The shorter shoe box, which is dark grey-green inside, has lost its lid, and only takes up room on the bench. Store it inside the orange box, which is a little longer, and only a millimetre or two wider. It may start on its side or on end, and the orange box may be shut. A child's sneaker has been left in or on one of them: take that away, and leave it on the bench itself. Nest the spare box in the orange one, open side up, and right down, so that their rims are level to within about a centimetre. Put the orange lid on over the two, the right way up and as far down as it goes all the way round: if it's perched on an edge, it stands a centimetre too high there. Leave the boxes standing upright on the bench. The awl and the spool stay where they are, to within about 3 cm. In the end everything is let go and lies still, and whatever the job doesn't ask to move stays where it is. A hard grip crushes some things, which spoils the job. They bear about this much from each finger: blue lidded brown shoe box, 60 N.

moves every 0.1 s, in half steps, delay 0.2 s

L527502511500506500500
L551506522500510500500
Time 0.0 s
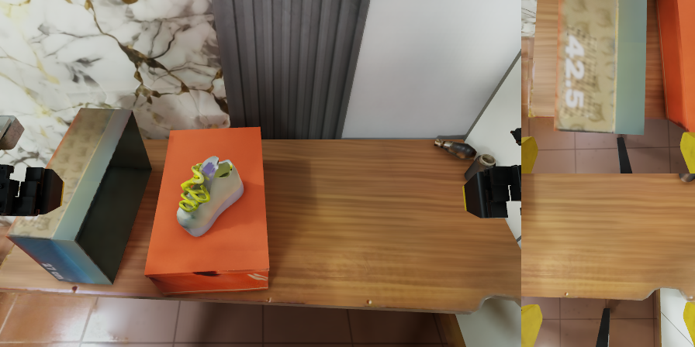C552 R584600317498588547600501501094 L407599318499588547600502499094

L576510530498516500500
L578514536496516500500
L572514537494514500500
L570508539494516500500
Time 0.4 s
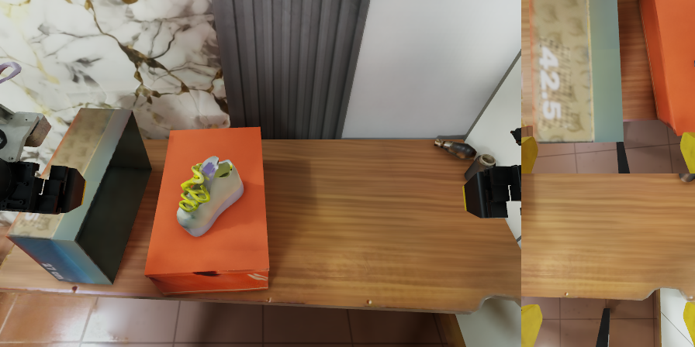C552 R584600317498588547600501501094 L416600321503589546599502490094

L572500539496518500500
L574496537496518500500
L576500530496518500500
L577502528494518500500
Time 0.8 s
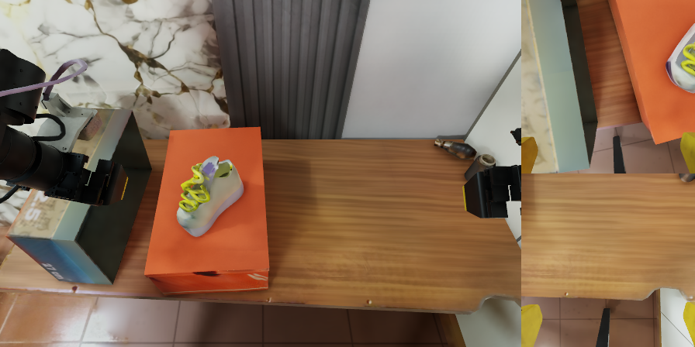C552 R584600317498588547600501501094 L430603328509591541597501476094

L575504524492518502500
L575510524492520502500
L573516525492520502500
L571520521492520502500
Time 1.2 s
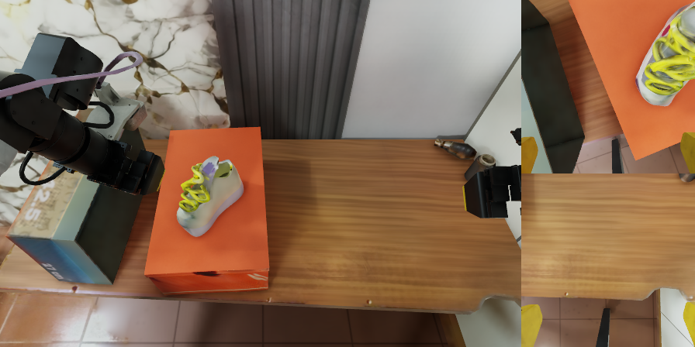C552 R584600317498588547600501501094 L442604333513591539594501466094

L569522523492520502500
L565524521492520502500
L557522519494520502500
L547520514494518504500
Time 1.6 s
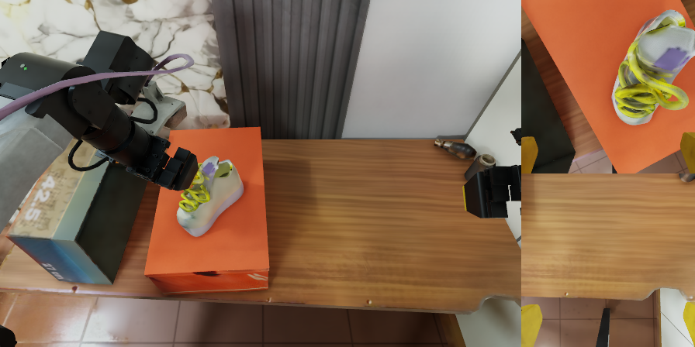C552 R584600317498588547600501501094 L456608339516593534589501455094

L530512507496514502500
L526508505496512502500
L522508503496512500500
L524508505496512500500
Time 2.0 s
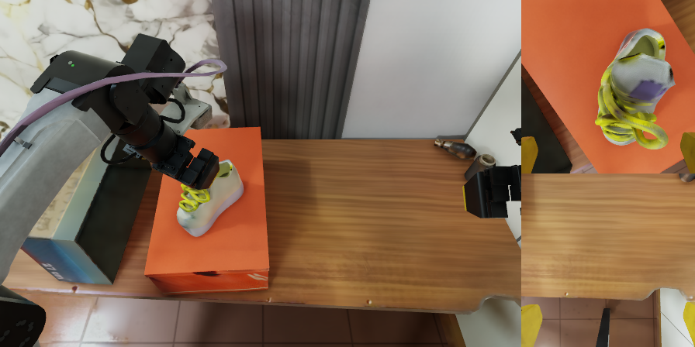C552 R584600317498588547600501501094 L461611341517593531586501450094

L524512501494512500500
L524510501494512500500
L522510499494510500500
L522510497494510500500
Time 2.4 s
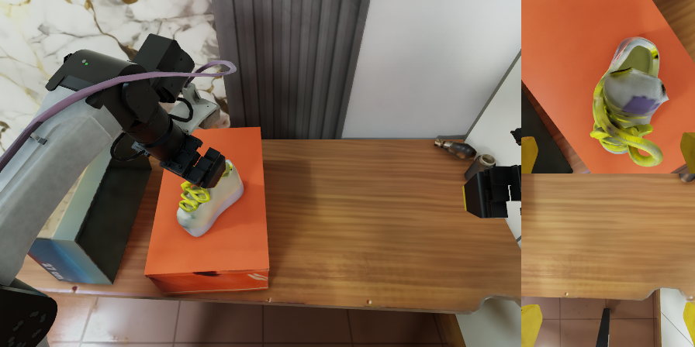C552 R584600317498588547600501501094 L464612343518594530584501447094

L520510497494510500500
L516506495494508500500
L510504494494508500500
L506504492494506500500
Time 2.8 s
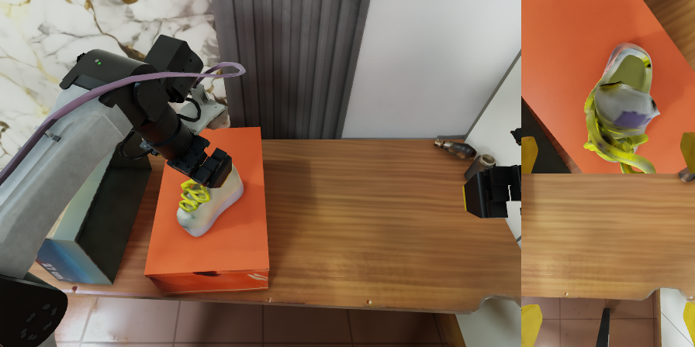C552 R584600317498588547600501501094 L467613344518594530583501444094

L506504490496506500500
L506504492496504500500
L506504492496504500500
L504504492496504500500
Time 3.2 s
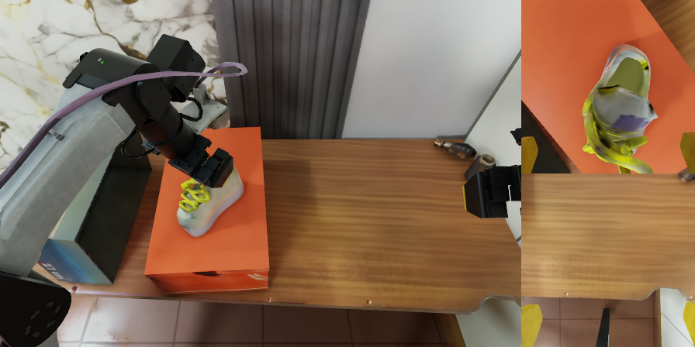C552 R584600317498588547600501501094 L467613344518594529583501444094

L504504494
L502502498
hold
hold
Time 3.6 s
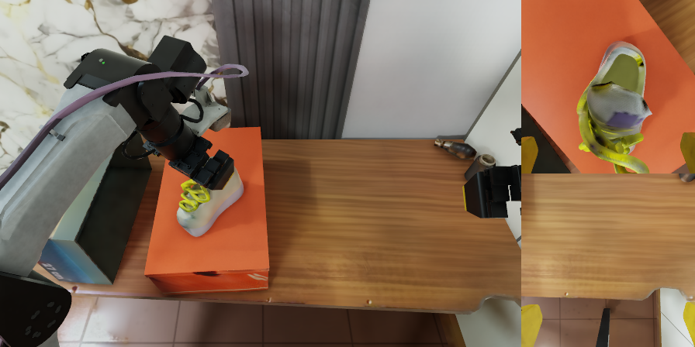C552 R584600317498588547600501501094 L467613343519594528582501443094

hold
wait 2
L500520500500502500500
L500540498500504498500
L502556502
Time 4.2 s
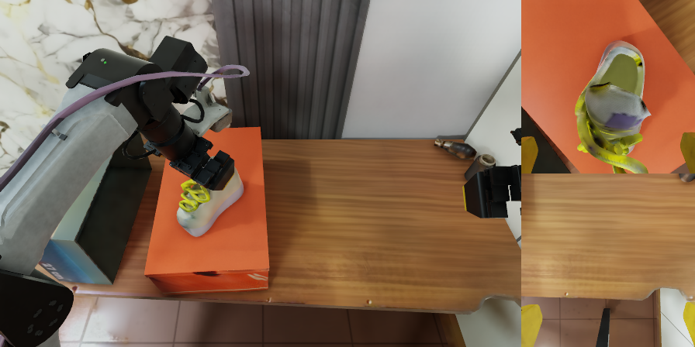C552 R584600317498588547600501501094 L468614343519595527582500442094

L504544506506504496500
L507506514514502493500
L507496516516502493500
L507494516516500493500
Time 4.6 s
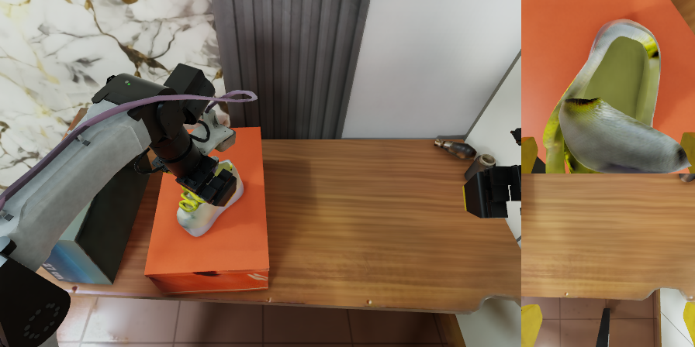C552 R584600317498588547600501501094 L468627343517596520580499440094

L506504510512500495500
L504500506508500496500
L504496506508500496500
L502498508508500496500
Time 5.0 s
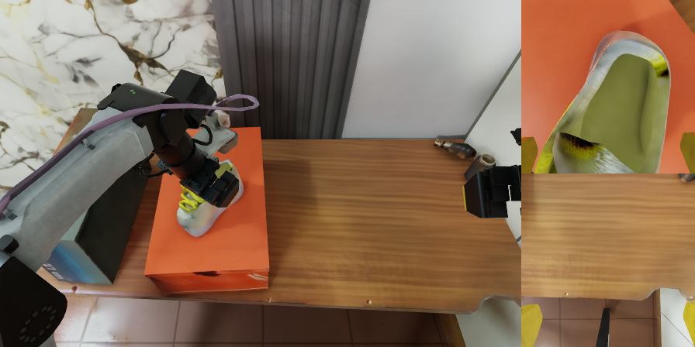C552 R584600317498588547600501501094 L469629344518596523580499440094

L502504506506500498500
L502508504
L502508504
L502508504
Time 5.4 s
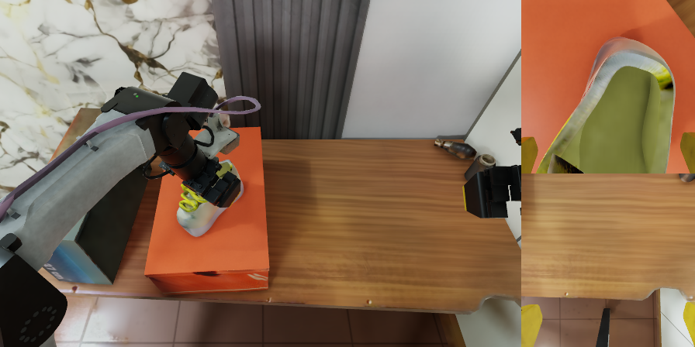C552 R584600317498588547600501501094 L470630346519595525580500440094

L500504502
hold
hold
hold
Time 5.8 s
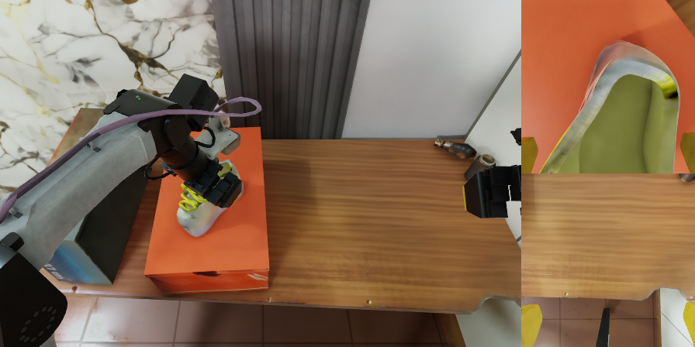C552 R584600317498588547600501501094 L470631346519595525580500440094

L498502498502500500492
L498500498502500500492
L500494498504500498484
L500490500504500498484
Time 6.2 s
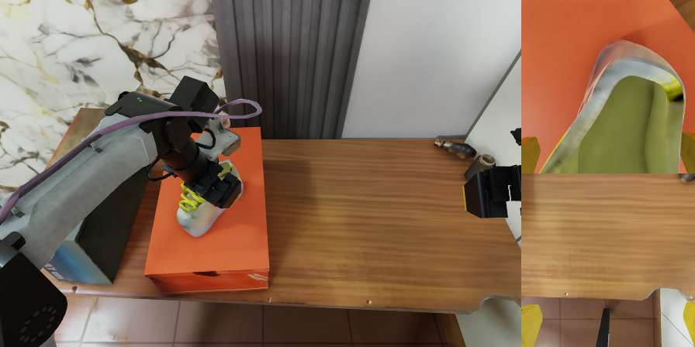C552 R584600317498588547600501501094 L470632346519595525580500440087

L500488500504500498484
L500488500504500498484
L500492500502498500484
L498496500502498500484
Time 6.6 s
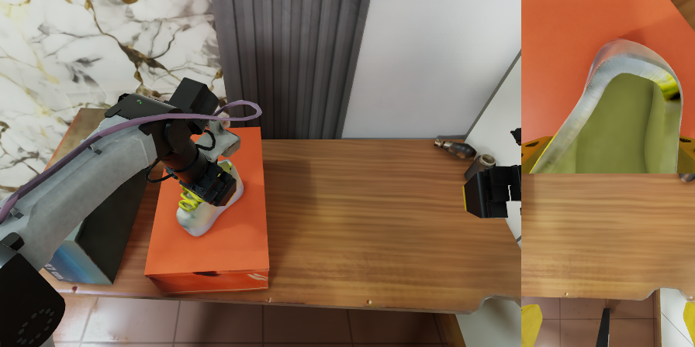C552 R584600317498588547600501501094 L470632346520594526580500440063

L496500502500498502484
L496500502500498502492
L496498502500498500492
L498498500500498500492
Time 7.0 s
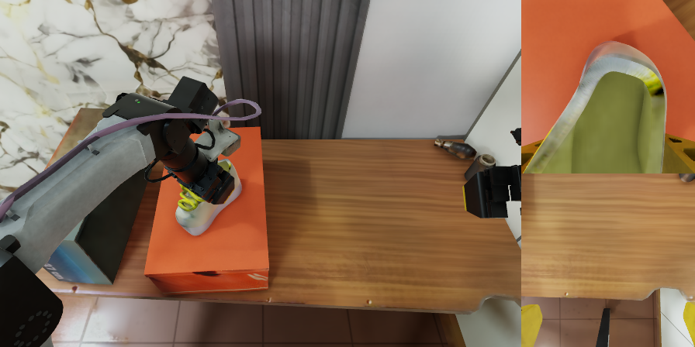C552 R584600317498588547600501501094 L470631346520594526580500440060

L498500500
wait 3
L500482500
L500464500
L500448500
L502440502
L500468500
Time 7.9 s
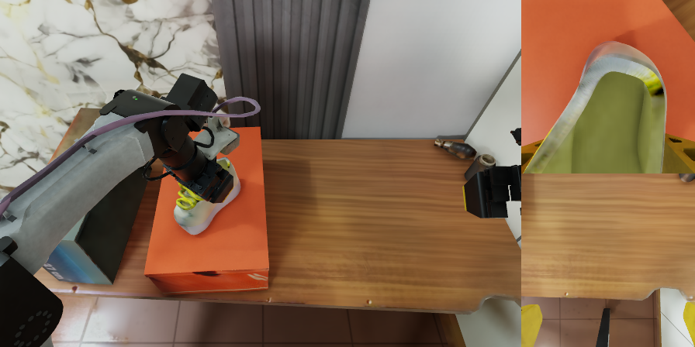C552 R584600317498588547600501501094 L470628346520594527580500440060

L500500496492500504490
L500524496488500505490
L502528500490500504490
L502522506492500502490
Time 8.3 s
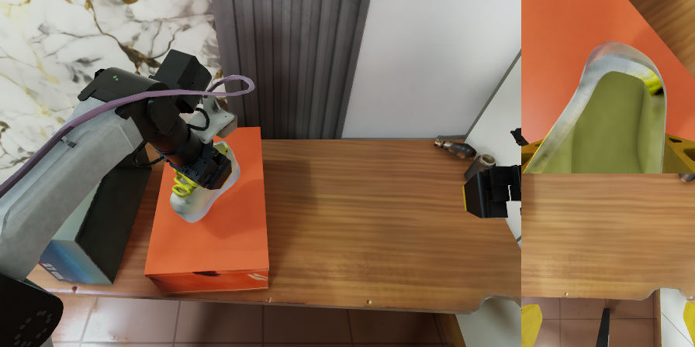C552 R584600317498588547600501501094 L470619345521593529580501440060

L504520508
L504516508
L504508504
L504498502
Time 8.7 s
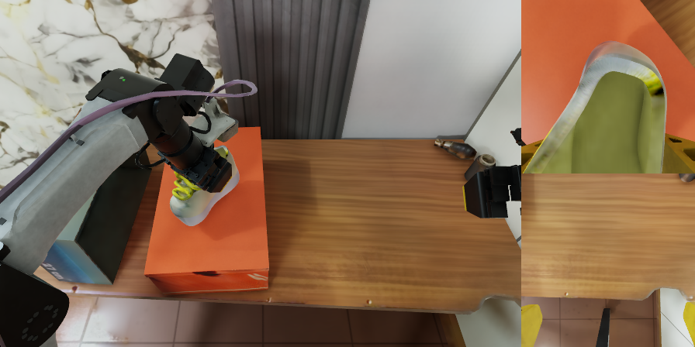C552 R584600317498588547600501501094 L470622346519595526580500440060

L504494500
L502496500
hold
hold
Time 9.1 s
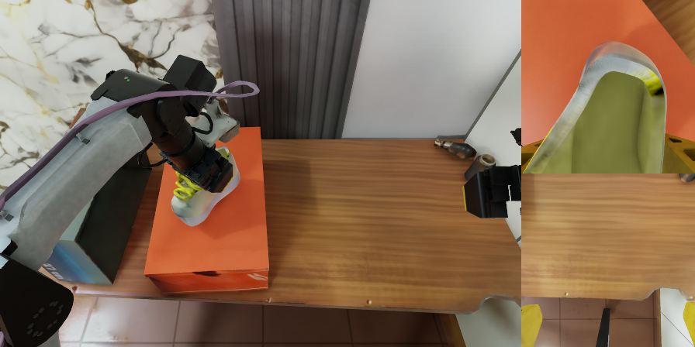C552 R584600317498588547600501501094 L470622346519595526580500440060

L484470495508496500490
L466442494514490501490
L433406489522484505490
L403374487530478505490
L373364488534476504490
L397400489526480505490
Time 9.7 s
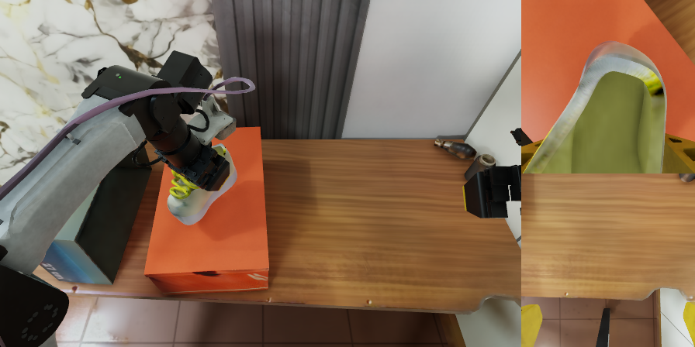C552 R584600317498588547600501501094 L467618345518594529581502442060

L395420489520484507490
L408446492514490507490
L406454492512492507490
L399448491514492505490
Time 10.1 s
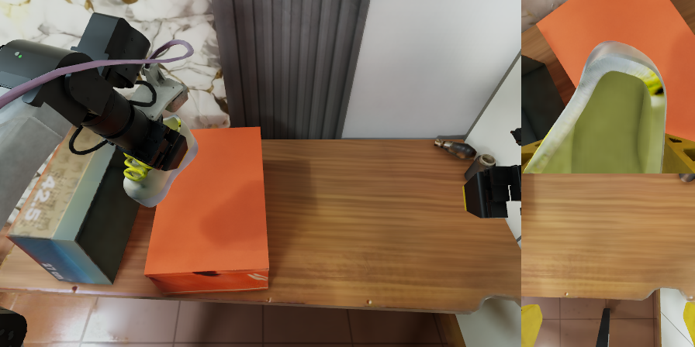C552 R584600317498588547600501501094 L450601345513589544588510454060

L427450487514498503490
L431452489514500503490
L430456491514500501490
L416456492514498501490
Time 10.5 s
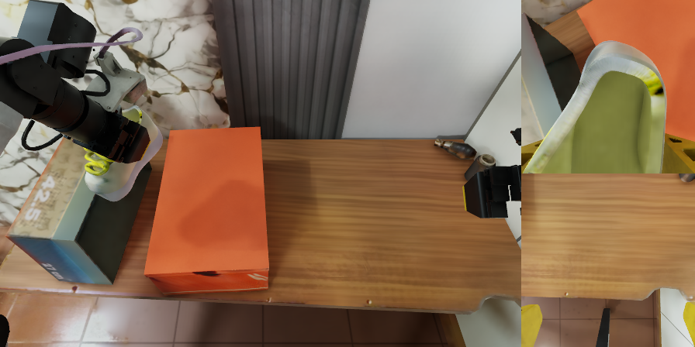C552 R584600317498588547600501501094 L437597345509588547591512459060

L430460491512498501490
L432460491514500501490
L434464491512502501490
L418466492512500501490
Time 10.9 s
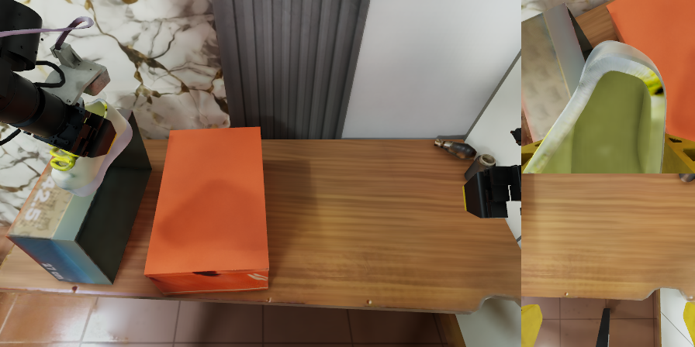C552 R584600317498588547600501501094 L424594345507587550592513464060

L432468493512500501490
L436476495510502502490
L436484497508504502490
L420484500508502500490
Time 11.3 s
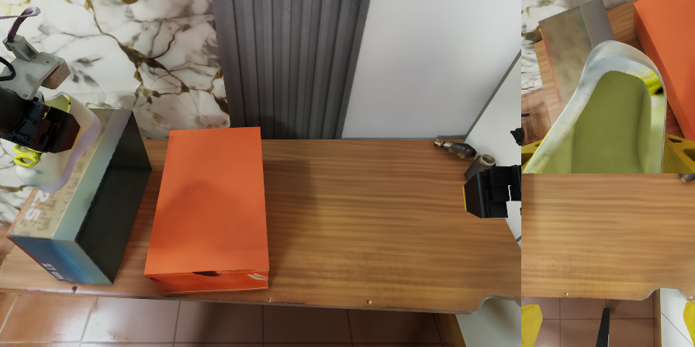C552 R584600317498588547600501501094 L411591344505585553594514468060

L432490505506502502490
L434504511504502500490
L436516511500504498490
L422518512500500498490
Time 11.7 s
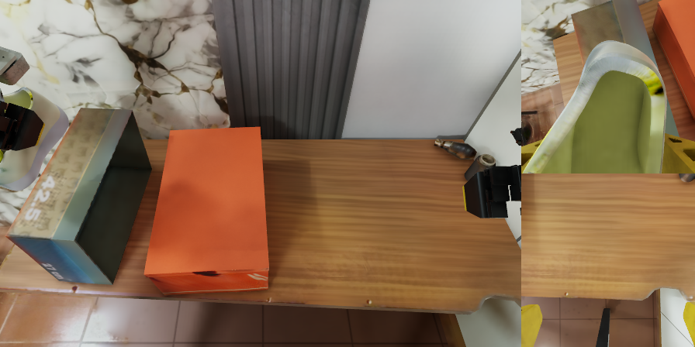C552 R584600317498588547600501501094 L399588343503583555595515472060

L432512511
L439520513502502500490
L443528515500502498490
L431536517500500496490
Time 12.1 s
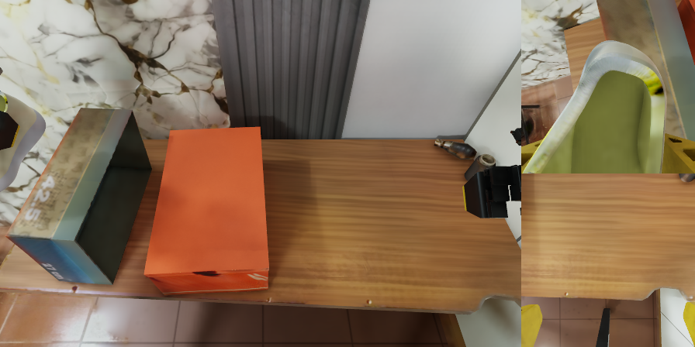C552 R584600317498588547600501501094 L387592344502584554596513475060

L439534519
L445542523500500498490
L451546526500500500490
L447560531500498498490
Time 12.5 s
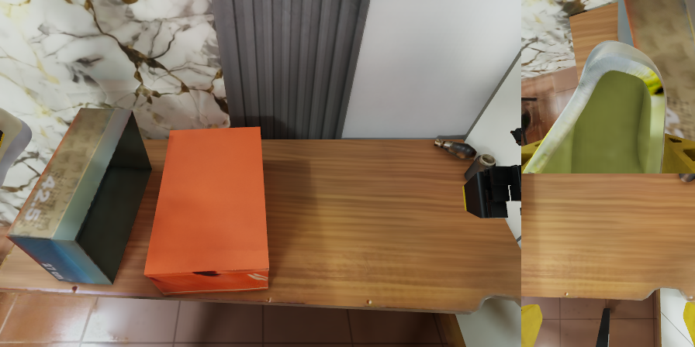C552 R584600317498588547600501501094 L377598345503586551597510478060

L453558526
L457570528496498498490
L465572530496500498490
L465582532494498498490
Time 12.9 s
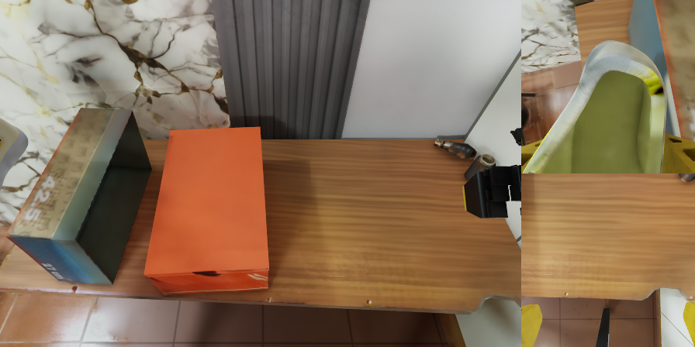C552 R584600317498588547600501501094 L371606348503588548598507481060

L469572525
L471578525494496500490
L473580523494496500490
L471588525492494500490
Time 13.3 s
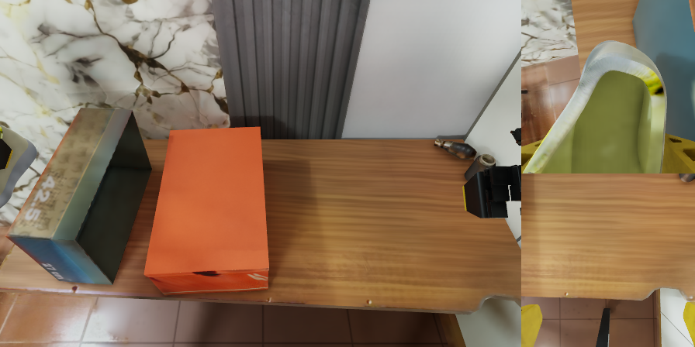C552 R584600317498588547600501501094 L369616351505589545598505481060

L475578523492496500490
L481582523492494500490
L487584523492496500490
L491594522490496498490
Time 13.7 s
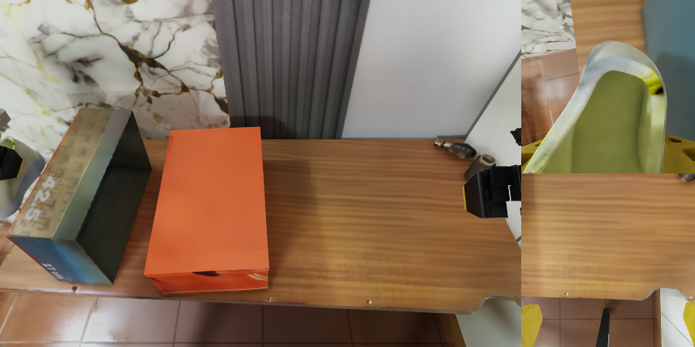C552 R584600317498588547600501501094 L366627354505591541598503482060

L491582520492496498490
L497586518492496498490
L499584516492498500490
L499582516494498500490
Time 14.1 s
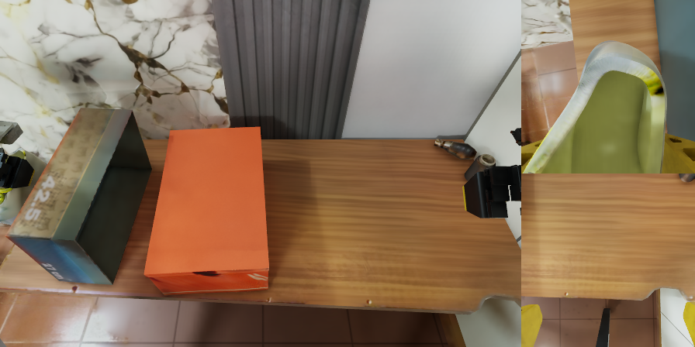C552 R584600317498588547600501501094 L365639356506593537599500484060

L499580514
L498572510
L498560506496498502490
L498542506
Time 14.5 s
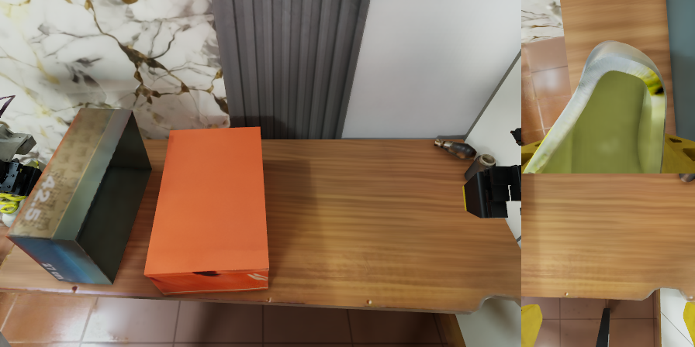C552 R584600317498588547600501501094 L365650358506594534599499485060

L500540504
L502540500
L502542498
L502542496
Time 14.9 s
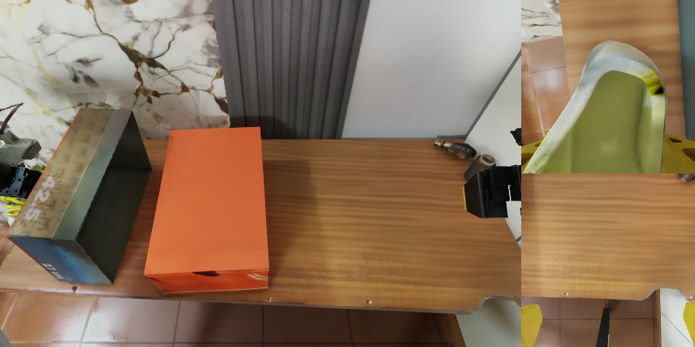C552 R584600317498588547600501501094 L364655359505594534599500485060

L502540498
L504540496
L504538496
L504534496
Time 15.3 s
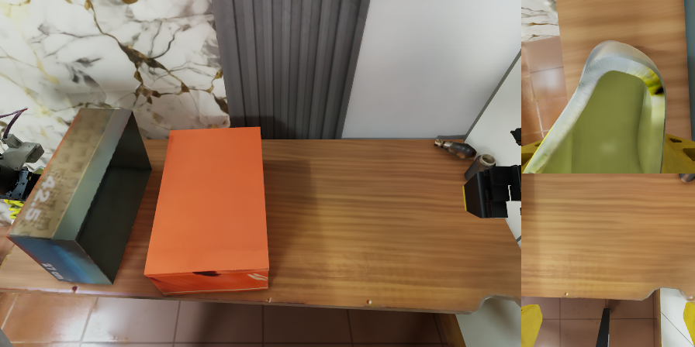C552 R584600317498588547600501501094 L364657360505594534599500485060

L504528496
L504524496
L506524494
L506524494
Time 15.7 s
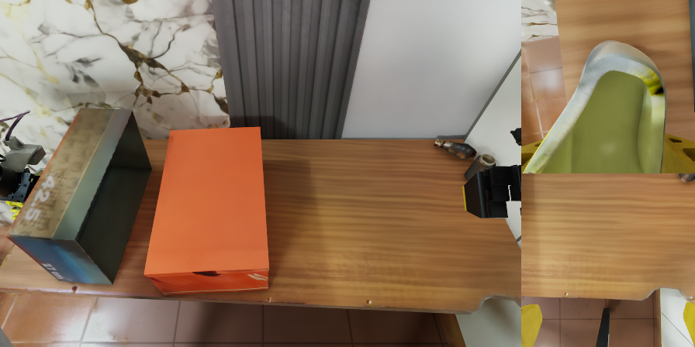C552 R584600317498588547600501501094 L364659360505594535599500486060

L506524494
L504520494
L502512496
L500506498
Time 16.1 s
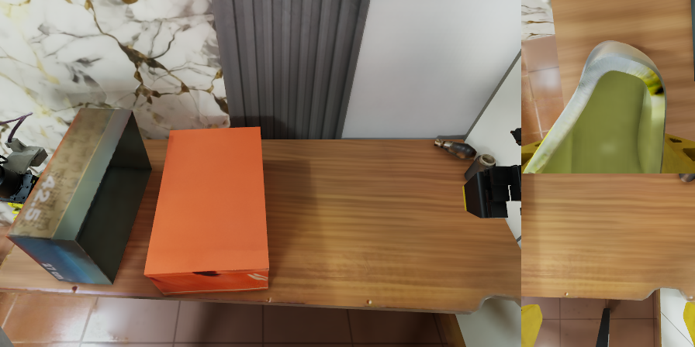C552 R584600317498588547600501501094 L364661359505594533599500485060

hold
hold
hold
hold
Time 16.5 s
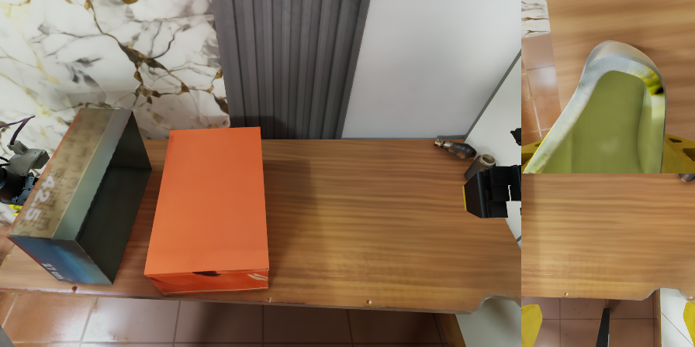C552 R584600317498588547600501501094 L365662359505594533599500485060

R472510509500498504500 L500498500500500498527
R447518521500496506500 L500498500500500498527
R451518518500496506500 L502498500500500498519
R449520522502500506500 L500482494
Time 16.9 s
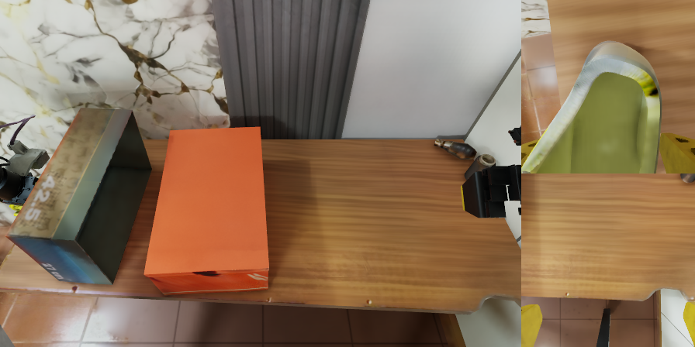C552 R582600318497589546600502503094 L364662359505594533599500486076

R445520529504502508500 L499468488
R430526533504500510500 L499452482
R447516527504502508500 L499450486
R451516530504506508495 L497432486
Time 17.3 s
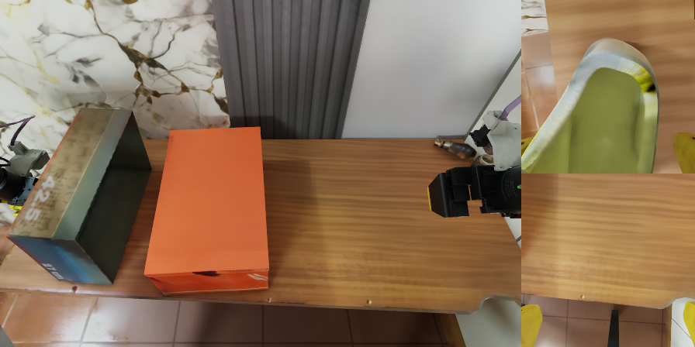C552 R572604321491589546600505508094 L365662358506595531599499486085

R446520535502506508495 L495414480506502502500
R432530539502502508500 L493396476506502504500
R447524531500502508500 L491408480508502504500
R451522532502504508500 L491414478506502502500
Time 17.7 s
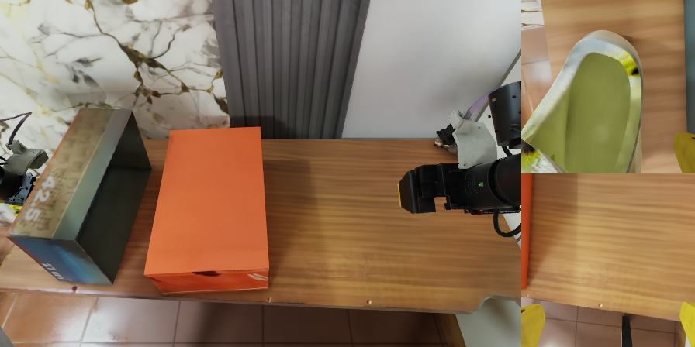C552 R561607324487588547599509511090 L366658356507595529599498486085

R444520535504504508500 L495424474
R430528539504502508500 L497424472
R443524531502500506500 L497434476
R448524535502502508495 L499418480508502498500
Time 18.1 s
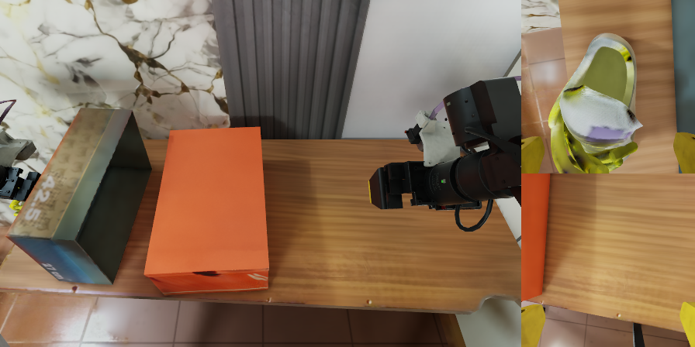C552 R551610328482587546598513513090 L364650355506595530599499486085

R444522537504502508495 L501404484512504495500
R430528539504500510500 L503388484516504491500
R443524531502500508500 L505408484514504493500
R445524533502502508500 L517406479514504489500
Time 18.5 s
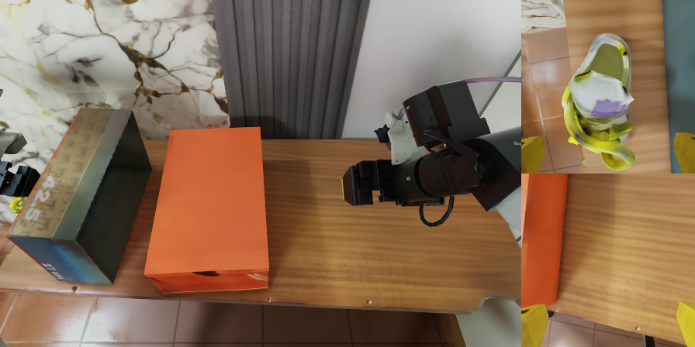C552 R540615333477586546597517517086 L364640354507594533599497486085

R440522535502502508500 L527400479513504487500
R426526538502500510500 L529384483517504485500
R439520531504500508500 L523402483515502487500
R442512535506500510495 L541414480513500485500
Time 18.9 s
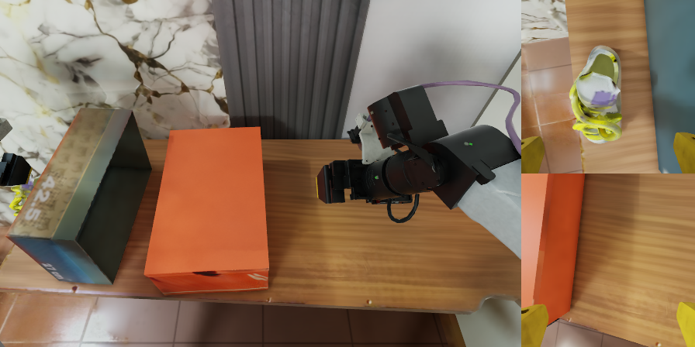C552 R532619336474585545596520518086 L365631354511592537599494485085

R436508539509500512495 L559424479511500483500
R422516544507498512500 L575414482513498483500
R434510535506498510500 L561420485513498487500
R436504537507500512500 L576428488516498489500
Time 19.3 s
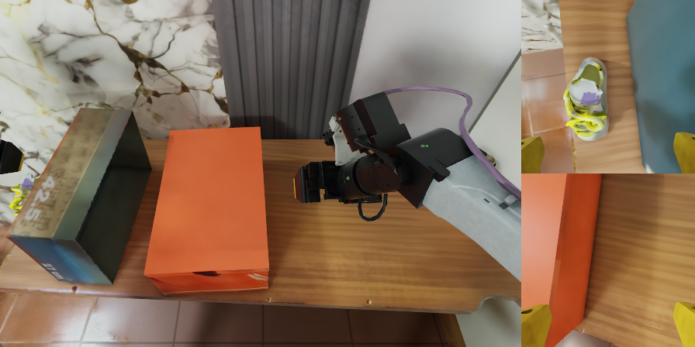C552 R520624340469585544595524521081 L370621353517589542598488486085

R432500539509500514500 L584440490513498487500
R418504546509498516500 L594444492513496487500
R432506535507498512500 L572448499516498491500
R434508535505498512495 L572454499516496491495
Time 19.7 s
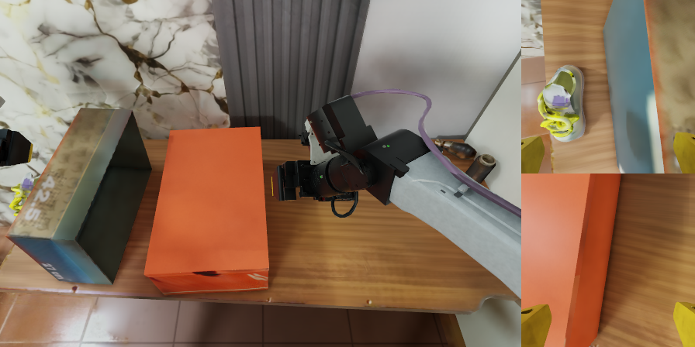C552 R511628344465583544594527523081 L382614351521587546598484486085

R432504537507498514495 L574462498514496491495
R420504542507496516500 L586466496514496491500
R433504529505496512500 L568464501514496495500
R449510522504496510500 L568464499514496495500
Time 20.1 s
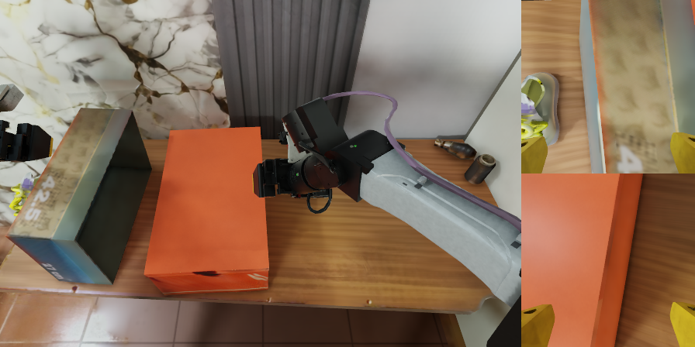C552 R503631348463581544593529524077 L392611351523585548597481486081

R463510518504498510500 L568468499514494497500
R465516520504500510500 L578476494512494495500
R471516515502500508500 L562474495512496497500
R477528511 L558472497514496499500
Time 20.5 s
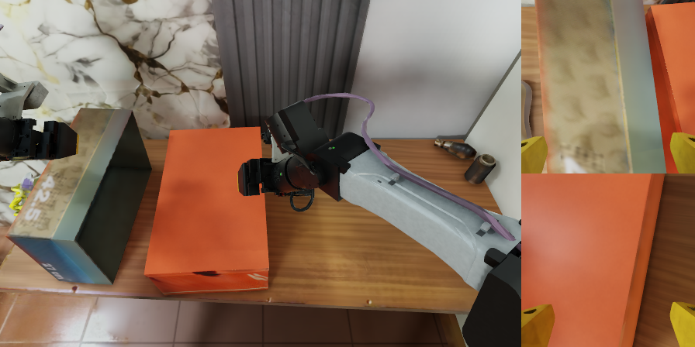C552 R496633350459580545591532526077 L405610351527582550596478486081

R482534507 L560476497512494499500
R484540507 L574482494512496497500
R486540503 L560480495512496497500
R486540503 L556482497512496497500
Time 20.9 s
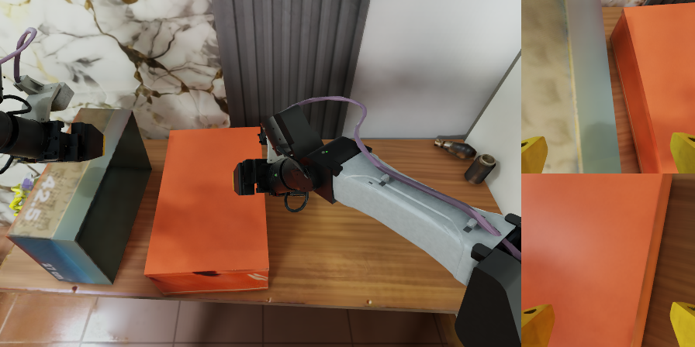C552 R494636352458578546590533527077 L419610350529581551596476484081

R488540503 L558486497512496497500
R488544503 L570492497512496497500
R490538502 L558490497512498497500
R490528502 L548500502514496495500
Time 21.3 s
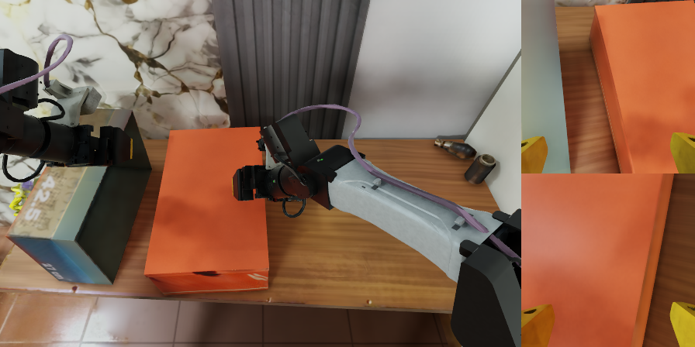C552 R493640352458578546590534527077 L429611349531580551595474483081

R490516502 L542514504514496495500
R490512502 L552530504514498493500
R492514500 L542512506514500495500
R494514498 L529518513518498495495
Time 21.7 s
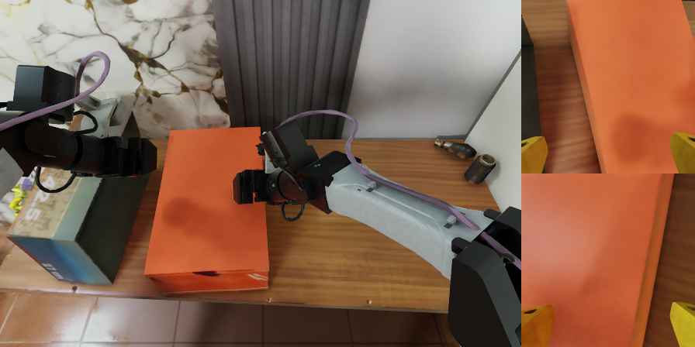C552 R493643352457578546590534527077 L440618347534579550594471482081

R496512498 L515526519520496493495
R498506498 L511534516518498493500
L507542518518498495500
L507534522520500495500
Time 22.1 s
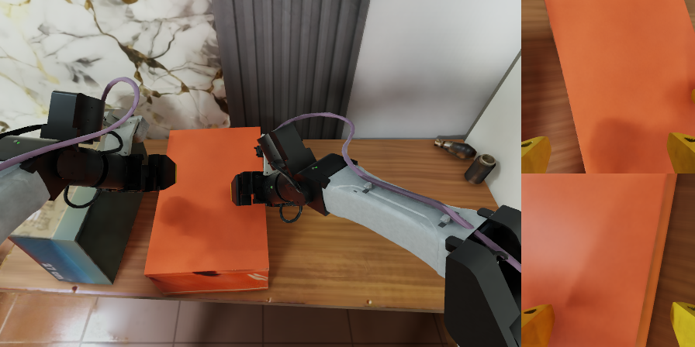C552 R492644352457578545590534527077 L444626346536578551593469481077

L505530520520502495500
L503520520518502495500
L503514520516502495500
L501512518514502495500
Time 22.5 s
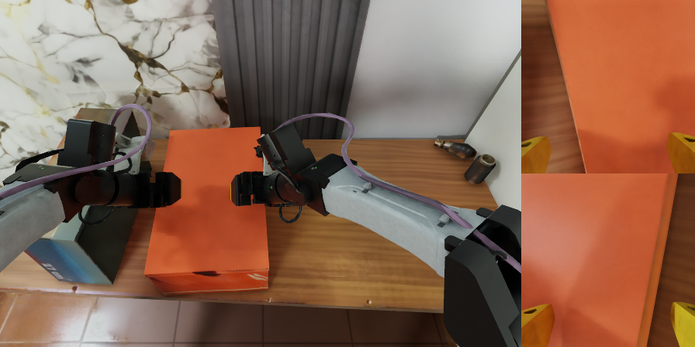C552 R492645352457578545590534526077 L445636347537577552593468481077

L503506514512502495500
L501510512510502498500
L500508510508502498500
L498512510506500498500
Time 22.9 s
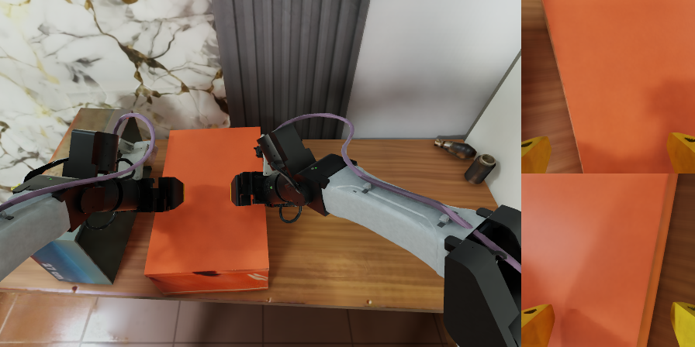C552 R492645352457578545590534526077 L445640348539574555592467479077

L498514508
L496514508
L496514506
L496508508506500498500
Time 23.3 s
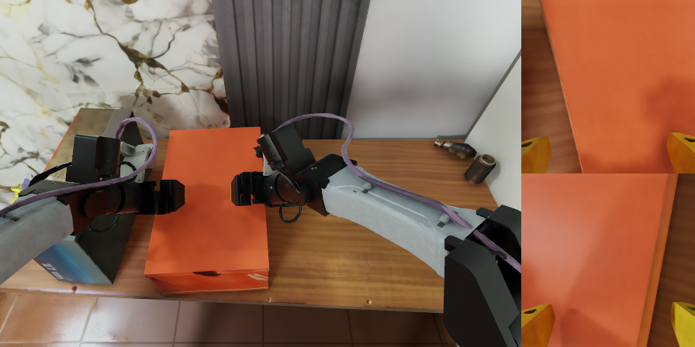C552 R492645352457578545590534526077 L446642348539574555592467479077

L496502506506500498500
L496498508
L496496506
L496498506
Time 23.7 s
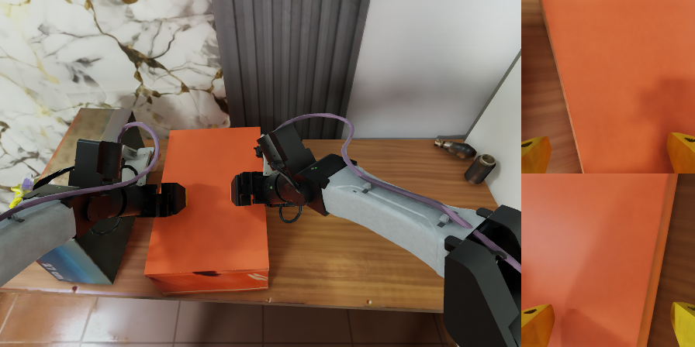C552 R492645352457578545590534526077 L446644348539574555592467479077

L496498504
L494498504
L494498504
L496498502
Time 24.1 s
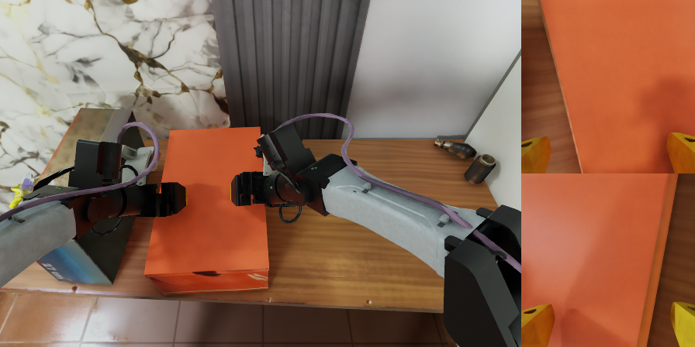C552 R492645352457578545590534526077 L446644348540573556592467478077

hold
hold
hold
hold
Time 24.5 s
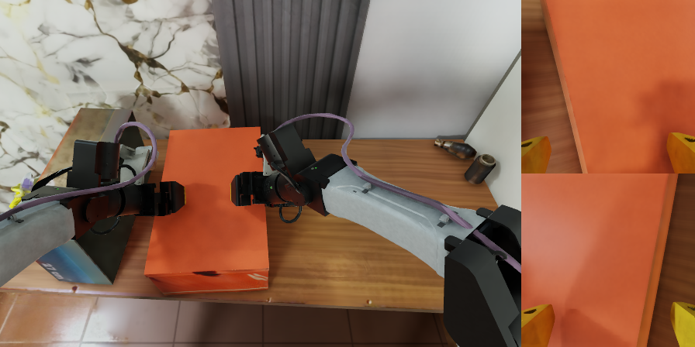C552 R492645352457578545590534527077 L445644349540572557592466478077

R494498500 L508498500
R486498499500498500500 L516498501500502502500
R480498499 L522498501
R476498501 L524498503
R476498507 L526498505
R478494509 L522498507
R478494511 L520496509
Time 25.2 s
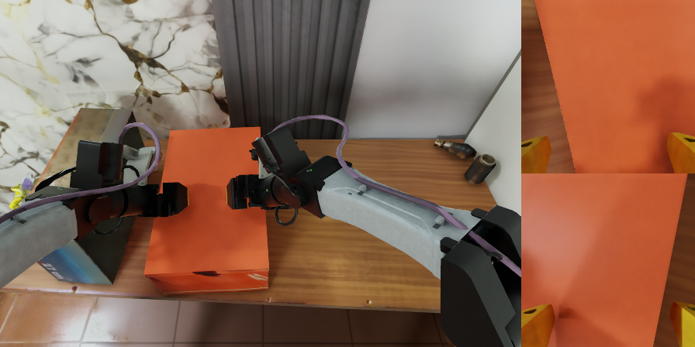C552 R489646350456579544590534528077 L448644348541572556591466477077

R480492511 L520494509
R480492509 L516492509
R482492509 L514492509
R482490509 L512492507
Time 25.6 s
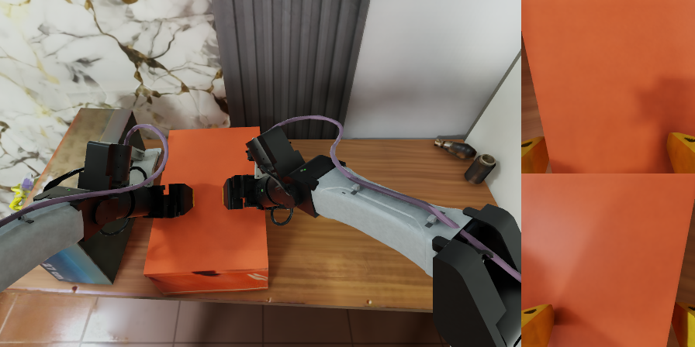C552 R488646351457579544590534527077 L449645348540573556592467478077

R482490509 L512492507
R482490509 L514492507
R482490507 L514492507
R484490507504498504500 L512492507
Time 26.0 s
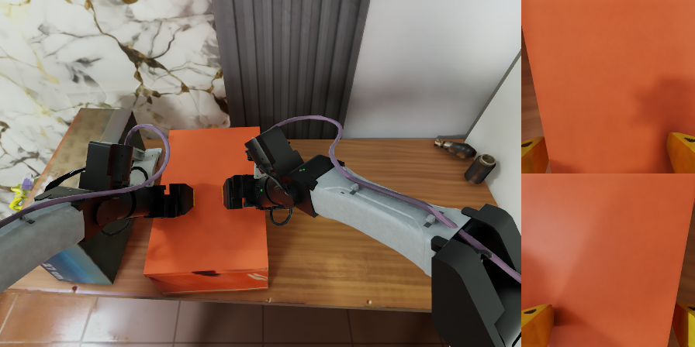C552 R488646351458580544591533526077 L449645348539573556592467479077

R484490505504498506500 L512490505
R486490503504498506500 L512490503
R486490503504498506500 L512490501
R486490503504498506500 L512490501502504496500
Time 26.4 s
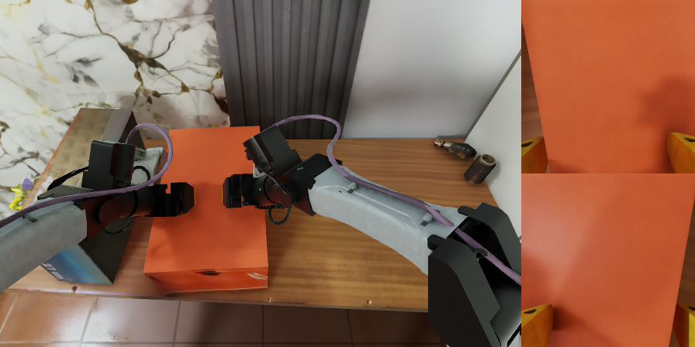C552 R488646352459580544591533525077 L449645349537574557593468480077

R486490501504496506500 L512490501504504496500
R488490501504496506500 L512492499502504496500
R488490501502496506500 L510492500502504496500
R488490501502496504500 L510492500502504496500
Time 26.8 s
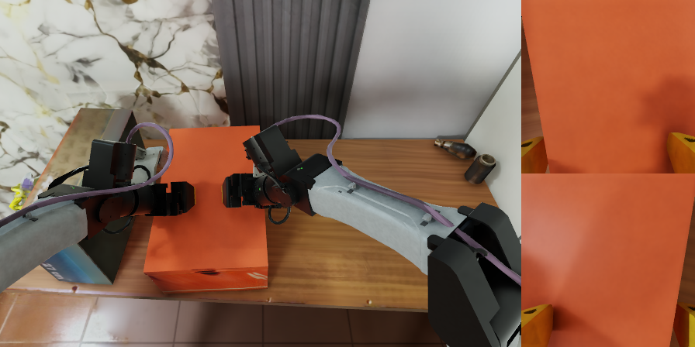C552 R488646352459579545591533525077 L449645350537573557593469481077

R488492501502496504500 L510492500
R488492501502496504500 L510494500
R488492501 L510494500
R488492501 L510494500
R490492500 L510494500
R490492500 L510494500
R490492500 L510494500
R490492500 L510494500
R490492500 L510494500
R490492500 L510494500
R490486500 L508488500
R492480500 L508482498
R492472500 L508474498
R492464498 L508468498
R492460496 L508464496
R492458492 L508462494
R492458490 L506462492
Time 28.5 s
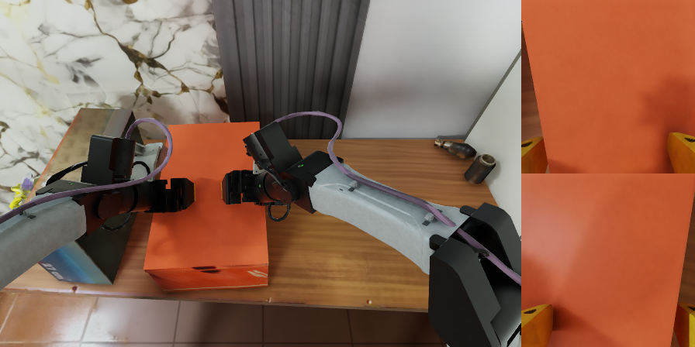C552 R488643353459579546591533525077 L449642351537573557593469481077

R491458488498494504500 L506460490
R491460486498494504500 L505464488
R491464484498494504500 L507466486
R491472482498494502500 L507476486
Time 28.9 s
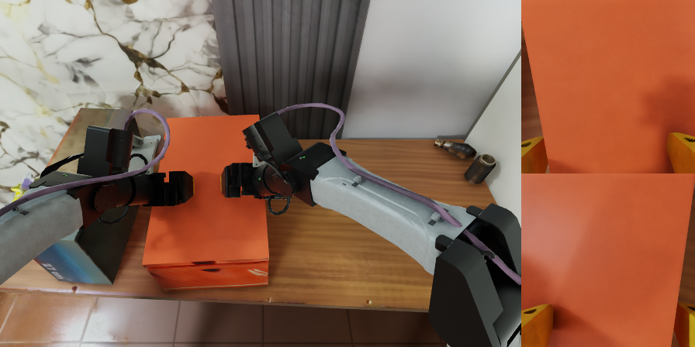C552 R488639354459578547591533525077 L449638351536573558593469481077

R491476482498494502500 L507482488
R491480482496494502500 L507488488
R491482482498494502500 L507490488
R491482482498494502500 L507490488
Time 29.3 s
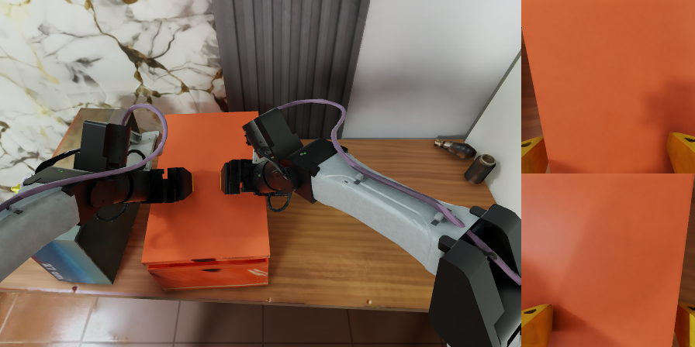C552 R488638354459578547591533525077 L449636351536573558593469481077

R491484482498494502500 L507490488
R491484482498494502500 L507490488
R491484482498494502500 L507490488
R491484482498494502500 L507490488
R491484482498494502500 L507490488
R491484482498494502500 L507490488
R493484482498494502500 L508492490
R493486482498494502500 L508494492
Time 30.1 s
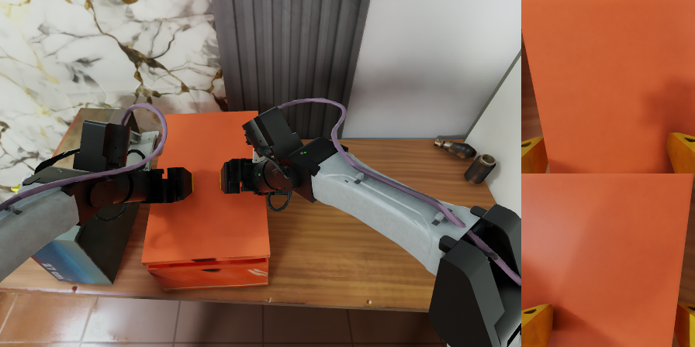C552 R488637354459578547591533525077 L449635351536573558593469481077

R493488484498494502500 L508498494
R493486484498494502500 L508498494
R493486484498494502500 L508498494
R493486486498496504500 L508498496
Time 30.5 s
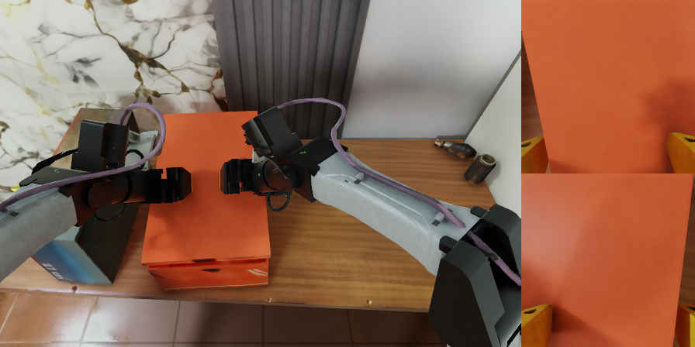C552 R487637354459578547591533525077 L449635350536573558593469481077

R493486486498496504500 L508498496
R493486486498496504500 L508498496
R493486486498496504500 L508498496
R493486486498496504500 L508498496
R493486486498496504500 L508498496
R493486486498496504500 L508498496
R497478488498496504500 L512490495
R499470488498496504500 L516482497
R507456488498494504500 L526468497
R516442489500494504500 L534454498
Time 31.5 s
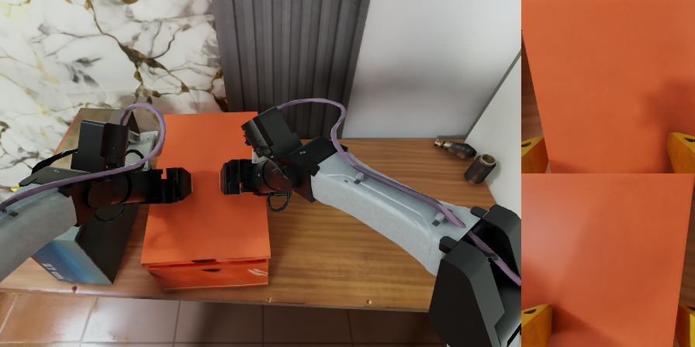C552 R488637354459579546591532525077 L449635350537573557593469481077

R534432492500494504500 L554446497
R546426492500494506500 L566446499
R558432491500492508500 L578456498
R562446489498490508500 L584470498498498500500
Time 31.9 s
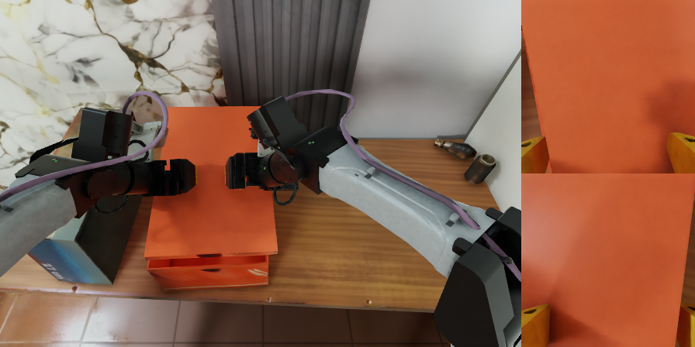C552 R493630354461579547592531524077 L455626350538572558592468479077

R563464485496488506500 L586492500
R565482479494486506500 L586510504494494502500
R563498473490484506500 L584522508492494502500
R563504471488482507500 L583522514494492502500
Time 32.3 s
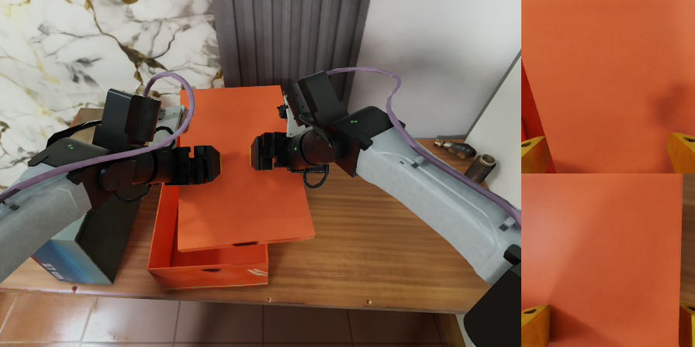C552 R505622357462577551592530523077 L467618349540570559592467477077

R561506471488482507500 L581516520500492502500
R563510467488482507500 L581510524504490502500
R564516463486482507500 L581506528506490502500
R566520463484484507500 L584502532508490502500
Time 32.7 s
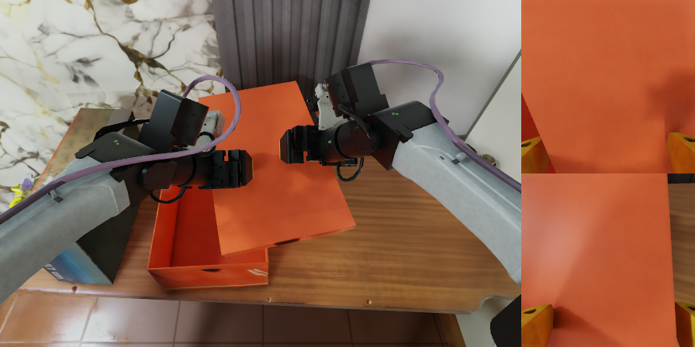C552 R519620359462576552592530525077 L482621347540574554592467478077

R566522463484484507500 L582500534510488500500
R566526461482484507500 L582498536512488499500
R566528457480484507500 L582498536512488499500
R568530455478486507500 L582498540514486501500
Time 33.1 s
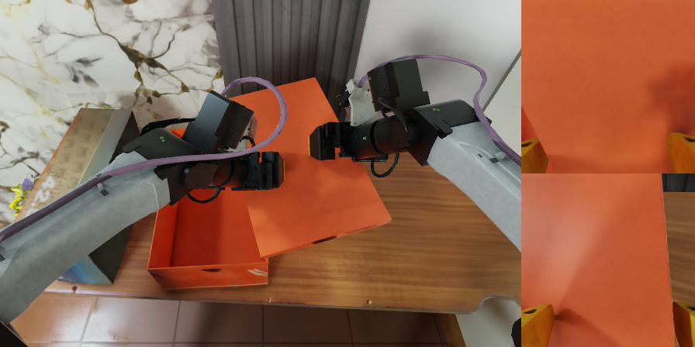C552 R533618361460575553592529527077 L496622346540576552592466479077

R570534451476486507500 L582498540514486501500
R570538447472486507500 L580500540514486501500
R567546443470486507500 L578504540514486501500
R567550443470488507500 L576510542514484501500
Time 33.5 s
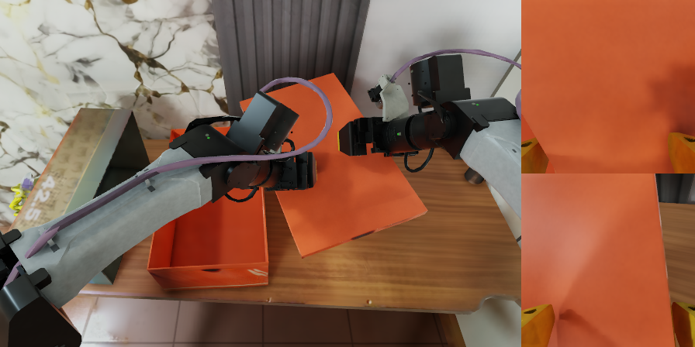C552 R546617363459573555591528530077 L511622346540576552592466479077

R561562443470488507500 L570522545516484501500
R557574443468488510500 L566536545516482501500
R545592442467490512500 L552550546516482503500
R539610442463492512500 L544556550516482503500
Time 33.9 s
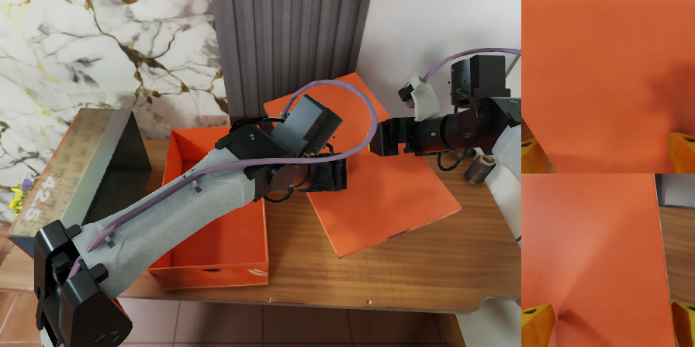C552 R558617364460572556591526533077 L523623346540576551591466479077

R527626443461492512500 L529558553518482501500
R521632445463494512500 L521556559520482499500
R513636445463498512500 L511556564524482499500
R509640443462500510500 L507564564524482499500
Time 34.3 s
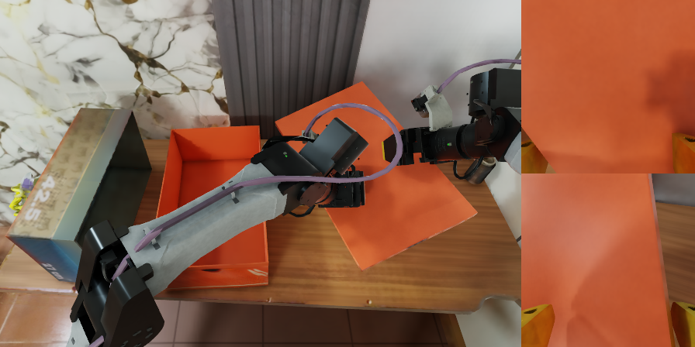C552 R565625364457572555589525537077 L531634344539579548592467480077

R505638444462500510500 L505572564526482499500
R503638444463502512500 L503574564526482497500
R503638444463502512500 L501572564526482497500
R503638442463502512500 L499568564528482497500
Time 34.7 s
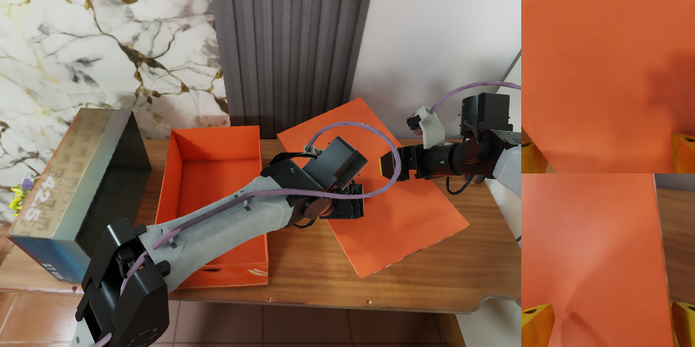C552 R566635364457572554589525538077 L532644344538579548593467481077

R503634442463502512500 L497562564528482497500
R503626440463504512500 L497554564528484495500
R503614438463504512500 L495542564528484495500
R505606436463504512500 L495532562528484495500
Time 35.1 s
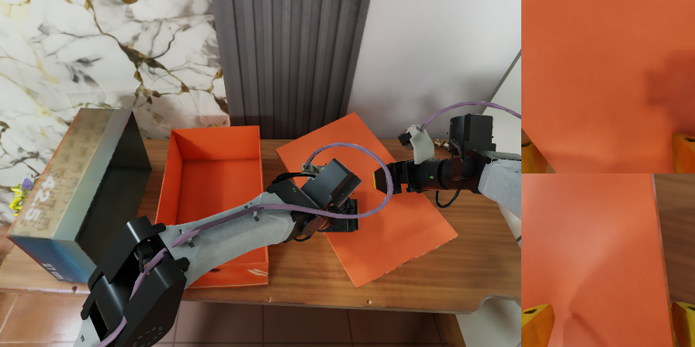C552 R566646364456572554589525539077 L532656344537580548593468481077

R505600434461504512500 L493524562526484497500
R505598432460504510500 L491520561526484497500
R503598428458504510500 L489518559526484499500
R502596424456504510500 L487516557524484499500
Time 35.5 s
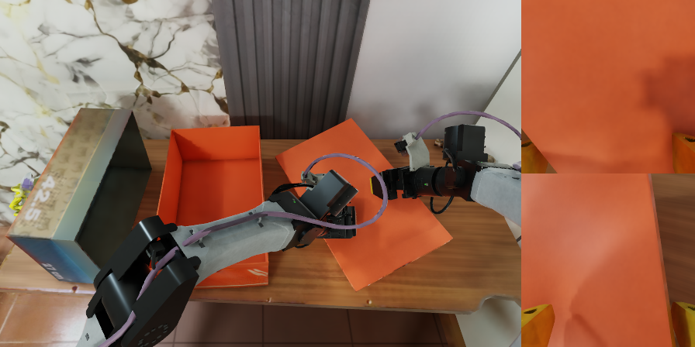C552 R566652365456571555589525539077 L533662344538579549592467481077

R502596424456504510500 L487516557524484499500
R504596424455506512500 L485518557524484499500
R504598422455506512500 L483520557524484499500
R504594420455506512500 L483514557524484501500
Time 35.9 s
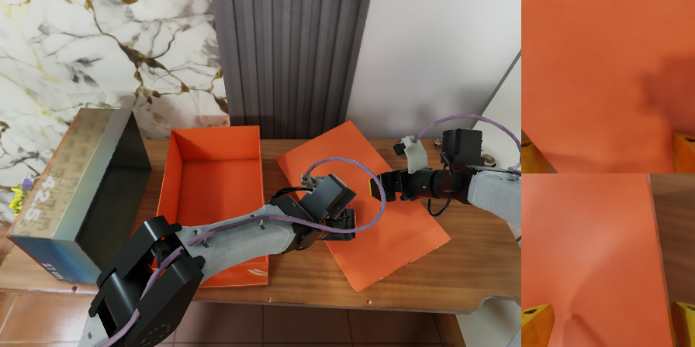C552 R566654366456570556589524540077 L533664344539578549592466481077

R504588420454506510500 L485508557522484501500
R504582420454506510500 L485504557522484501500
R504582420454506510500 L483500557522484501500
R504582420454504510500 L483500557522484501500
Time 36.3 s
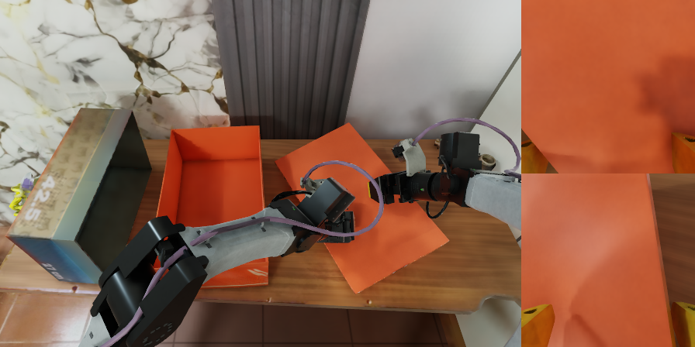C552 R566656366456570556588524540077 L533667344539578549592466480077

R504582420454504510500 L483500557522484501500
R502576424456504510500 L485496555522484501500
R497556434462502510500 L484488551522486499500
R490532448470500507500 L488480543520488497500
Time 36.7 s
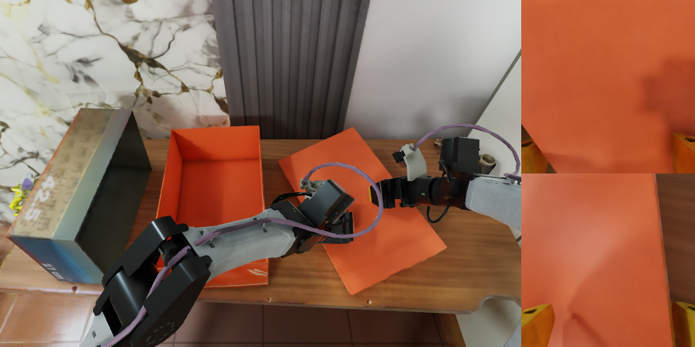C552 R568661364456572553589527538077 L533669345538578550593467481077

R488516463478500507500 L495480528516492497500
R489508473484498505500 L502486510508496498500
R489504482490498504500 L510494494
R492500490 L513500483
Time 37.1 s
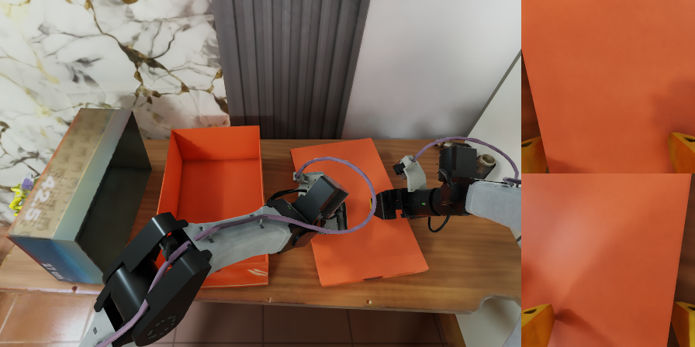C552 R568666358455577545589533532077 L530667353534572560594469485077

R492496500 L513500481496506498500
R494494504 L515500481496506498500
R494492506 L513502481496506498500
R494492506 L513500483496506498500
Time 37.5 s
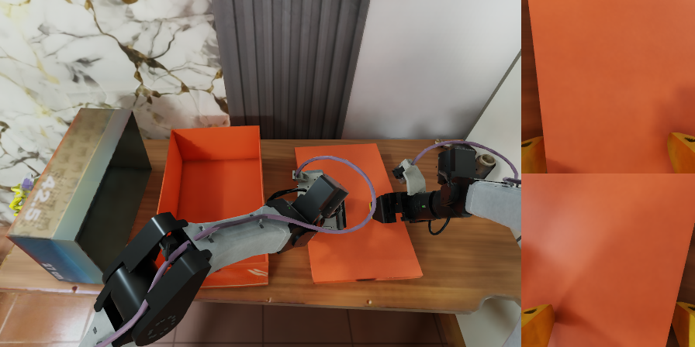C552 R568667355454579541589535530077 L529667354532572562594470486077

R494492506 L513500483496506498500
R494492506 L513500485496506496500
R494492506 L513500483496506498500
R494492506 L513500485496506498500
R494492506 L513500485496506496500
R496500506 L515506485496506498500
R496508506 L517514485496504498500
R498516506 L517520485496504498500
R498522506504496502500 L519528485496504498500
R500522506504496502500 L517532485496504498500
R502518506506496502500 L515534485496504498500
R506506508508496502500 L507528486
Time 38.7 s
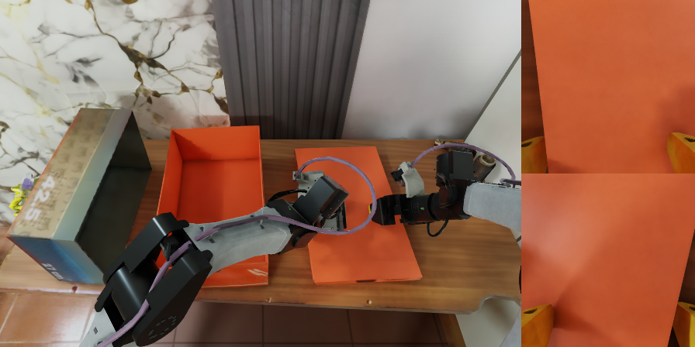C552 R568670355454579540589536530077 L529668353532572562594470485077

R512504507508496502500 L499522484
R514504507506496502500 L495520484494504500500
R520504507 L489514484494504500500
R524504509 L483506489
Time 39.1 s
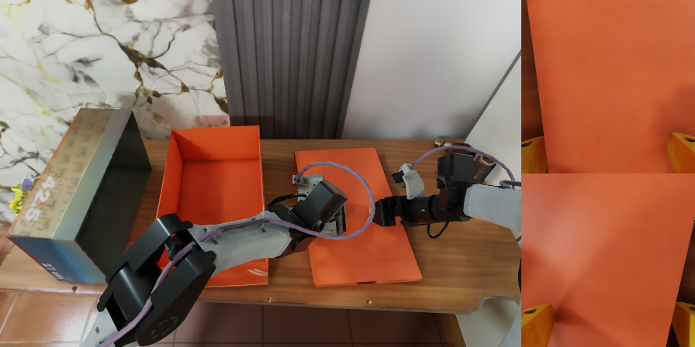C552 R568671355452578541588537531077 L530670353533571562594469485077

R529504511504500494500 L480502491
R529504511504502492500 L480502491494502502500
R529504513504502492500 L480502491492500504500
R529506513504504490500 L480502491492500504500
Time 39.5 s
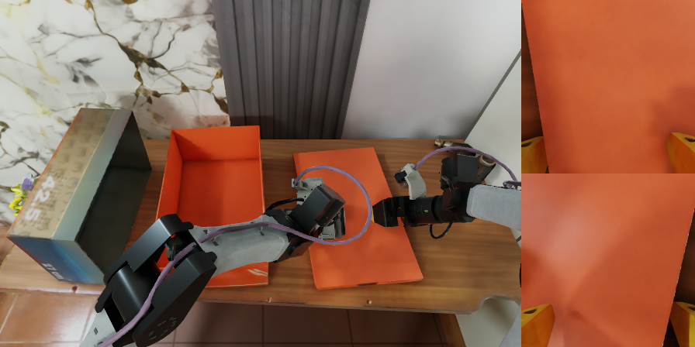C552 R569670355449576541585540533077 L530671352536570562593468483077

R529504513504504490500 L480504491490500504500
R529506513504504490500 L480504491490500506500
R529506513504504490500 L480504491490500506500
R527506511502504490500 L480504493492500506500
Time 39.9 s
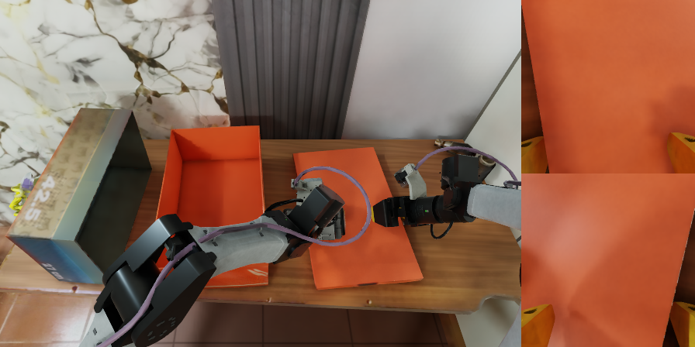C552 R569670355448575541585540534077 L530671352536570562593467483077

R522506509502504490500 L478504497494498506500
R520506507502504490500 L476504501496494508500
R520506505500506490500 L476504507498492508500
R520506505500506492500 L476506509500492508500
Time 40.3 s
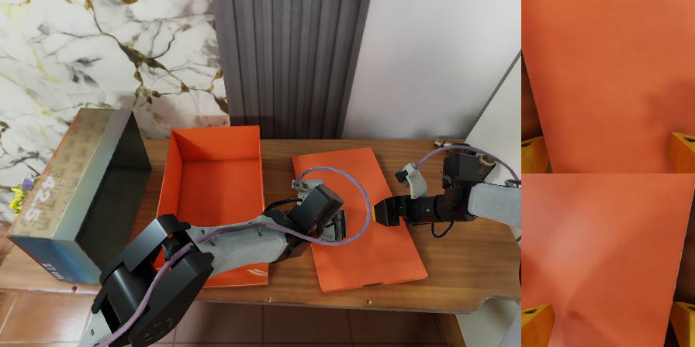C552 R569670356448575540585540535077 L530671350539572558592466481077

R520506505500506492500 L478506511500492508500
R518506505500506492500 L480504511502492506500
R516504505500504492500 L482504509502492506500
R512504503500504494500 L486502507502494506500
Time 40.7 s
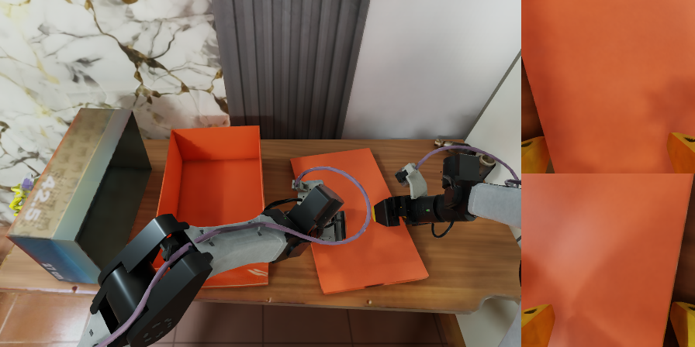C552 R569670356449576541585539535077 L530671349538572557592466481077

R510504504500504496500 L490504504500496504500
R506502500 L492504504
R506502500 L496502502
R504502500
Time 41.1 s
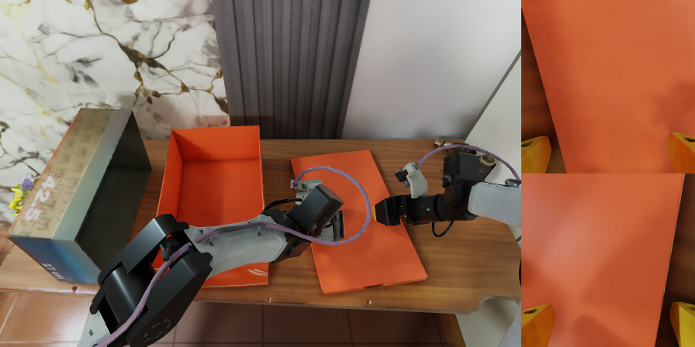C552 R570671356450577541586538534077 L529671350536573559593468483077

R504502500
hold
hold
hold
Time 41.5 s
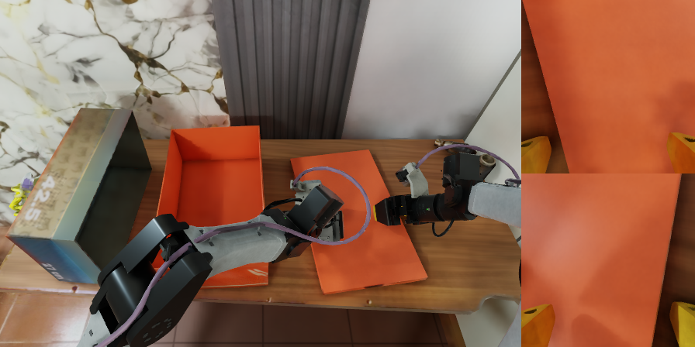C552 R571671357451577541587537534077 L528671350535573559593469483077

hold
hold
R498502496
R498502496
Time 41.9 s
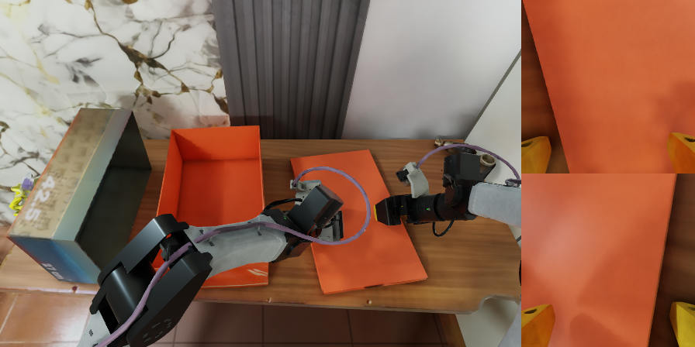C552 R571671357452577542587536533077 L528671350535573559593469483077

R498502496
R498502496
R498502496
R498486496 L502486500
R498472496 L502470500
R498458496 L502456500
R498442498 L504442502
R509412488 L502416496512502505500
R521386481506498500500 L499396488521504515500
R531360481512496497500 L491380482529506527500
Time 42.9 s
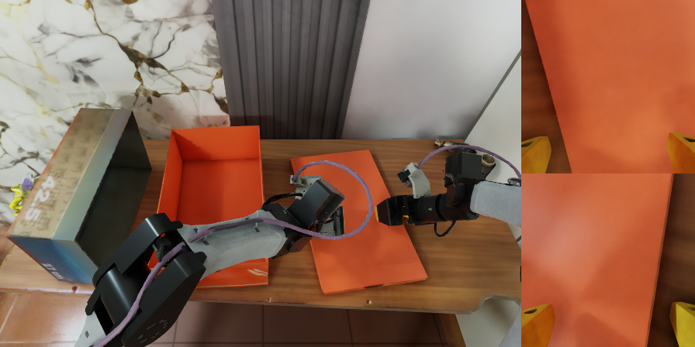C552 R572670354451579538587539530077 L528664350535572559593468483077

R533350480516494497500 L489368480536508534500
R513384485514492497500 L479380479536508540494
R496422490510490500500 L465400484536506542494
R484450495508488502500 L459434490528504539500
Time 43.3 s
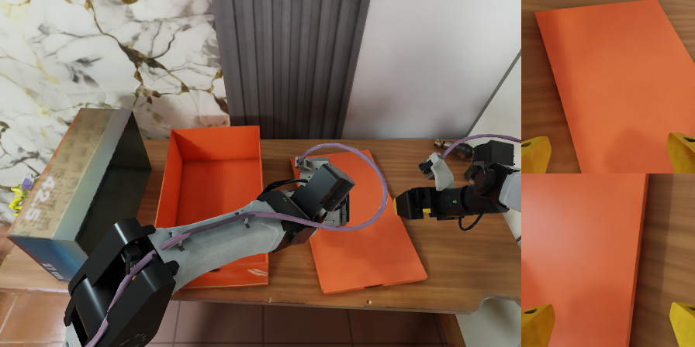C552 R580655351454579541589537527077 L527644349530566569595480477074

R484458503510490502500 L448448494526502543500
R486454511514490501500 L438454497526502545500
R487454515516490501500 L444470495522502541500
R489456515516492501500 L436470497522500541495
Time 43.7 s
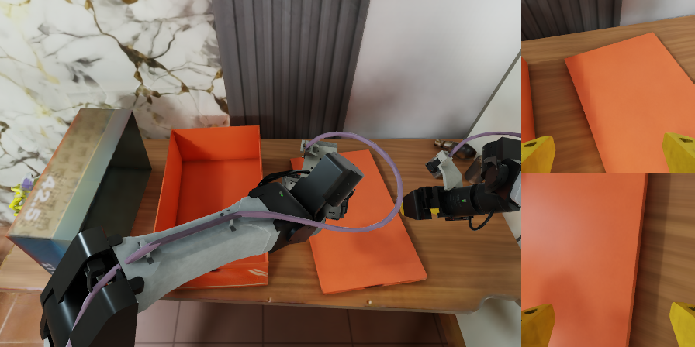C552 R579654349454580538588538527077 L521631349522558578597498475071

R490464510512494501500 L430470501522500543495
R492476506508496502500 L436476503520500539500
R494490502 L428472509522498539500
R496500500 L419472516522496539500
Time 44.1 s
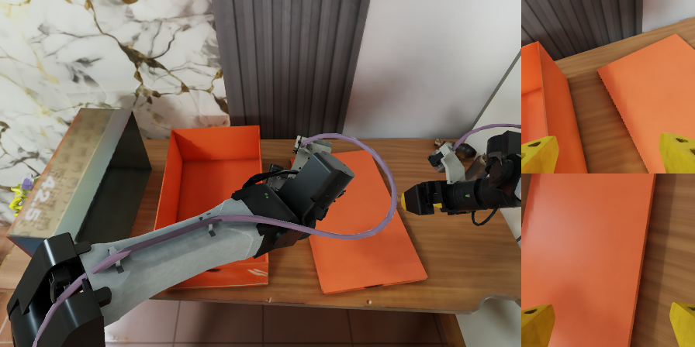C552 R578649351452577542587537532077 L512626348513554583595517474066

R498504498 L425478514520496537500
R500504498 L421478516520494537495
R500504498 L421478514520494539495
R500504498 L426484512518494535500
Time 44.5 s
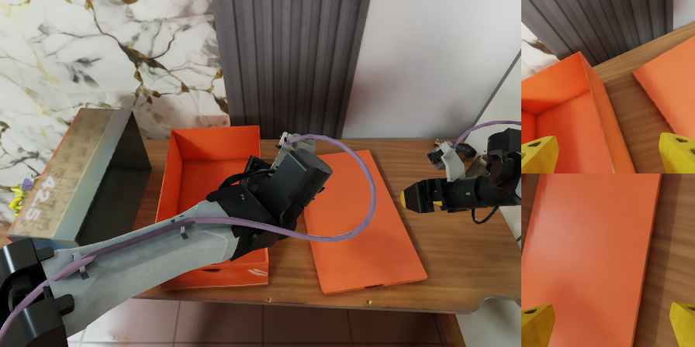C552 R578648351451577542587537533077 L501622349504549587592532478065

R500504498 L422486512518494537500
R500504498 L418486512518492539500
R500504498 L426490510516492537500
R500504498 L422488510516490539495
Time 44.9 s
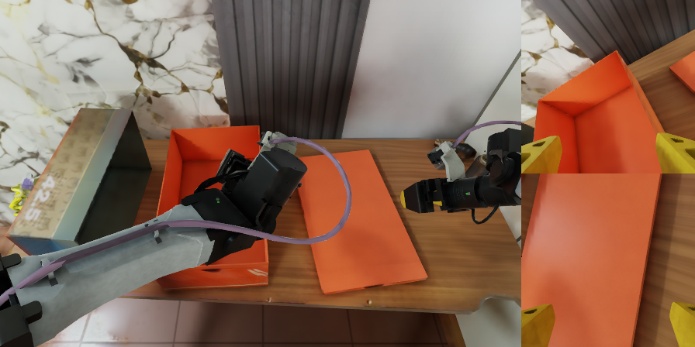C552 R578648351451577542587537533077 L487619351493541591585550484062

R500504498 L418490508514490539495
R500504498 L428492505512490535500
L424492506512488537500
L422492504512488541500
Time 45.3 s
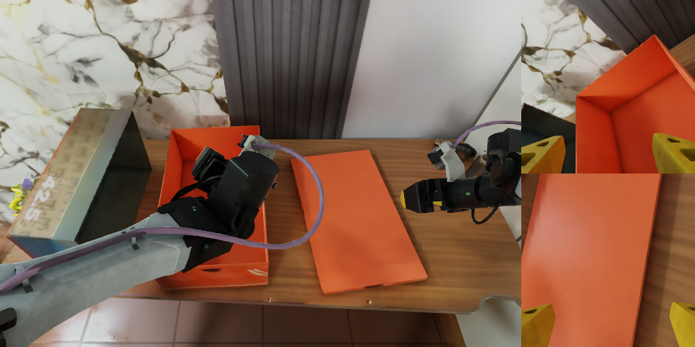C552 R578648351451577542587537533077 L474618352482534592575566490057

L436498501510490536500
L430498499508486538495
L428494497508484540495
L442496497506488532500
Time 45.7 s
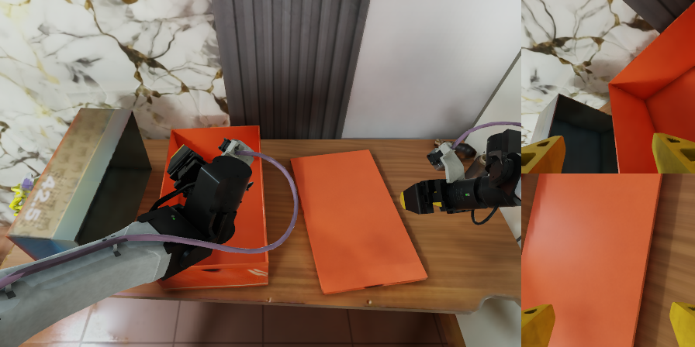C552 R578649350451577541587537533077 L465618352473527592564577496056

L436498493504484536500
L433498489504482540500
L421504484502478546495
L415504482500474548495
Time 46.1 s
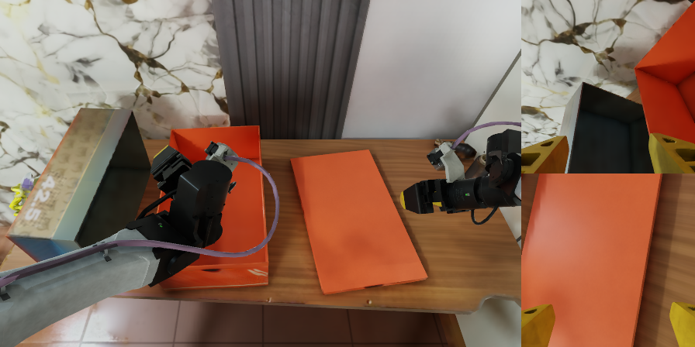C552 R578649351451577542587537533077 L453618352462519590548588502053

L419502480498472546494
L423498478496470544500
L449496482498478532500
L453502482495480528500
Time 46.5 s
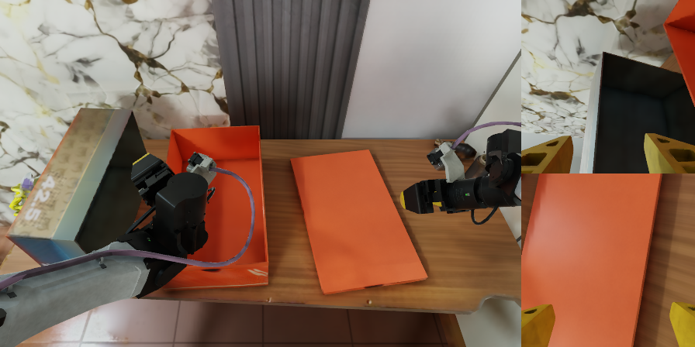C552 R578649351451577542587537533077 L440620349447510584526597505045

L457510484491480526500
L455520484489480527500
L467520490491484520500
L476526491489488519495
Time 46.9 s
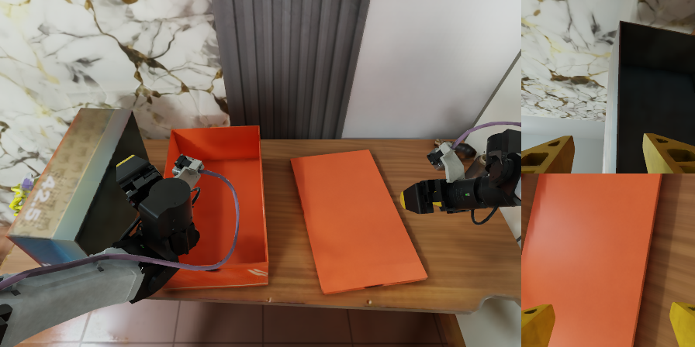C552 R578649351451577542587537533077 L433618347438504578513599506045

L480526493489488517495
L478528493489490517500
L480530495489490515500
L482530495489490515500
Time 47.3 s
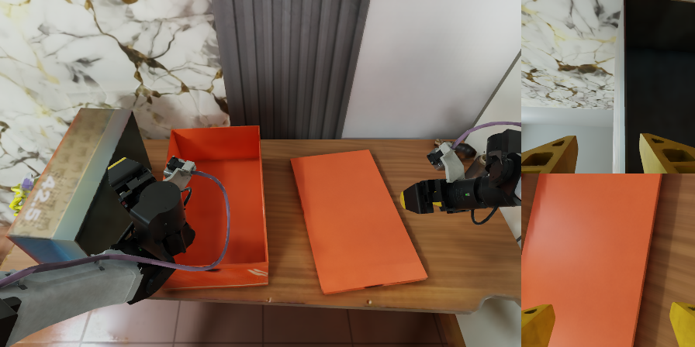C552 R578649351451577542587537533077 L429618345433501574506600504041

L484526495491492512500
L482528495491492512500
L486528495490494510500
L492526498492496508500
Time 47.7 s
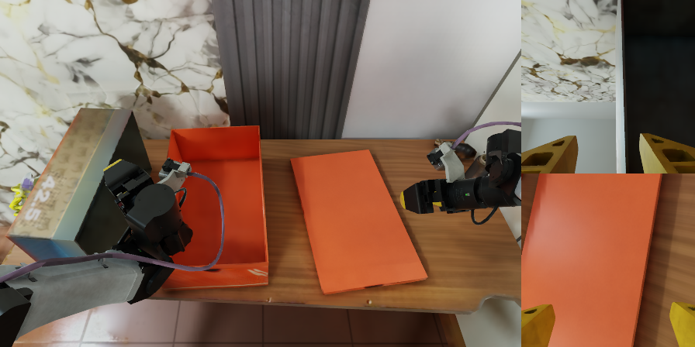C552 R578649351451577542587537533077 L426619345430500571502600502041

L498524500492498506500
L500524500492500506500
L500526500492500506500
L502526500492500504500
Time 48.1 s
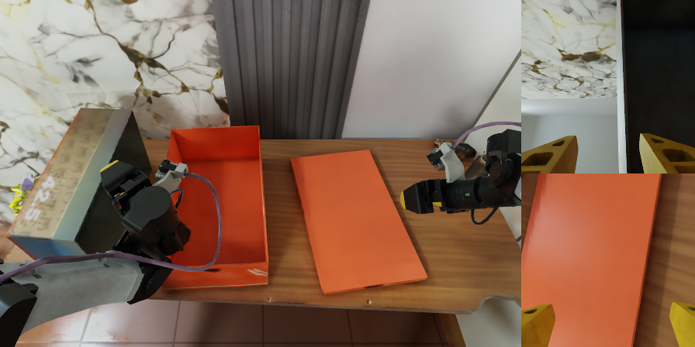C552 R578649351451577542587537533077 L425619344428499570500600501041

L500522500494500504500
L500512500
L500506500
hold
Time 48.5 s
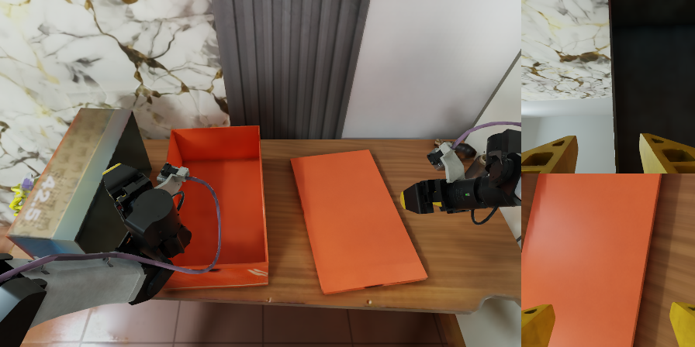C552 R578649351451577542587537533077 L425622344428500570498600498041

hold
hold
L487500515
L475500527
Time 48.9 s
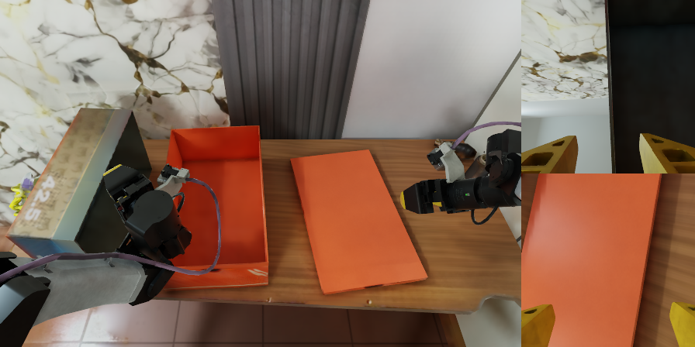C552 R578649351451577542587537533077 L425622344428499570497600498041

L477498525
L481494531
L492490534504508498500
L490490537504508498500
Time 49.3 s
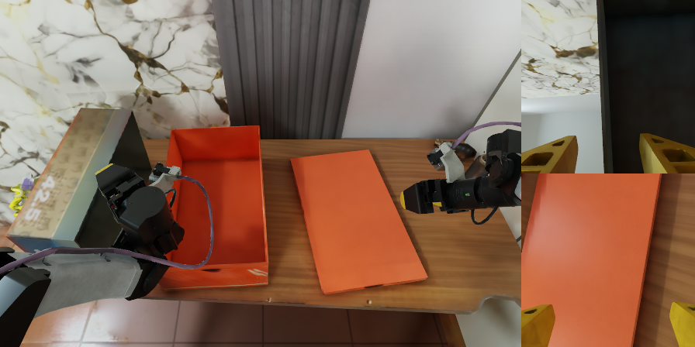C552 R578649351451577542587537533077 L420623346426500567497600497041

L495492530502506498500
L499490528502506498500
L499490526502506498500
L497492526504506498500
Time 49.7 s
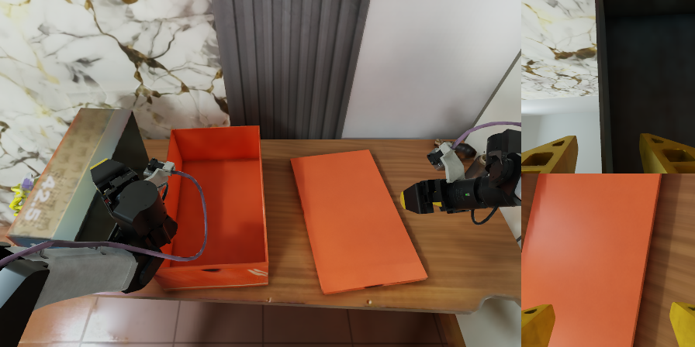C552 R578649351451577542587537533077 L417623349426500568497600497041

L495494526502506498500
L495494526504506498500
L497488526504506496500
L501490522504504496500
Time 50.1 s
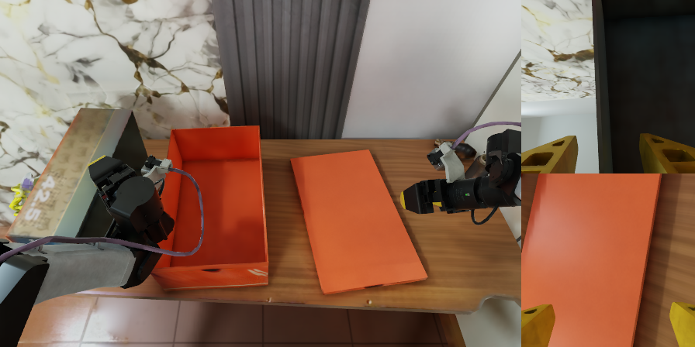C552 R578649351451577542587537533077 L415623351426500568496600496041

L507488518504504496500
L509490514504506498491
L509492512504504498491
L509492512504504498482
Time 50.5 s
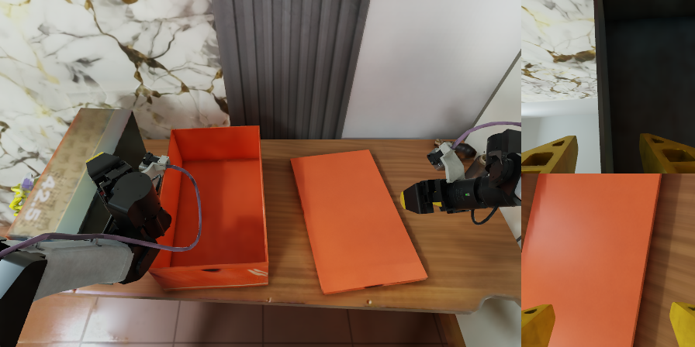C552 R578649351451577542587537533077 L414623352427500568497600496039

L507492512504504498482
L506490510504504498483
L504492508504504498488
L502496504502502498490
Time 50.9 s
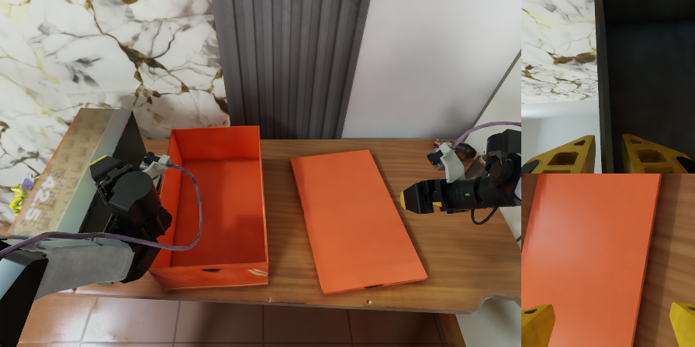C552 R578649351451577542587537533077 L415623353427500569497600497014

L502498502502500498495
hold
L500496500
L500496498
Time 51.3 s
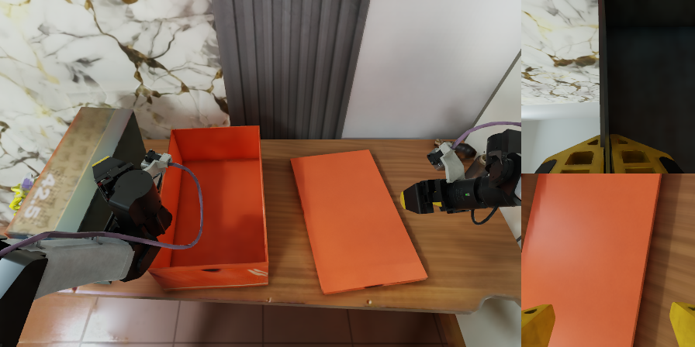C552 R578649351451577542587537533077 L415623354428500570498600498003

L500496498
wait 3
L500480498
L500462500
L500446498
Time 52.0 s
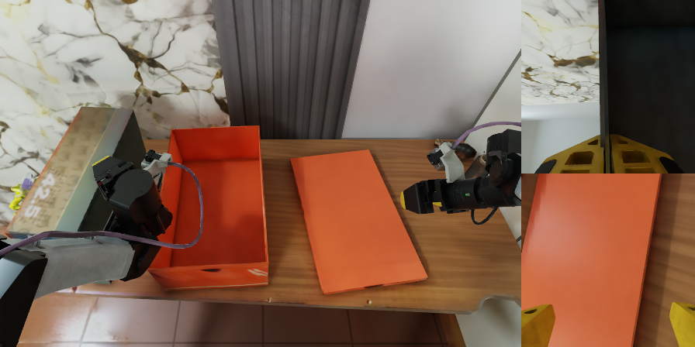C552 R578649351451577542587537533077 L415623354428500570498600497003

L500432496
L498442492
L498464492
L498484492
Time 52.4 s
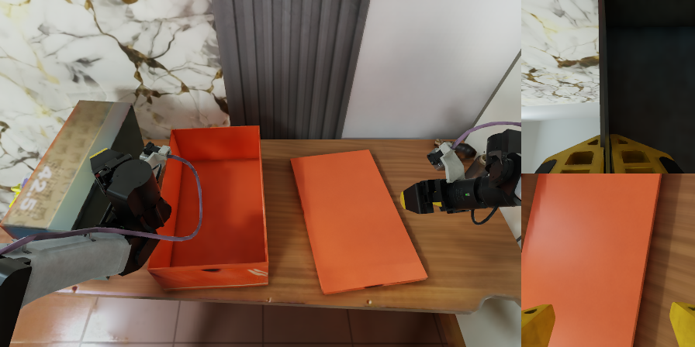C552 R578649351451577542587537533077 L415617355428500569498600497003

L498492494
L498488494
L498486494
L498486494
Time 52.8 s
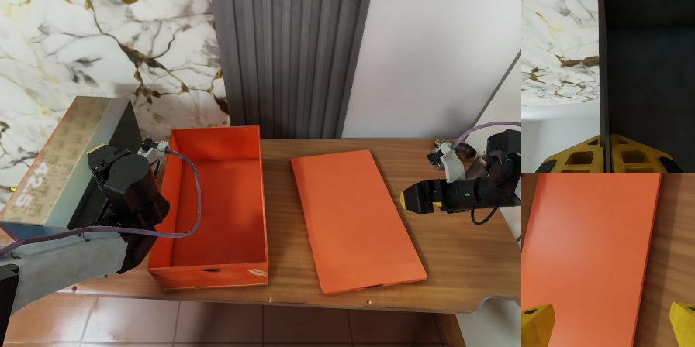C552 R578649351451577542587537533077 L415615355428501569497600496003

L500488494
L500492496
hold
hold
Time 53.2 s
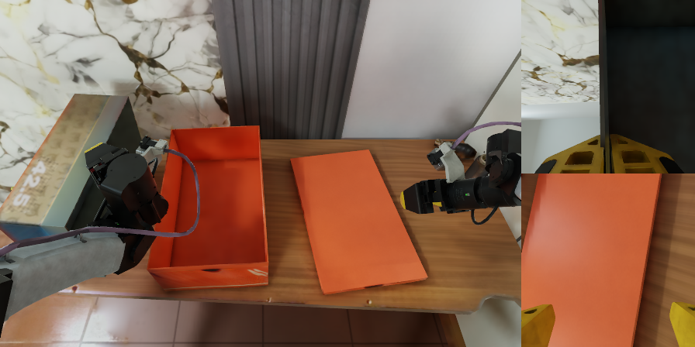C552 R578649351451577542587537533077 L415613354428500569498600498003

hold
L489474486502500492498
L477446475505500482498
L466412460510500465498
L456392452514498453498
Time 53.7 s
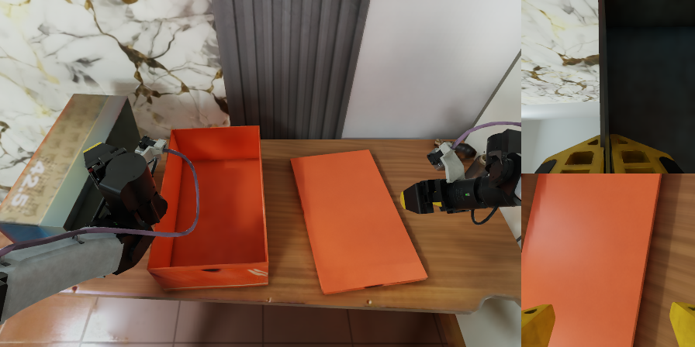C552 R578649351451577542587537533077 L414611352428502569500600498002

L464408454510500447498
L472438453501504446498
L488478463491506446498
L496498468485506447498
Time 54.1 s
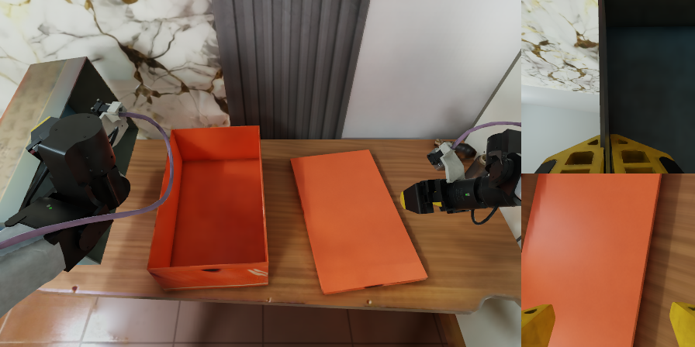C552 R578649351451577542587537533077 L408588345428506569521597513002

L505506480485506443498
L507504486487504441498
L506510498487504441498
L506520506485506441498
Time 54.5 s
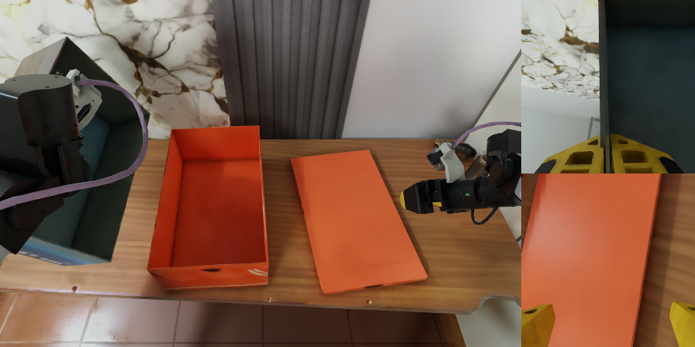C552 R578649351451577542587537533077 L408578340437526573549586512003

L510534504485510441498
L516536499487510441498
L536542508491510438498
L555544521493506438498
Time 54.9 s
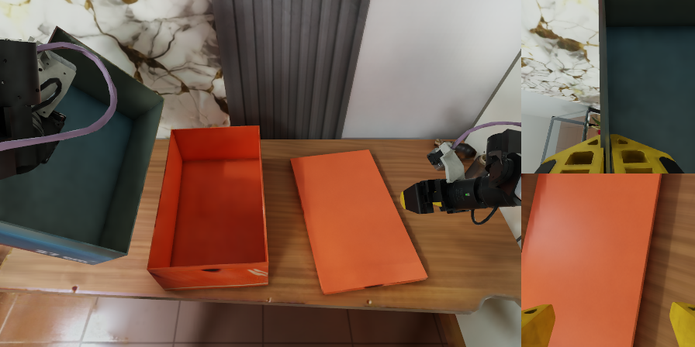C552 R578649351451577542587537533077 L408577339450544574571570506003

L572554539491502438498
L580558548489498440498
L570550541490496452498
L572548537490494456498
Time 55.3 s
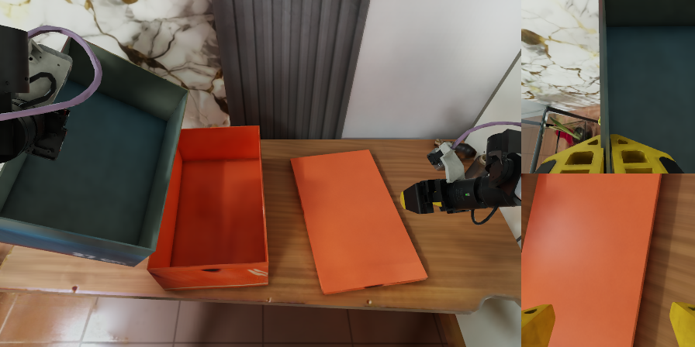C552 R578649351451577542587537533077 L415581342465558574587549502003

L572548535490492458498
L578548540490490458498
L560542533490492468498
L560548531488490469498
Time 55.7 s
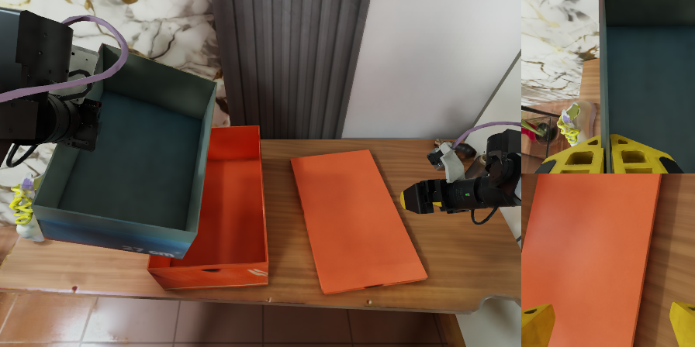C552 R578649351451577542587537533077 L424586346475566571594535501003

L559552529488490469498
L568554535488490469498
L553546529491492474498
L543548524493492478498
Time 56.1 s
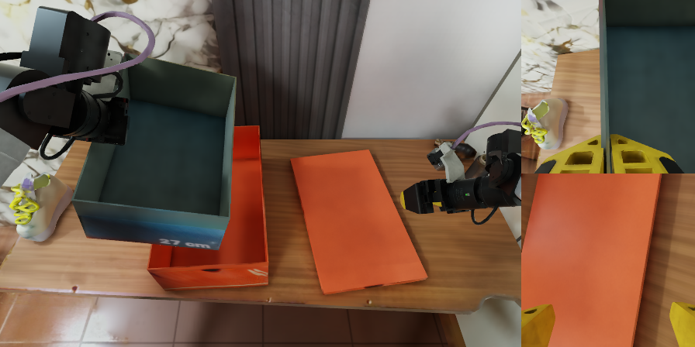C552 R578649351451577542587537533077 L433592350482572567597523502003

L533544518495492482498
L527538515495492486498
L527546517495494488498
L523548517496496490498
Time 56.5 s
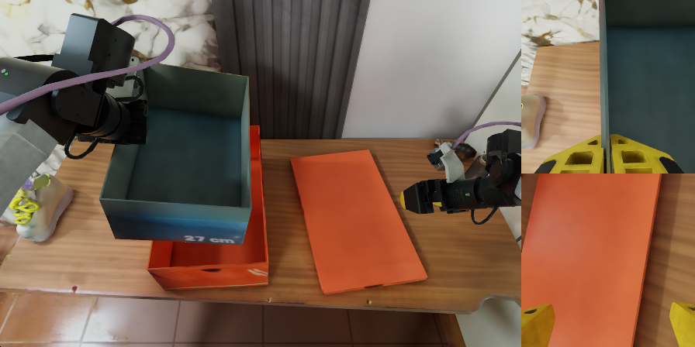C552 R578649351451577542587537533077 L438597353486575564599515504003

L521552519496496490498
L519540515498496492498
L519532515500496492498
L519530515500496492498
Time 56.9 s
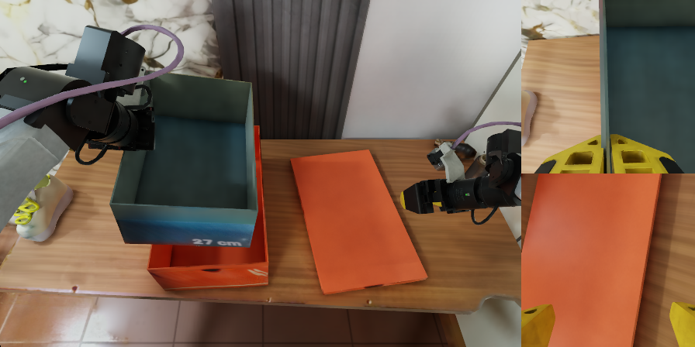C552 R578649351451577542587537533077 L440602353487577563599513504003

L515532513500496494498
L515532511500496494498
L514532509500498494498
L512522509500498494498
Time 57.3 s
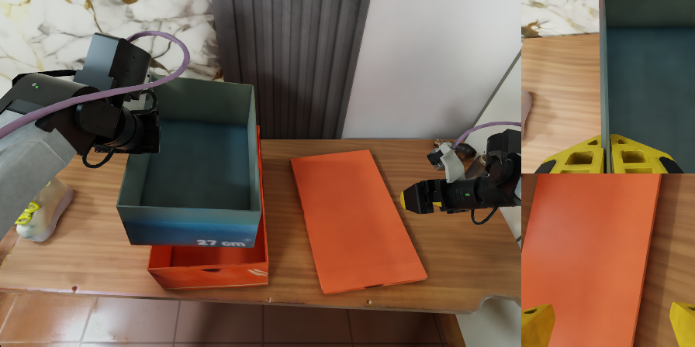C552 R578649351451577542587537533077 L441605354487577562599513504003

L510514510502496494498
L510506510502496494498
L510508508502496494498
L508508506502498494498
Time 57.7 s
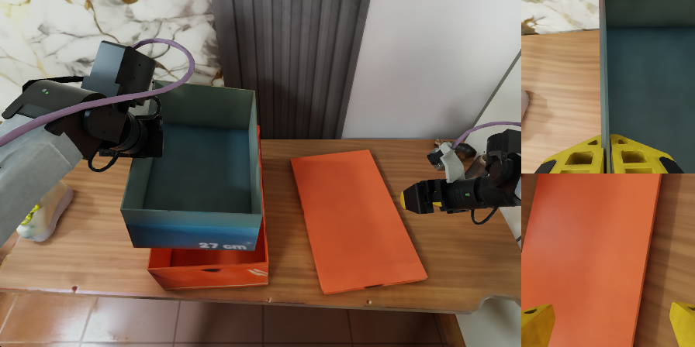C552 R578649351451577542587537533077 L441607354487577562599513504003

L508508506502498494498
L508508506
L506506504
L504504502
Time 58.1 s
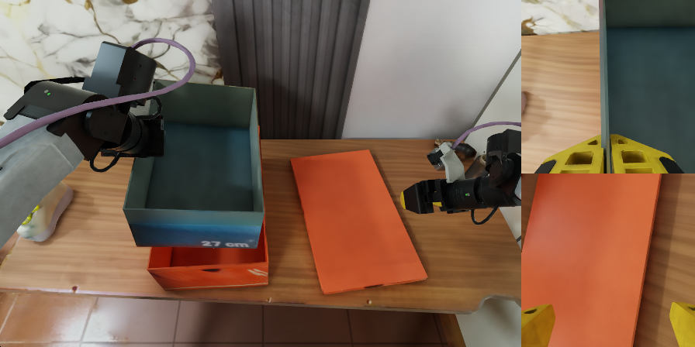C552 R578649351451577542587537533077 L442607355488577563599511505003

L502506502
L500506500
hold
hold
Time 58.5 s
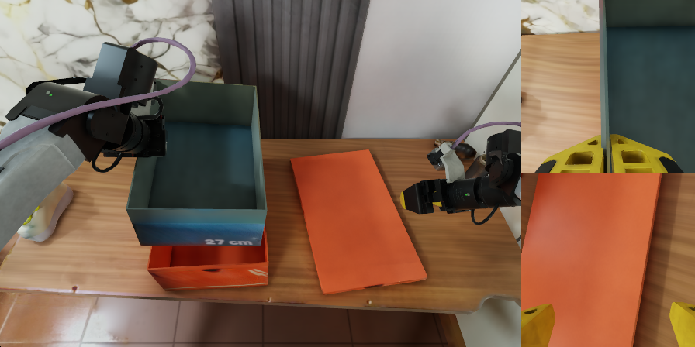C552 R578649351451577542587537533077 L442608355489577563599510506003

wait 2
L502512498
L502522498502504500498
L504532496
L504528496
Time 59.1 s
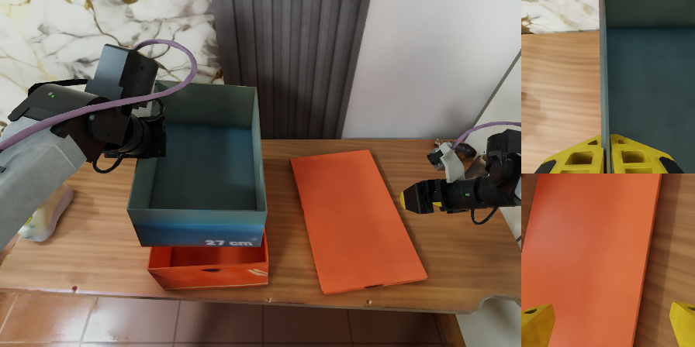C552 R578649351451577542587537533077 L443611355489578562599510505003

L510504502508502498498
L516486505512502497498
L520484503510502498498
L520486501508500498498
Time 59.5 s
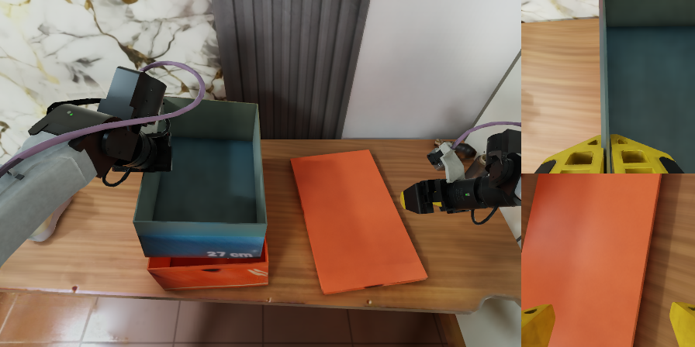C552 R578649351452577542587537533077 L443617354489579561599510504003

L518490499
L518492501
L514500501
L508510504504498496498
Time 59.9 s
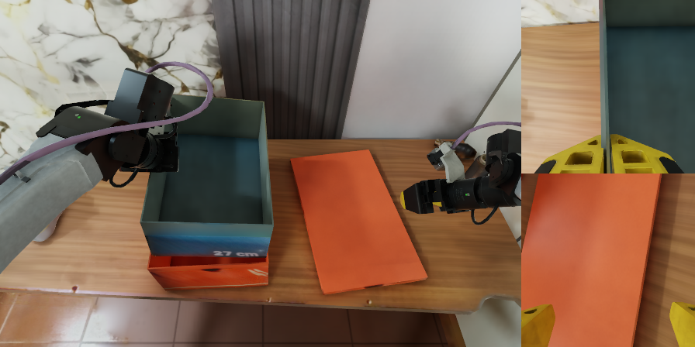C552 R578649351452577542587537533077 L446617354490577563599510504003

L504516504502498494498
L502518502502500494498
L500514504504500492498
L498514502504500492498
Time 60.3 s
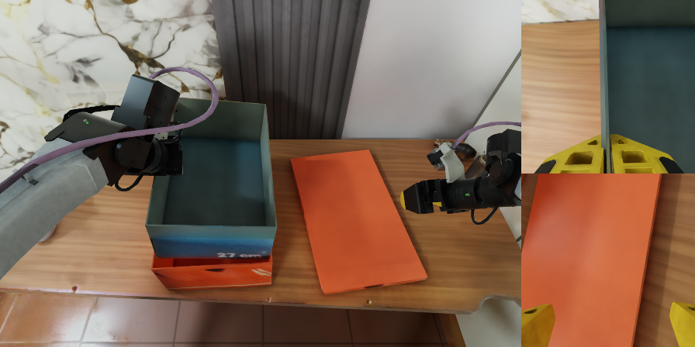C552 R578649351452577542587537533077 L447620354490577563599509504003

L498510500504500490498
L496512500504500490498
L494510500502502490498
L494508500502502492498
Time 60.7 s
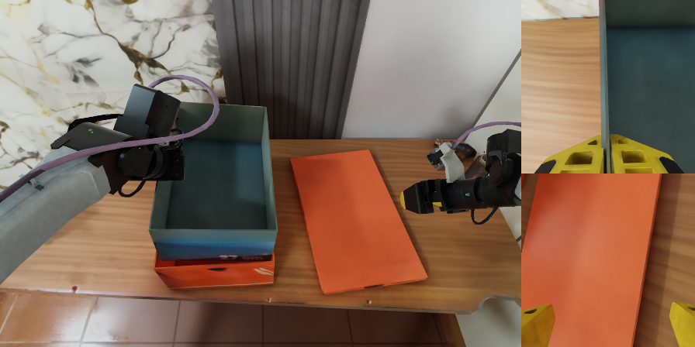C552 R578649351452577542587537533077 L447623354492577563600507504003

L494506498502502492498
L492504498504502494498
L494498498504502494498
L494490500
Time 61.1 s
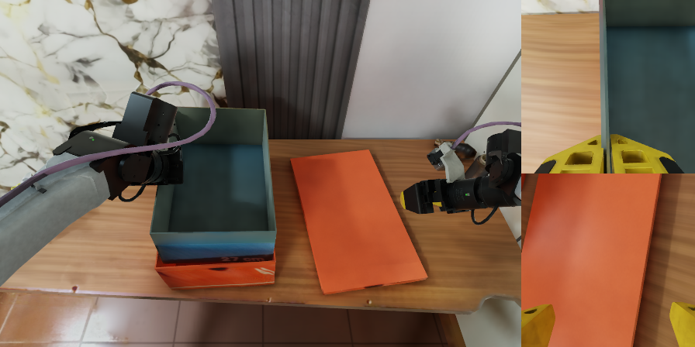C552 R578649351452577542587537533077 L447627355494577563600504505003

L494482500
L494480502
L494480500
L494480500
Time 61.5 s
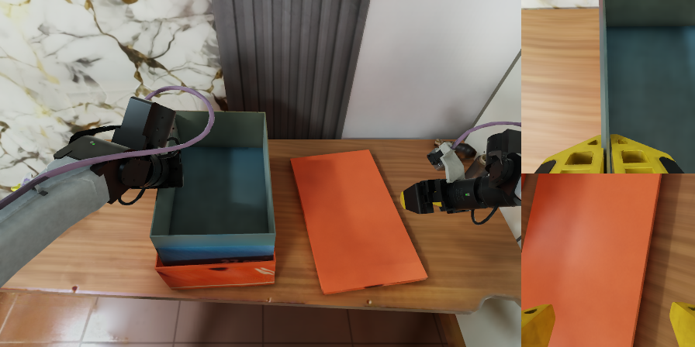C552 R578649351452577542587537533077 L447628354495578563600503504003

L496482502
L496488502
L498496502
hold
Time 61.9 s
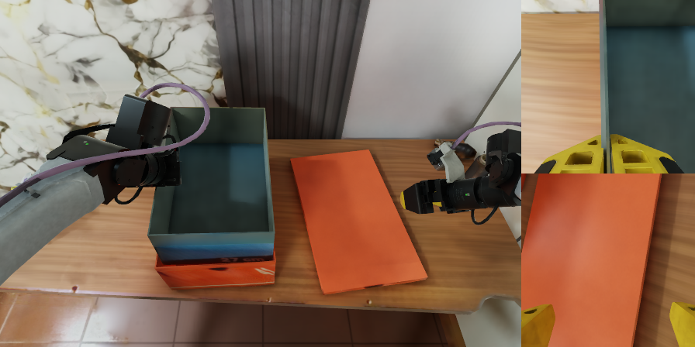C552 R578649351452577542587537533077 L446626354497576564600501504003

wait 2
L496510506
L495520512
L489532517
L487542519
L483552515
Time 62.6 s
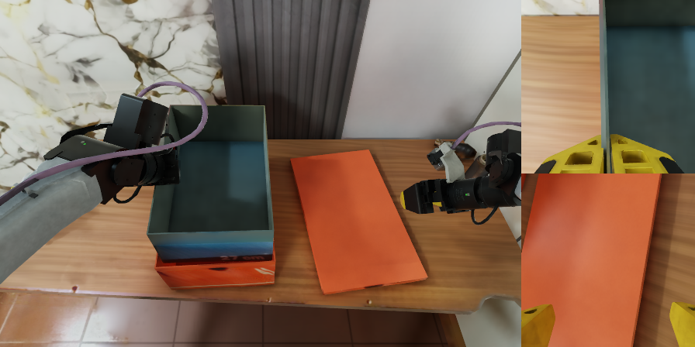C552 R578649351452577542587537533077 L446626355498576565600500504003

L480556511
L476560507494500504498
L472560505494500504498
L478548505494498504498
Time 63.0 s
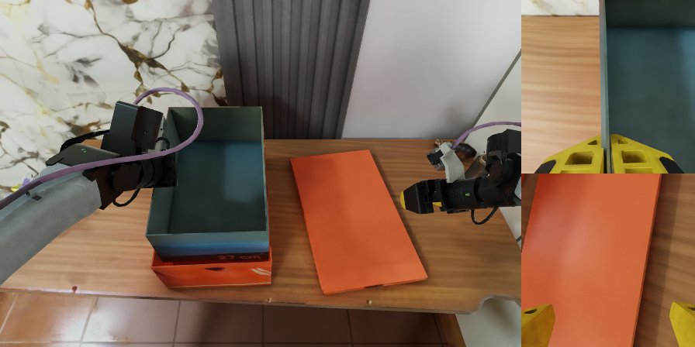C552 R578649351452577542587537533077 L444631357499575566600499503003

L482546505494498504498
L486542505496498504498
L486546503494498504498
L486544503494498504498
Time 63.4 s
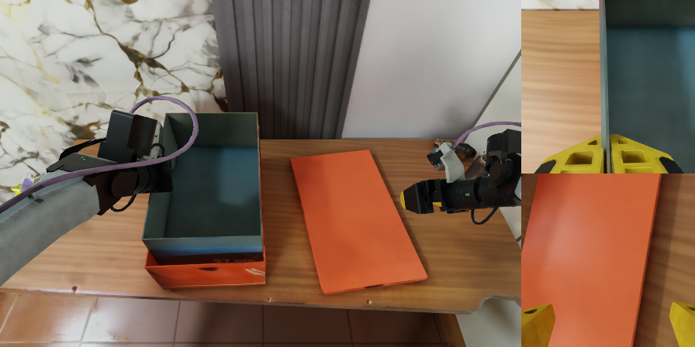C552 R578649351452577542587537533077 L442635357499575566600499503002

L488542503494498504498
L490544502494498502498
L490548500492498502498
L492548500492498502498
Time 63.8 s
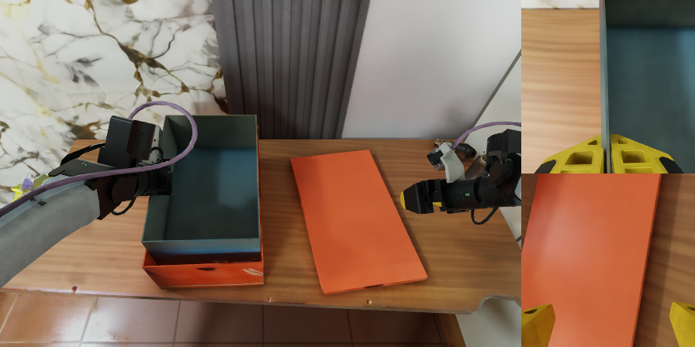C552 R578649351452577542587537533077 L441637357499574567600499502002

L494542500492498502498
L494538500492498502498
L494532500492498502522
L494530500494498502522
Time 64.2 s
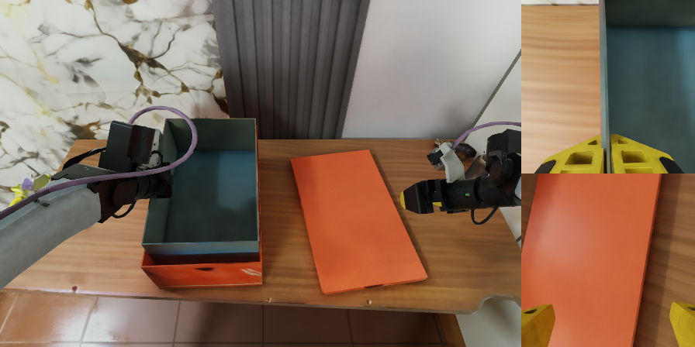C552 R578649351452577542587537533077 L440639357500575566600499502002

L494532498492498502517
L496536492488498505500
L496540490486498505500
L495534488488498505500
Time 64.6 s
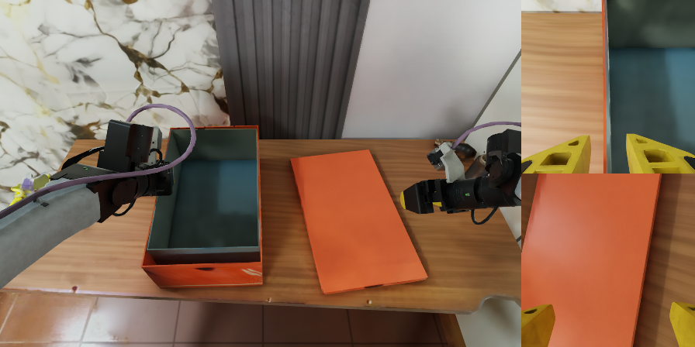C552 R578649351452577542587537533077 L440639359500573568600498503024

L495522488492498504500
L496510490
L498504494
hold
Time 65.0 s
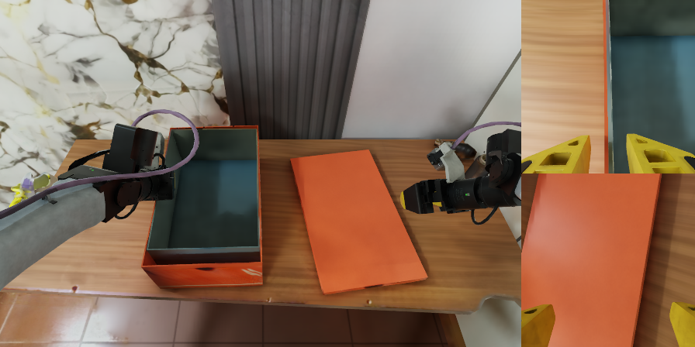C552 R578649351452577542587537533077 L440643358499576565600499503024

hold
hold
hold
hold
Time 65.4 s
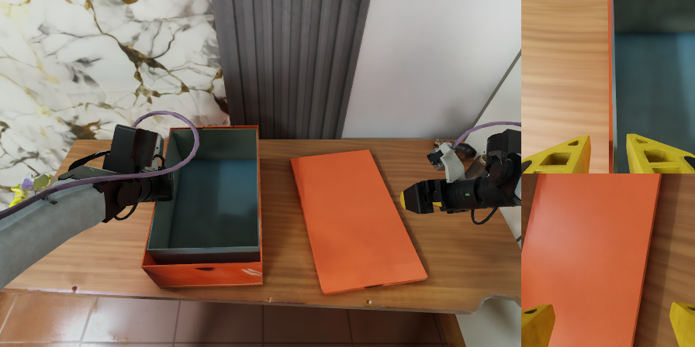C552 R578649351452577542587537533076 L439643357497576564600500504024

hold
R491518514502500498500 L502482500
R481536527502498498500 L500466500
R472554539 L500448502
R472570543500498498500 L502430508
R486576533 L534432508506502496508
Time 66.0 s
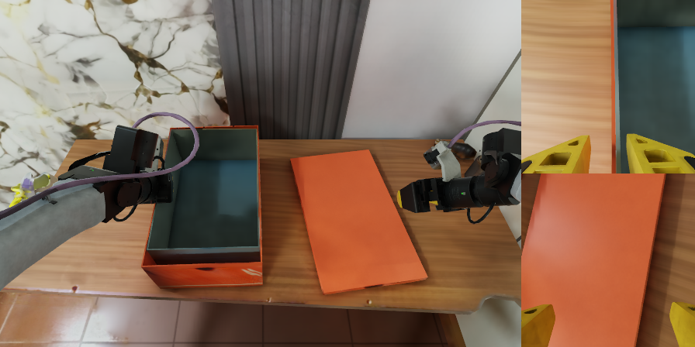C552 R575650353451576543587535535077 L439643356496578562600501504024

R497570520 L562444503506504494508
R505554514 L570458499504504492500
R506550510 L578470498504502492506
R504550510 L576480502504500492506
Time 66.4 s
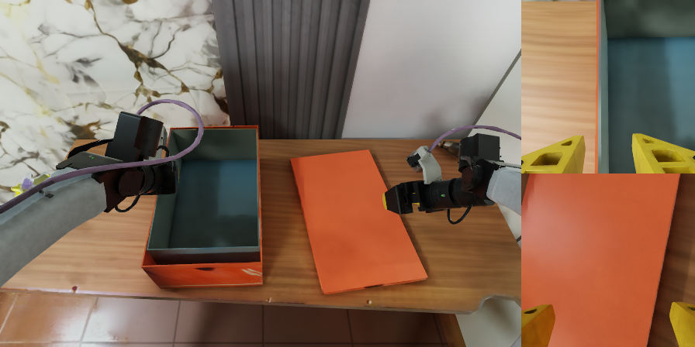C552 R572657356451577542586536536077 L444637357499577563600500503031

R504556506 L584486504502500492500
R504548504 L562490505502500494500
R504548502 L562488507504498494507
R504550502 L566488507504498494507
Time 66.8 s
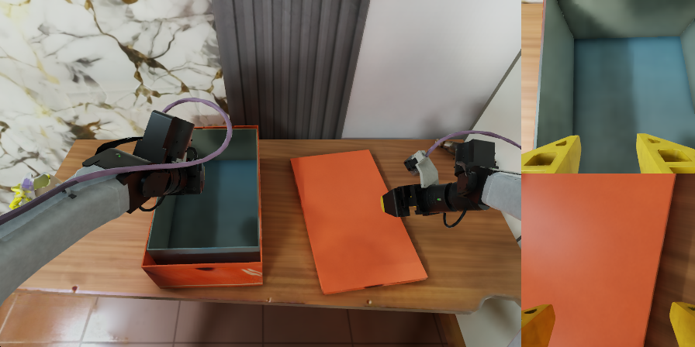C552 R572661357452576543587535536077 L457635355503577563600496499037

R504556502 L582488508506498494500
R502550500 L564488507504500494500
R502538500 L564488503504498494506
R502526502 L568486503504498492506
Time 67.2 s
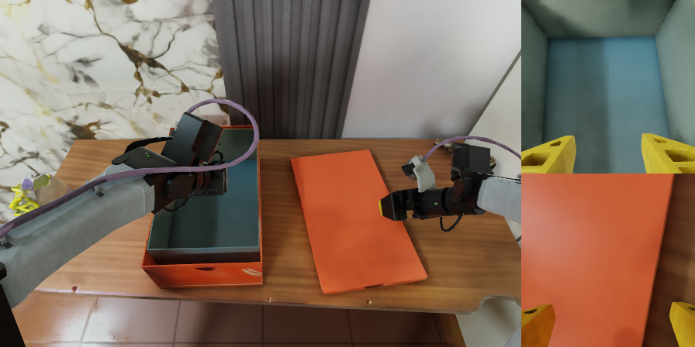C552 R572665357452576543587535536077 L468636355506577564600494498043

R502524502 L582486504506498492500
R502524500 L566490503504500494500
R502522498 L566490501502500494506
R502516498 L568488501502498492506
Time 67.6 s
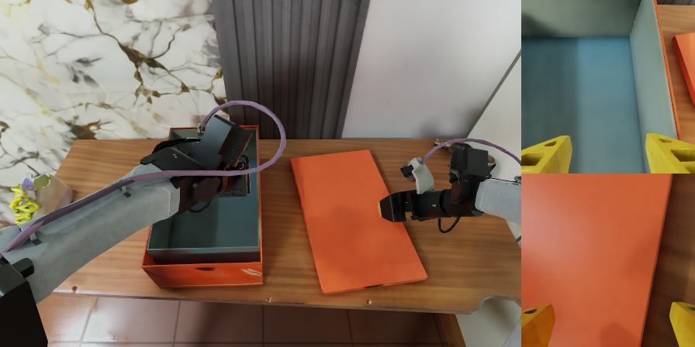C552 R572667357452576543587535536077 L482636354509576564600491496049

R502508498 L582486502504498492500
L564490499502500494500
L566496495502500492506
L568498495500500492506
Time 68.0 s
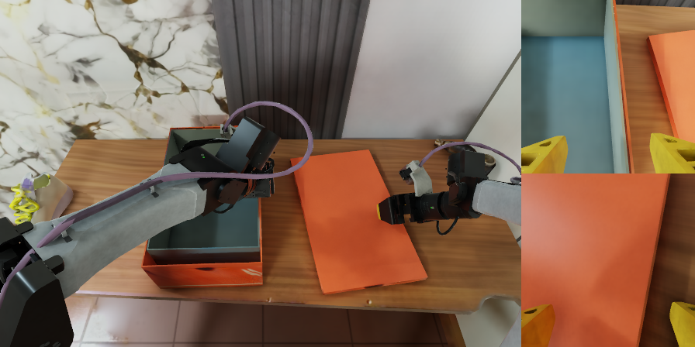C552 R573669357452577542587535535077 L491635354512576565599488496054

L582496498502500490500
L564496499502500492500
L566506493500502490506
L566512495500502490506
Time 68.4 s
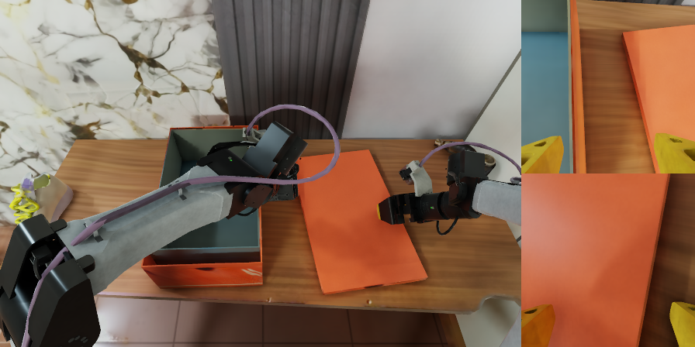C552 R573669357452577542587535535077 L503636352516575564598483494060

L582518498499504486500
L584536498499506484506
L584548494499508482506
L580552496501510480500
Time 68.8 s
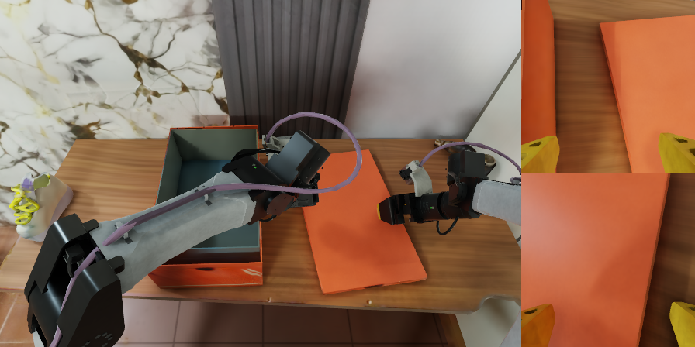C552 R573669357452577542587535535077 L511639351519576563598481494067

L566562503501510480500
L554576501501510482500
L542574502501510484500
L536566502501508486505
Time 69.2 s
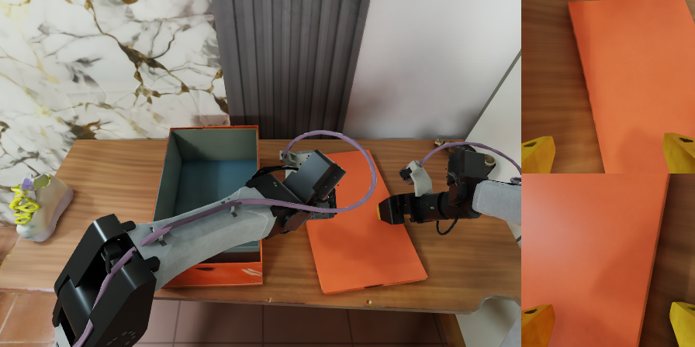C552 R573669357452577542587535535077 L520649349525575562596475491071

L534552504503508486505
L530528507503506488500
L526528505504506490500
L522530503504506492500
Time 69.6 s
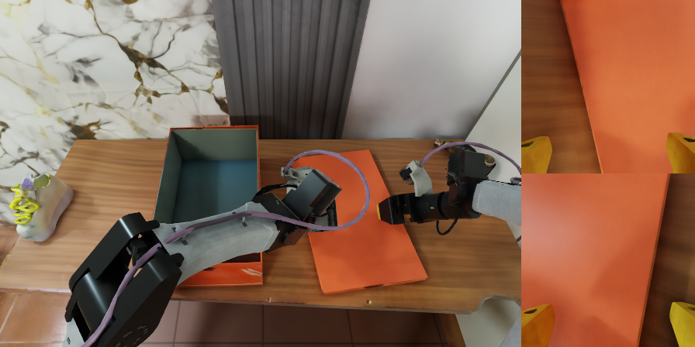C552 R573669357452577542587535535076 L522660349529574560595472489076

L518536499502504494500
L516532499500504496500
L516528499500504496500
L516524499500504496500
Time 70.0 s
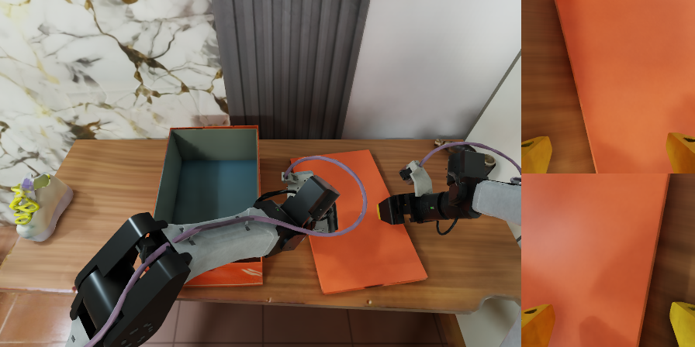C552 R573669357452577542587535535076 L523664350531573561595470488076

L514524497500504496500
L514530497500504496500
L512532495
L514530497500504496500
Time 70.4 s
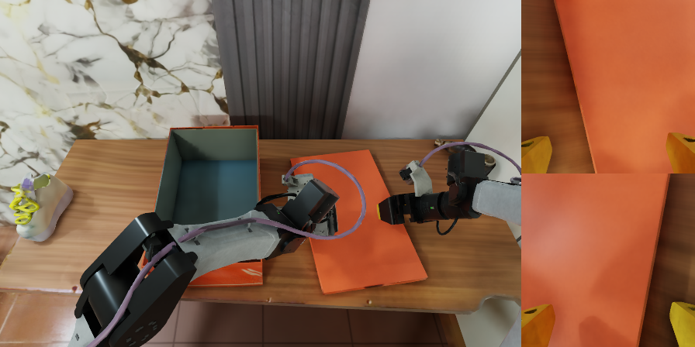C552 R573669357452577542587535535076 L524666350531572561594469488076

L514522497500504496500
L514514497500504496500
L514510497
L512510497
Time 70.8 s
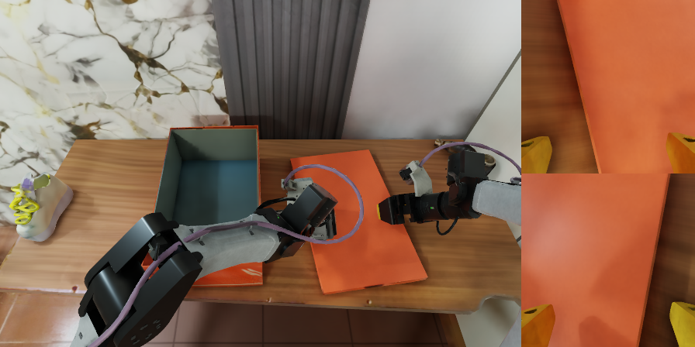C552 R573670357452577542587535535076 L524669350532572561594469488076

L512512495
L512512495
L510512496
L506508496
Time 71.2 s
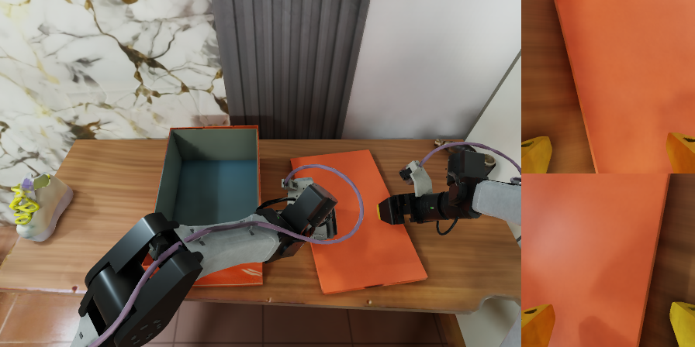C552 R573670357452577542587535535076 L524669350533572561594468488076

L504502498
hold
hold
hold
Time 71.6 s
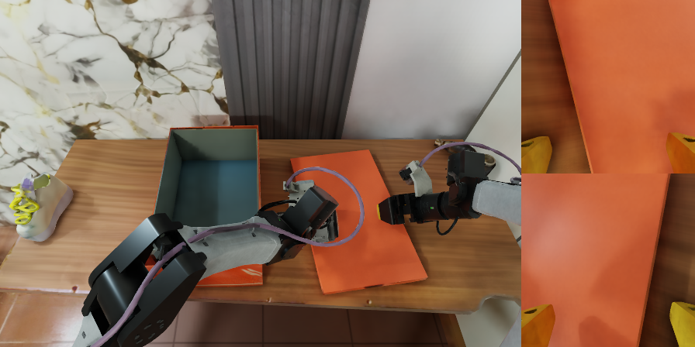C552 R573670357452577542587535535076 L525670349534572560594467487076

hold
R492504500 L500502502
R484506499 L500506502
R474506497 L500506502
R468502502 L498506502
R466498504 L498504502
R464498498
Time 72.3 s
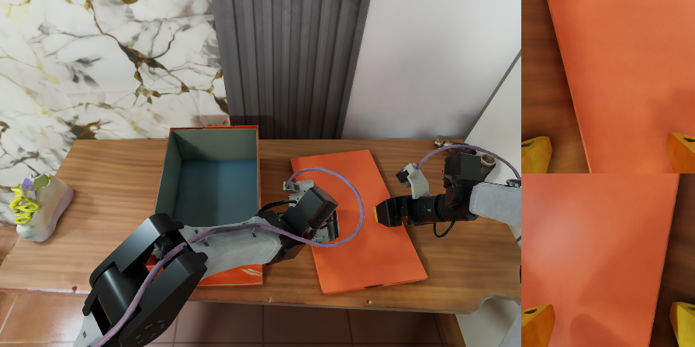C552 R570671356451577541586536535076 L525671349534572561594467487076

R474498495 L498504502
R474498491 L498504500
R476498491 L498504500
R473498489 L498502500
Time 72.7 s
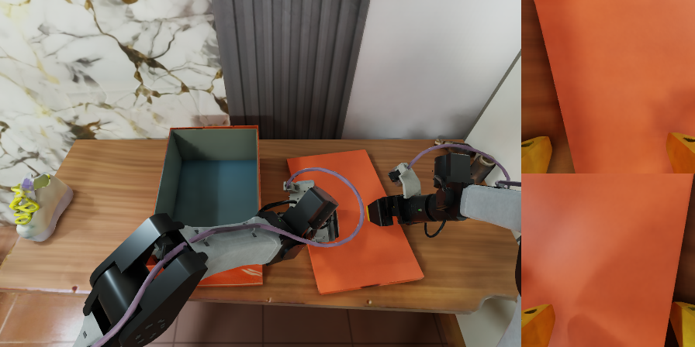C552 R566671357452576543587535536076 L526671350534572561593467487076

R475498489 L498502500
R475498487
R475498487
R473498487
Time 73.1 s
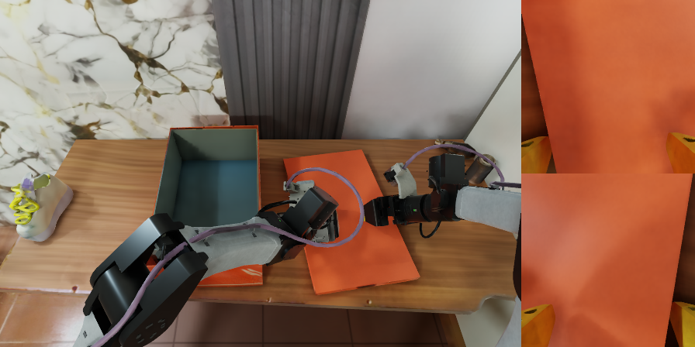C552 R564671357452576543587534535076 L526671350534572561593467487076

R471498485
R473498485
R473498485496496504500
R473498485496496504500
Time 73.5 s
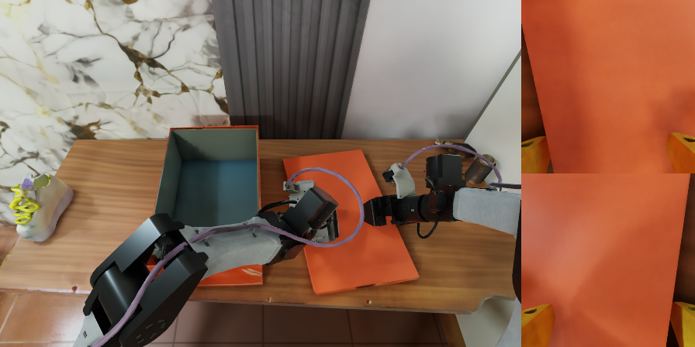C552 R564671357455577544588533534076 L525671350534572561593467487076

R473498485496494504500
R475498485496494504500
R475498485494494504500
R479496485494496504500
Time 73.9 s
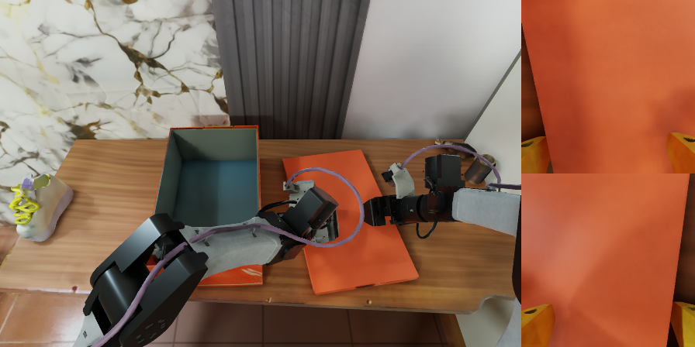C552 R563671357455577545589532534076 L525671350533572561594468487076

R481496487496496506500
R483496489496496506500 L504500498
R486496491498496506500 L506500498
R488496493498496506500 L508500498
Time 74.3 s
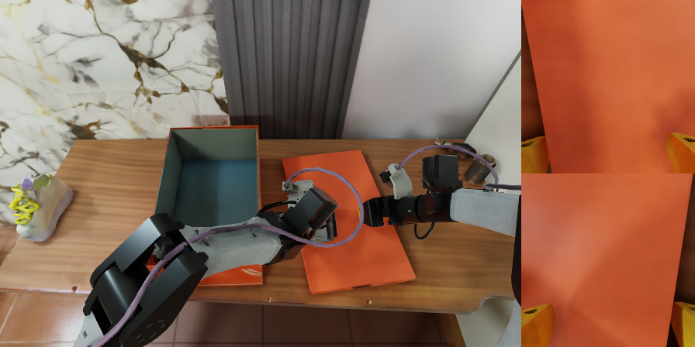C552 R563671357455578544589532534076 L524671350531572562594469488076

R488496493498496506500 L508500496
R488496495498496506500 L508500498
R488496495498496504500 L508500498
R490496494498496504500 L508500498
R490496496498496504500 L508500496
R490496498 L508500496
R490496498 L508500496
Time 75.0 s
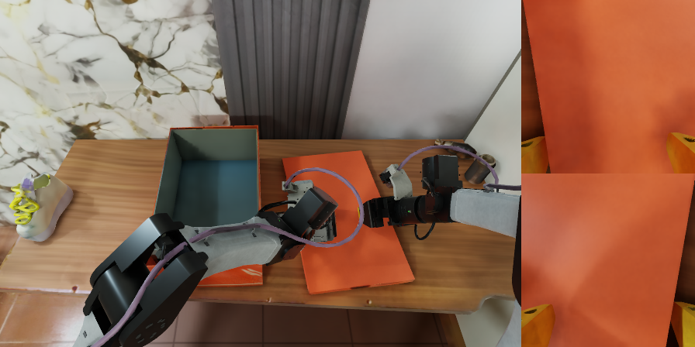C552 R562671356455578543589532533076 L524671350531572562594469488076

R490496498 L508500496
R490496498 L508500496
R490496498 L508500498
R490496498 L508500498
R490496498 L508500498
R490496498 L510500496498504496500
R490496498 L510500496498504496500
R490492498 L510494496498504496500
R488486499 L510488498
R488476499 L510480498
R490470502 L512472497498504496500
R490462508504496504500 L514464495498504494500
R493454516508496504500 L516454495498504492500
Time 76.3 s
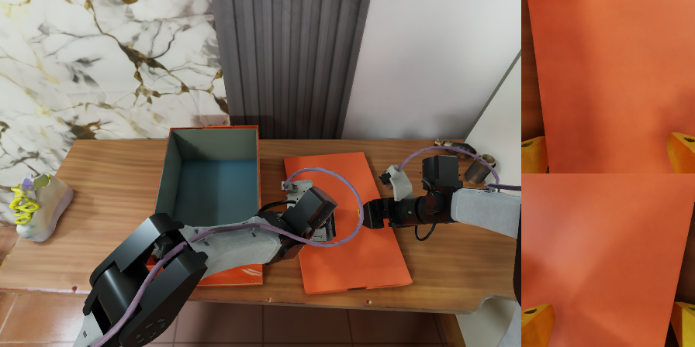C552 R562671354455580540588534532076 L523671350530572562595471489076

R495450524514498503500 L520448495500506490500
R498446532516498501500 L524442495502506490500
R502448540520498501500 L528442495501506488500
R504454544522498501500 L530442497503506486500
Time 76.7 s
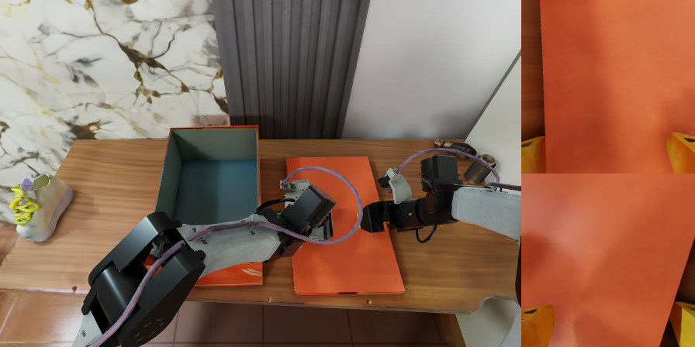C552 R560670350453581535588537531076 L521672350528574561596473489076

R506456546524498499500 L532442496503506486500
R508458548524500499500 L534442496503506486500
R508458548524500499500 L534442496503506486500
R508458548524500499500 L534442498505506484500
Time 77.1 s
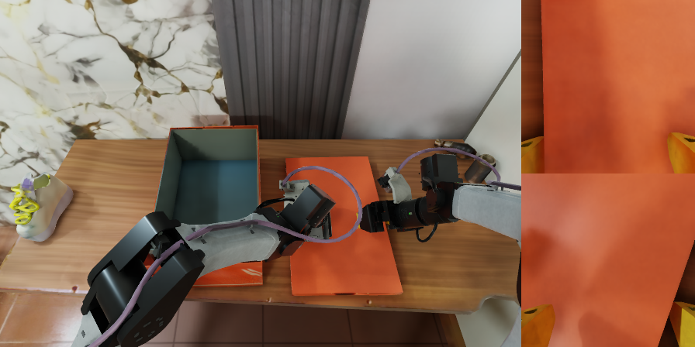C552 R560669349452581533587539530076 L521672350527575561596474490076

R510460548524500499500 L534442498505506484500
R510470540522500497500 L534442500507506484500
R509482528514500497500 L532444504509504484500
R509498512506500498500 L528452509509502486500
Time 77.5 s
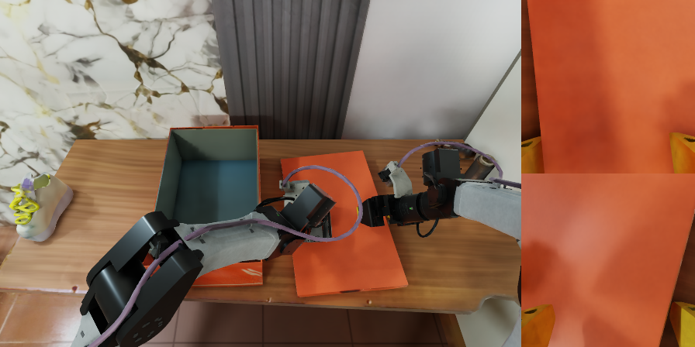C552 R559665353452579538587537533076 L521671349527577558596474489076

R508506502 L526462507510502490500
R504510494 L522476505508502492500
R500512490 L516484503506502494500
R496512490 L512488505506500494500
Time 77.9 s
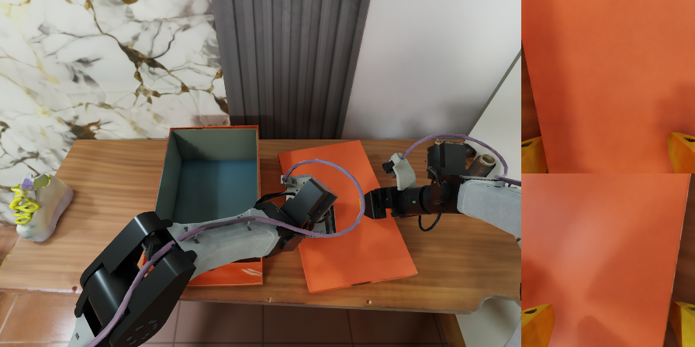C552 R561662357452576544587534535076 L523666350530575559595470489077

R496512490 L510490506506500496500
R496512490 L510490506506500496500
R496512490 L510490506504500496500
R496512490 L510490506504500496500
R496512490 L510490506506500496500
R496512490 L510490506506500496500
R496512490 L510490506504500496500
R496512490 L510490506504500496500
R496512490494500500500 L510490506504500496500
R496512490 L510490506504500496500
R494504490 L510482506504500496500
R493496488 L510474506504500496500
R493478488 L510456506504500496500
R491458488 L508442504
R492434490 L508422504
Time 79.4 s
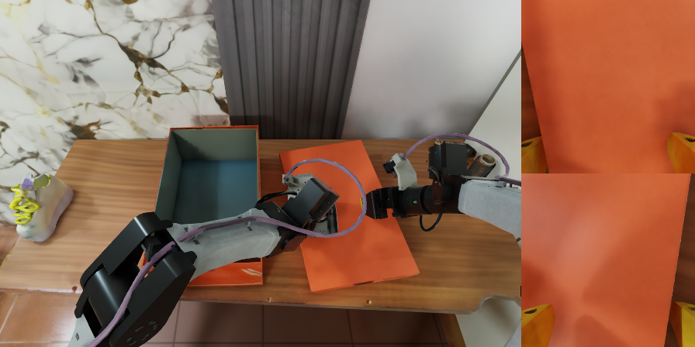C552 R562662357453577544588533535076 L524665350531574560595470488077

R489420488 L508410502
R487416485494498502500 L506410500
R485418481492498502500 L504416494
R481420475490498504500 L500426492
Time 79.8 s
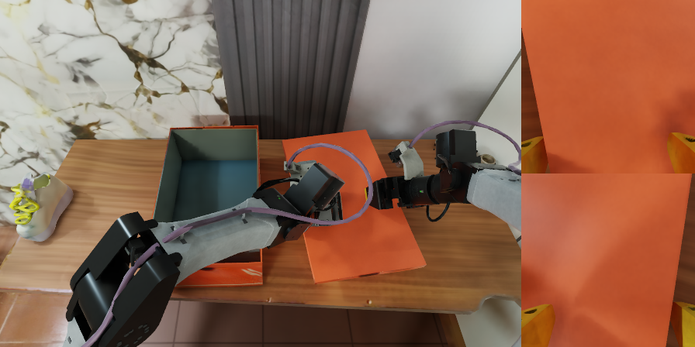C552 R563651358455576546588532535076 L525651351532571562594468488077

R479422473488496505500 L498434490496502502500
R471422471488496507500 L489440488494504504500
R463420472488498507500 L481444489494504504500
R446426469488498507500 L467454490492504506500
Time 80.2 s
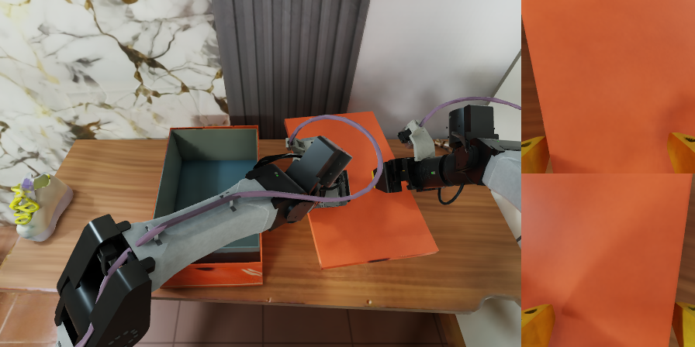C552 R563639359455576547589531535077 L525637352534570564593466487077

R432426469490498504500 L453464490490504508500
R418436470490498504500 L438480495490506508500
R411442472492500504500 L430494497488508509500
R405454474492502506500 L426516496488510509500
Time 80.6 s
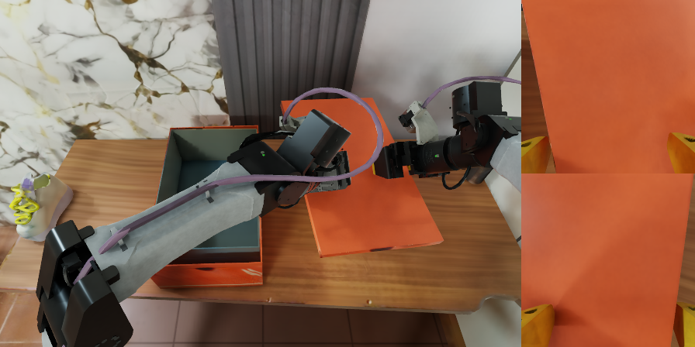C552 R559628358455577545589532534077 L521622351534568565593465487077

R403460479496504506500 L423546490485512513500
R405464486 L425572488481514513500
R412464496506506502500 L428582491481514513500
R412464502510506502500 L428582493480514511500
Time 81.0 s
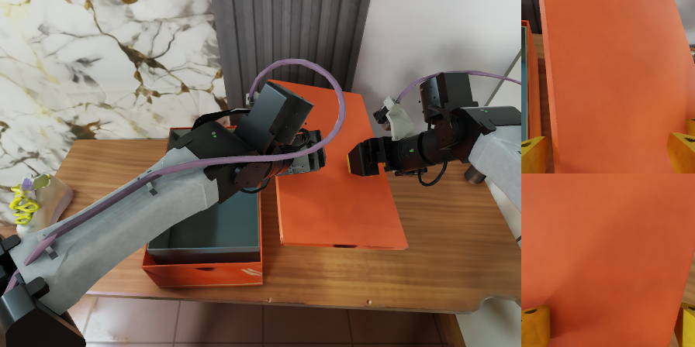C552 R545626354454579540588536532077 L508611351535565568593465486077

R412460508514508503500 L428582491480514509500
R413458516518508503500 L429580489480514509500
R411456524520510503500 L427582485478516509500
R412452534524510505500 L427584483478516511500
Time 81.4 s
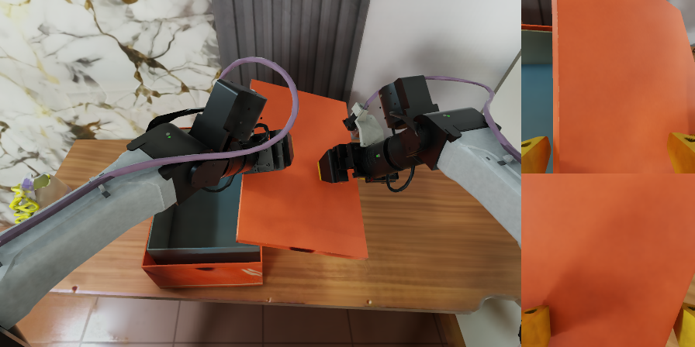C552 R531627350455582535588536529077 L494611352535564568593466485077

R410452542526512505500 L425588480475516511500
R410460548524514507500 L425596476473516511500
R410466554524514507500 L425604472469518514500
R411472556526514507500 L422612468467518514500
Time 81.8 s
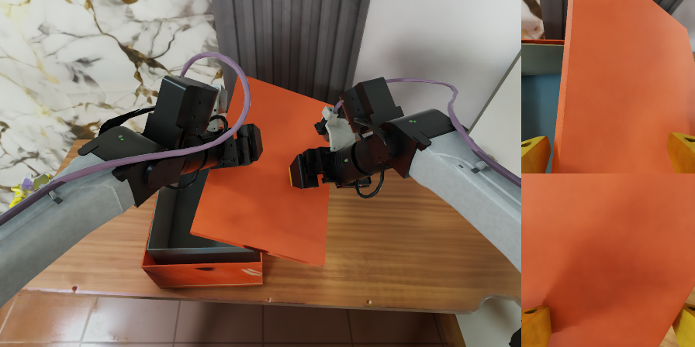C552 R518625346456583534589536529077 L481608354536561571592466482077

R411472560528516507500 L422616468465518514500
R413476562530518507500 L422624464465516512500
R415480568532518506500 L422628464463514512500
R441474573534518508500 L446624461463512512500
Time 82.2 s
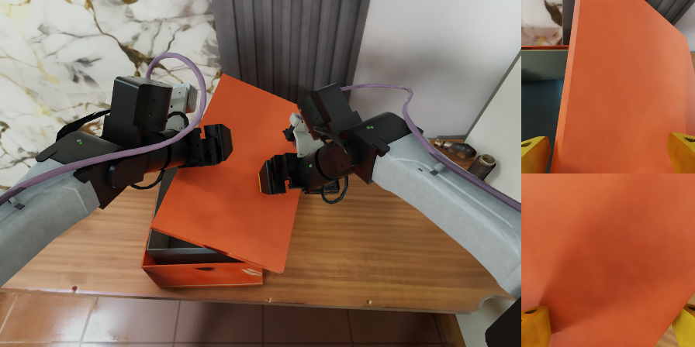C552 R503628343457585531589536528077 L467609355538559571592467478077

R452476576534518508500 L454628460460512510500
R460476580535520510500 L458632458460512510500
R458478580537518510500 L454636456458510508500
R460482580537516510500 L456638456458506510500
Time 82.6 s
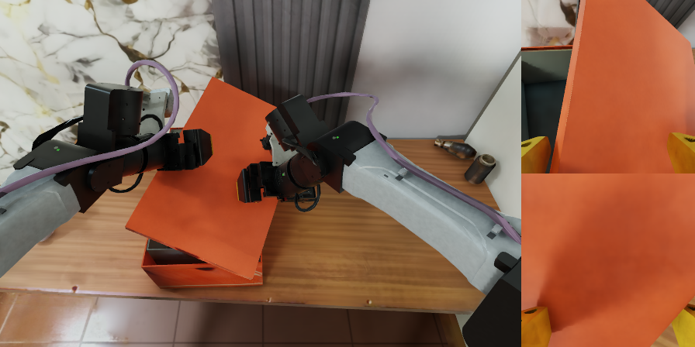C552 R496631342458585530590535527077 L461612356540559570591468475077

R468480580537516510500 L464634456458506510500
R476480579537516510500 L470630453458506508500
R478482579535516510500 L472628453456506508500
R478482575534516508500 L474628451456504508500
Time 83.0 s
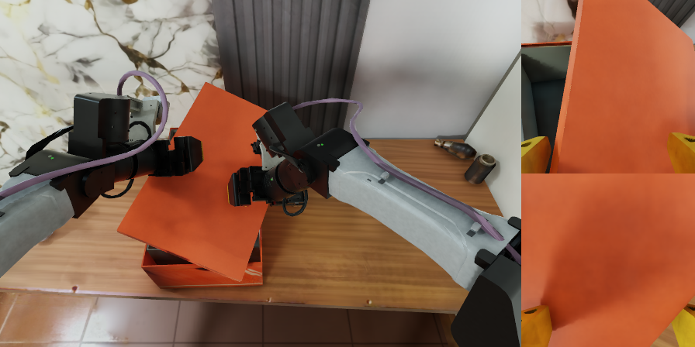C552 R492634342458585532590535526077 L456616356541558570591469473077

R480484575532516508500 L474628449454504508500
R483486573532516508500 L476630449454504508500
R483488573532514508500 L475632447454504506500
R485484573532514508500 L477628447454502506500
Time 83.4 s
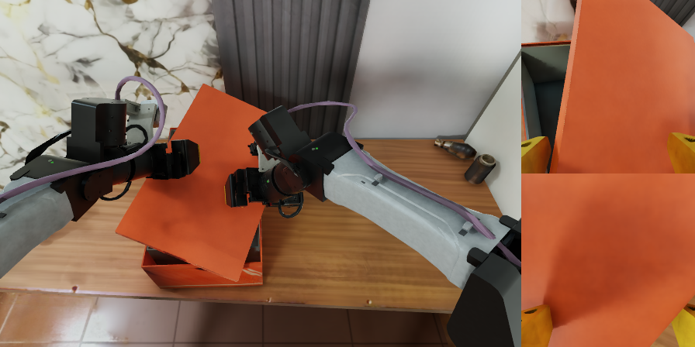C552 R490636343457584532590535526077 L455618357541558571591470472077

R487480573532514508500 L477622447454502506500
R487476571532514508500 L482614449454502506500
R487474571532514506500 L482612449454502506500
R489474571532514506500 L482614449454502506500
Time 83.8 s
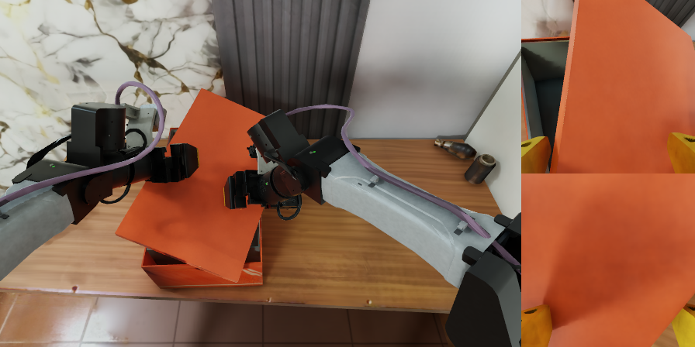C552 R490637343457584533590536526077 L454620357541558570591470472077

R489474571532514506500 L482614449454502506500
R489472567530514509500 L484606451456502508500
R489468559528512509500 L490590456460502508500
R486468549525508511500 L494568462468502506500
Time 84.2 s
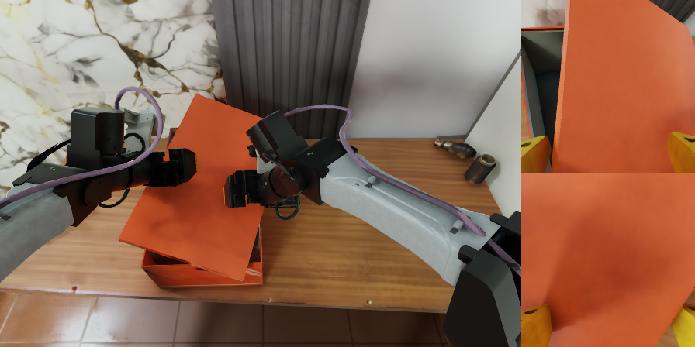C552 R490638346459584537591533525077 L453625355541562567591469474077

R486470537519504511500 L498544468476502503500
R483476525513500511500 L501522478486502501500
R484484511506498508500 L502502490
R486492501502496506500 L504494500
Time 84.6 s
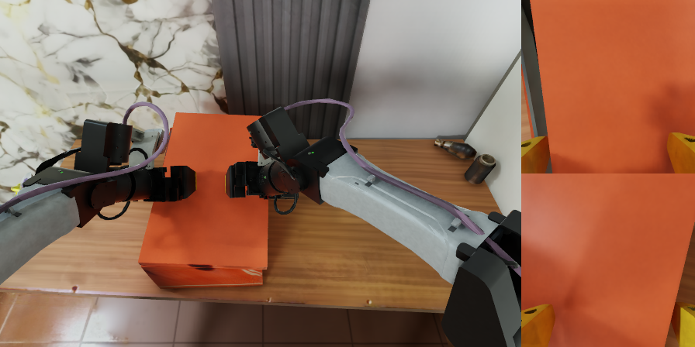C552 R490635352460579547592532524077 L452635350539572557592468478077

R488496495 L504490504
R490498492 L504488506
R490500492 L506488508
R490500492 L504488508
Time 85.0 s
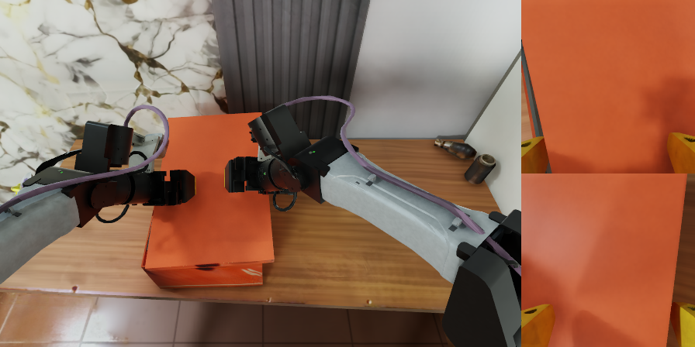C552 R490634353459577549591533524077 L451635349539574556592468479077

R492500492 L504488508
R492500492 L504488506
R492500492 L504488506
R492500492 L504488506
R492500492 L504490506
R492500492 L504490506
R492500492 L504490506
R492500492 L504490506
R492510490498496504500 L506496506504502502500
R492520490498496508500 L508504504
R494532490496496510500 L508510504504502506500
R493534488497496512500 L510518502504502508500
R496522490499496512500 L506524500502502510500
R498512494501498512500 L504528500502500510500
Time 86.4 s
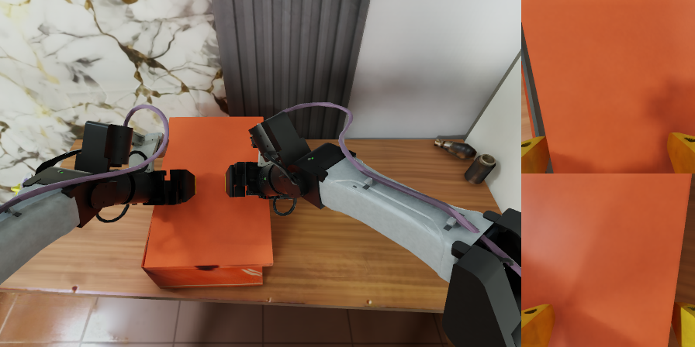C552 R490639353459577548591534524077 L451635349539573556592468478077

R502498496500498510500 L494522502502500510500
R508488496500498510500 L488518503502500508500
R512488491500498508500 L484516499500500508500
R518490489498498506500 L480516497498498508500
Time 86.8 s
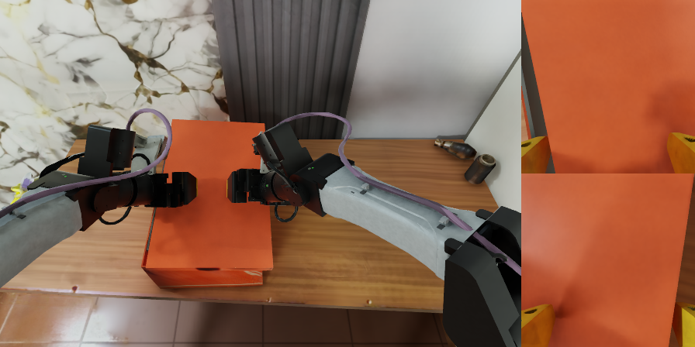C552 R490643353456576548590536524077 L452637349539572557592469477077

R523490489 L474516497498498506500
R527490489 L470514497496498506500
R527490489 L472514495496496506500
R528492491 L474516495496494508500
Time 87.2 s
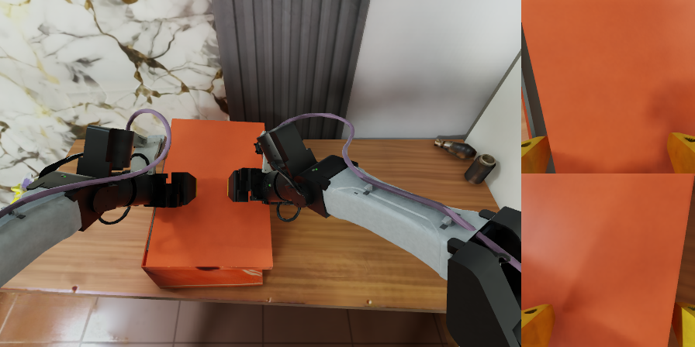C552 R490642353453574547588540525077 L451636350540572557592469475077

R530492491 L474516495496494510500
R530492491 L474516495496494510500
R530492491 L474516495496494510500
R530492491 L476516495496492510500
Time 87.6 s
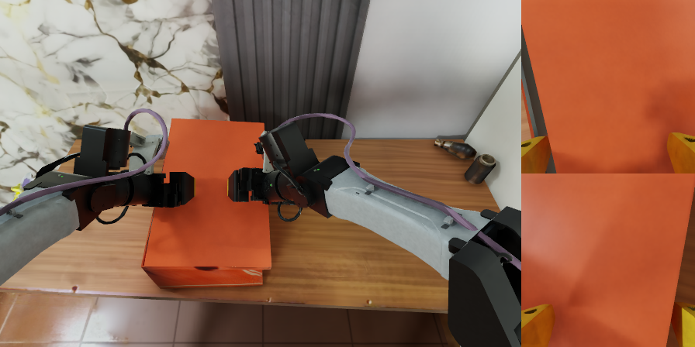C552 R490642353451574547587541526077 L451636350541571557591468474077

R530494495500504494500 L476516497496492508500
R528496499500504494500 L478512497496492508500
R526502503500506492500 L478508499498492508500
R524512505498506492500 L480506501498492508500
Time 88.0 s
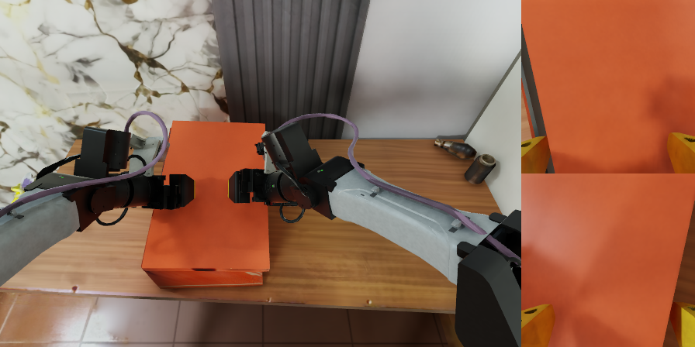C552 R490640351449573546586542528077 L451638349541572556591469474077

R524520505498508490500 L480504501498492508500
R522520503498508490500 L484504503500494506500
R518518503498508490500 L486502503500494506500
R516514503498506492500 L488500503500496504500
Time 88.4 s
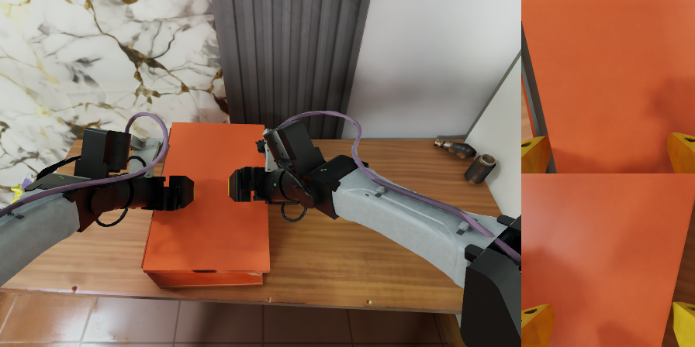C552 R490639351449572546586543529077 L451638349540573556592469474077

R512510505500506494500 L490500500
R508508506 L494500500
R506504506 L496498502
R504504504 L496498502
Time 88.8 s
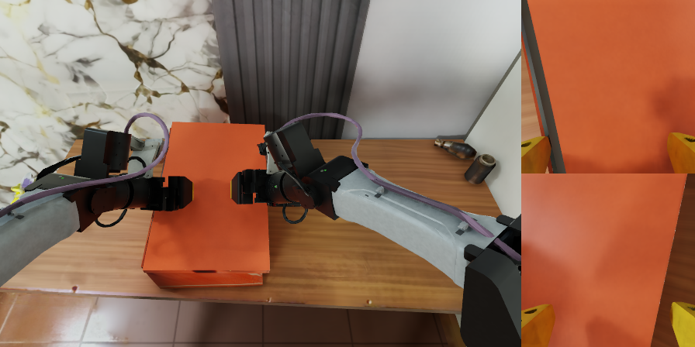C552 R492640350452574546588540527077 L449639349537574556593471476077

R502504502 L498498502
R500504500 L498498500
hold
hold
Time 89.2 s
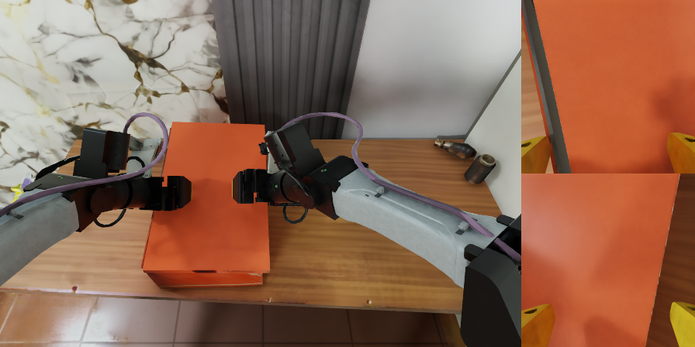C552 R493640351453575547588539526077 L449639349537574556593472476077

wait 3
R499506476498500498500 L482484499500500496500
R498510452498500494500 L464470496500502494500
R499508430500502492500 L445458491500502492500
R490492422504502494500 L443446487502504490500
R484476449508500498500 L445444479504508492507
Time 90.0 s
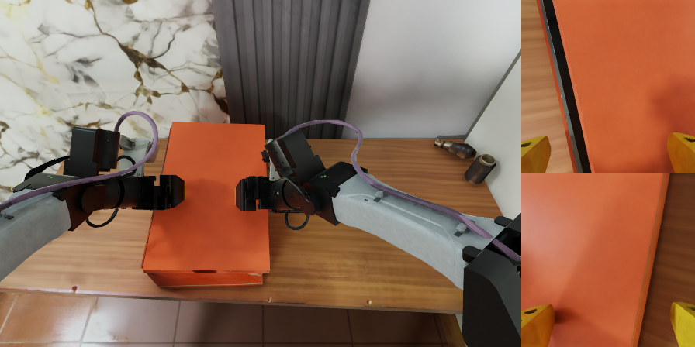C552 R494646345457578544590536524077 L442637348537574556593470479077

R481480477506502500500 L444446469502510494507
R482484499504504502500 L450456464500510496500
R482486507504504502500 L450458460500510496507
R476486507 L448460458500510498507
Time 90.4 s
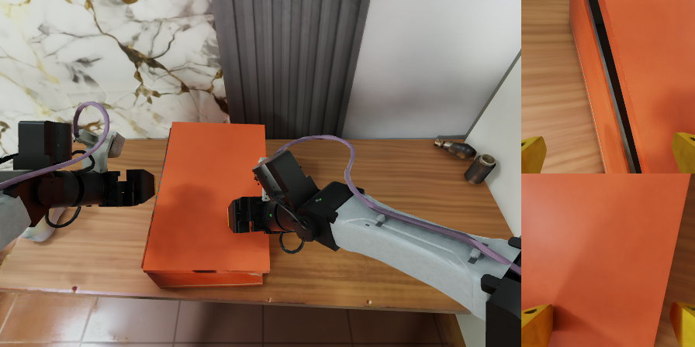C552 R492644338457578545590534526077 L432630345538572558593468480083

R470486507 L446458457500510498500
R462488506 L446456457500510498505
R460496504 L448458456500512496505
R460502502 L472470467498512496500
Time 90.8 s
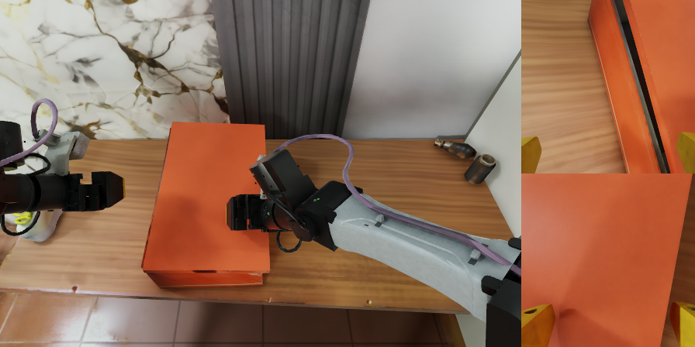C552 R490642338457577547590535525077 L418624339537572558593469480092

R458500502 L497482480498512496500
R468500502 L518492489498512496500
R474500501 L518494495500508494500
R493494486 L516492501502506496500
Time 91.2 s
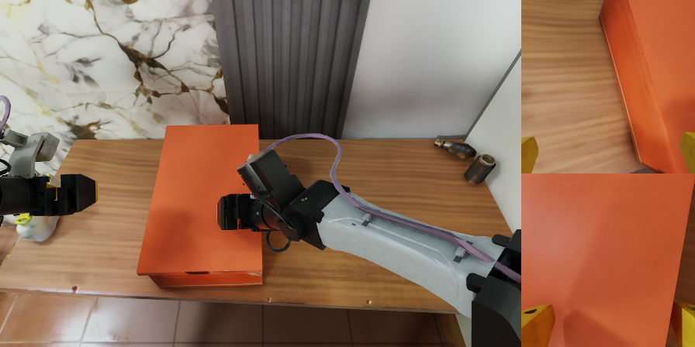C552 R486643339458578547591534525077 L412621335537573558593469479094

R511488471 L514490503502506496500
R525486447 L512492501502504496500
R535474428 L508492504
R517462445504498508500 L506496504
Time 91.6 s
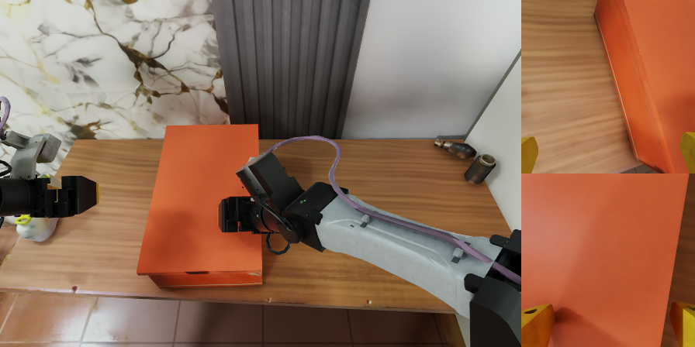C552 R489645335461580546592532523077 L414621335540572557592467477094

R501464442504498508500 L502498502
R495478434504500506500
R498492414
R497488438
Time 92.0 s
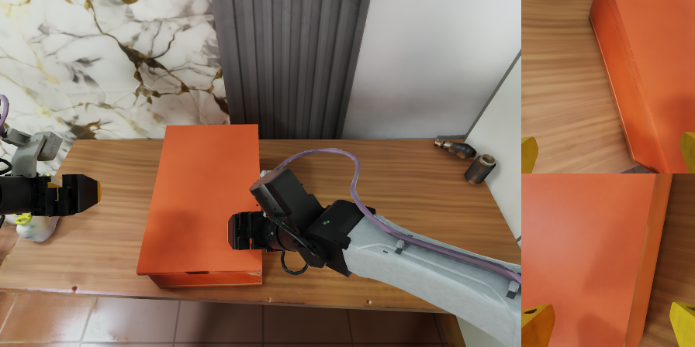C552 R492642327458578546591534525077 L414620335541571557591467476094

R497480444504504506500
R499482440504504506500
R504490424502504502500
R499486440
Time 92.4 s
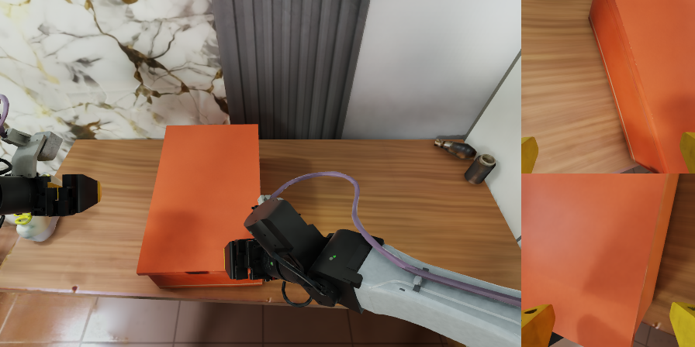C552 R492642313458578546590534526077 L414620335541571557591467476094

R495488442502506502500
R493494436502506502500
R497498434502508500500
R470498449
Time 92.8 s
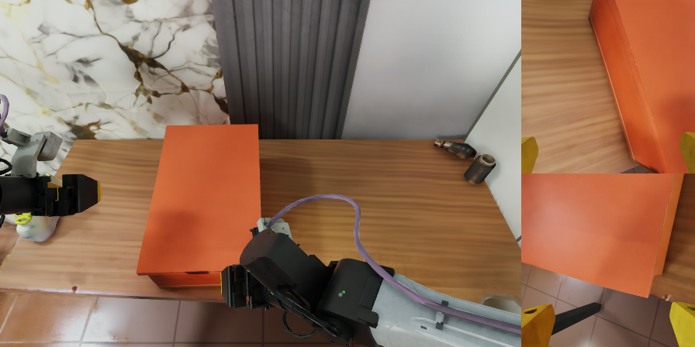C552 R491641302456577546590535527077 L414620335541571557591467476094

R447498478502508500500
R426502498502508500500
R410504506502506500500
R420500510
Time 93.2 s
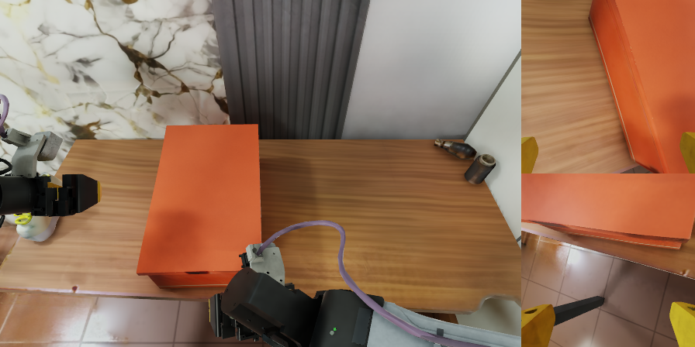C552 R486642295456578545590535527077 L414620335541571557591467476094

R435496515504504502500
R459492526504504502500
R473492531
R482492537
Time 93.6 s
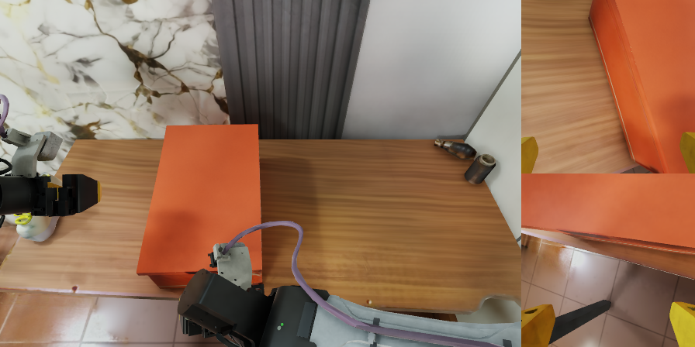C552 R474644296457578546590535526077 L414620335541571557591467476094

R482492541
R482494541
R480494537
R478496533
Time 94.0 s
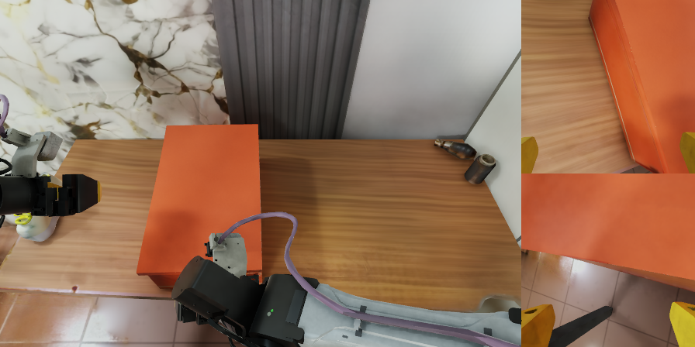C552 R473643301458578547591535524077 L414620335541571557591467476094

R478494535
R478496535
R478496535
R479496525
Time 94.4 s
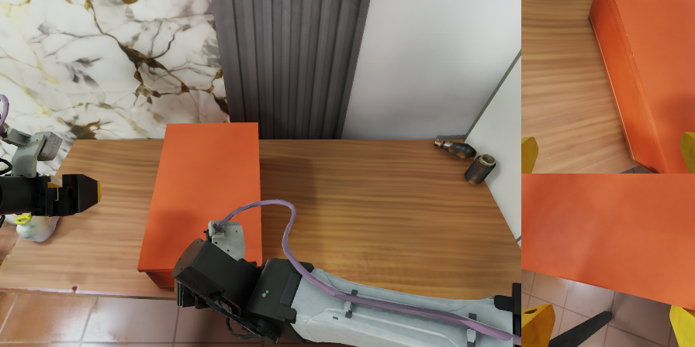C552 R472643306459578548591534523077 L414620335541571557591467476094

R481494515
R492486494
R501478474
R518468463
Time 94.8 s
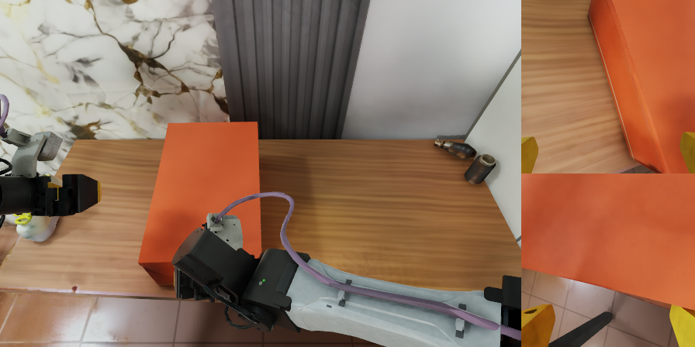C552 R471643308458578547591535524077 L414620335541571557591467476094

R536458458
R559448475502500502505
R572446497504502502505
R580452508
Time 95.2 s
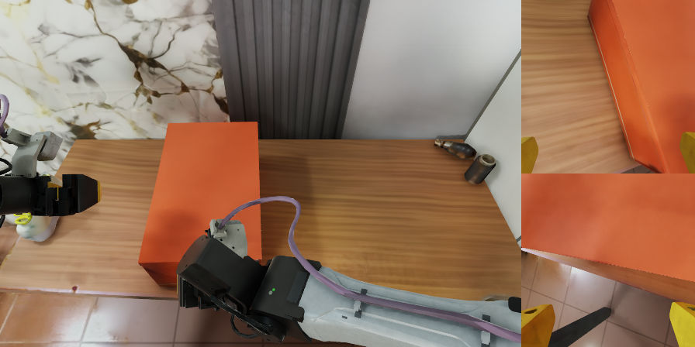C552 R474640304457578546590535526077 L414620335541571557591467476094

R585460516502500496506
R583462514500496496505
R580464508498494496500
R556474499498492496500
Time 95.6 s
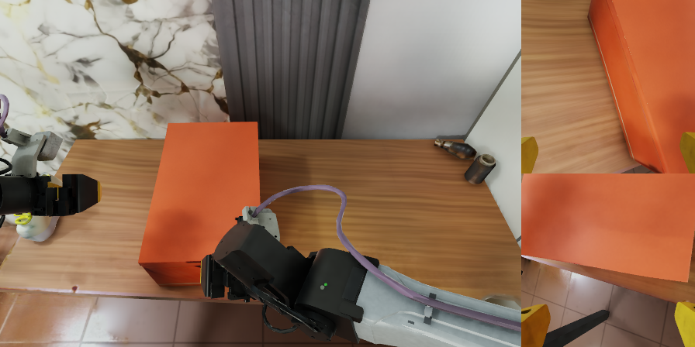C552 R486632306457576549590536523084 L414620335541571557591467476094

R556476499498490496505
R556478499498490494505
R562478501498492494500
R556474501498492496500
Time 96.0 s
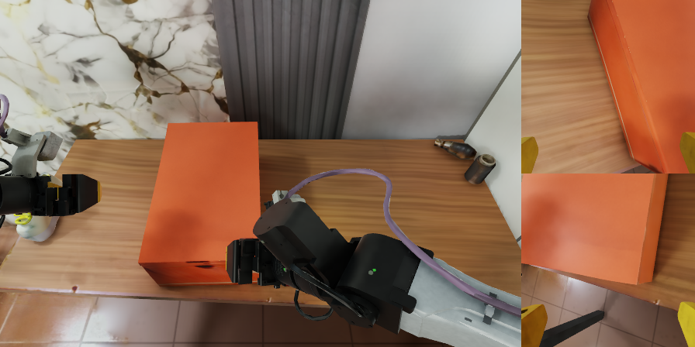C552 R497627309457576549590536522088 L414620335541571557591467476094

R534484492498490498500
R526490491498490496500
R522490491498490498500
R524490495498492498500
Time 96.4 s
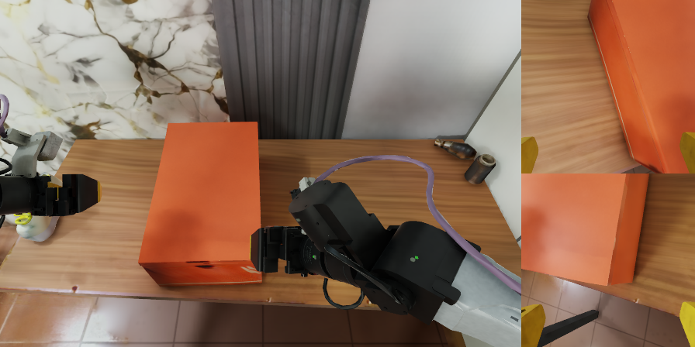C552 R505623311458576549591535522090 L414620335541571557591467476094

R522486495498492498500
R518488493498492498500
R514488493498492500500
R514482495500492502500
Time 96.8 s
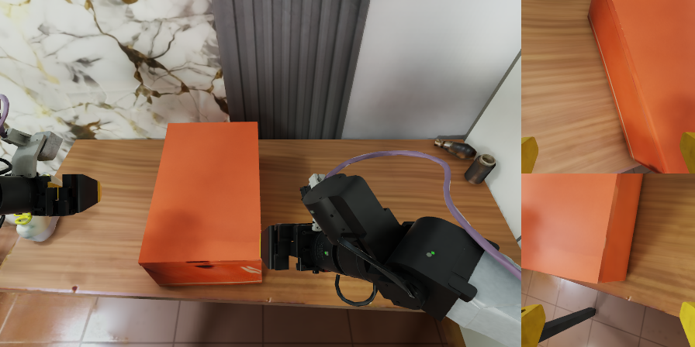C552 R509622312459577549591535522090 L414620335541571557591467476094

R514480497502494502500
R508482496502494502500
R502486494502494502500
R500488494500494502500
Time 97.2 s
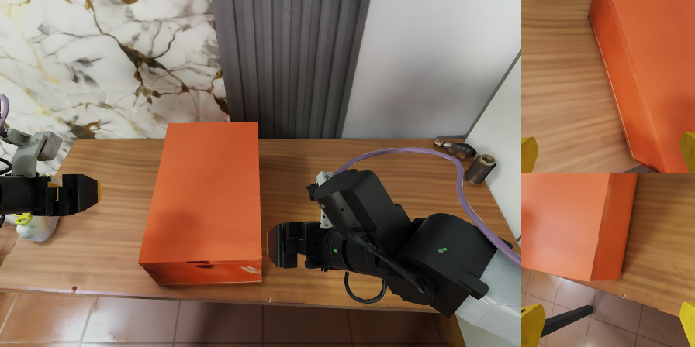C552 R512622312459577548591535523090 L414620335541571557591467476094

R498488494500494502500
R498488494500494502500
R498488494502494502500
R498486496
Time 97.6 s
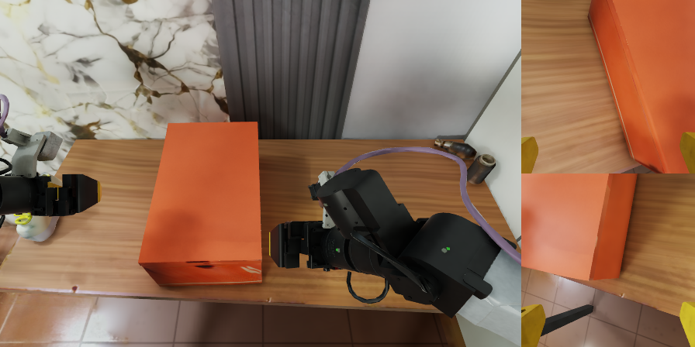C552 R512622312458578547591535523090 L414620335541571557591467476094

R498488498
R498492500
R498494502
R498494502
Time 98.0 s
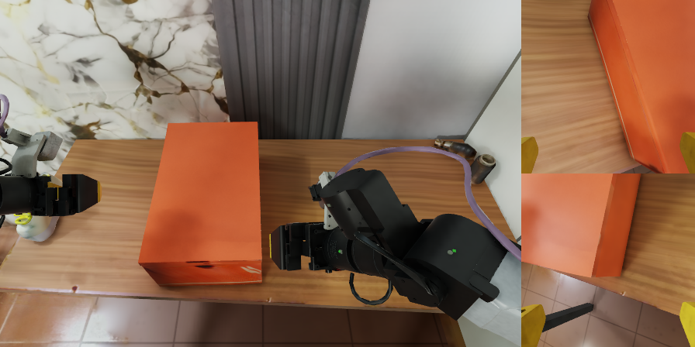C552 R512621311457577547590535525090 L414620335541571557591467476094

R498496502
hold
hold
hold
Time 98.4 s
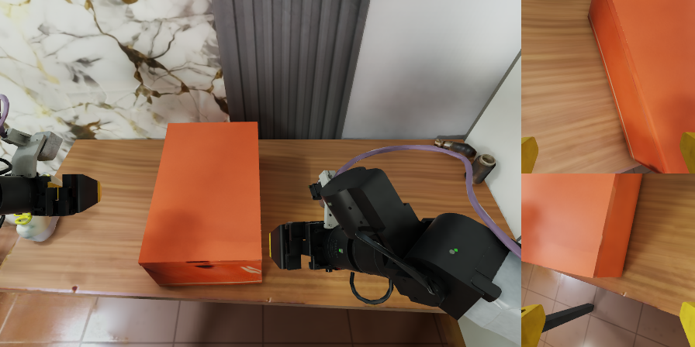C552 R512620311457577547590535526090 L414620335541571557591467476094

hold
hold
hold
hold
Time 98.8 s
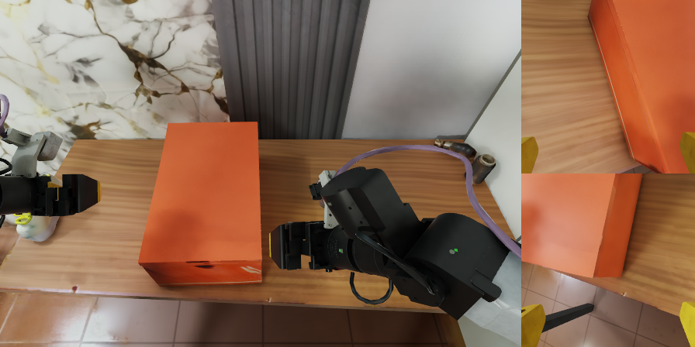C552 R512620311457577547590535526090 L414620335541571557591467476094

hold
hold
hold
hold
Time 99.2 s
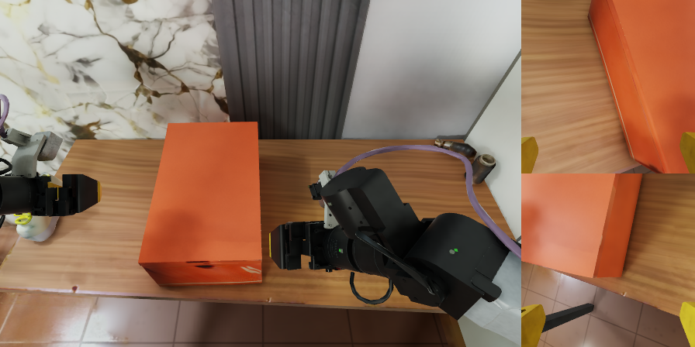C552 R512620311457577547590535526090 L414620335541571557591467476094

hold
hold
hold
hold
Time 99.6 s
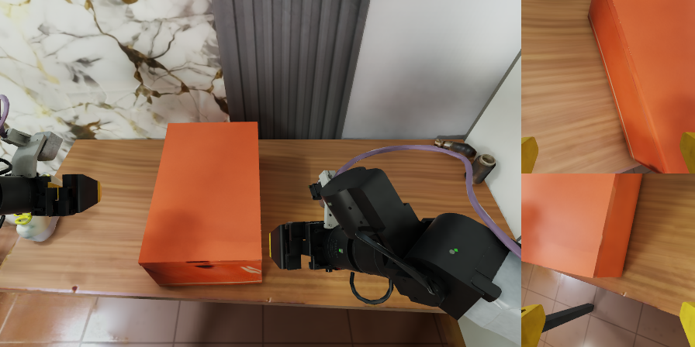C552 R512620311457577547590535526090 L414620335541571557591467476094

done
